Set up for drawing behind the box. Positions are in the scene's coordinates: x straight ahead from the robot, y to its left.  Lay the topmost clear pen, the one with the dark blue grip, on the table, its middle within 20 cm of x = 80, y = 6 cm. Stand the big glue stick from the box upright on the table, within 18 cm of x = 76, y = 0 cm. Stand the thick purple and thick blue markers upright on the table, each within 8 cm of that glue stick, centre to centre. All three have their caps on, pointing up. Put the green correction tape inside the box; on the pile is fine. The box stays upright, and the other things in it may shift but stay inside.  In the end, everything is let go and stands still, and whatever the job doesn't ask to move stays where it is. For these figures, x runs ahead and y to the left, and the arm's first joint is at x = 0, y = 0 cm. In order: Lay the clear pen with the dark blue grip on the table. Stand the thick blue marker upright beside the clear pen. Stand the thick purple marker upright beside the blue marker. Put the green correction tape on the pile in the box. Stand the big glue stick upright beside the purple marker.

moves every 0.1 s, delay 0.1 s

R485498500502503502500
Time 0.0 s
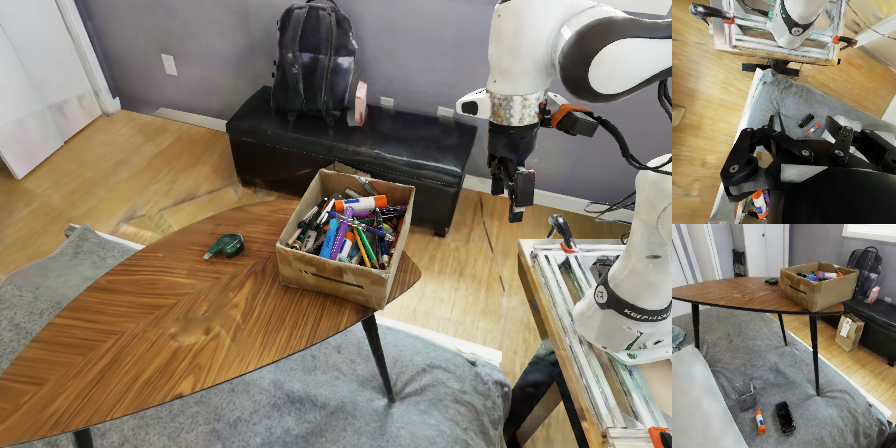C544 R576634398514598483502483402082e682550387

R470497501503507504500
R456495501505510506500
R448494500505512506500
R444493499505513506500
R443493499505513506500
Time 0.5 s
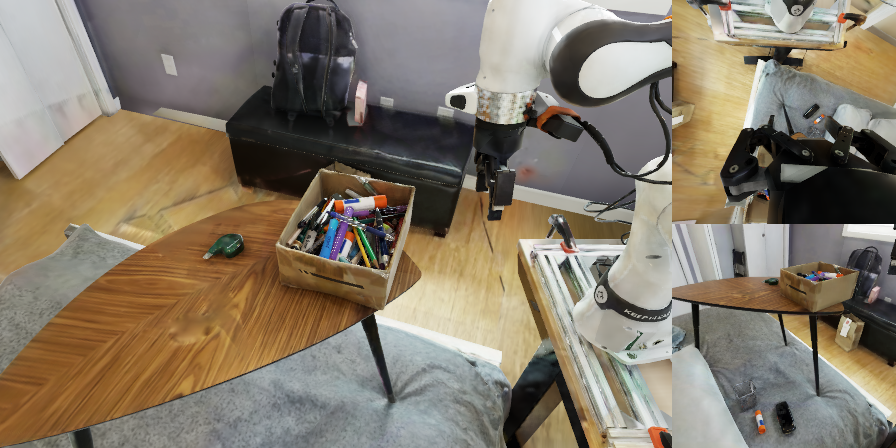C544 R565633399507599487495487401082e678548387

R442493499505513506460
R443493499505513507460
R443493500505513507460
R443493500504513507460
R444493502505513507465
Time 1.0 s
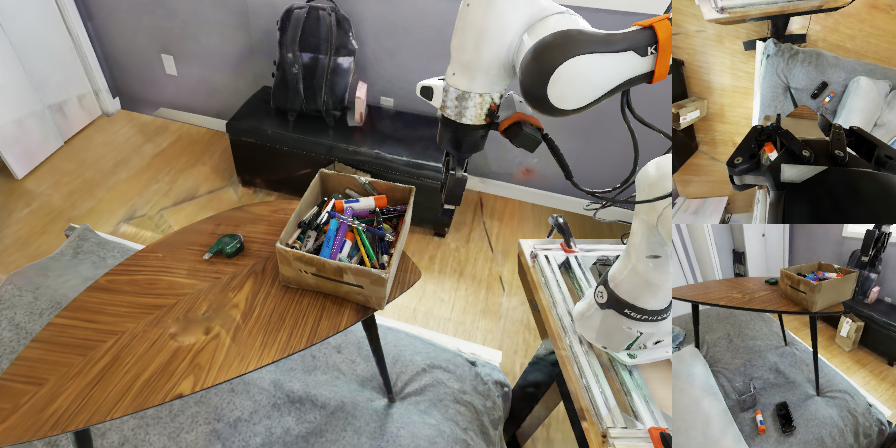C544 R544630398495600494480494402054e665544386

R444493503505513507474
R444493504506513506482
R444493506506513506491
R446494507507513506500
R458495507505510505500
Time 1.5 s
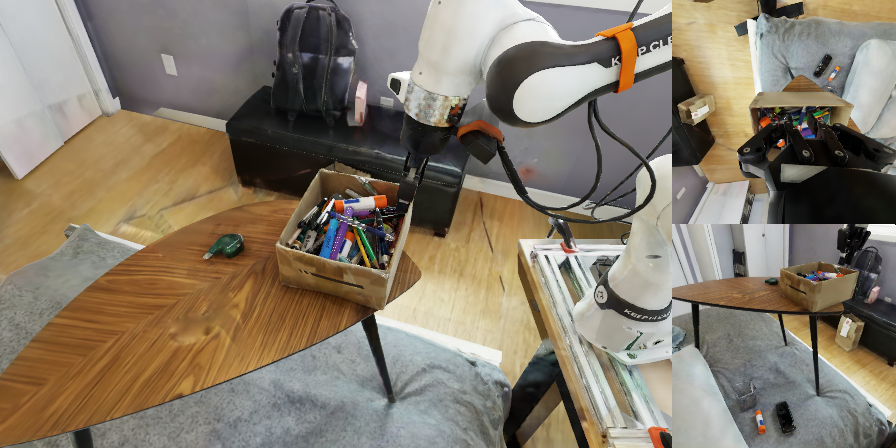C544 R528628397487599500467496406027e654542385

R464496507505508504500
R468496507504507504500
R471495507504507504500
R474495506504506503500
R477496505504505503500
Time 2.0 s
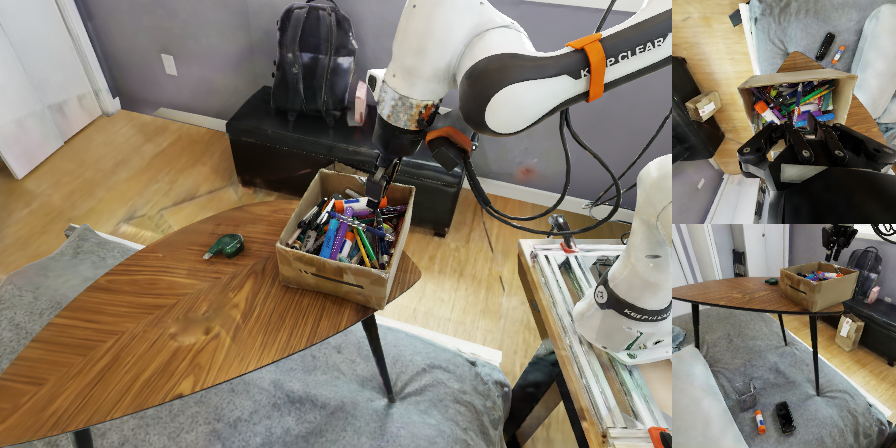C544 R516627398483598505459498409027e646542385

R480496505504505503500
R482497505503504502500
R484497505503504502500
R484497505503504502500
R484497505503504503500
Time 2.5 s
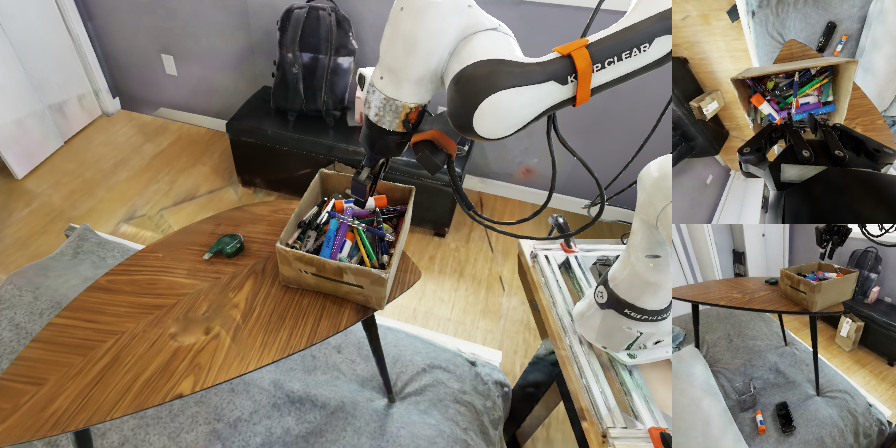C544 R511627398481598508455499411027e642542385

R487497505502503502500
R490498505502502502500
R493498505
R494498504
R495498504
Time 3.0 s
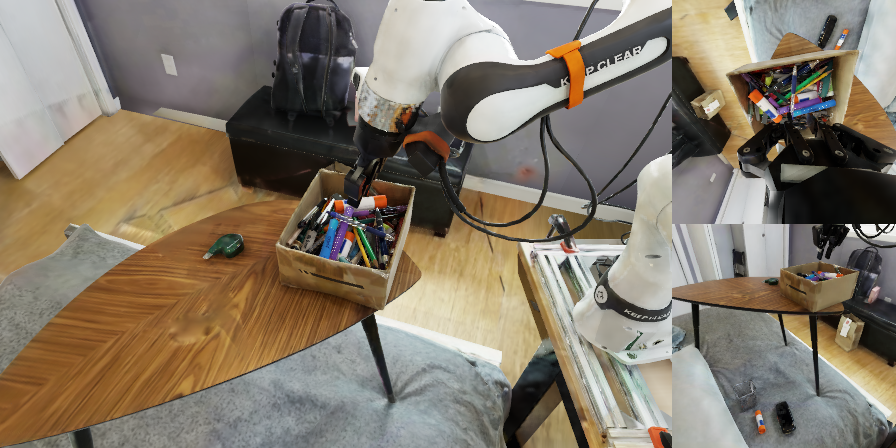C544 R509627398480598509453499412027e640542385

R495498504
R496498503
R497499502
R498500501
hold
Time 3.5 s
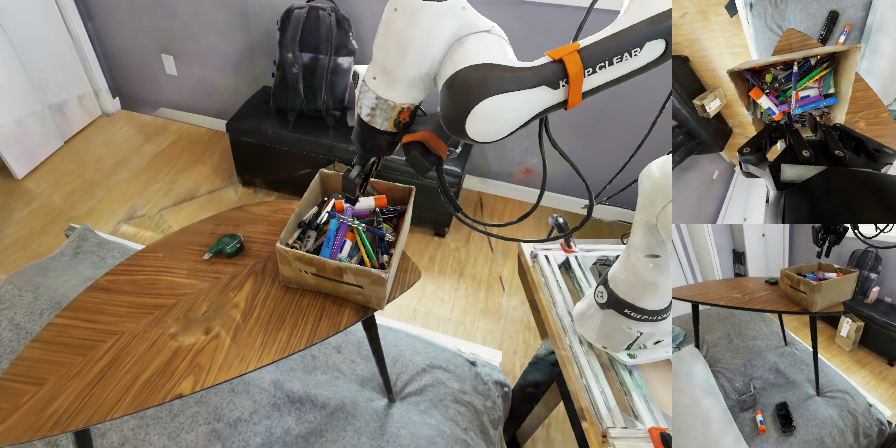C544 R508626399479597511452500412027e640542384

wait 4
R506512499
R511524498501498501500
R512536498
R512542498
R511533498
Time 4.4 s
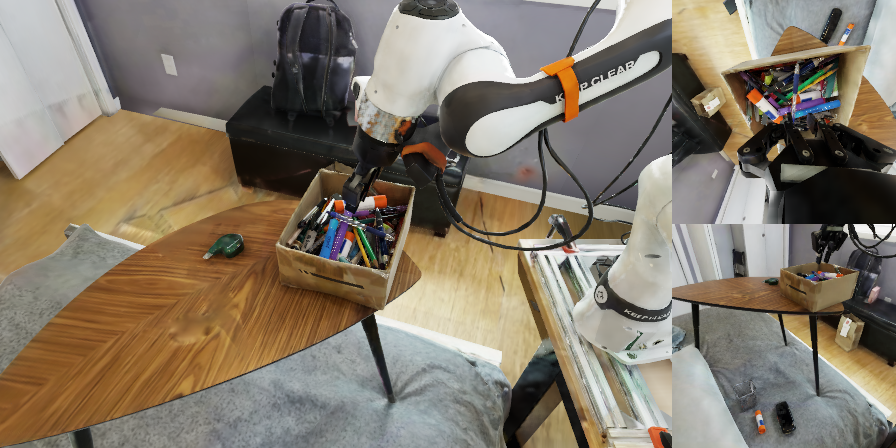C544 R508632399479597511453500412027e639542384

R508528499
R506523499
R506521499
R506516499
R505512500
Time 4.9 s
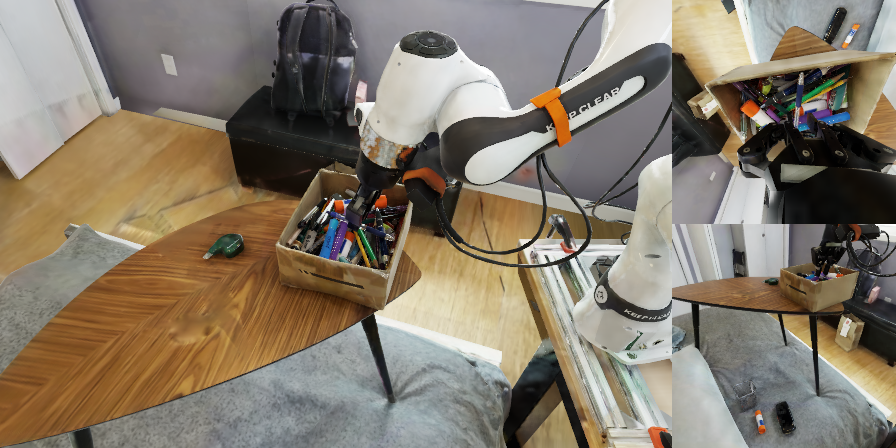C544 R509642399479597512454500411027e637542385

R505508500
R505505500
R505504500
R505503500500500500472
R505503500500500500472
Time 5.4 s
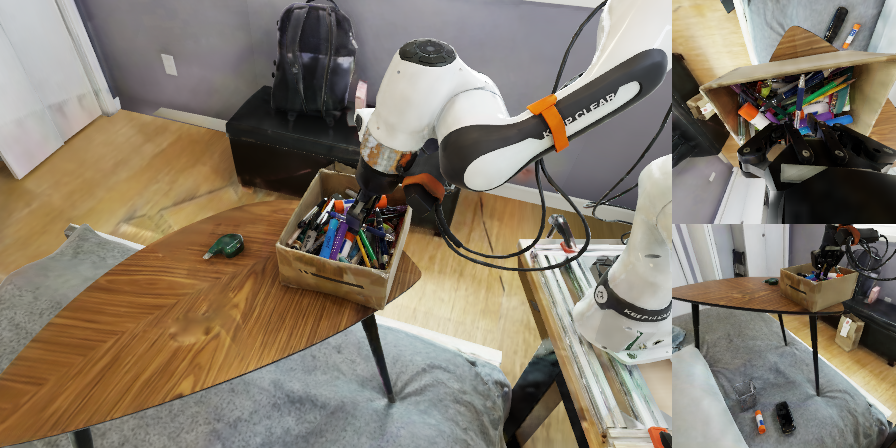C544 R510644399479597511454500411027e636542385

R505502500500500500474
R504501500500500501483
R504500500500500500488
R504500500500500500488
R504500500500500500488
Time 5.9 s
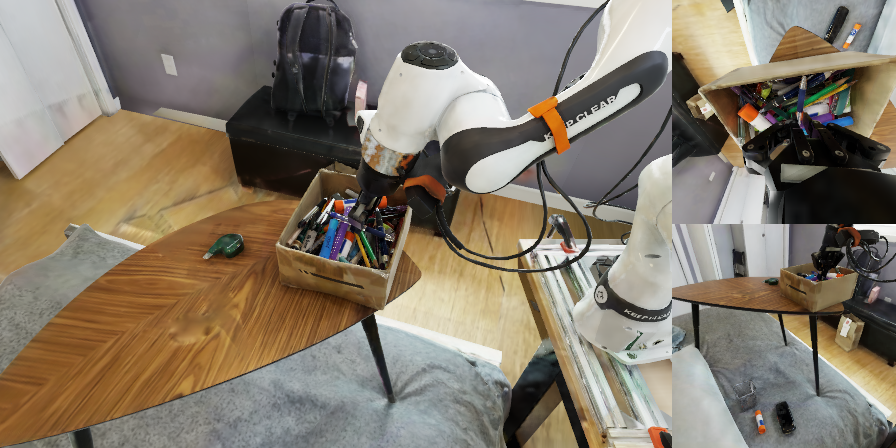C544 R510644399478597512454500411012e637542385

R504500500
R504500500
R504500500
R504500500
R501492501
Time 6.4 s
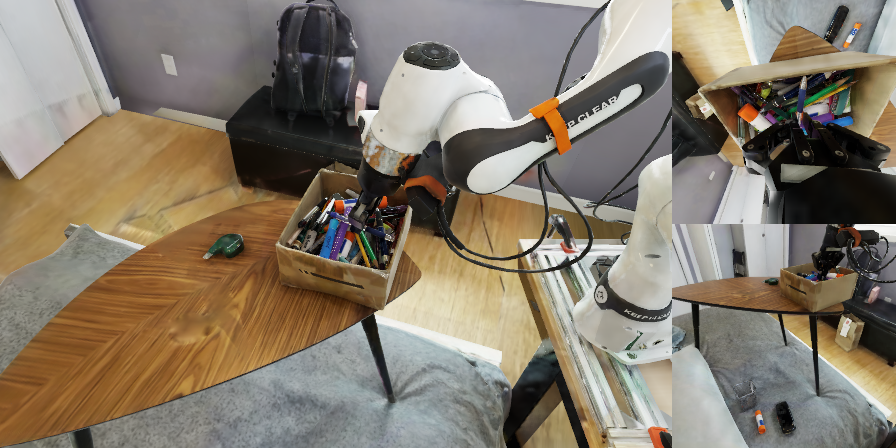C544 R510644399477597512454500411012e637542385

R498484502
R498484502
R498484502
R498484502
R497486501499500499489
R496491500499500499490
R496498500499500499490
R496503499
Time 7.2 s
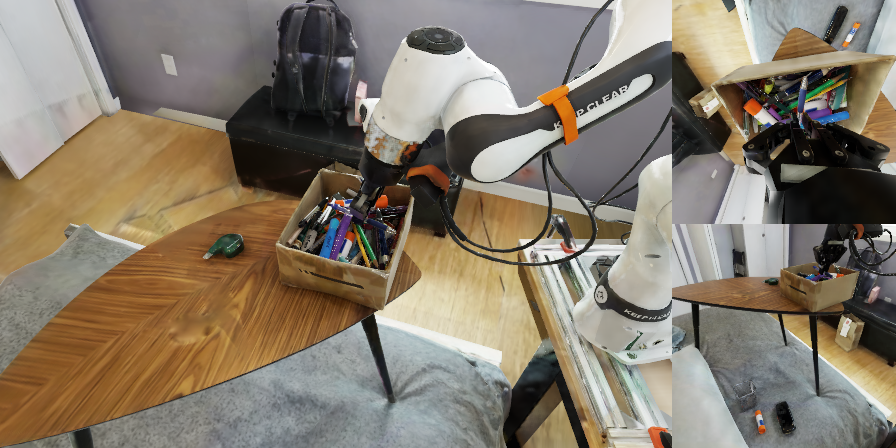C544 R510639399477597512454500411010e639542384

R497505499
R497505499
R497504499
R497502499
R498501499
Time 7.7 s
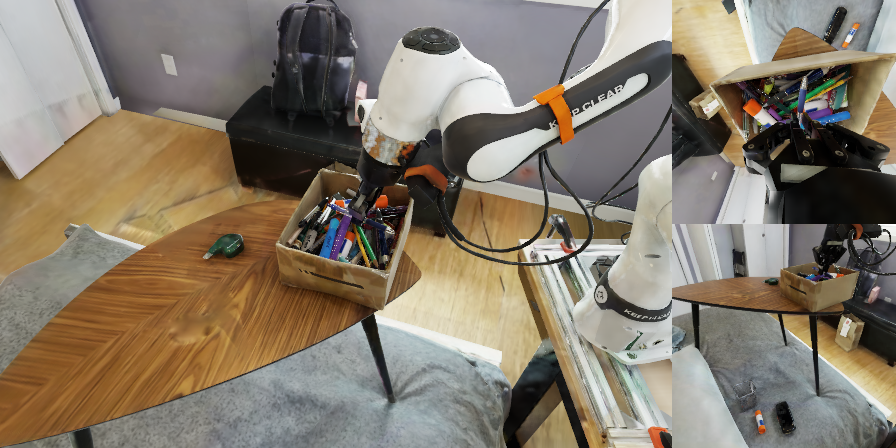C544 R510640399479597512453500412010e638542385

R498500499
R499499499
hold
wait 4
R491478501500498500490
R482457503500496499490
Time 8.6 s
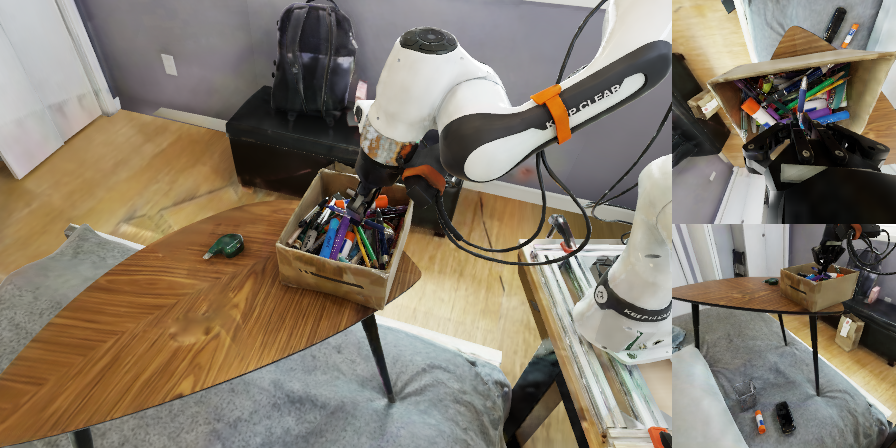C544 R509640399478597511454500411010e637542385

R470454502500492497490
R461461501500489496490
R455475500500486494490
R460489500500488494490
R456497500500488494490
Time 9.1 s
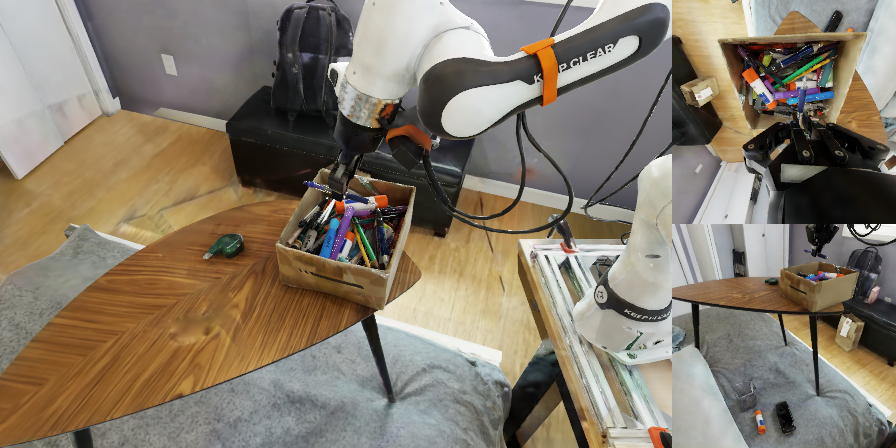C544 R499625399479597509465501406010e632543386

R453499499500486494490
R449498498499485494490
R458499499499488495490
R456504498499488496490
R455508498500487497490
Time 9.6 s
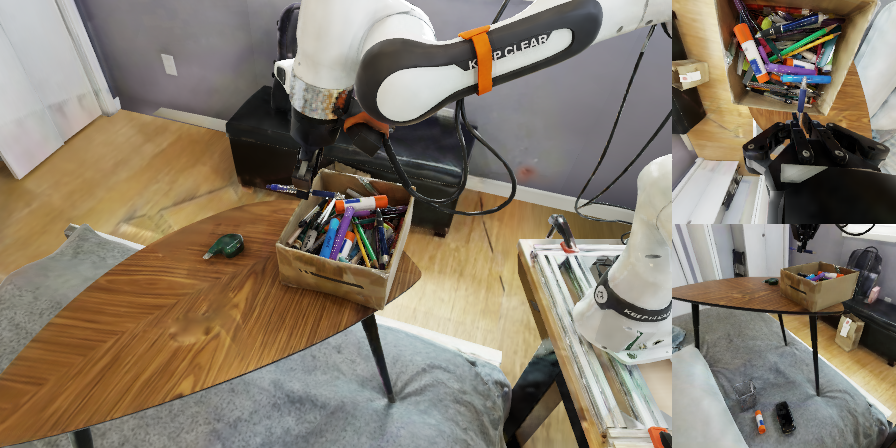C544 R484624398483598505482502402010e616548387

R451511496499485497490
R458510496499488497490
R457512496499488497490
R455513495499487498490
R451514494499485498490
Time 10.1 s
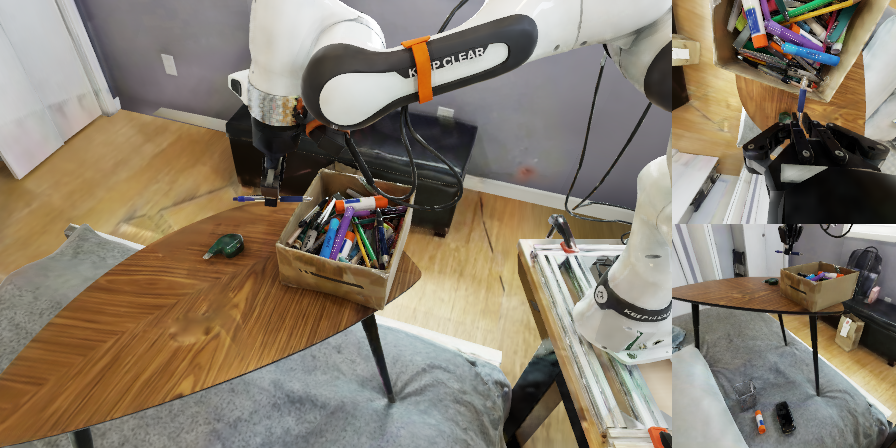C544 R470627397485599502500502400010e601556388

R458513495498488498490
R462520492498487499490
R465526489498486500490
R470527488498486500490
R481532484498487501490
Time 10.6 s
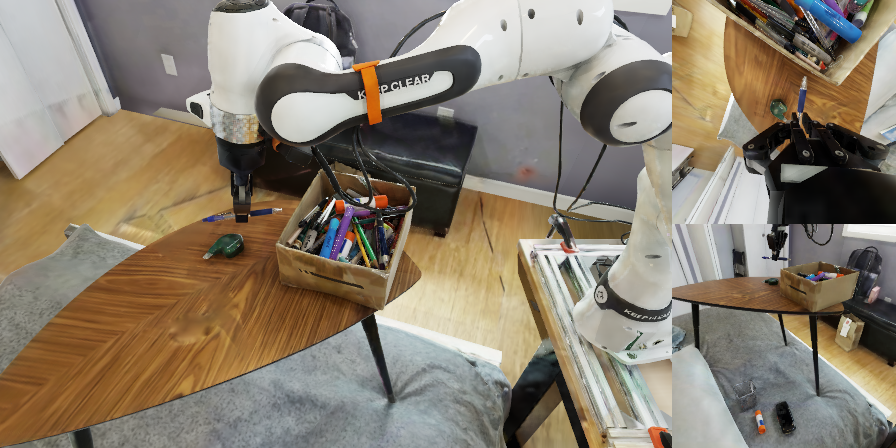C544 R457635393486599498519501402010e588567389

R490535482498488502490
R496538480498488503490
R500530484498491503490
R503531488498494503490
R505529493499496503490
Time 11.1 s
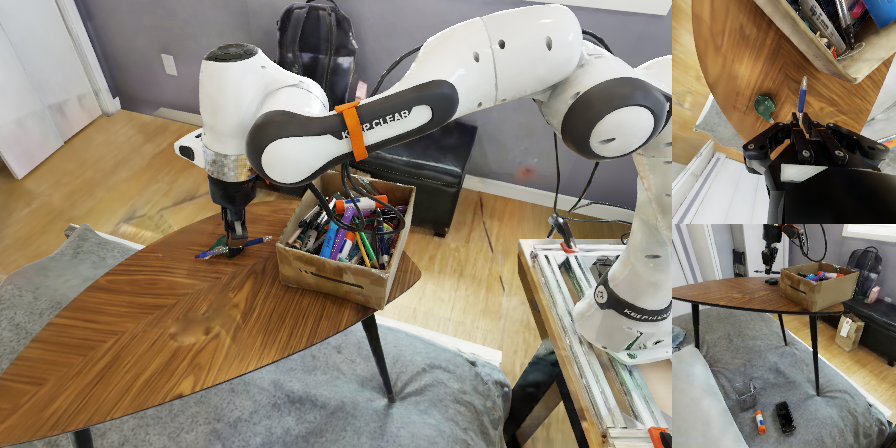C544 R453649385485599494535500406010e583572389

R505529495499498503490
R506526496
R506522496499499502490
R505517496
R504513497
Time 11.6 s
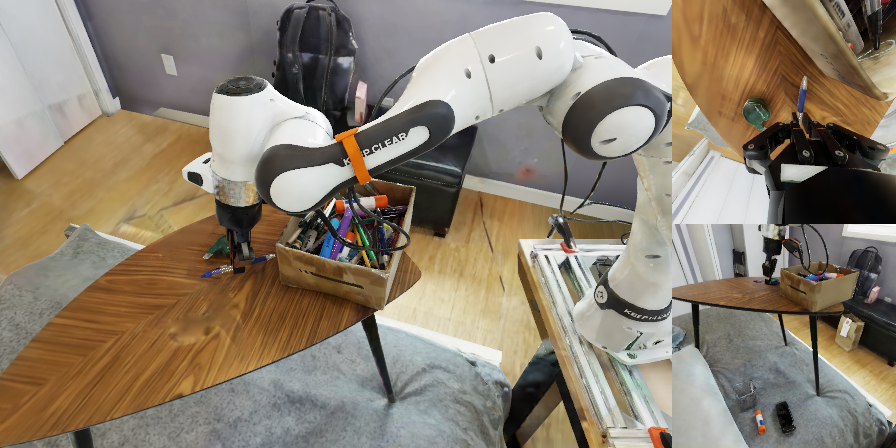C544 R454658384484599494538500407010e583572389

R503509497
R502509498
R502509499
R501511499
R501512499
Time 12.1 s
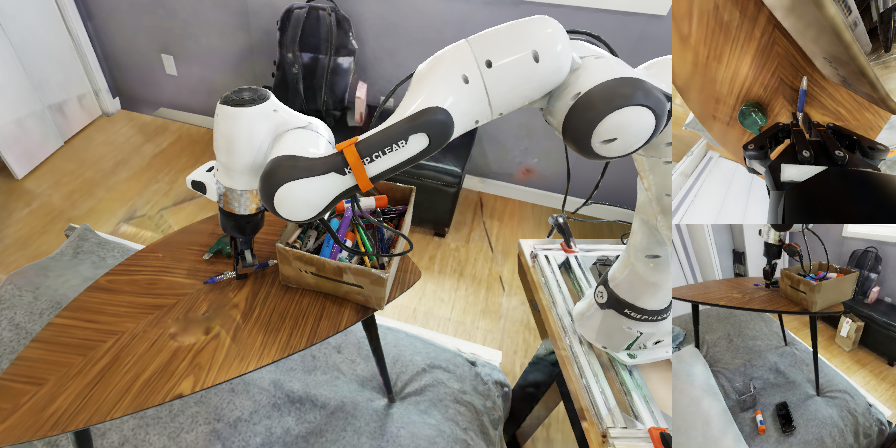C544 R455661384484599494538500408010e583572389

R501509499
R501506499
R500503499
hold
hold
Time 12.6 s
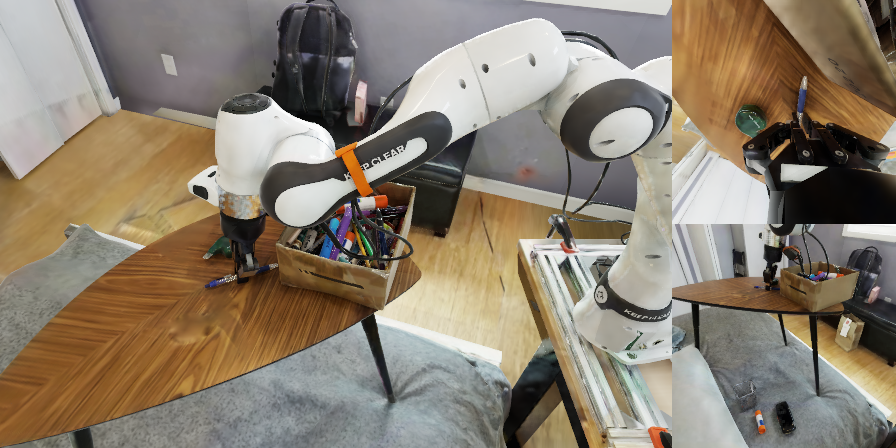C544 R455663384484598494538500408010e583573389

R501502499
R502501500
R503501501
R504501501
R504501501
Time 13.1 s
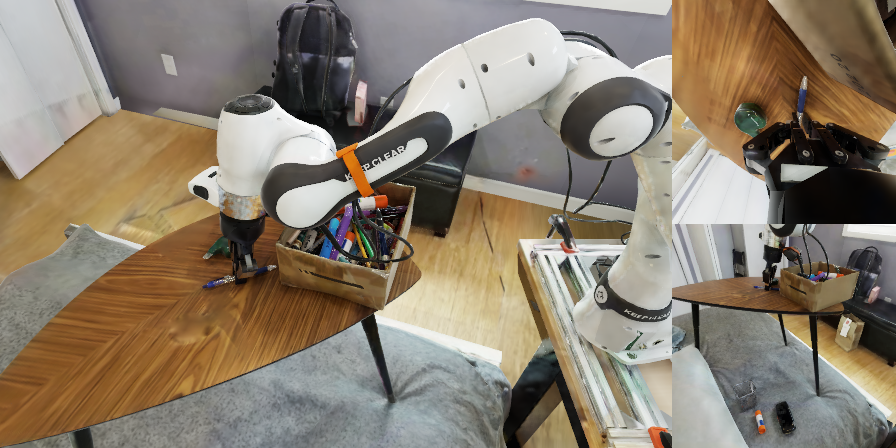C544 R454663383482598493538500407010e583573389

R504501501
R503501501
R503501500
hold
hold
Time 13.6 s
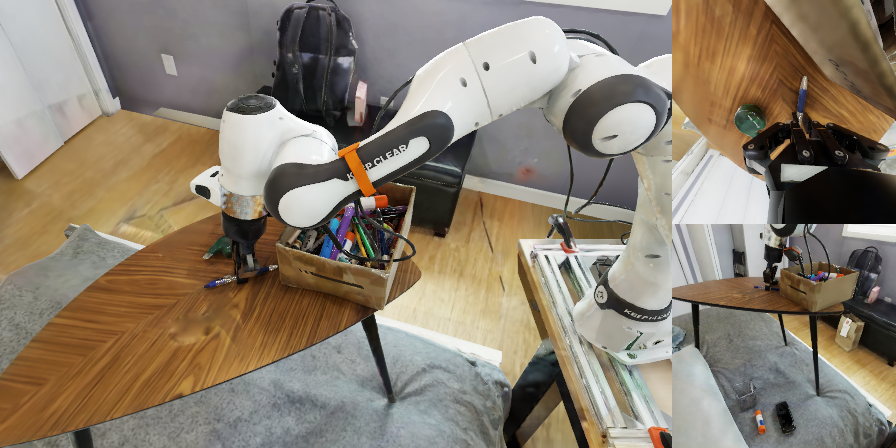C544 R455663383482598493538500407010e583572389

hold
hold
hold
R500501500500500499517
R500501500500500499517
R500501500500500499517
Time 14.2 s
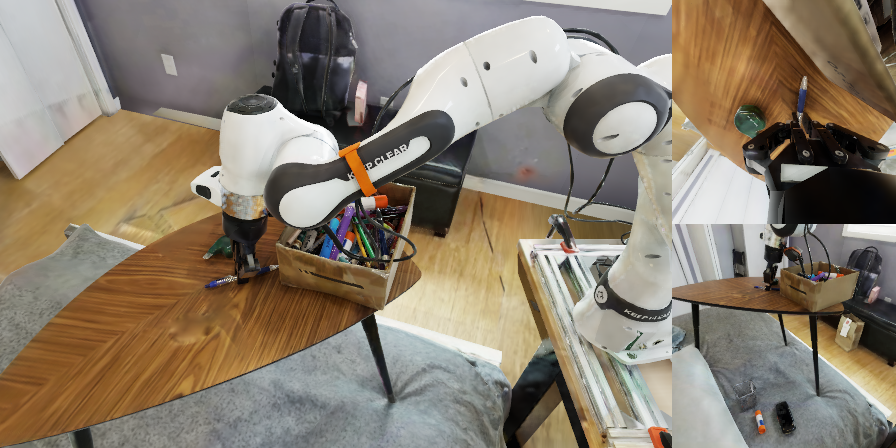C544 R455663383482598493538500407014e584572389

R500500500500500499510
hold
hold
hold
hold
hold
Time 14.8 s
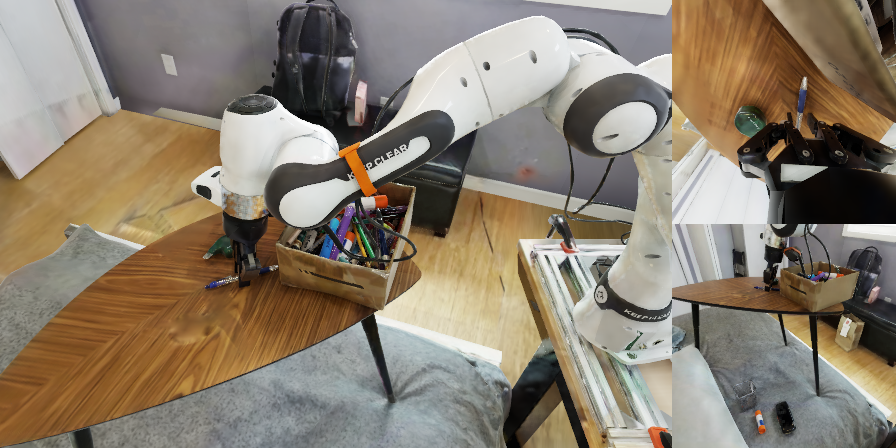C544 R455664383483598493538500407028e584572389

hold
R498500500
R497500500
R497477500500498501500
R498455500499497501500
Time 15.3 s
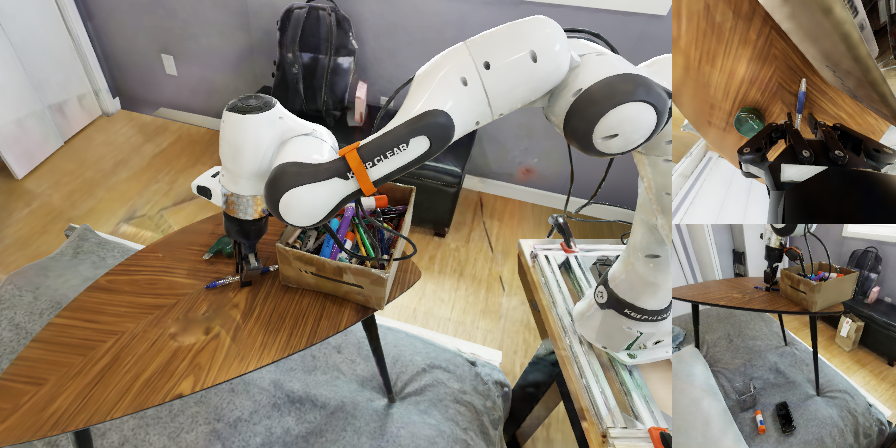C544 R456663383484598493538499407027e584571390

R501434502496490503500
R506421504494484504500
R514423506492479504500
R519430507491476504500
R526447504490474505500
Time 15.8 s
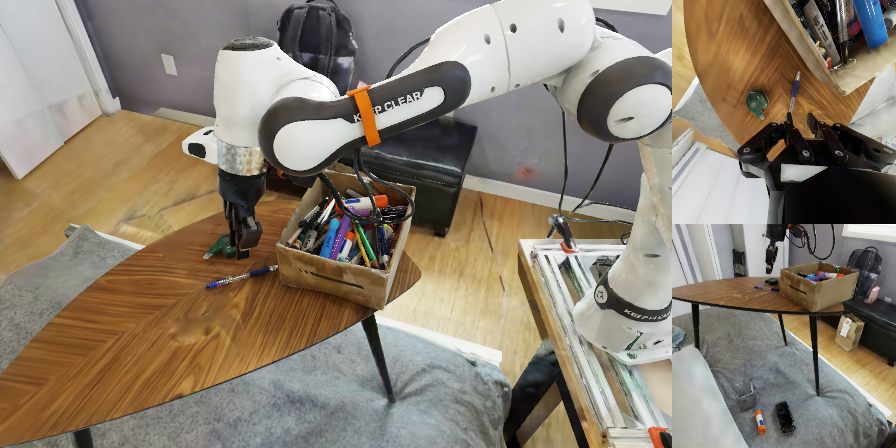C544 R458642384484598485550495414027e588567392

R530461501490474505500
R536473500490474505507
R541480499491474505507
R545484499491474506506
R547486499491474506500
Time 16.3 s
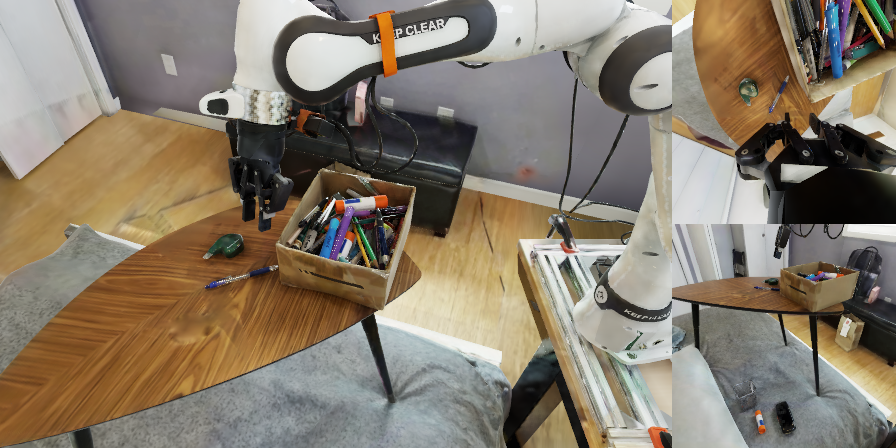C544 R468629385488594468574487435035e595561396

R550490499491475506500
R552493499492475507500
R551498499492476507500
R548500499493479507500
R541501500494483506500
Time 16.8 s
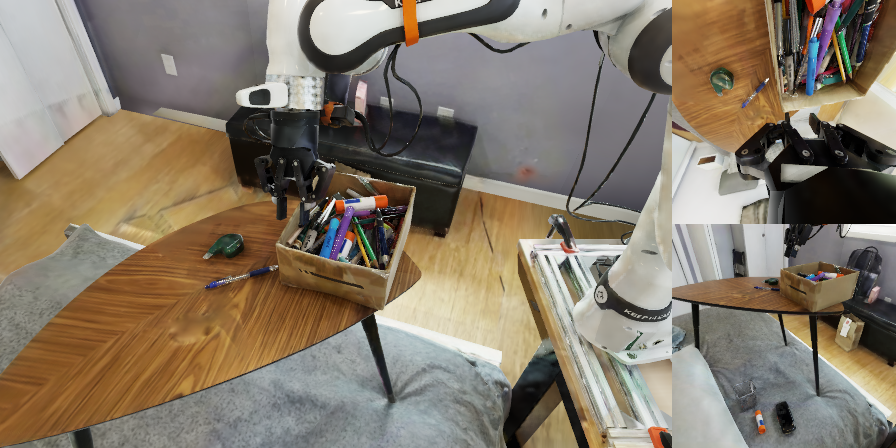C544 R484627385497589454591484463035e603555398

R530507500496488505500
R521510500498492505500
R514512500499495504500
R509511500499497504500
R506509501499498505500
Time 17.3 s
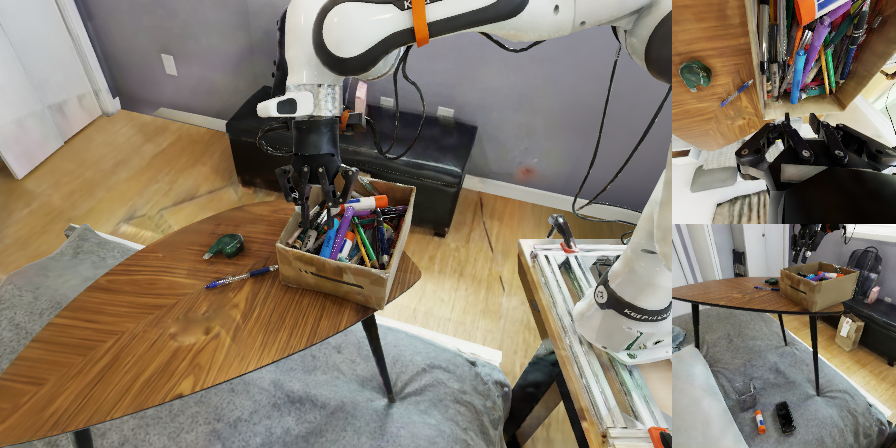C544 R493631384503586450596483476035e607553398

R504507502499498506500
R502506503500499506500
R501506504500499506500
R500505504500500506500
R499502503500500506500
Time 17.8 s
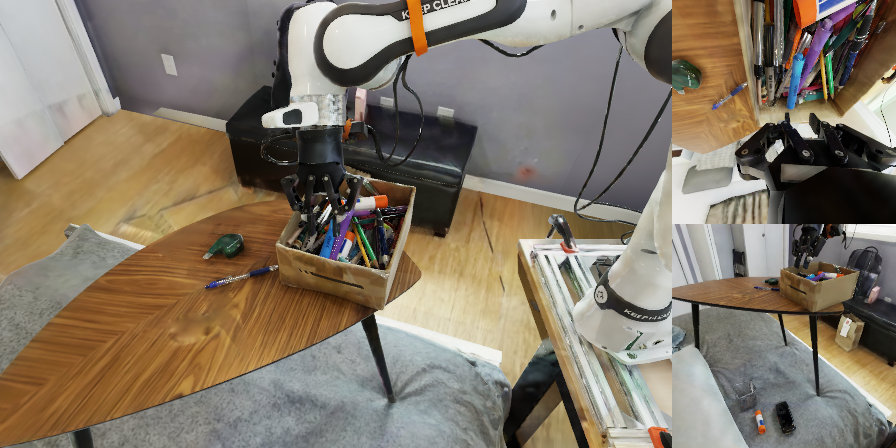C544 R495635384505585448596483480035e608553398

R498500503500501506500
R498499503501501506500
R497498504501501506500
R498498504501501505500
R499497503501501504500
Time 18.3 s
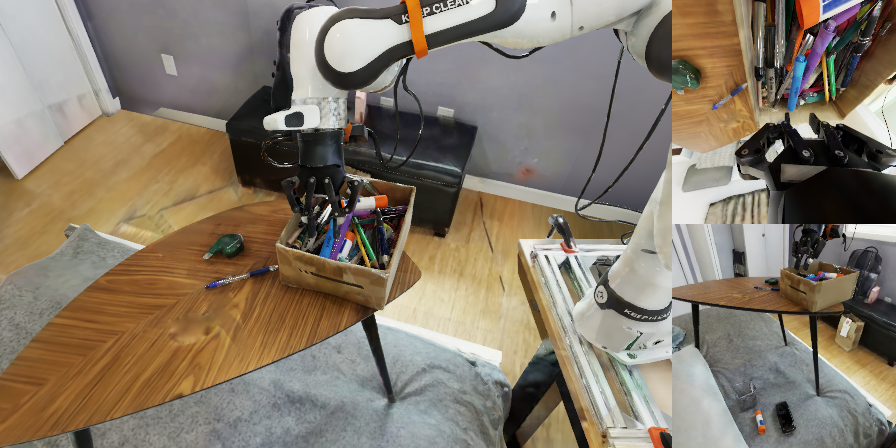C544 R495636384503585448597484480035e608552398

R500498502500501503500
hold
hold
hold
hold
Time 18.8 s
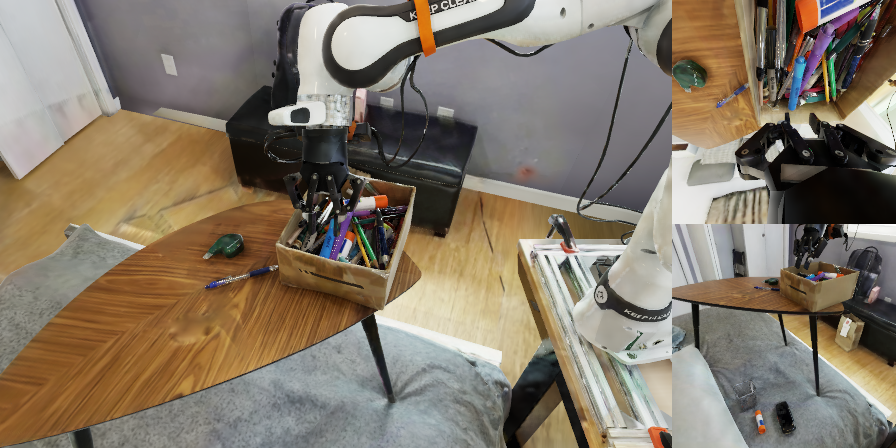C544 R495635385500586448597488479035e610551397

hold
hold
hold
hold
hold
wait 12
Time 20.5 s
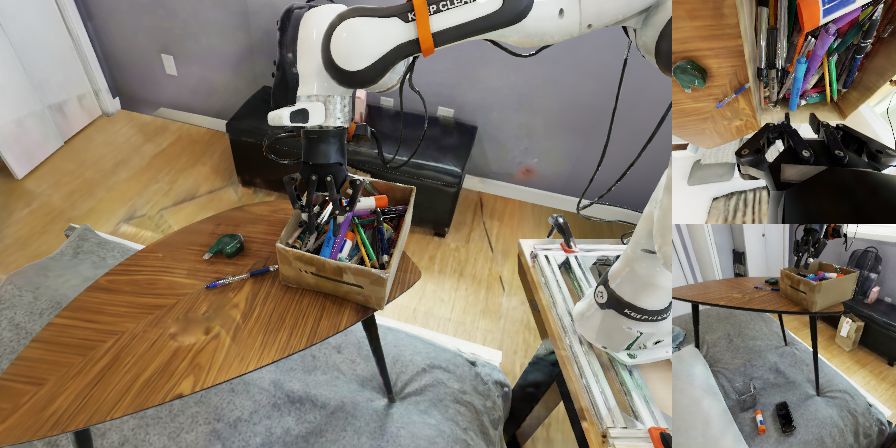C544 R494635385499586448597488479035e610551397

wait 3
R501513499
R501524498500502500500
R501525498
R502529498
R502527499
R502524499
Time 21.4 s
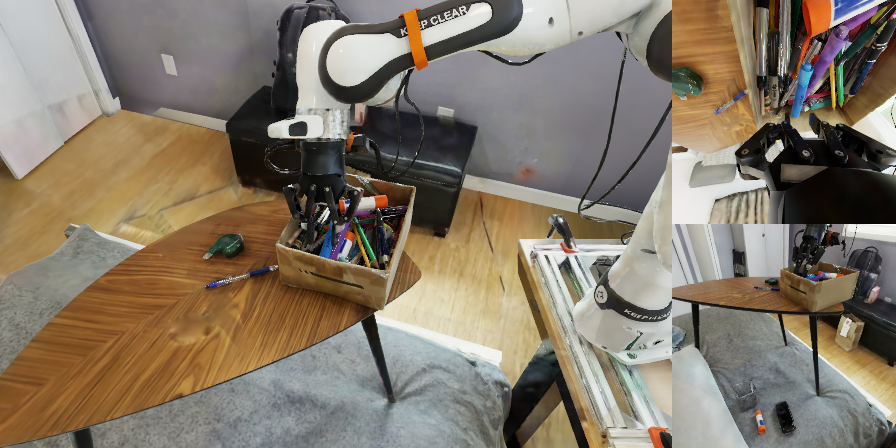C544 R494642384500585447597487478035e608552398

R503518499
R503513499
R503508499
R502505500
R502505500501500501465
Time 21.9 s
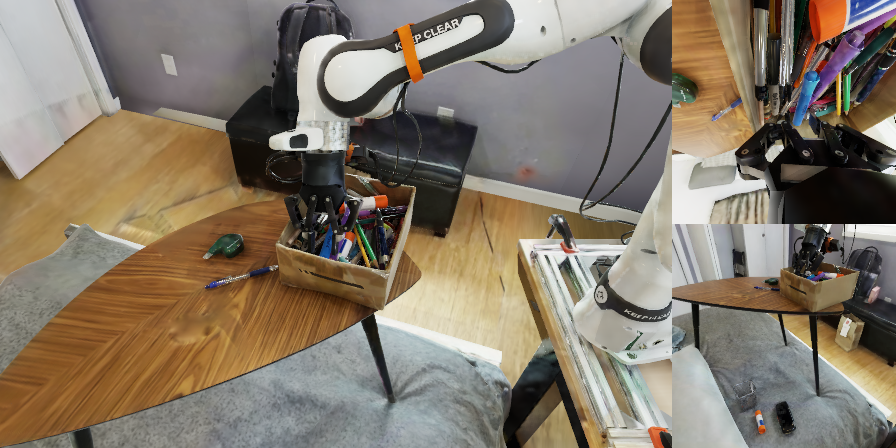C544 R494646384500585447596486478035e607553399

R502505500501500501465
R502505500501500501467
R503503500501500501476
R502501501501500501483
R502500501501500501484
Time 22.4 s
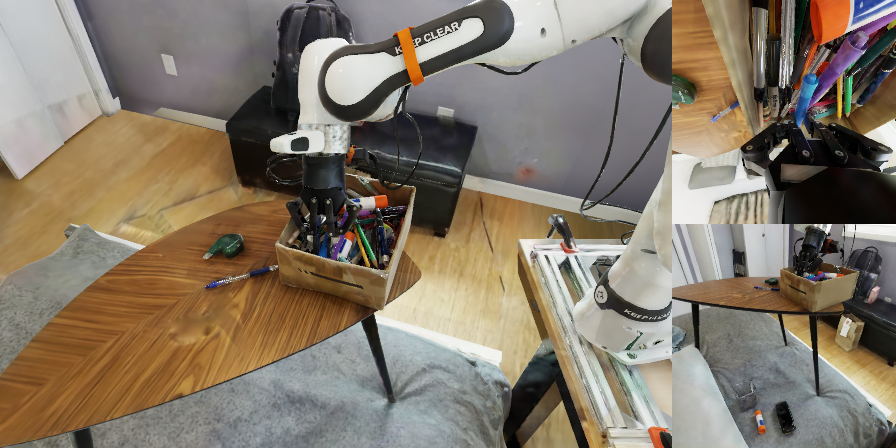C544 R494647384499585447597487478017e607553399

R502500501501500500483
hold
hold
R502500501
hold
R503492506
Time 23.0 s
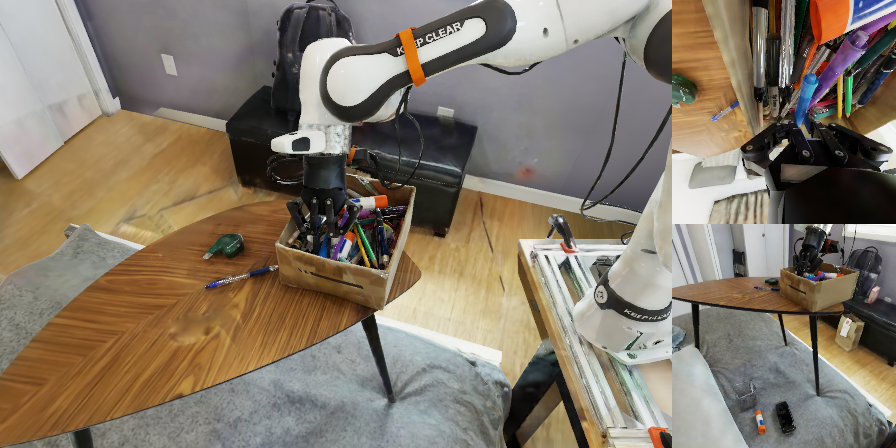C544 R494647384499585448597488478017e607553398

R505484511
R505484510
R504485507
R504489503
R504492500
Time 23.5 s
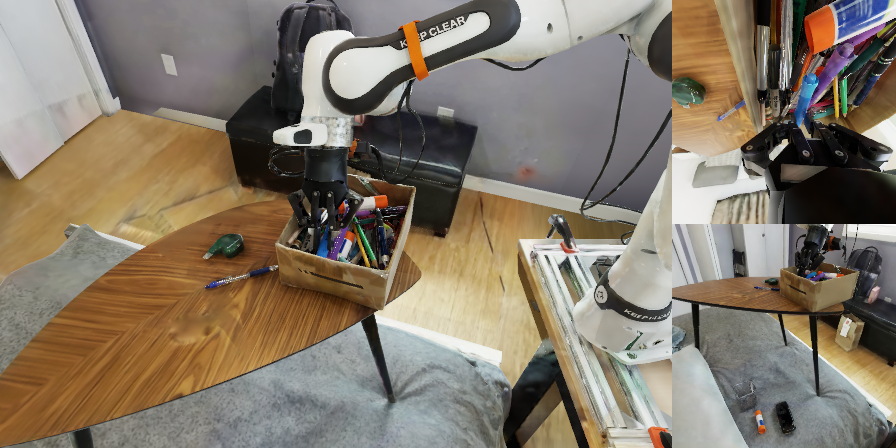C544 R494645387497586449596489476017e609552398

R504493500
R504493500
R503493501
R501494501
R499496502
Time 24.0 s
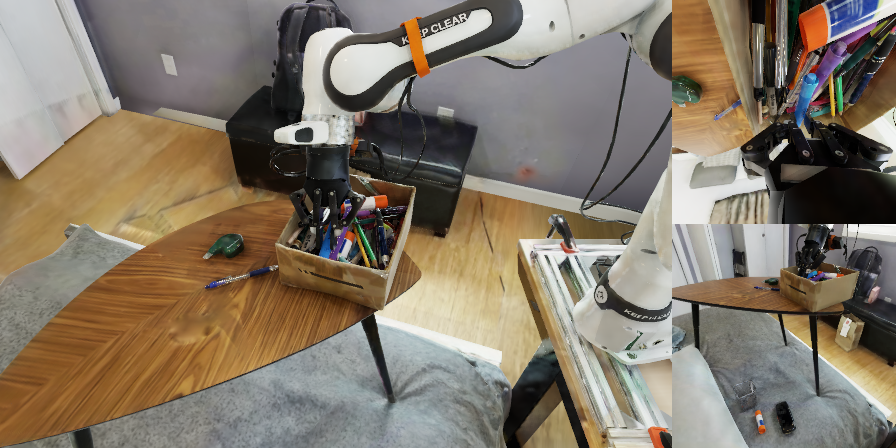C544 R496644386499586448597488477017e609552398

R499498501
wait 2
R499502500
R499502500
R499502500
R499502499
R499502499
R498502499
R498502500
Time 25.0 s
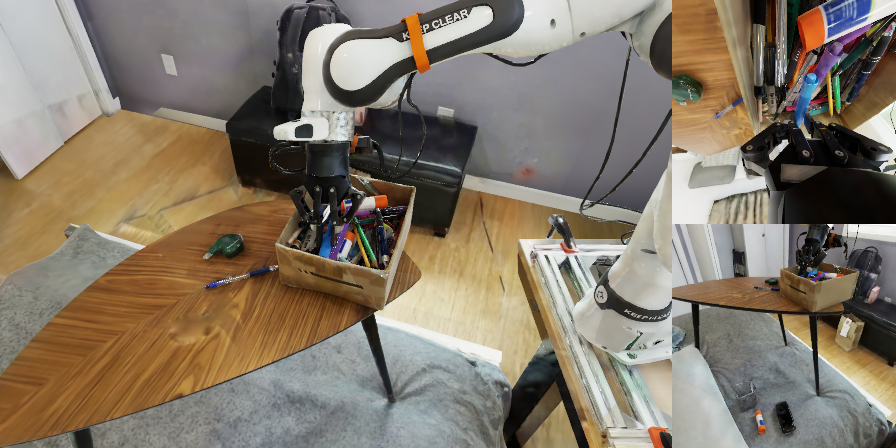C544 R496643386499586448597487478017e609552398

R498501501
hold
hold
hold
hold
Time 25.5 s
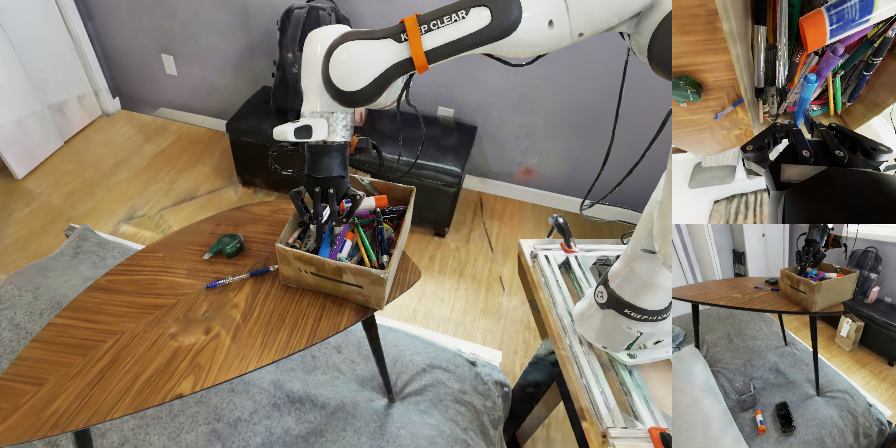C544 R495643387499585448597487478017e609552398

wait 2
R500477501
R500453503
R492435499505497501490
R485427496510494503490
R475431488516491504490
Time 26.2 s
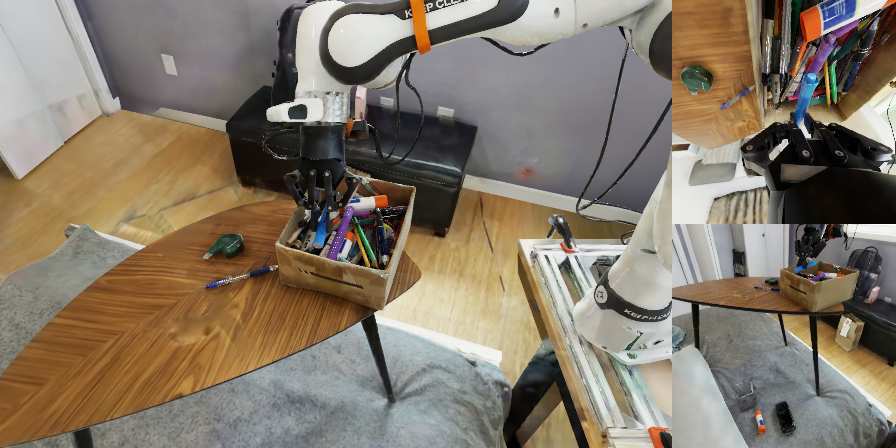C544 R493632387499586450597489479017e609552398

R467439482520489505490
R464458480521488505490
R461476481521487505490
R461499484521487504490
R462515487521488504490
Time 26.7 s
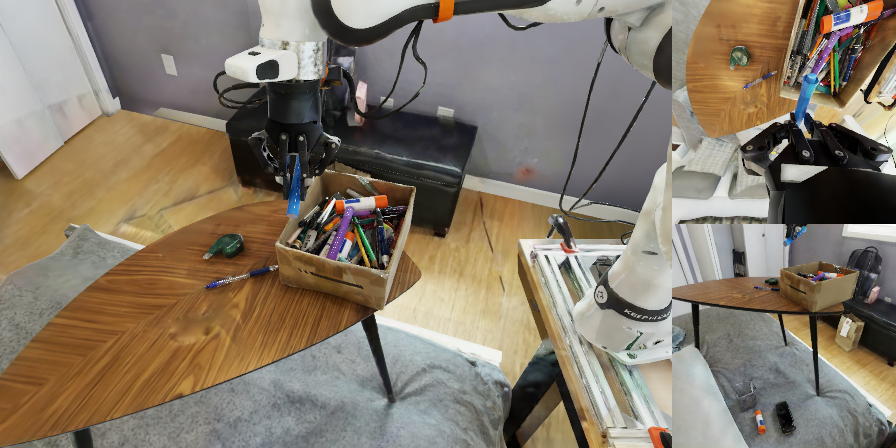C544 R483612382497597475600502493017e604554393

R464523487521488505490
R465526486521488506490
R464524486521487507490
R465523486521487508490
R465522486522487508490
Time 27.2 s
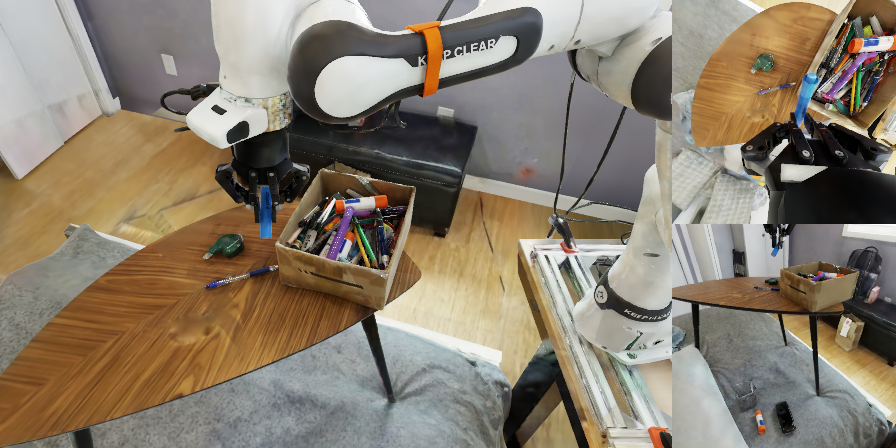C544 R471620378493600503599507511017e595560388

R466522487522487508490
R466523487522487508490
R466523486522487508490
R466523487522487508490
R466522487523487508490
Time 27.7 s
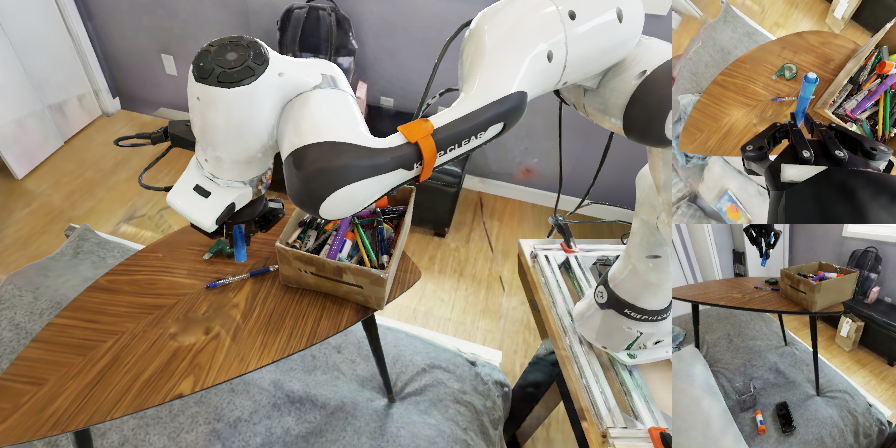C544 R460629373481594529595510530017e590565381

R466522487523487509490
R466521486523487509490
R466521485522487508490
R466521486522487508490
R466520486523487508490
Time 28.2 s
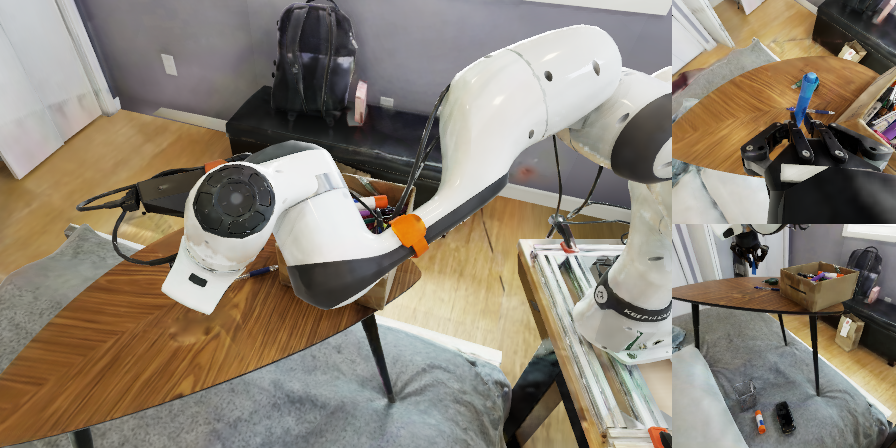C544 R449638369466579551588507548017e584572374

R466520485523487509490
R472525487518489507490
R479527489512492505490
R484525492508494504490
R487519495506496503490
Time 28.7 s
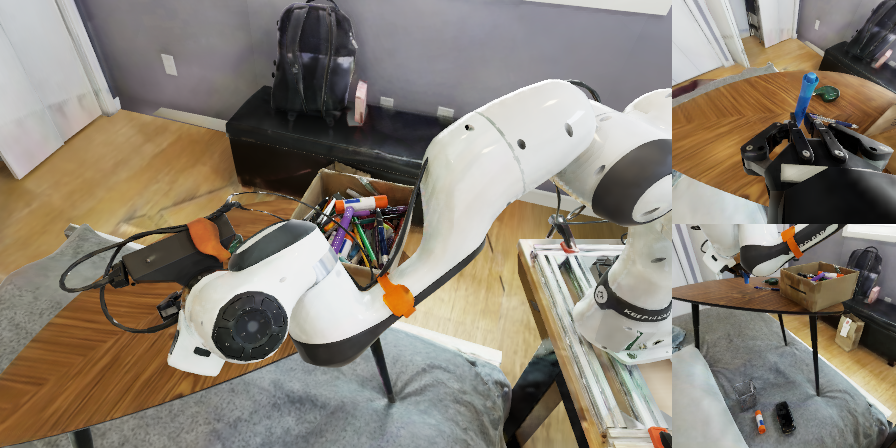C544 R440648366454562563581500559017e580581367

R490511495504497503490
R493509494502497503490
R495507494501498502490
R496506495
R497507495
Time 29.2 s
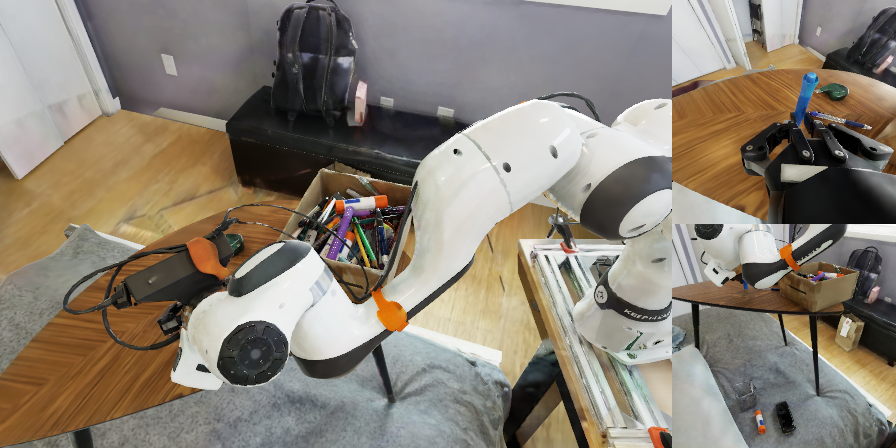C544 R438653366452559564580499561017e578585366

R497507495
R497506494501498502490
R497507494501498502490
R497507495501498502490
R497506495
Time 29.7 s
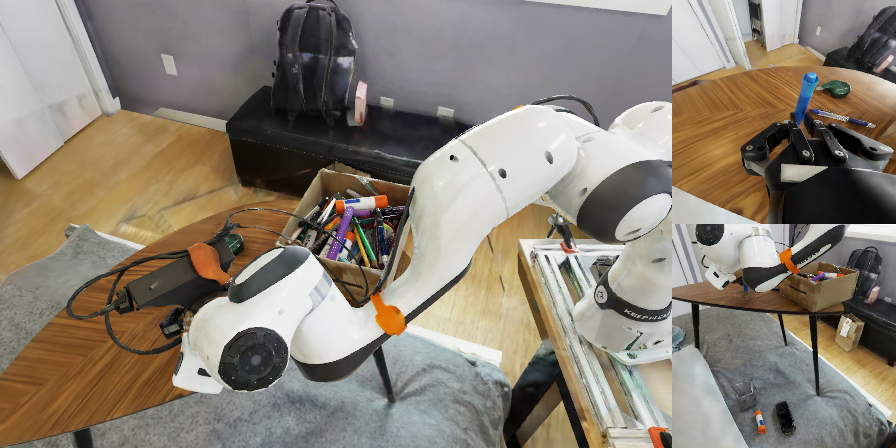C544 R438656366452559565580499561017e577586366

R497505495
R498505495
R498505495
R498505495
R498505495
R499505495
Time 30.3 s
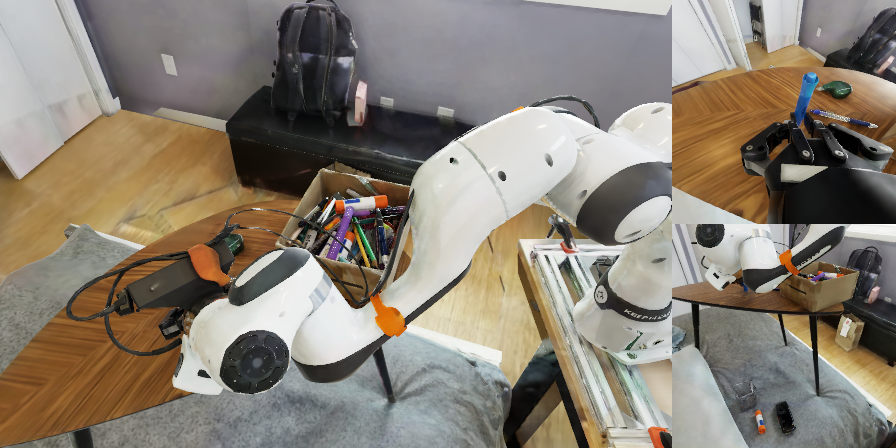C544 R437656366451558565579499561017e577586365

R500505496
R501505497
R502505498
R502505498
R502505499
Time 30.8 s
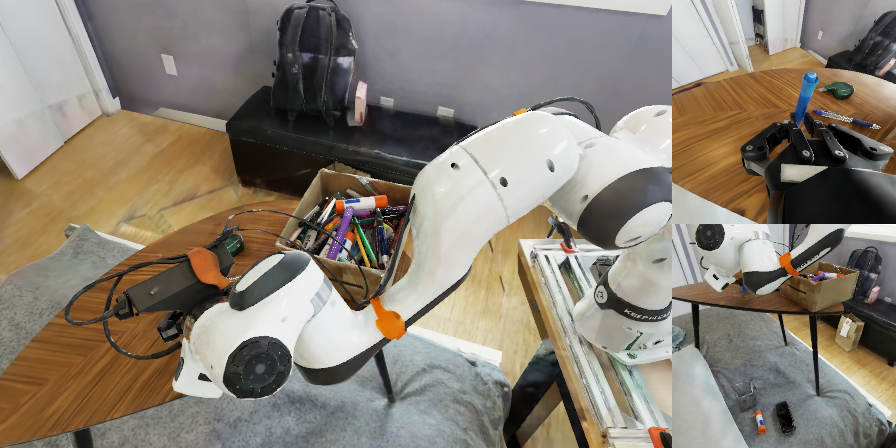C544 R437656365450557565579499562017e577587364

R502503499
R501500499
R501500499499500499521
R501500500499500499521
R501500500499500499521
R502499501499500499514
R502495501499501500506
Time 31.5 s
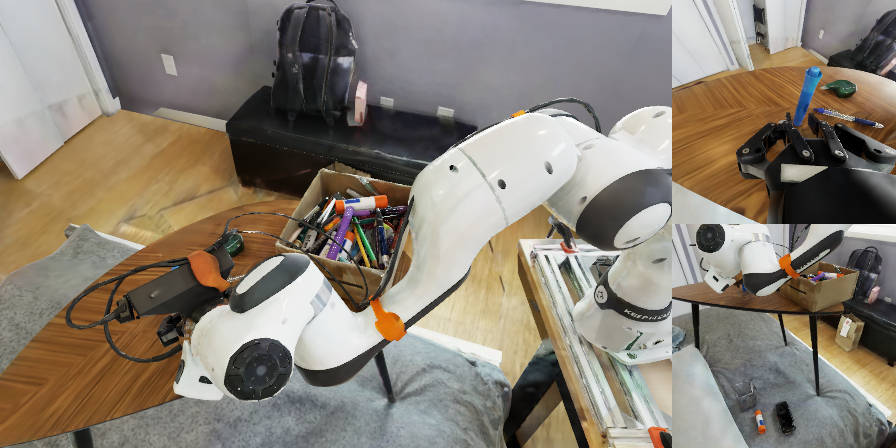C544 R437657364449558564578499562034e577587364

R502493502
R502493502
R502493502
R502494502
R502496502
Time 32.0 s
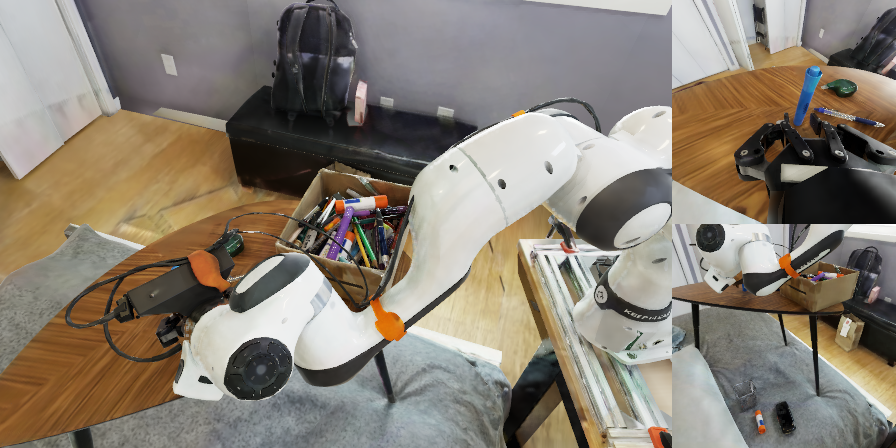C544 R436657364449558564578500562037e577587364

R502498502
R503500501
R508494496
R513487490500501498500
R522480486494504497500
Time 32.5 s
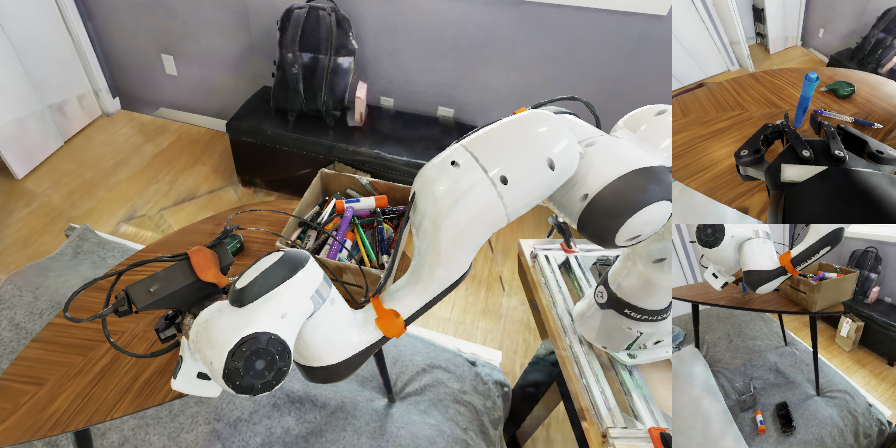C544 R437655364449558564579501562037e578586365

R530476483489507496500
R536473484483509495500
R539472487480511494500
R541473493478512494500
R541475497478512494500
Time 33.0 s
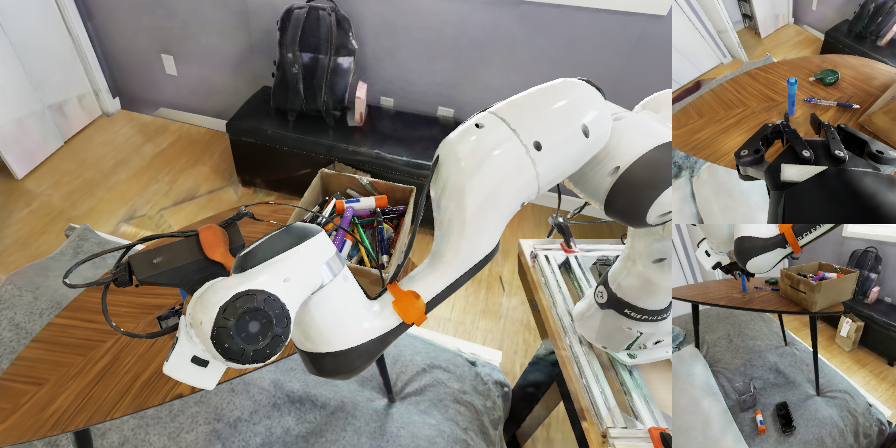C544 R445646358458571557585509551037e582578366

R542477503478512494500
R543480507478512494500
R544481514477512494500
R545482520477513494500
R546483525478512495491
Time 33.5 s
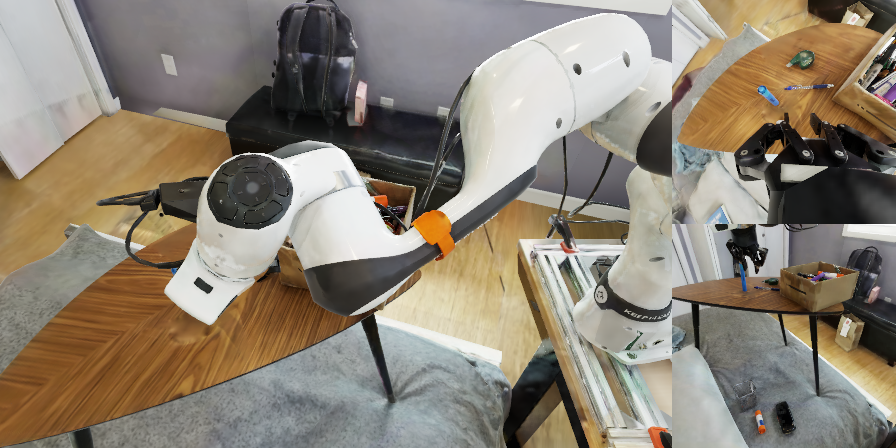C544 R458637360472588538594517531037e590566374

R545483527478512495491
R534489519485507497493
R532490519485507498500
R533491518483507498500
R525494513486505499500
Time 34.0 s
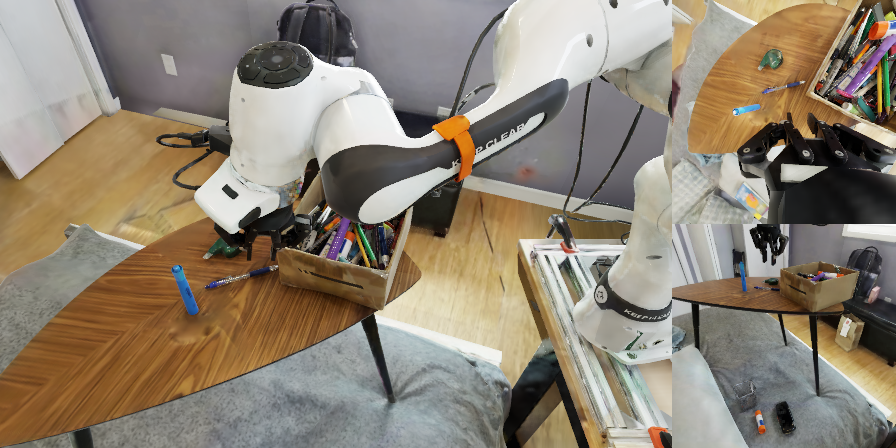C544 R471631370482597518598516511028e600556382

R527492519485506499500
R529492522483508499500
R523495516486506499500
R526496521486507500500
R529497523484508499500
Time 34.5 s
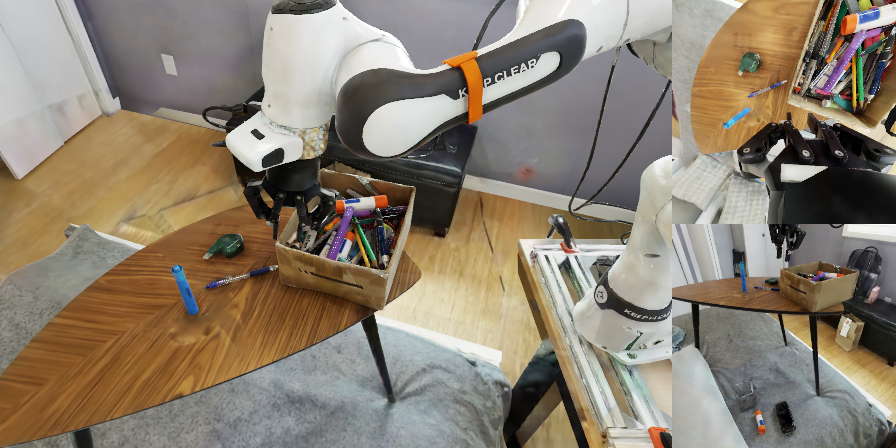C544 R482627378487599497599512494029e610550386

R524499518487506500500
R526499524486507500500
R529501526484508499500
R525501521487506499500
R527502524487506499500
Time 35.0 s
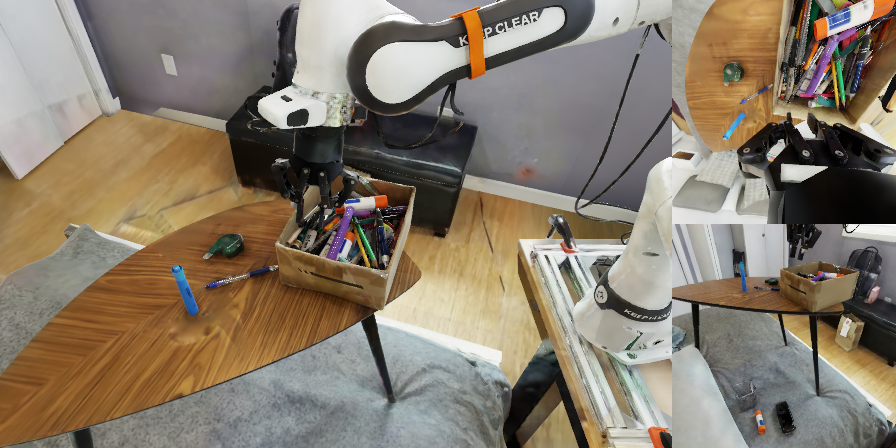C544 R490627385488597479598508481029e616547389

R527502521487506498500
R528501519487505498500
R521500514491503499500
R515505508494501500500
R511510503496500500500
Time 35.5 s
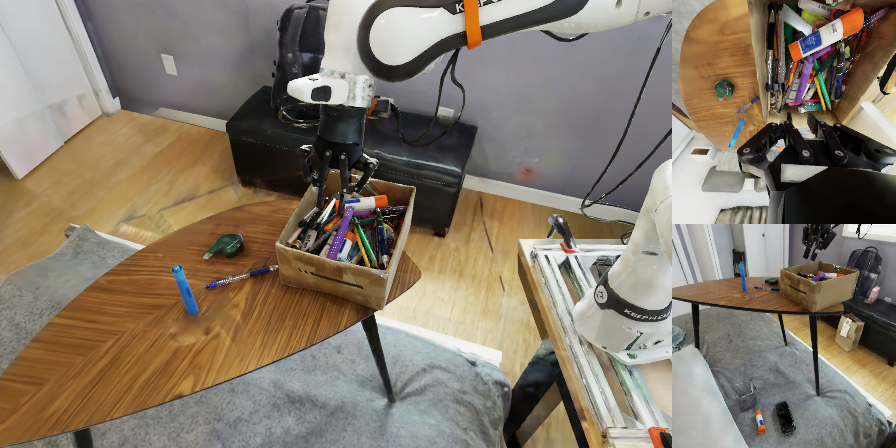C544 R498628394487593465595502470029e621546390

R509513501497499500500
R506513502
R504511504499499501500
R501510505
R500509505499499502500
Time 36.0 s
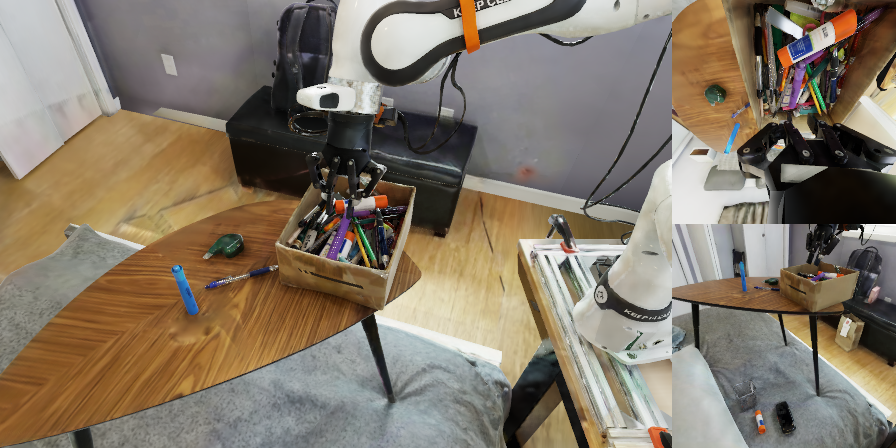C544 R501633394489592461595498469029e622545391

R500509505
R499508505499499502500
R498506504
R496504504
R495502503501499503500
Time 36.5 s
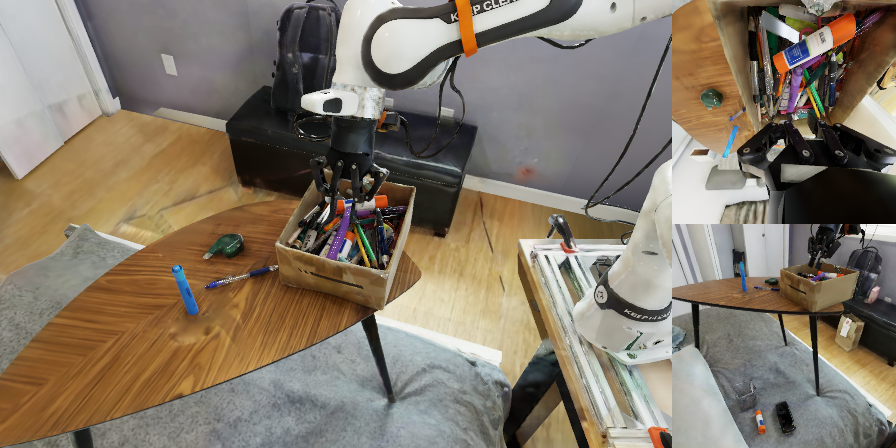C544 R503635395489591460595497468029e622545391

R495502503501499503500
R495502503501498503500
R496501502501498502500
R497501502
R497501502
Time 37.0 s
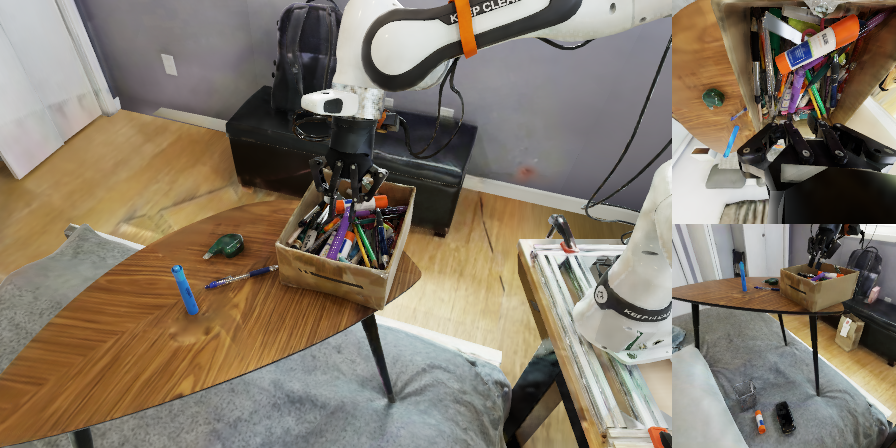C544 R502635395488591460595499469029e622545391

R498501501
R498501501
hold
hold
hold
hold
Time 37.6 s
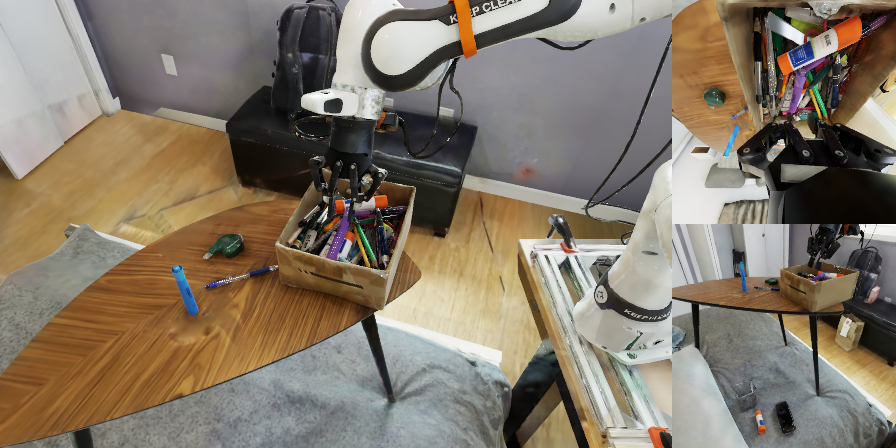C544 R502636396488591460595500469029e622546391

hold
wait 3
R499512500501501500500
R499523499502502499500
R500527499502503499500
R502530497502502499500
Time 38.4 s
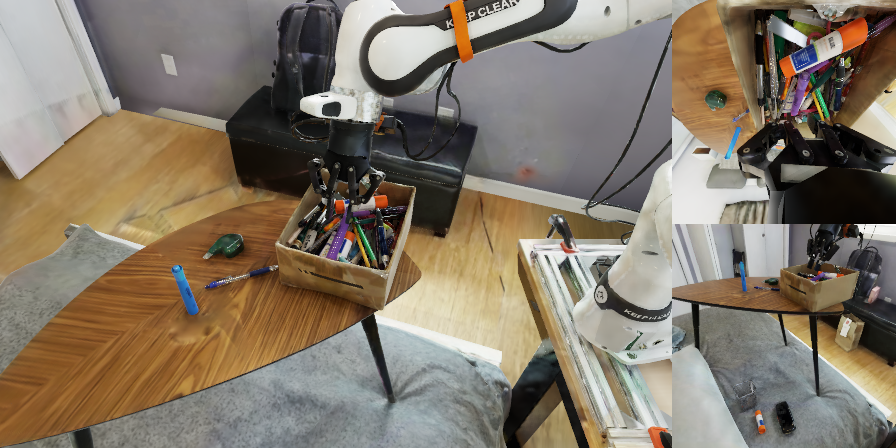C544 R501638396487591461595500468029e621546391

R504527496
R504523496
R505516496
R504511496
R504507496
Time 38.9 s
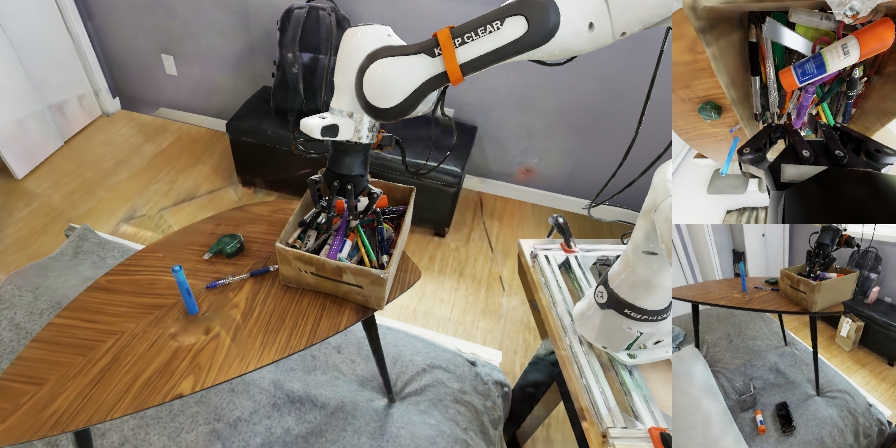C544 R500647396487592462594499467029e618547392

R504504496
R504504496
R504504496500500500471
R504504496500500500471
R505504495500500500473
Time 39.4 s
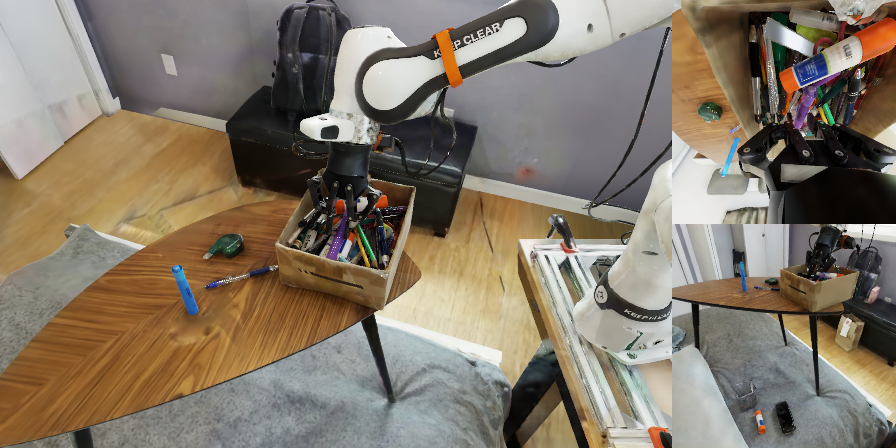C544 R500647396487592462594500467023e618547392

R503504496500500500482
R502504497500500500484
R502504497500500500484
R502503497500500500484
R502503497
R502503497
R502503497
R502503497
R502495497
R502487497
R502487497
R502487497
R502487497
R502488497
R503490497
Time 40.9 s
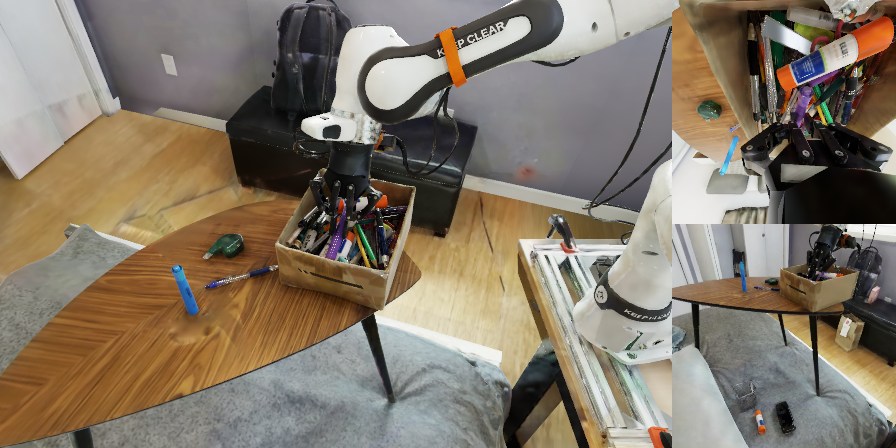C544 R501646396486592463595501467016e619546392

R503494498
R503498500
R502501501
R501502502
R500502503
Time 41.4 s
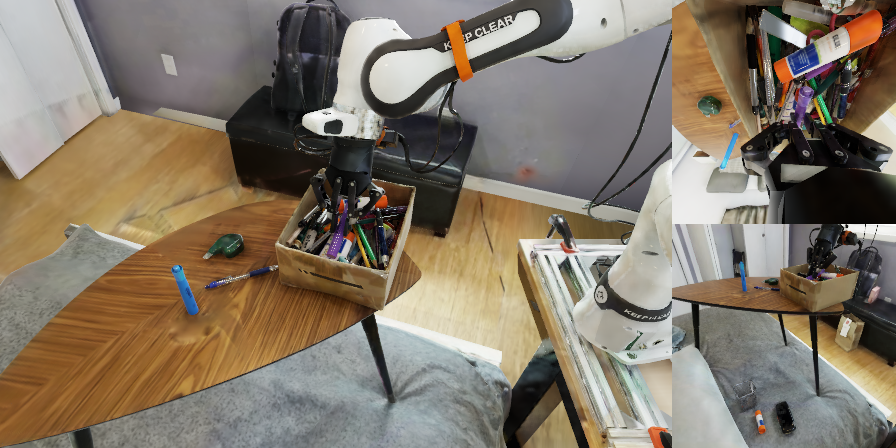C544 R501644395487592462594500467016e621546391

R500502503
R499502502
R499502501
R499502501
R499502501
R499502501
R499501501
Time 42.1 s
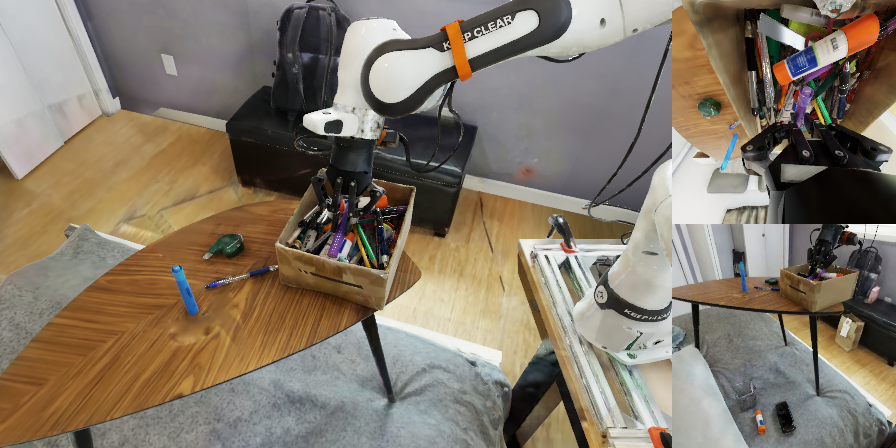C544 R502644395487592462594500467016e621546391

hold
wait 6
R500476500
R500452500
R494433495504499500490
R490424490507498500490
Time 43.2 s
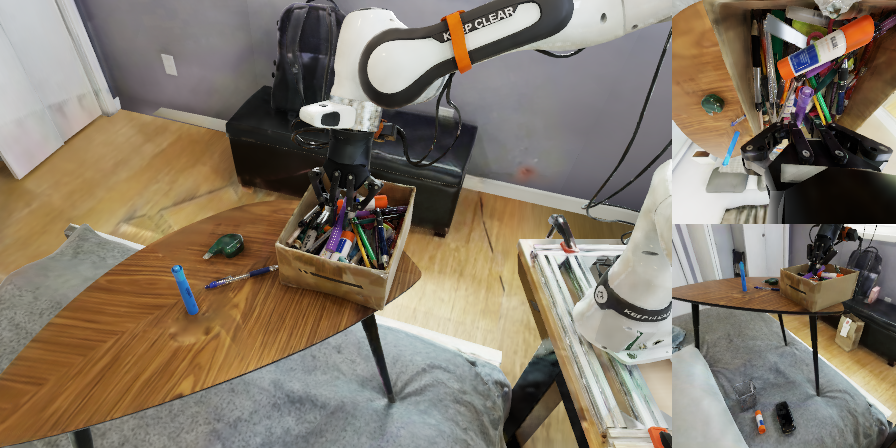C544 R500636396488592463595500468016e621546391

R479430480514495500490
R469440471519493500490
R463461468522491500490
R460479468523490499490
R461499474523490499490
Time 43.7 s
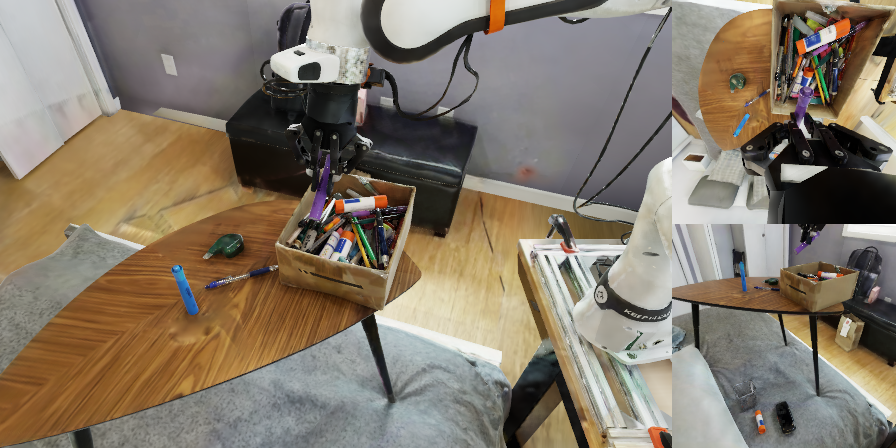C544 R493614389489598483597507477016e620546388

R462513479523491499490
R463519481523491499490
R465520481523491499490
R467519480523490499490
R468518479523490500490
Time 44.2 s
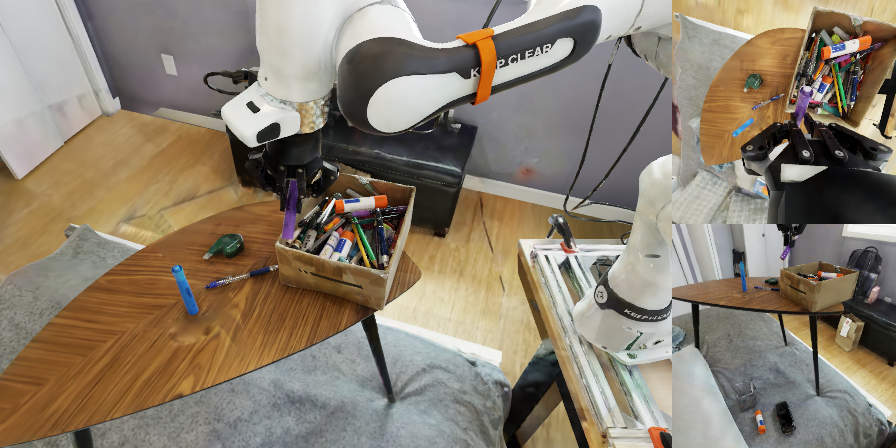C544 R481618382490598515599511494016e608552385

R469518480523490500490
R469519482523491500490
R470522484523491500490
R471524486523491500490
R471527489524491500490
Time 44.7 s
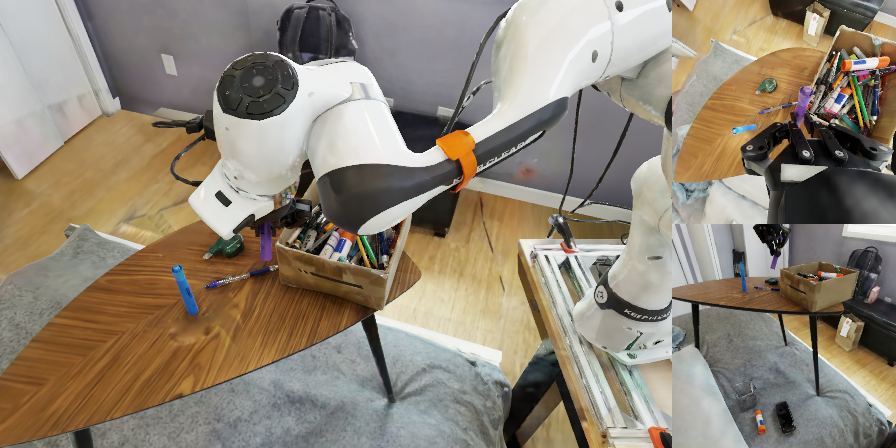C544 R471626377486588544599510512016e596560378

R472528491524491500490
R473529492524490500490
R474529492524490499490
R479531493518493500490
R485531494512495500490
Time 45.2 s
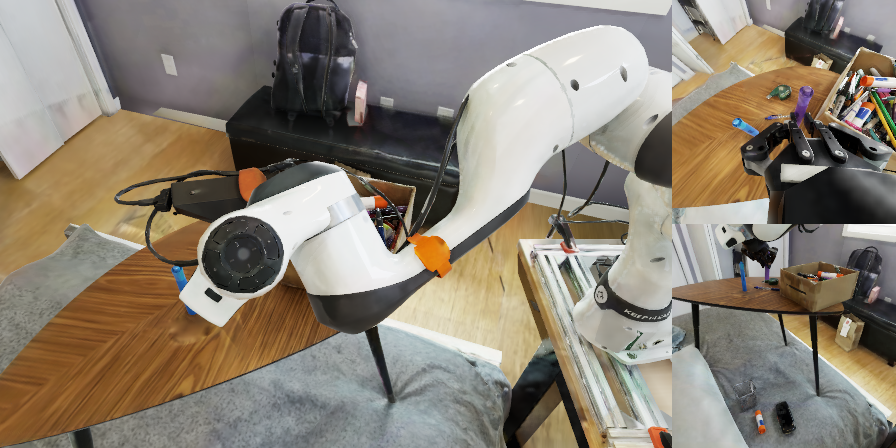C544 R461637375478570568596503527016e587570370

R489528495508497500490
R492523497505498500490
R494516497503499501490
R496513496
R497512495
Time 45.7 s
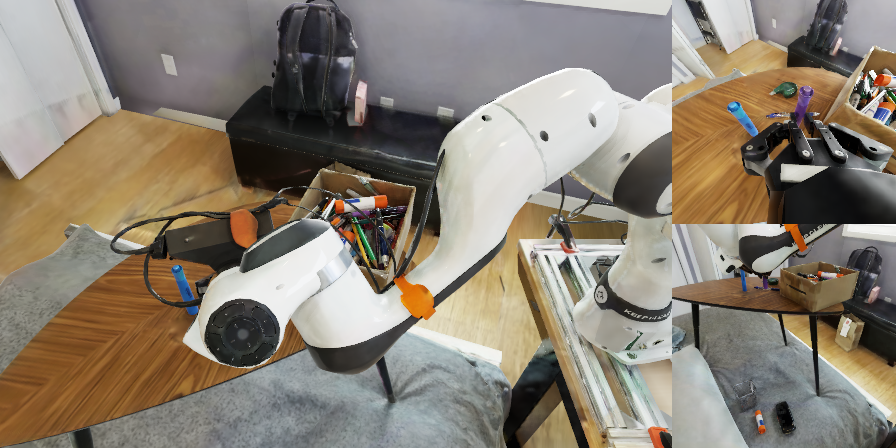C544 R458646375476562575595499531016e583576366

R498510495
R498510494
R498511494
R497510494
R497511495
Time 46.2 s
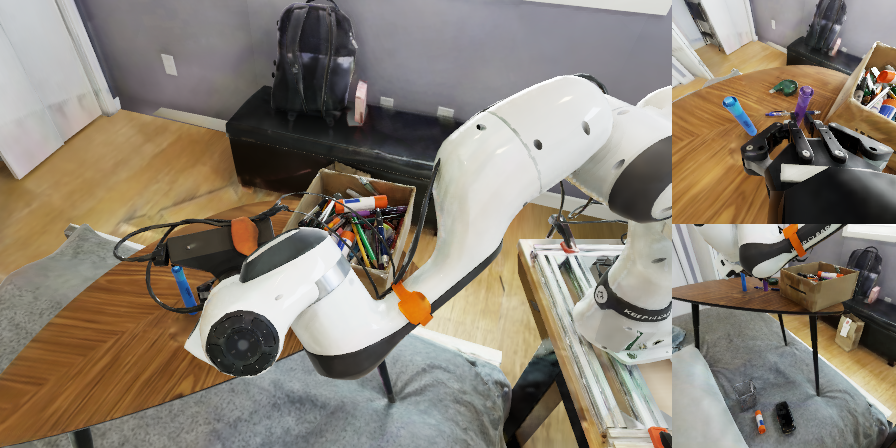C544 R458649375477561576595499530016e582578366

R497512495
R497510494
R497508494498498501490
R496506494498498502490
R496505494498498502490
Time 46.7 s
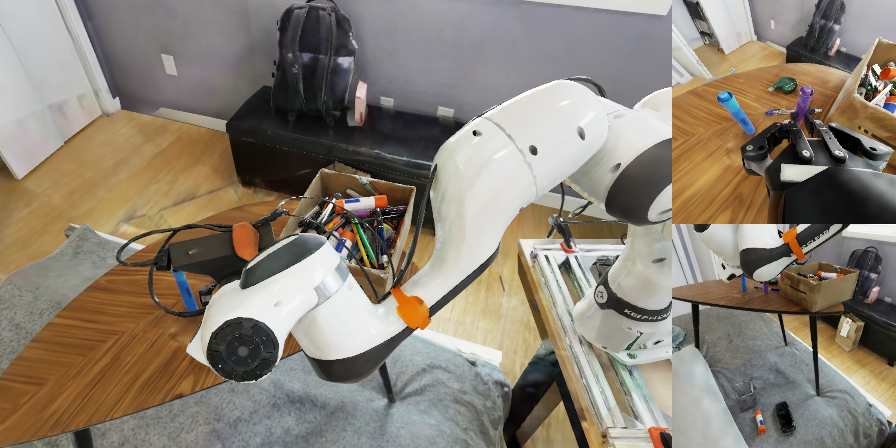C544 R459651375477561576596499530016e582579366

R496505494498498502490
R497505494498498501490
R498504495
R500504496
R501504497
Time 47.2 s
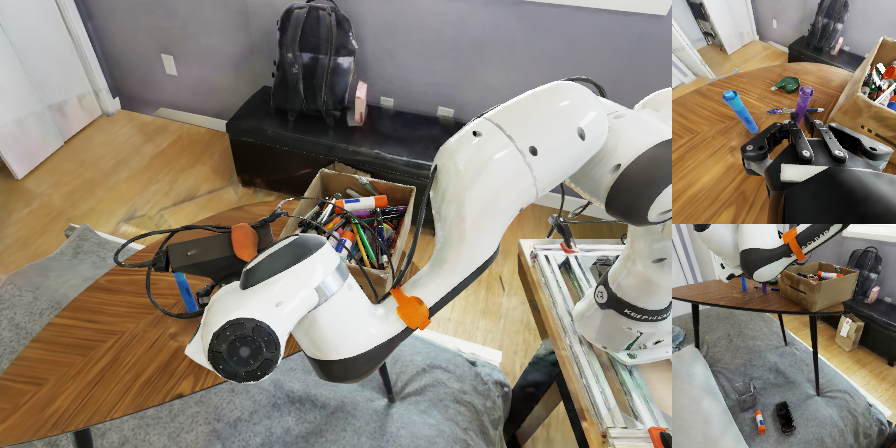C544 R457651374475561575595500531016e582579365

R502504498
R502504499
R502504499
R502502499
R501501500
R501501500499500500521
R501501500499500500522
R501501500499500500521
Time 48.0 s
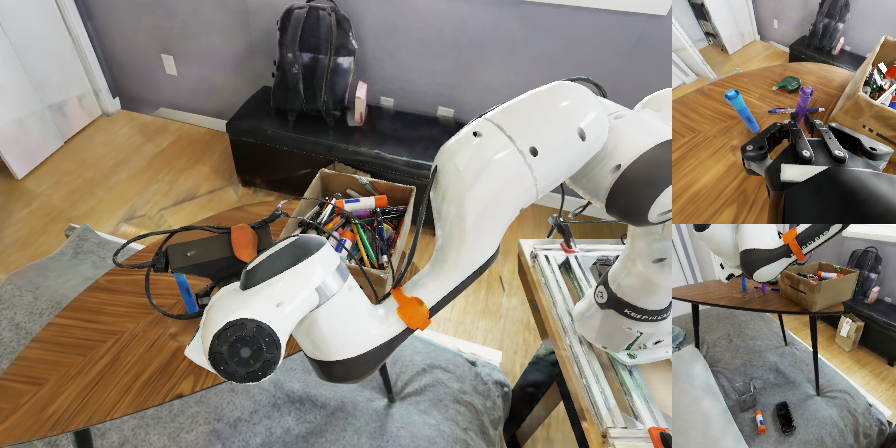C544 R457652373475562575595500532019e582579365

R502499501500501500515
R502496502500501499506
R502495502
R502495502
R501495501
R501495501
R501495501
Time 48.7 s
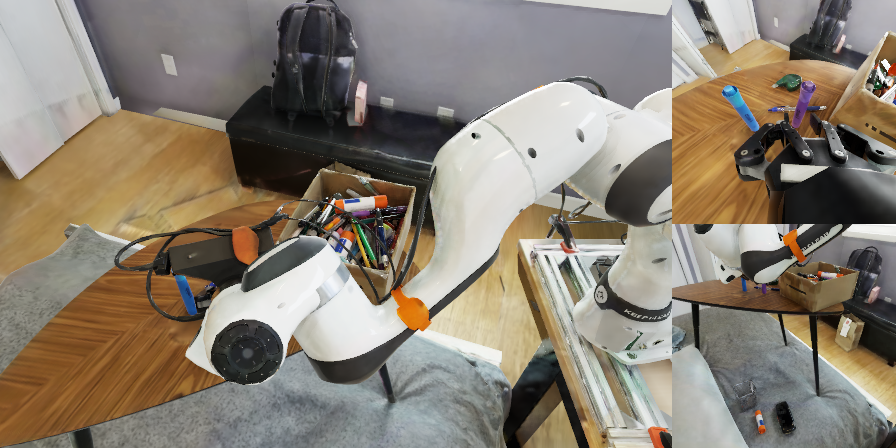C544 R457653373475562574595501531038e582579365

R502496501
R502497501
R504492494
R505486488499500500500
R504477483495504502500
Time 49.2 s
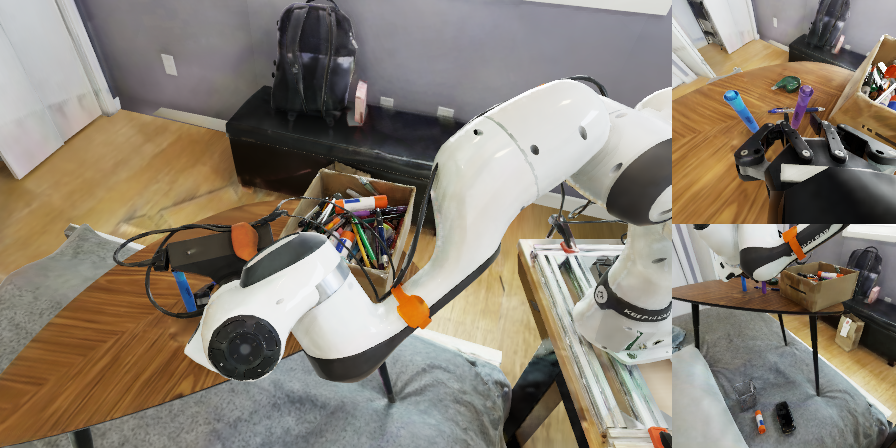C544 R458651373475562574595501531038e582578365

R504470481490507503500
R501465482485511504500
R499464484482513505500
R497467489481515506500
R496472494480516506500
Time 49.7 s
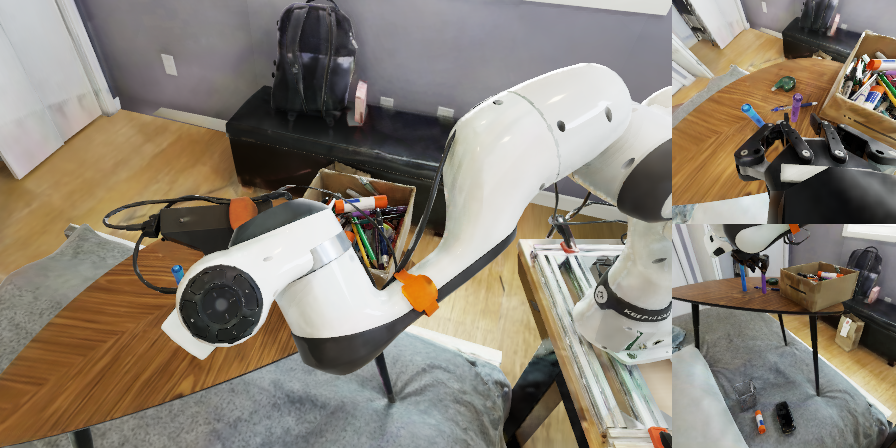C544 R459638367481572567598508520038e583577365

R496479502479517506500
R495485507479518506500
R496492516479519506500
R497497522479519506500
R498501527479520506532
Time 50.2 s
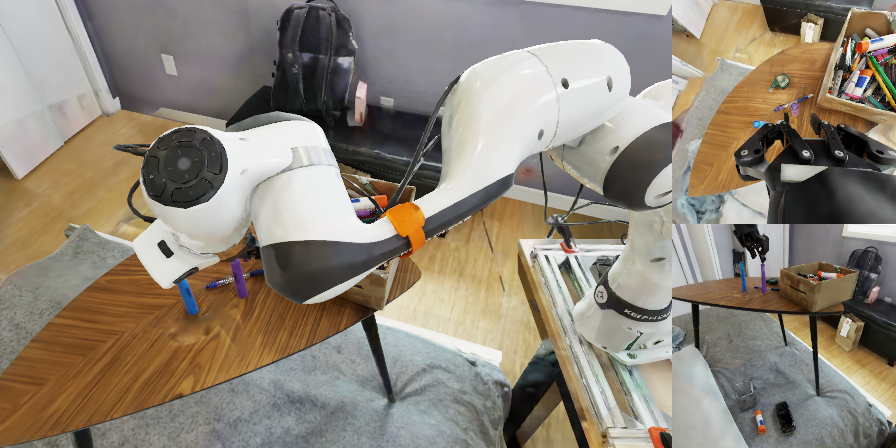C544 R459629369487586549599516497038e582576370

R499501529479520505532
R498502529480519506531
R496504529480519507522
R493511529480519507514
R493517530480520506506
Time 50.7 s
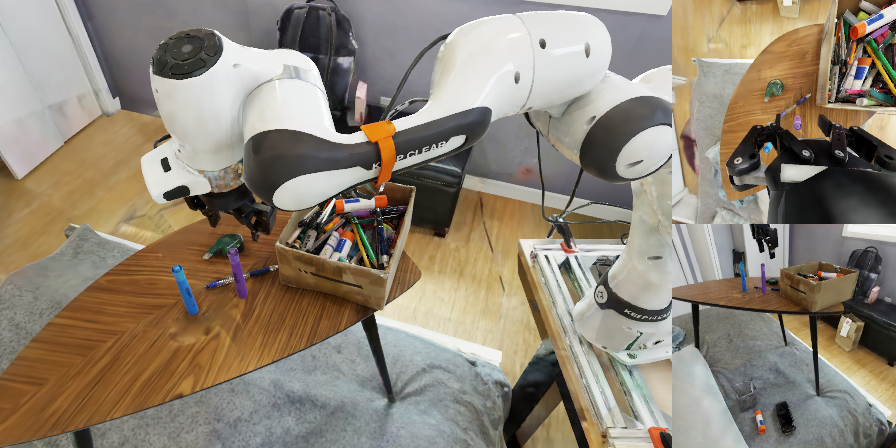C544 R459629383493597525593516467070e582574382

R491526531481520505500
R488532531481520505500
R489527520487515504500
R486531518488514503500
R485532514488514503500
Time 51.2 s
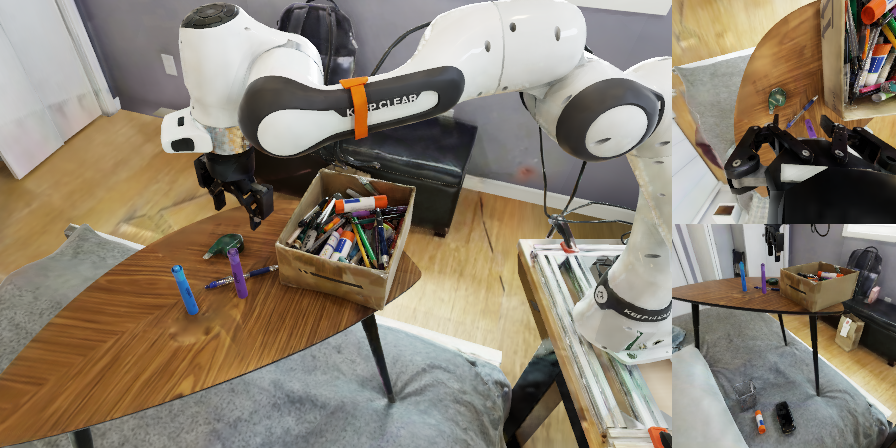C544 R456635394492599507585510448070e581575390

R483533514488513503500
R485526512491510503500
R485523512492509503500
R486519509493509503500
R486517508494509503500
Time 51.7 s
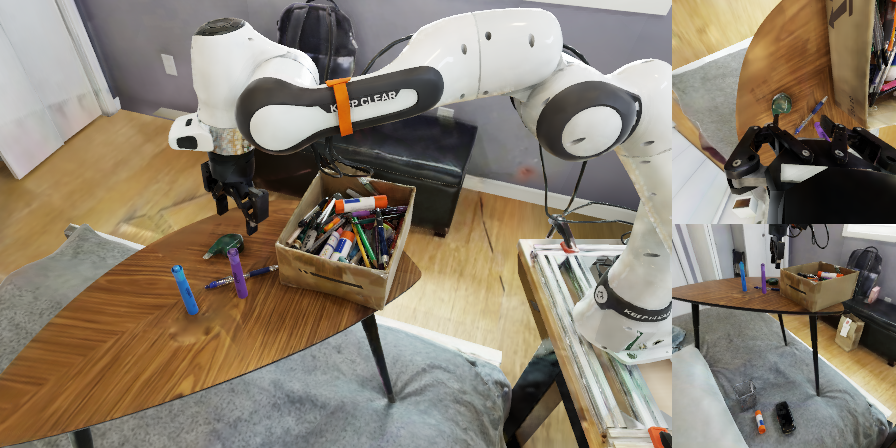C544 R453644399491600495578504437070e579578395

R486516508494508503500
R486515508495507502500
R487514507495507502500
R487514507496506502500
R487514507496506502500
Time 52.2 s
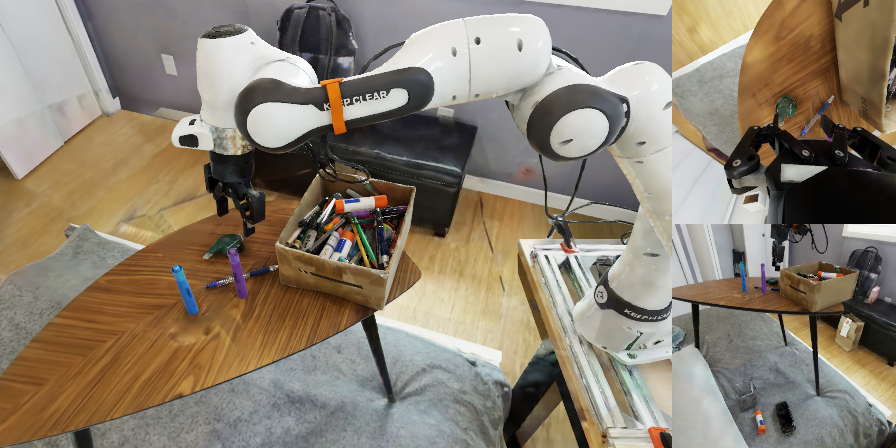C544 R452647401490599491574501433070e578581397

R487513507496506502500
R488511506496505503500
R489509504497505502500
R491507503498504502500
R492506502499503502500
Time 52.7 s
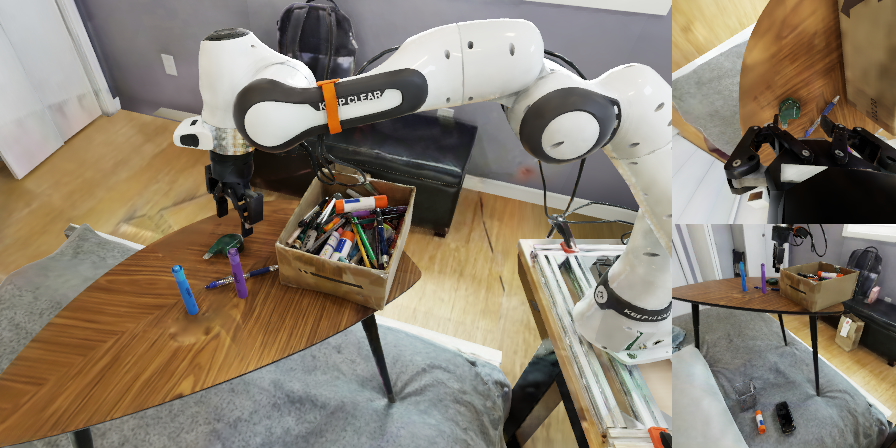C544 R451649403490599488572499431070e577582399

R492506501499503502500
R492506501499503502500
R494506502499503501500
R496505503
R497503503
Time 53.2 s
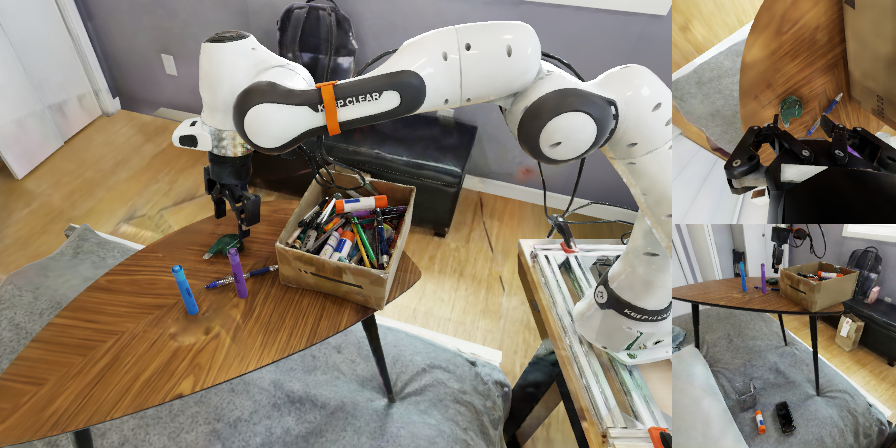C544 R449650403488598487570499429070e577583399

R498501502
hold
hold
hold
hold
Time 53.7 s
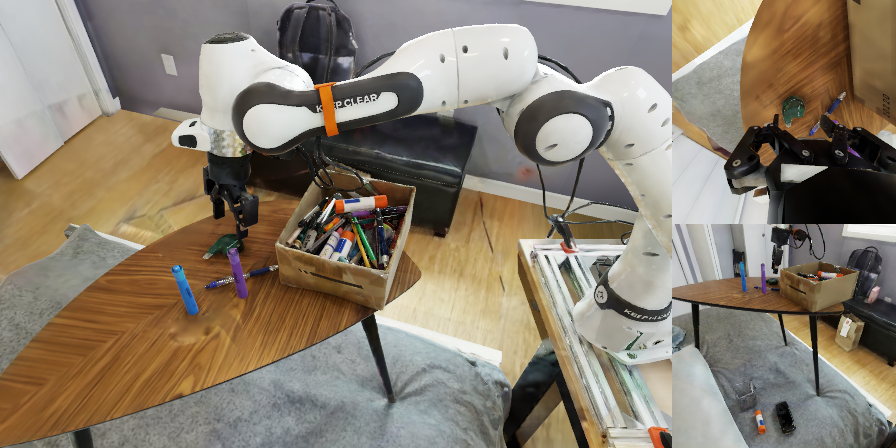C544 R448651403487598486570499428070e576584400

hold
hold
hold
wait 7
R499511499502505498500
R496522497503510497500
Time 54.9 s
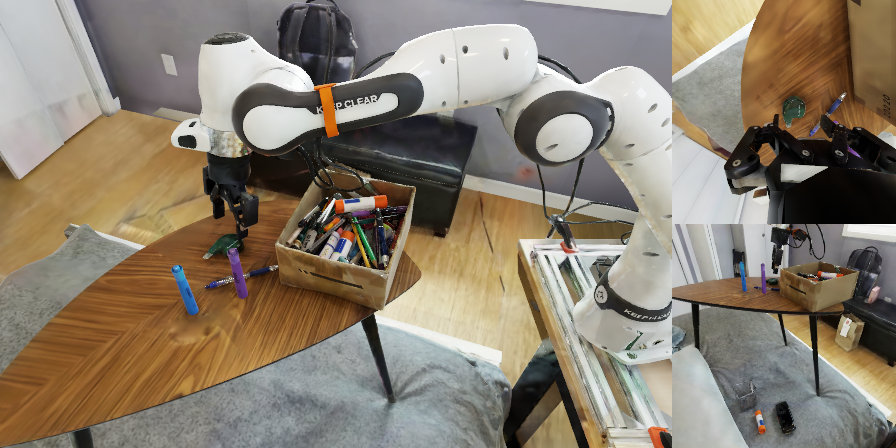C544 R448651403488598487569499428070e576585399

R495521497503509497500
R494523499502506499500
R492521502502503500500
R492519505
R492515506
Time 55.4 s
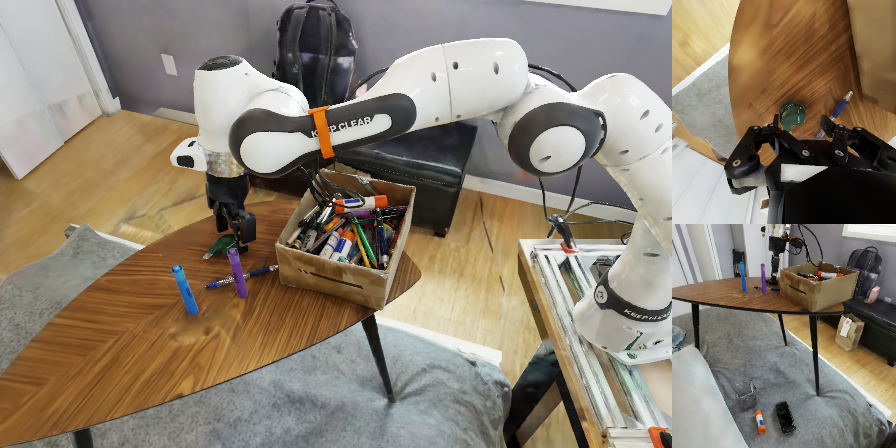C544 R448659401491599490564498423070e574588398

R493511505
R493508504
R494504503501501502460
R494501503501500502460
R495500503501500502460
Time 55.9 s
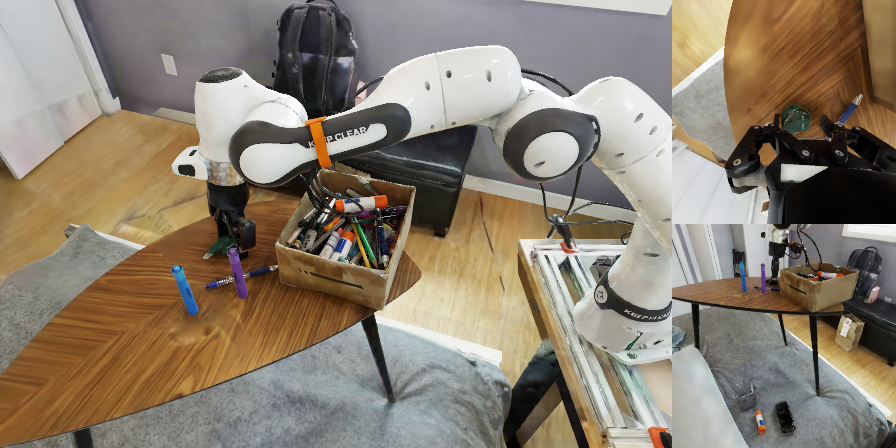C544 R448664401491599490563498422064e573590398

R495499503501500502460
R495499503501500502460
R495500503501500502460
R496500502501500502460
R498500501500500501460
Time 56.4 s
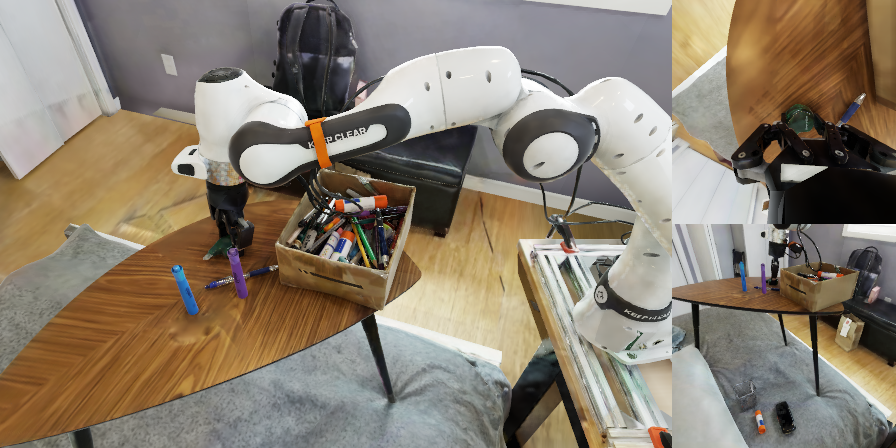C544 R447663402490599491563499422047e573590398

hold
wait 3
R502493499
R503485499
R503485499
R504487499
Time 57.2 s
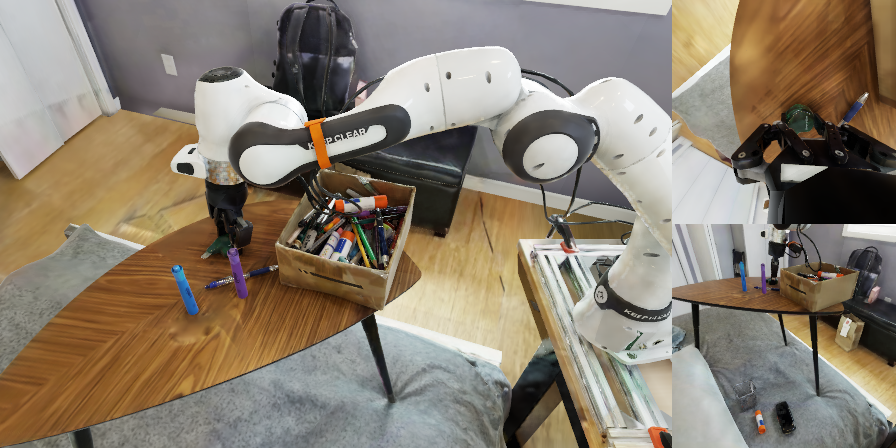C544 R446663403489599491563500422047e573590398

R506490498
R507493498
R507495498
R507495498
R507495499
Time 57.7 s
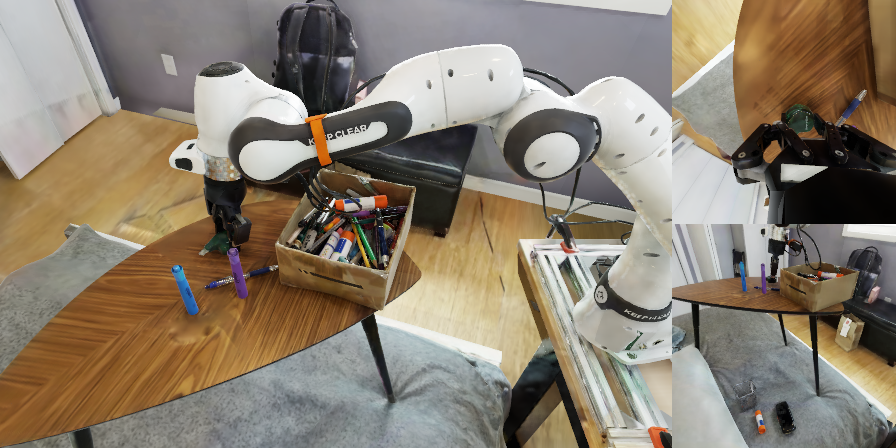C544 R445661402488599491563501422047e573589398

R507496499
R506498500
R504500500
R503502500
R502502501
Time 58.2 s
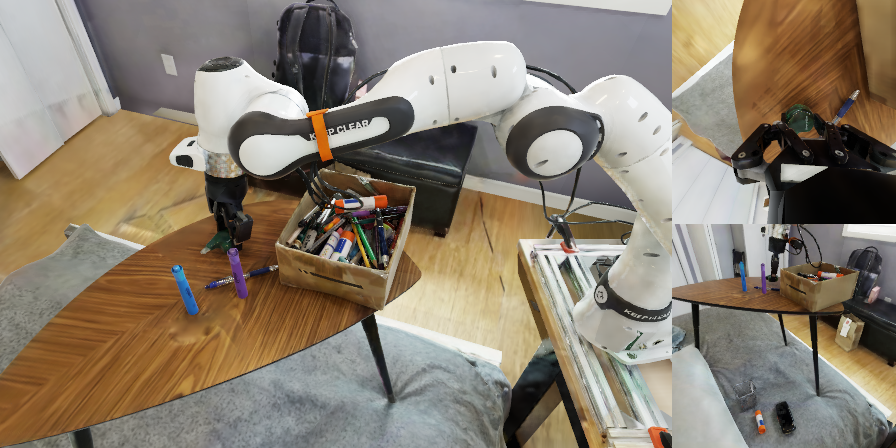C544 R447659402489599491563500422047e574588398

hold
hold
hold
hold
hold
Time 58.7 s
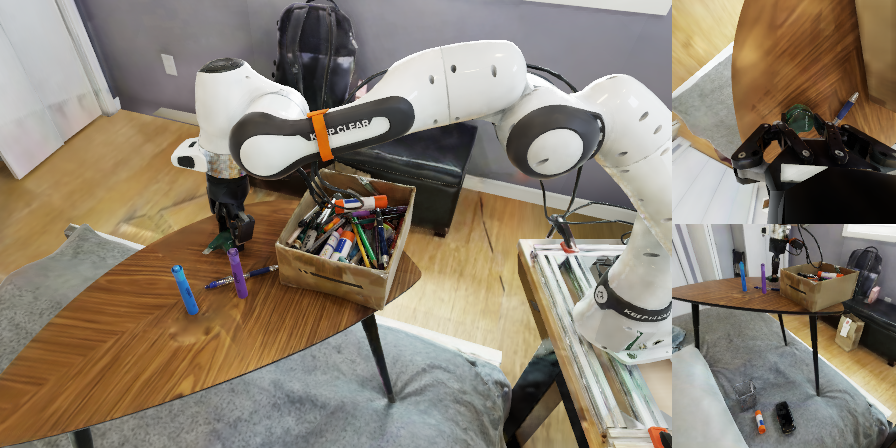C544 R448660402490599491563499422047e575587398

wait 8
R508478498
R517456496500500499490
R531437495
R543427493
R557432492500500496490
R566441490500500496490
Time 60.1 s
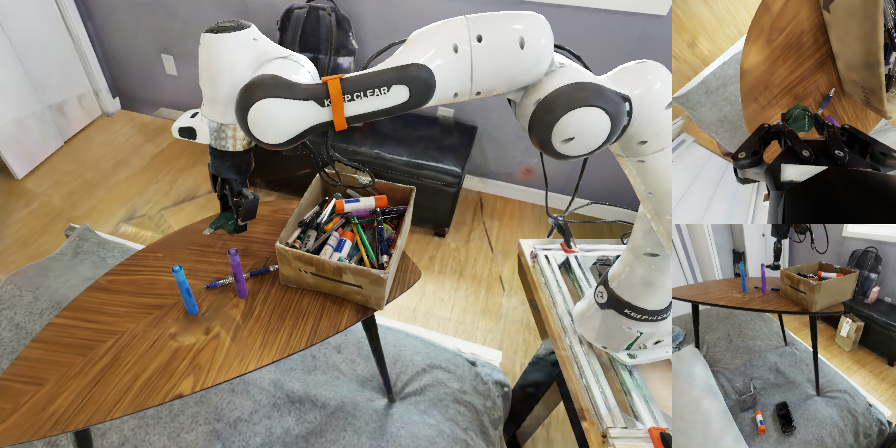C544 R453642401488599491563500422047e581577397

R567461488500500496490
R566476488501500496490
R563487488501500497490
R548494491
R544499490
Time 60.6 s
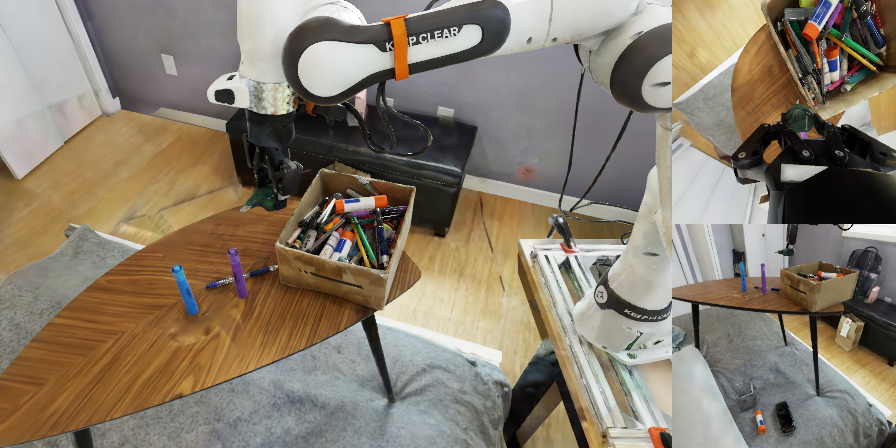C544 R473627398492599491563498422047e598558394

R543502490
R546504488
R536503491
R536506490500500503490
R536510489500500504490
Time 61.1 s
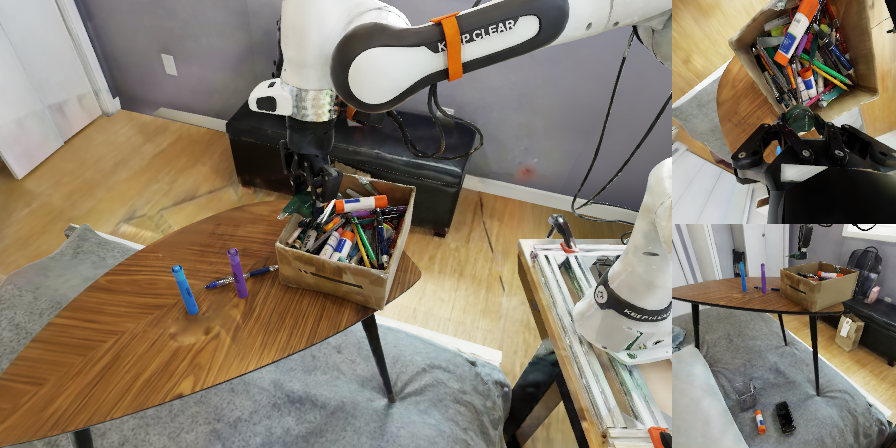C544 R489629395494599491563497422047e612549390

R539515488500500504490
R533513490501499504490
R525516492501499504490
R515518493501499504490
R508519494501499503490
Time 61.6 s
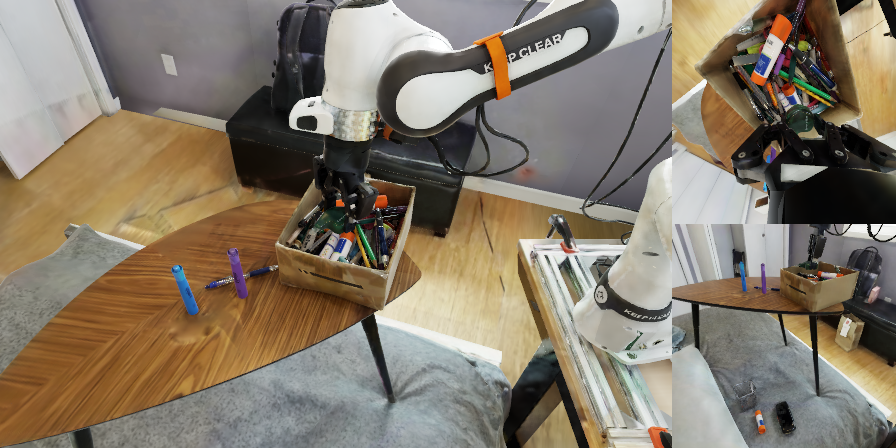C544 R502636392492599490562497422047e624545387

R504518495501499503490
R500514495501499503490
R498509495500499503490
R496504494500499503490
R494502495500499503490
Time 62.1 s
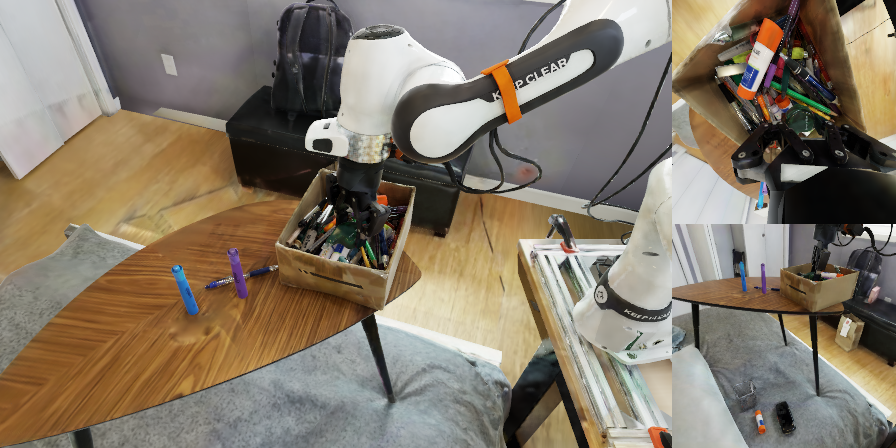C544 R506644391492599491562498422047e626544386

R492501495500499503490
R491502495500499503490
R490503495500498503490
R490500495501498503490
R490499495
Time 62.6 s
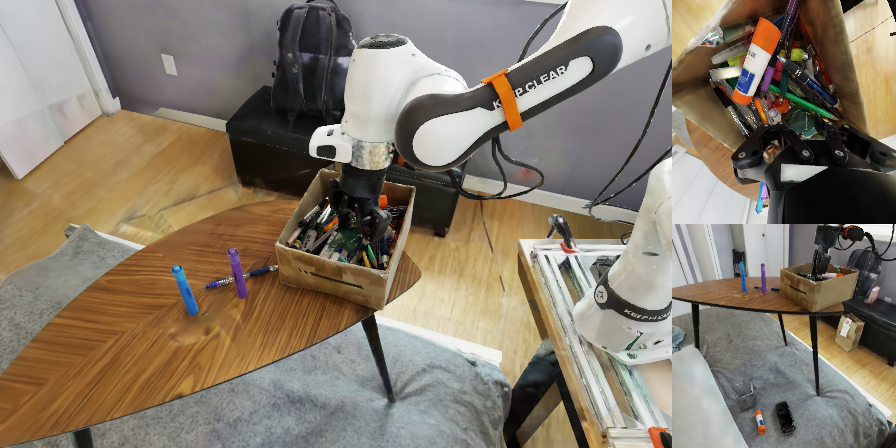C544 R507647391491599491562498421047e627544386

R490497494
R490496495
R490496495
R491496496
R492497498
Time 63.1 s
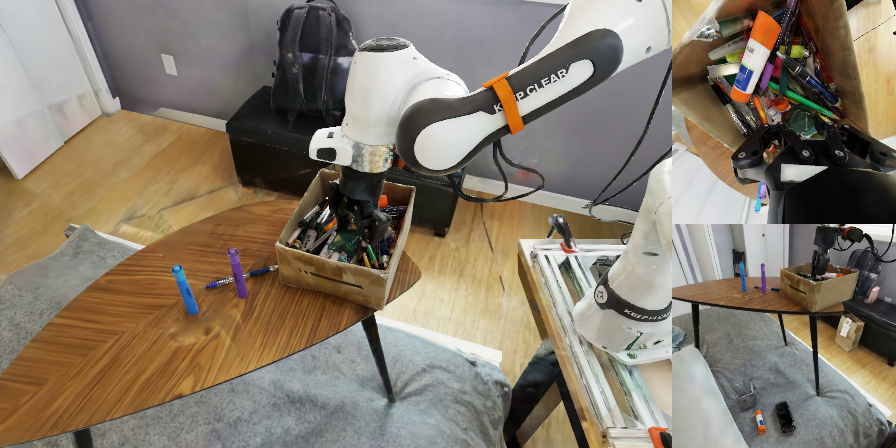C544 R506647390490599491563499422047e627544386

R493497500
R495498501
R496499502
R497501501
R498502501
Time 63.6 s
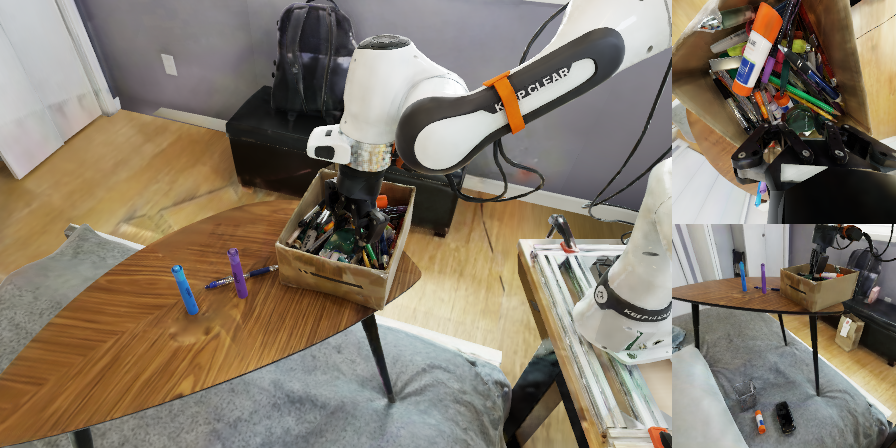C544 R505646390488599491563500422047e626544386

R499502501
hold
hold
hold
hold
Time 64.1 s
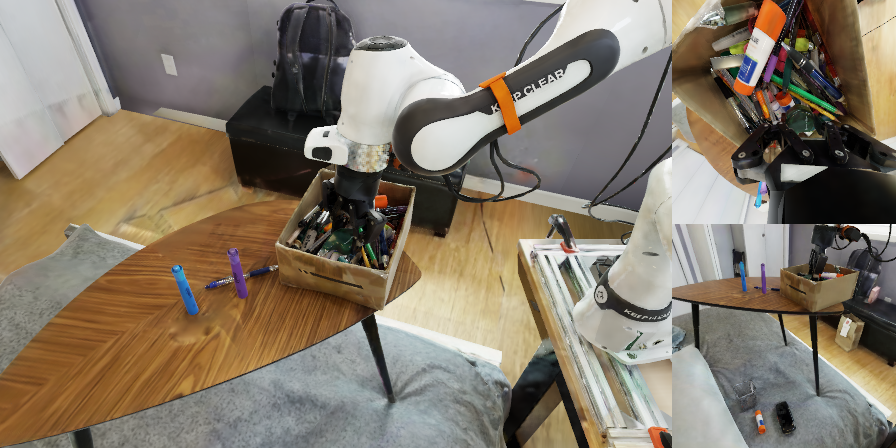C544 R504646390489599491563500423047e625544386

hold
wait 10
R501499500500501500514
R500499500500501500513
R500499500500501500513
R500499500500500500509
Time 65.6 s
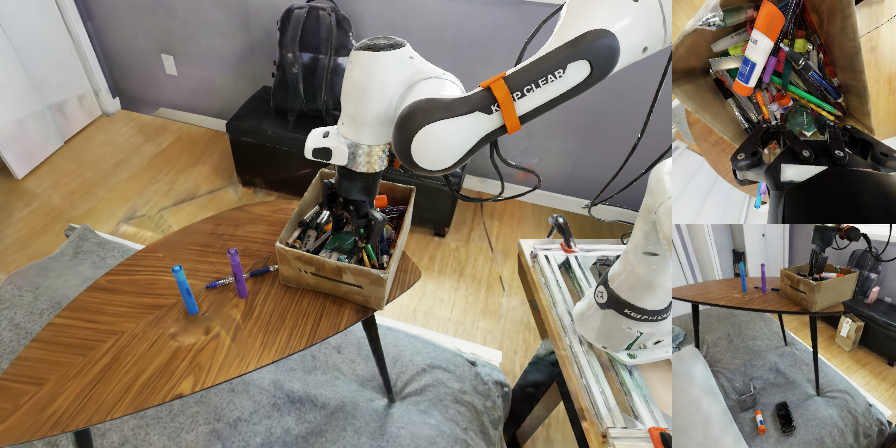C544 R505647390489599491563500422055e625544386

hold
hold
hold
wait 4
R500479503500501501500
R500457506500502501500
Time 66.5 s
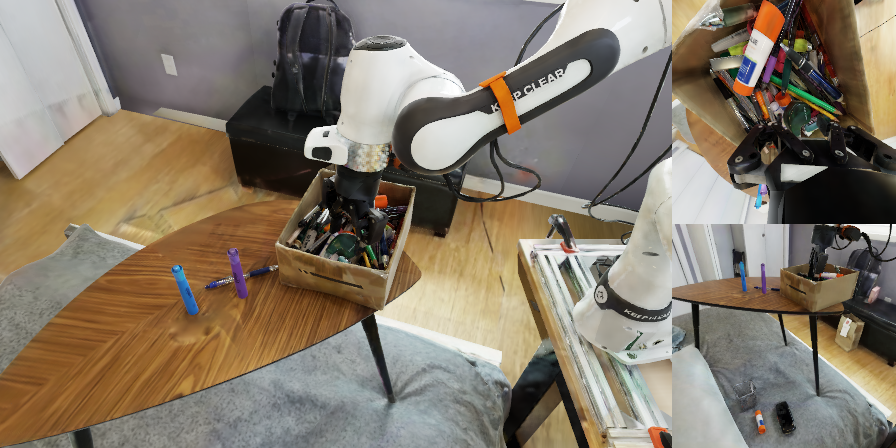C544 R504646390489599491563500422060e626544386

R499446519499508506500
R499443533499514511500
R501461541499518514475
R503478540498520515475
R502493537497521517477
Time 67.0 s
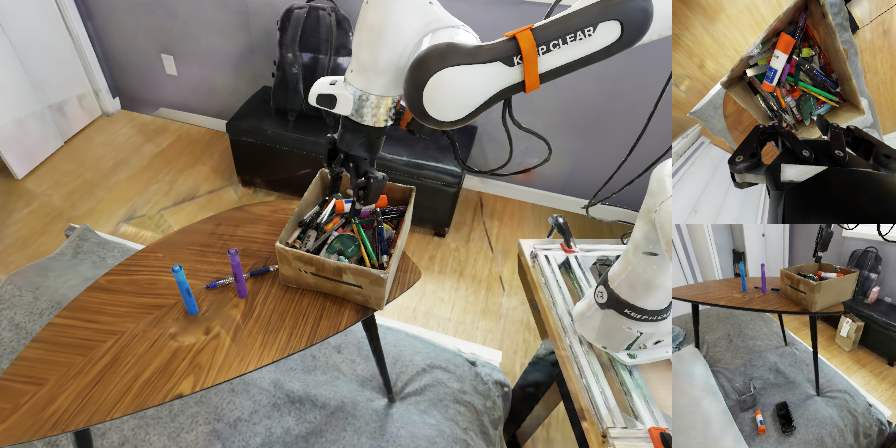C544 R503629399479598494553506415053e633543385

R502501534497521518486
R502502534497521518495
R504501532498520517500
R505500524498516514500
R506506515499511510500
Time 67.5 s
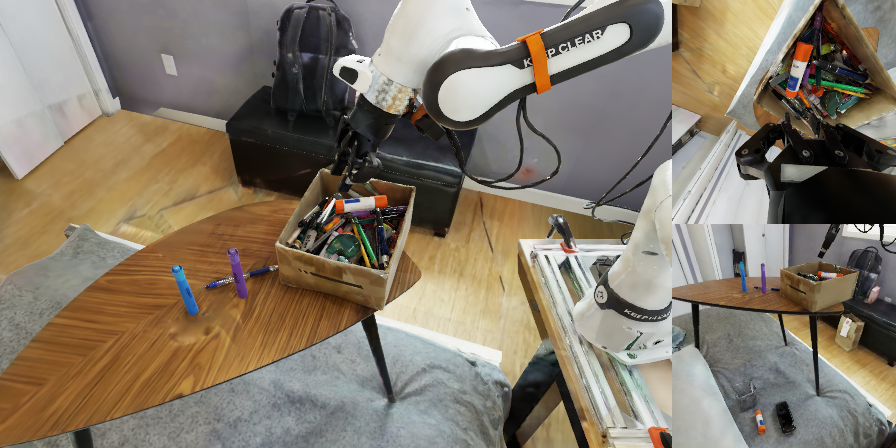C544 R501627412460592500529513405034e639542384

R505510509499507508500
R504513506499505506500
R504514506499504505500
R503513505499504505500
R502512505499504504500
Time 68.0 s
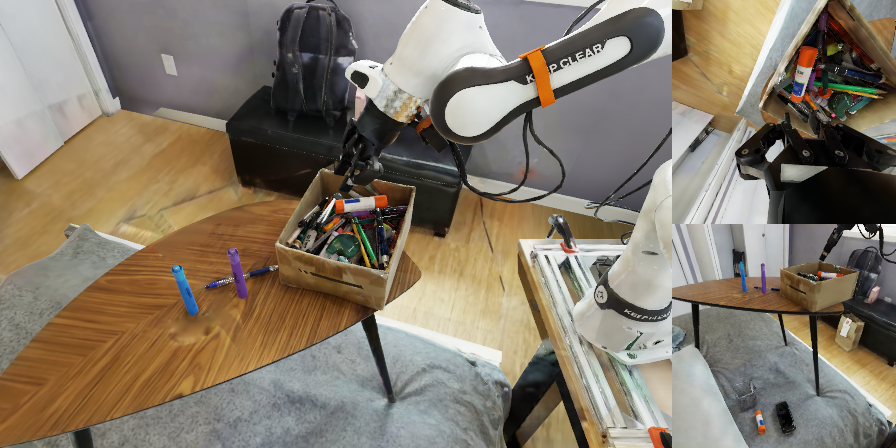C544 R502630414455589503522514404034e641542383

R501512505498504504500
R500512505498503504500
R499510505499503504500
R499508504499502504500
R499506504499502503500
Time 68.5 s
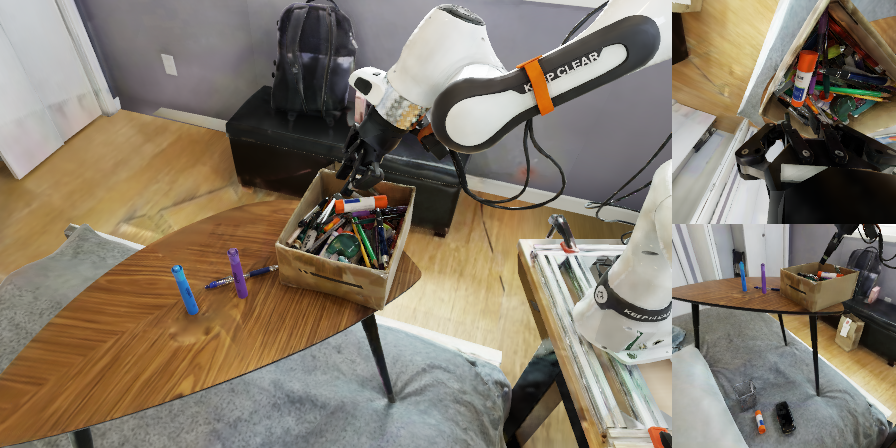C544 R502633415454589503520514403034e640542383

R499504503499502503500
R499503503499502503500
R499503503499502503500
R499504503
R500503502
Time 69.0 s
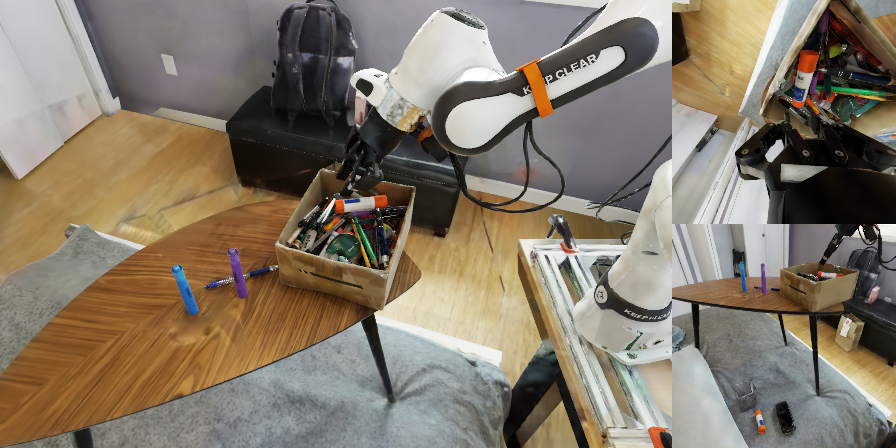C544 R502634415453588504518514403034e640542383

R500502501
hold
hold
hold
hold
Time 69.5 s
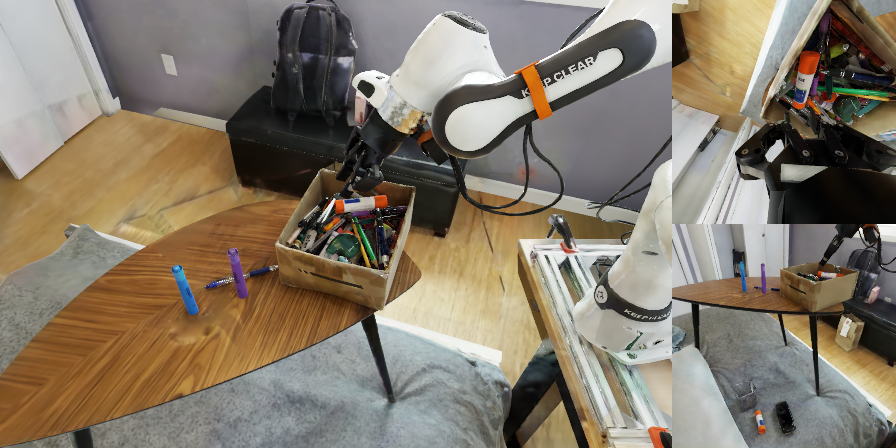C544 R502635416452588504517513402034e640542383

hold
hold
R500513501500501499500
R500524501500502499500
R500526501
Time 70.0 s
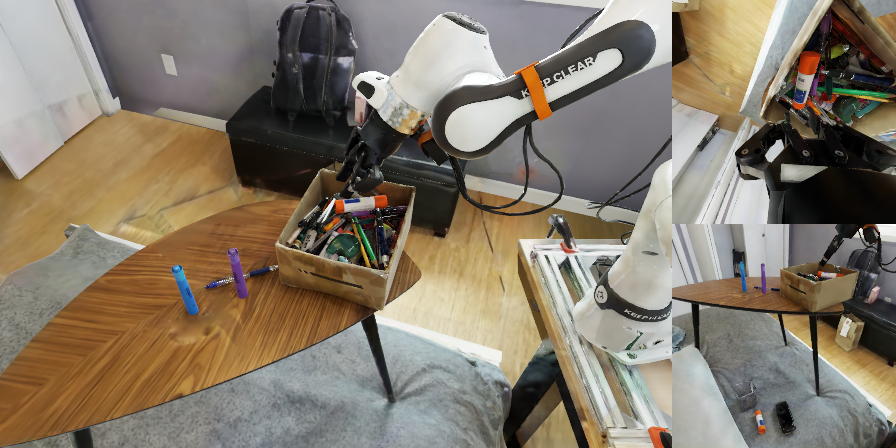C544 R502636416452588504517513402034e639542384

R500528500
R499525500
R499521499
R499514499
R499509499
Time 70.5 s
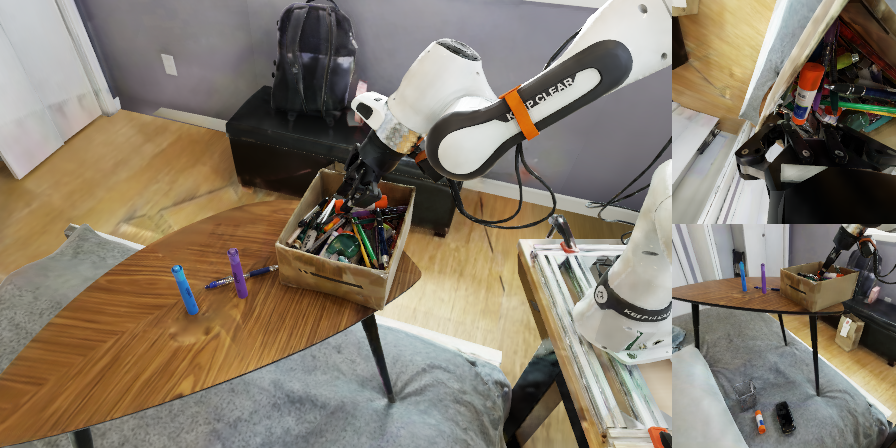C544 R503645416453588504516513402034e635542385

R500505499
R500503499
R500503498
R500503498500500500465
R500503498500500500465
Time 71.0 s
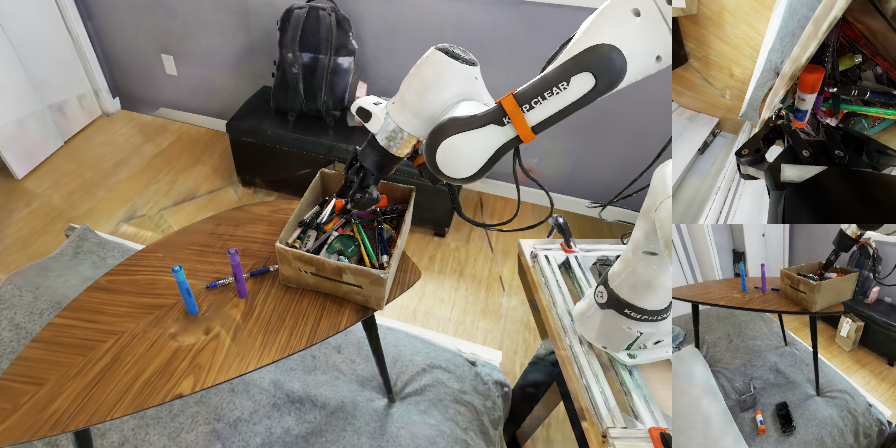C544 R502646416453588504516513402034e634542386

R501503499500501500467
R501504502501501499473
R501503502500501499473
R501503502500501499473
R501503501
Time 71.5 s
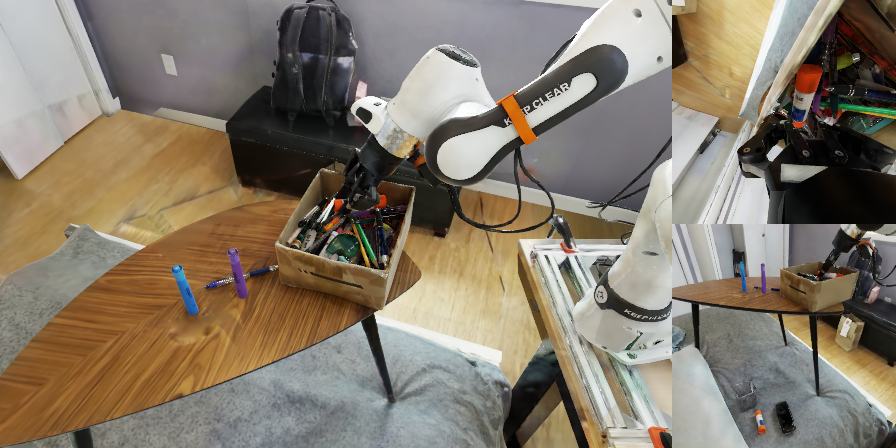C544 R502646416452588504516514402027e634542386

R501503501
R501503501
R501503501
R500495498
R499487495
R499487495
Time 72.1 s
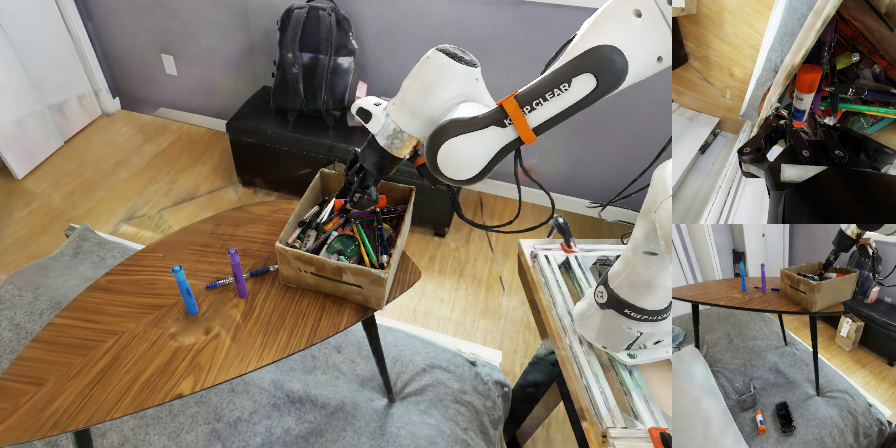C544 R502646416452588505515513402027e634542386

R499487495
R499487495
R499487496
R500488496
R501490497
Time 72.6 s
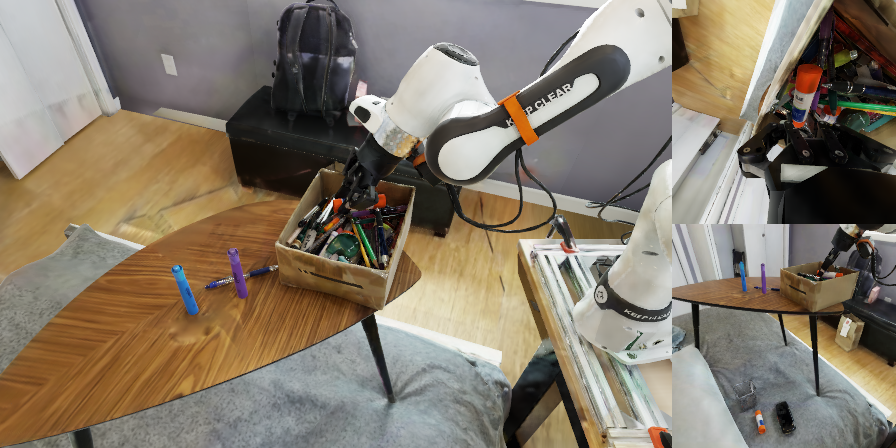C544 R502645415453588505515514402027e635542385

R501494499
R501498500
hold
R500502500
R500502500
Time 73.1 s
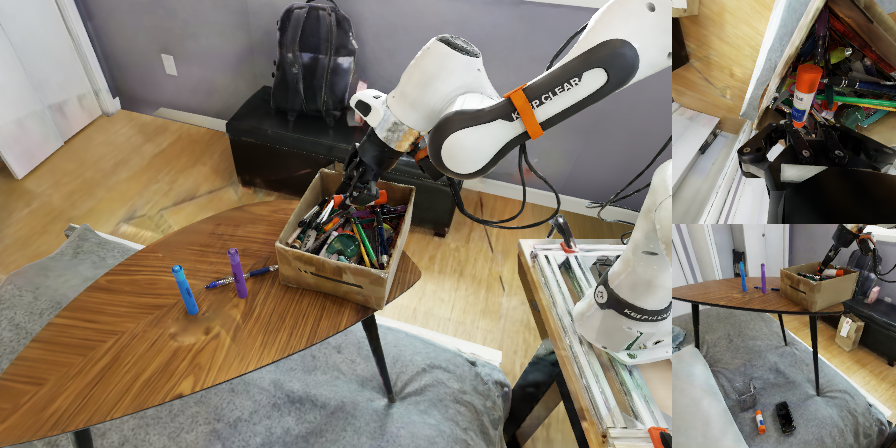C544 R502642415453588505515513402027e636542385

R500502500
R500502500
R500502500
R500502500
R500502500
R500502500
R500502500
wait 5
R498476496
R497453493
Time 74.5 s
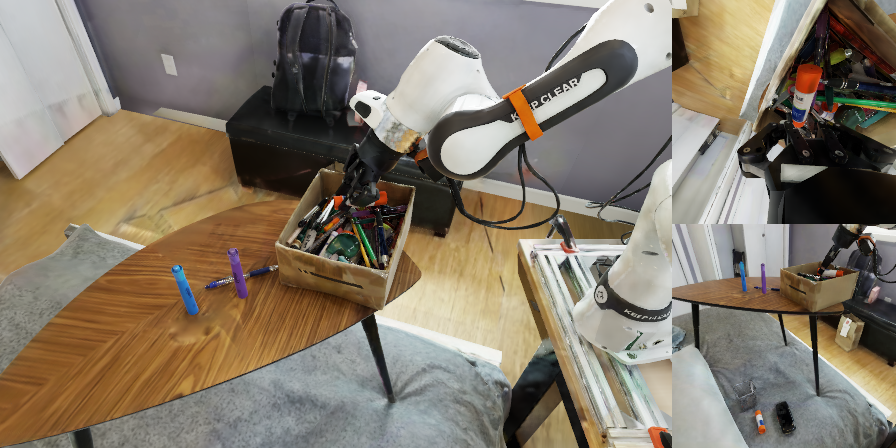C544 R502643415453588505515513402027e636542384

R489437481505496498490
R484429471508492495490
R476433461513489492490
R470440456515487491490
R466451457516486489490
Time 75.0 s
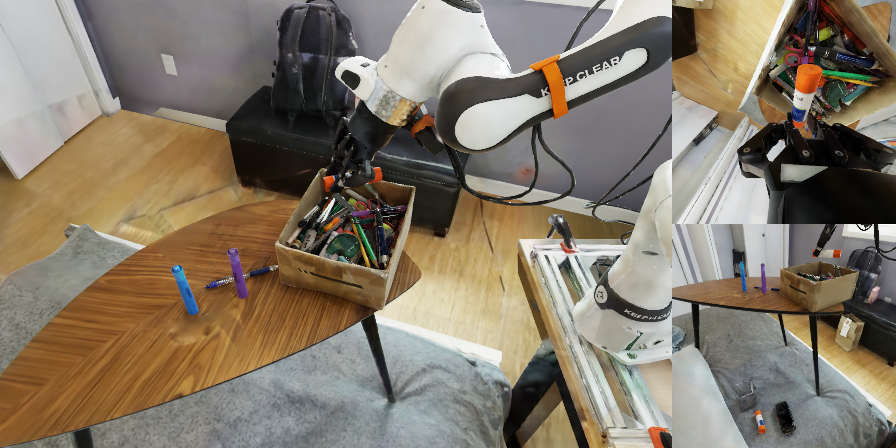C544 R497623405456589510525522406027e640542382

R463460460517485489490
R462473464516485488490
R462483466516484488490
R464495469516484487490
R466504471516484487490
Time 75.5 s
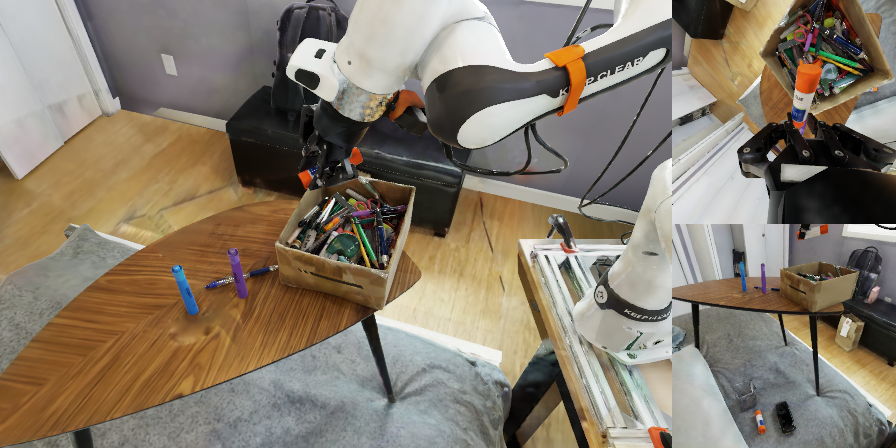C544 R488609390465590524547539421027e631543382

R469510473516484487490
R470513473516483487490
R472513474517483487490
R473513473517482486490
R474513473517482486490
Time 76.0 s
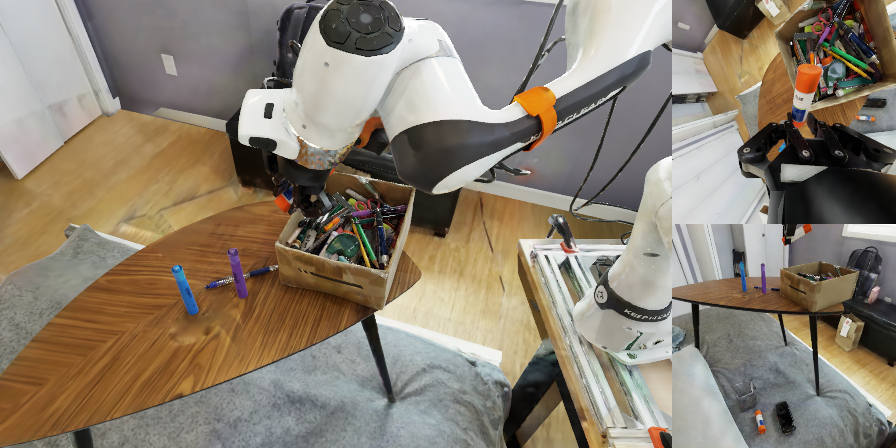C544 R480614380472587540567548443027e615548383

R474514473517482486490
R474514473517483486490
R474515473517483486490
R474516474518483486490
R474518475518483486490
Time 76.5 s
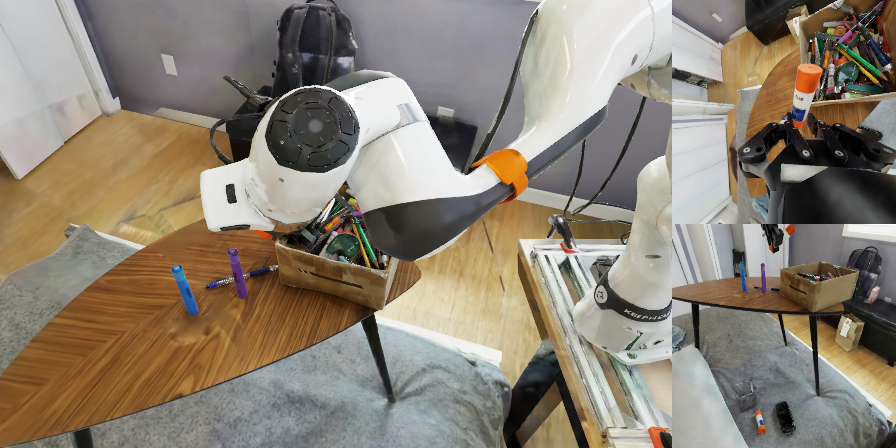C544 R473619371474580554583547470027e601556379

R475521478518483485490
R475523480518483485490
R475526484518483485490
R475527487518483485490
R476529490519484485490
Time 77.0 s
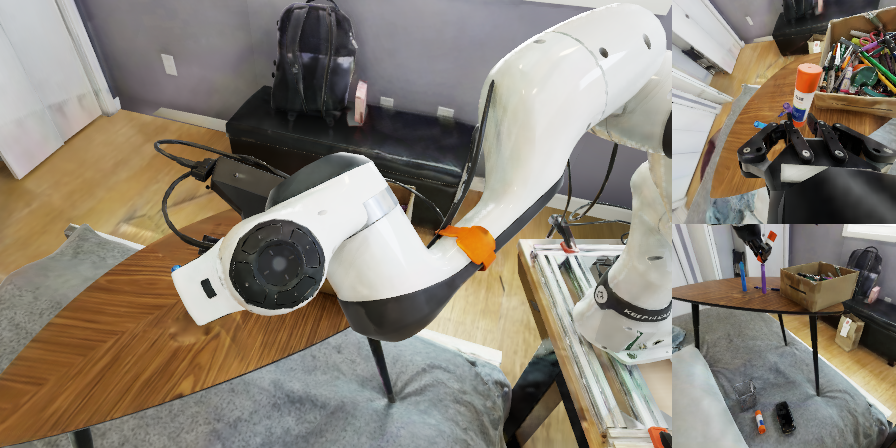C544 R465627363472569566593537500027e590566373

R476530492519484486490
R477532493519484486490
R477534494520484486490
R477534495520484486490
R476534495520483486490
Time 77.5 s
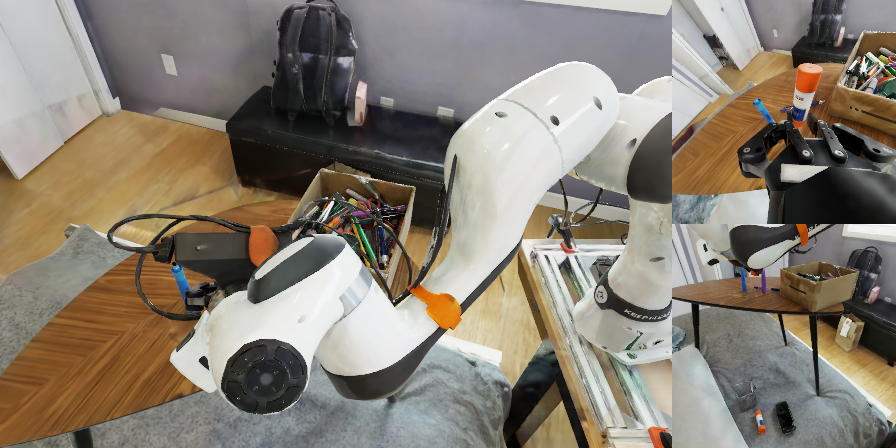C544 R458640361467557575594519526027e583577367

R480535495516487488490
R484533495511490491490
R487530495507493494490
R488524495505494496490
R490516495504495497490
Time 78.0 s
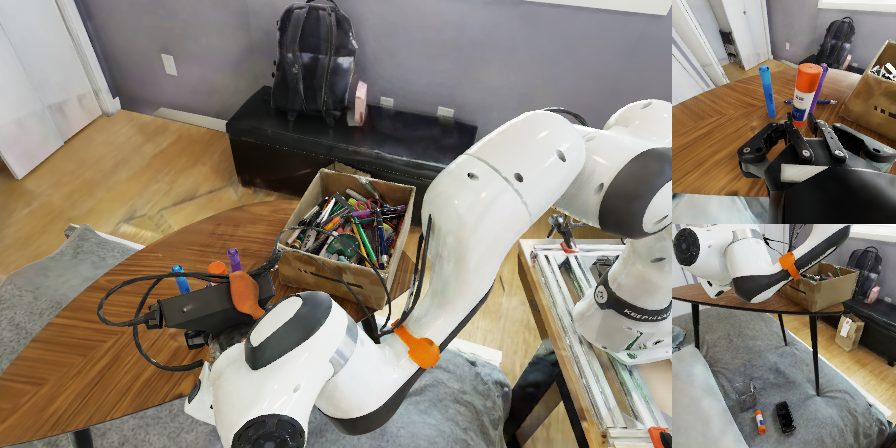C544 R453654361464548580592503540027e578586363

R492513495503496498490
R493511495502497498490
R494508495501497498490
R494508495501497499490
R494509495
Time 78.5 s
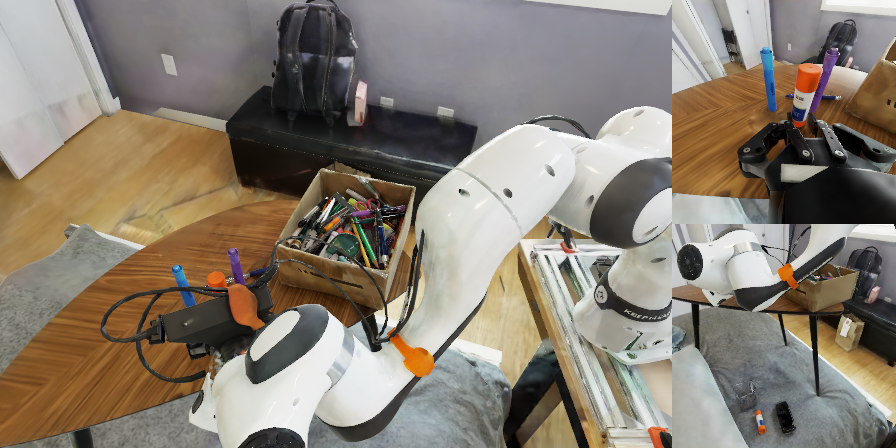C544 R452658361463547580591501541027e577589363

R494508496
R495509496
R495510496
R495507495
R495505495
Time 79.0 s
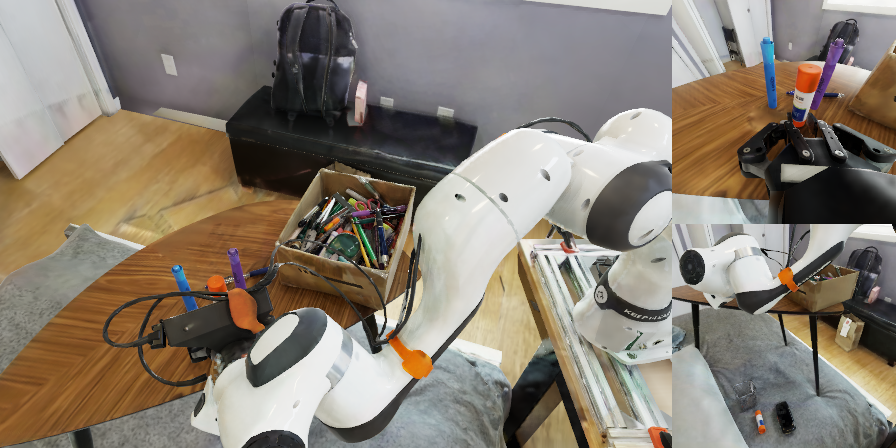C544 R452660361463547580591500542027e576589363

R496504495
R496504495
R496504495
R496504495
R497504496
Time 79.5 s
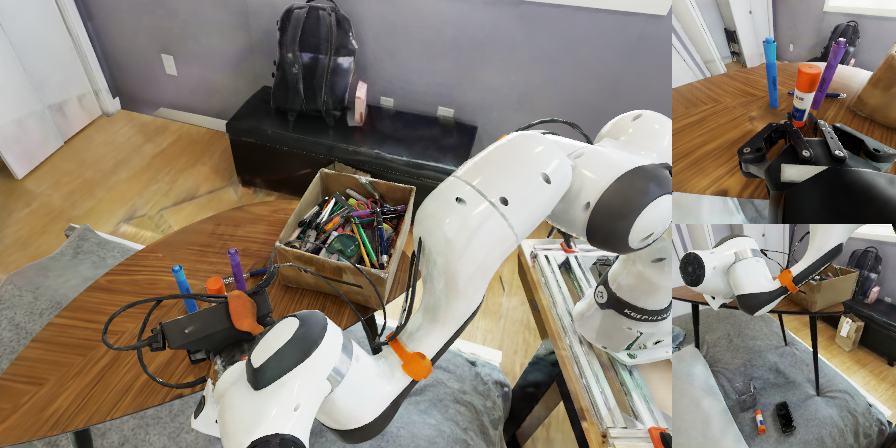C544 R452661361462546580590501543027e576590362

R499504498
R500504499
R501504500
R501504500
R501502500
R501500500
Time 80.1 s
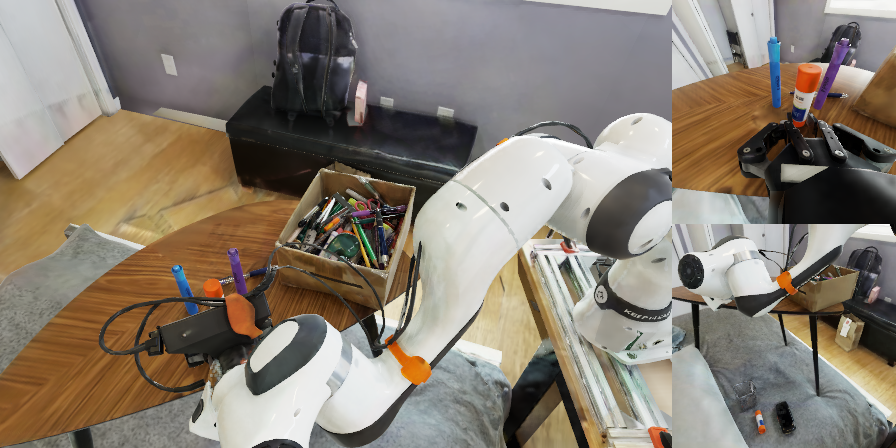C544 R451661360461546580590501544027e576591361

R501500500499501499521
R501500500499501499521
R501500500499500499521
R501498501500500499515
R501495501500501499507
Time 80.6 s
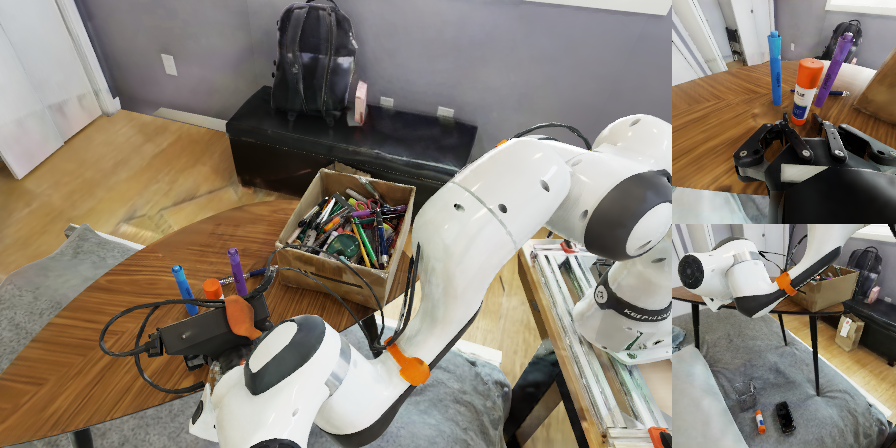C544 R451662360461547579590500544045e576591361

R502494502
R502494502
R502495502
R503496502
R503497502
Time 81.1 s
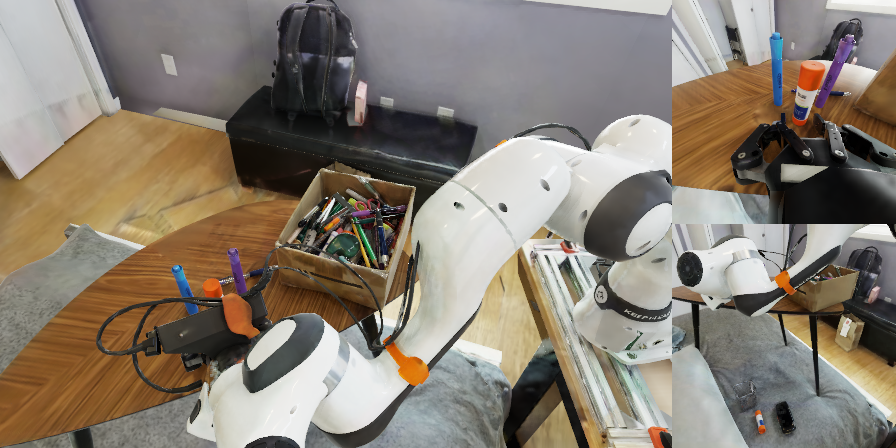C544 R450661359461548579590500544048e576592361

R503498502
R503498502
R505493495
R507487488
R509472482
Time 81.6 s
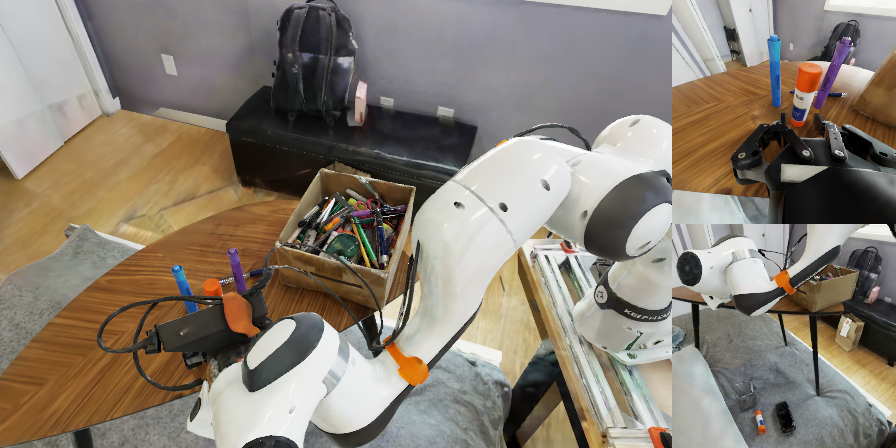C544 R451661360462547580590500543048e576591361

R511459479
R511445479
R511437481
R509453488
R506473493
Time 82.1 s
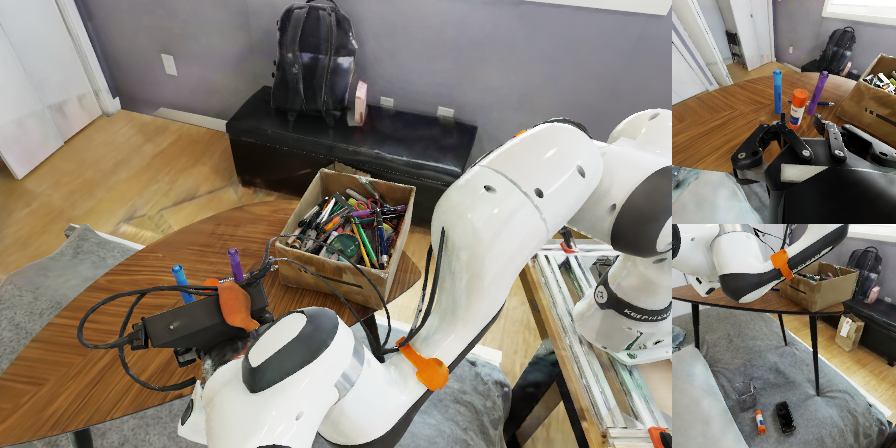C544 R453644353462547580590500543048e579587358

R504492498
R502502500
R502504500
R502504500
R501504500
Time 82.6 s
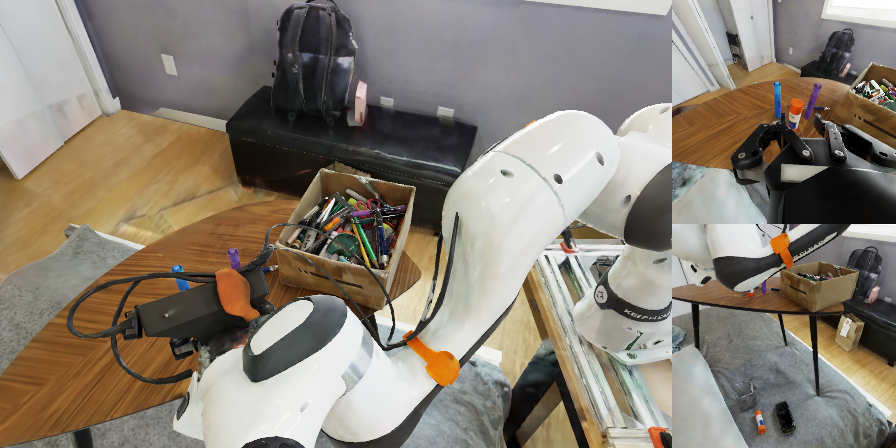C544 R454639352462547580590500543048e581584358

R501503500
hold
hold
hold
hold
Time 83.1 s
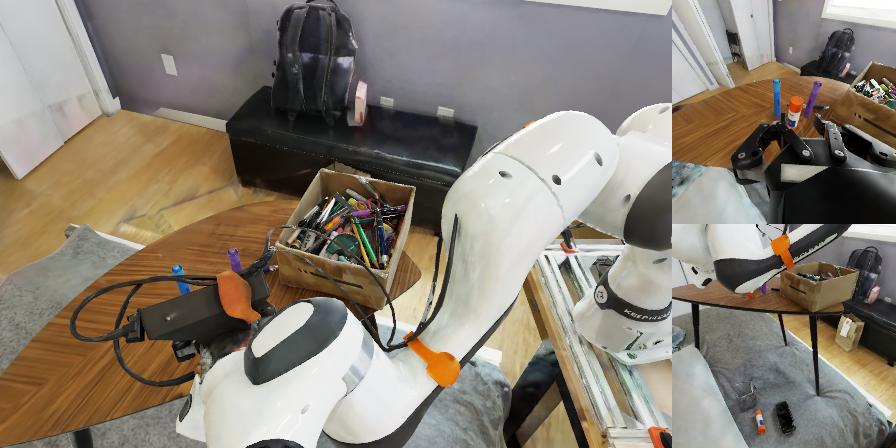C544 R455640352463548580590499543048e581584358

hold
hold
hold
hold
hold
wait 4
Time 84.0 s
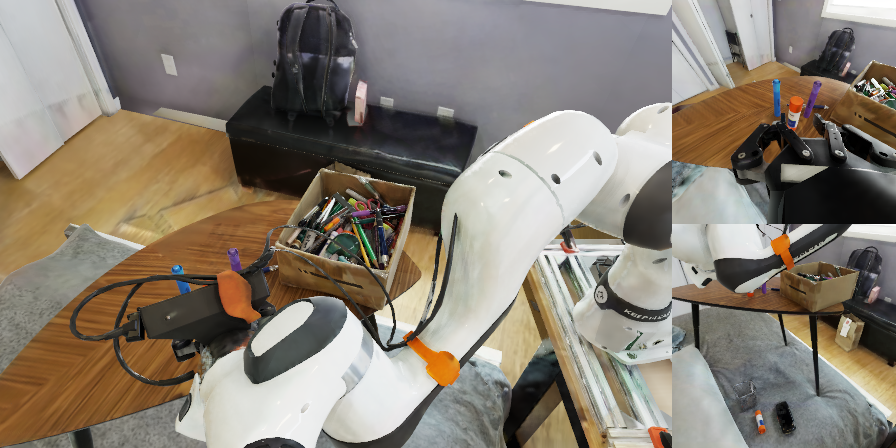C544 R455640352462548580590500543048e581584358

hold
hold
hold
hold
hold
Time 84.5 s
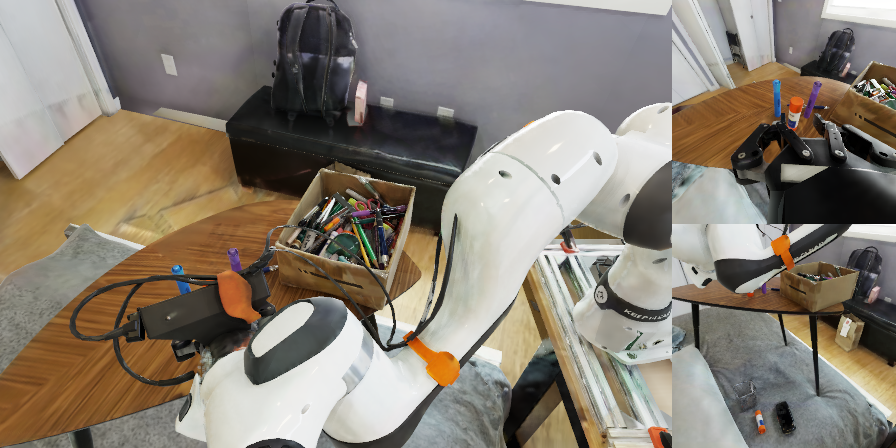C544 R455640352462547580590500543048e581584358

done
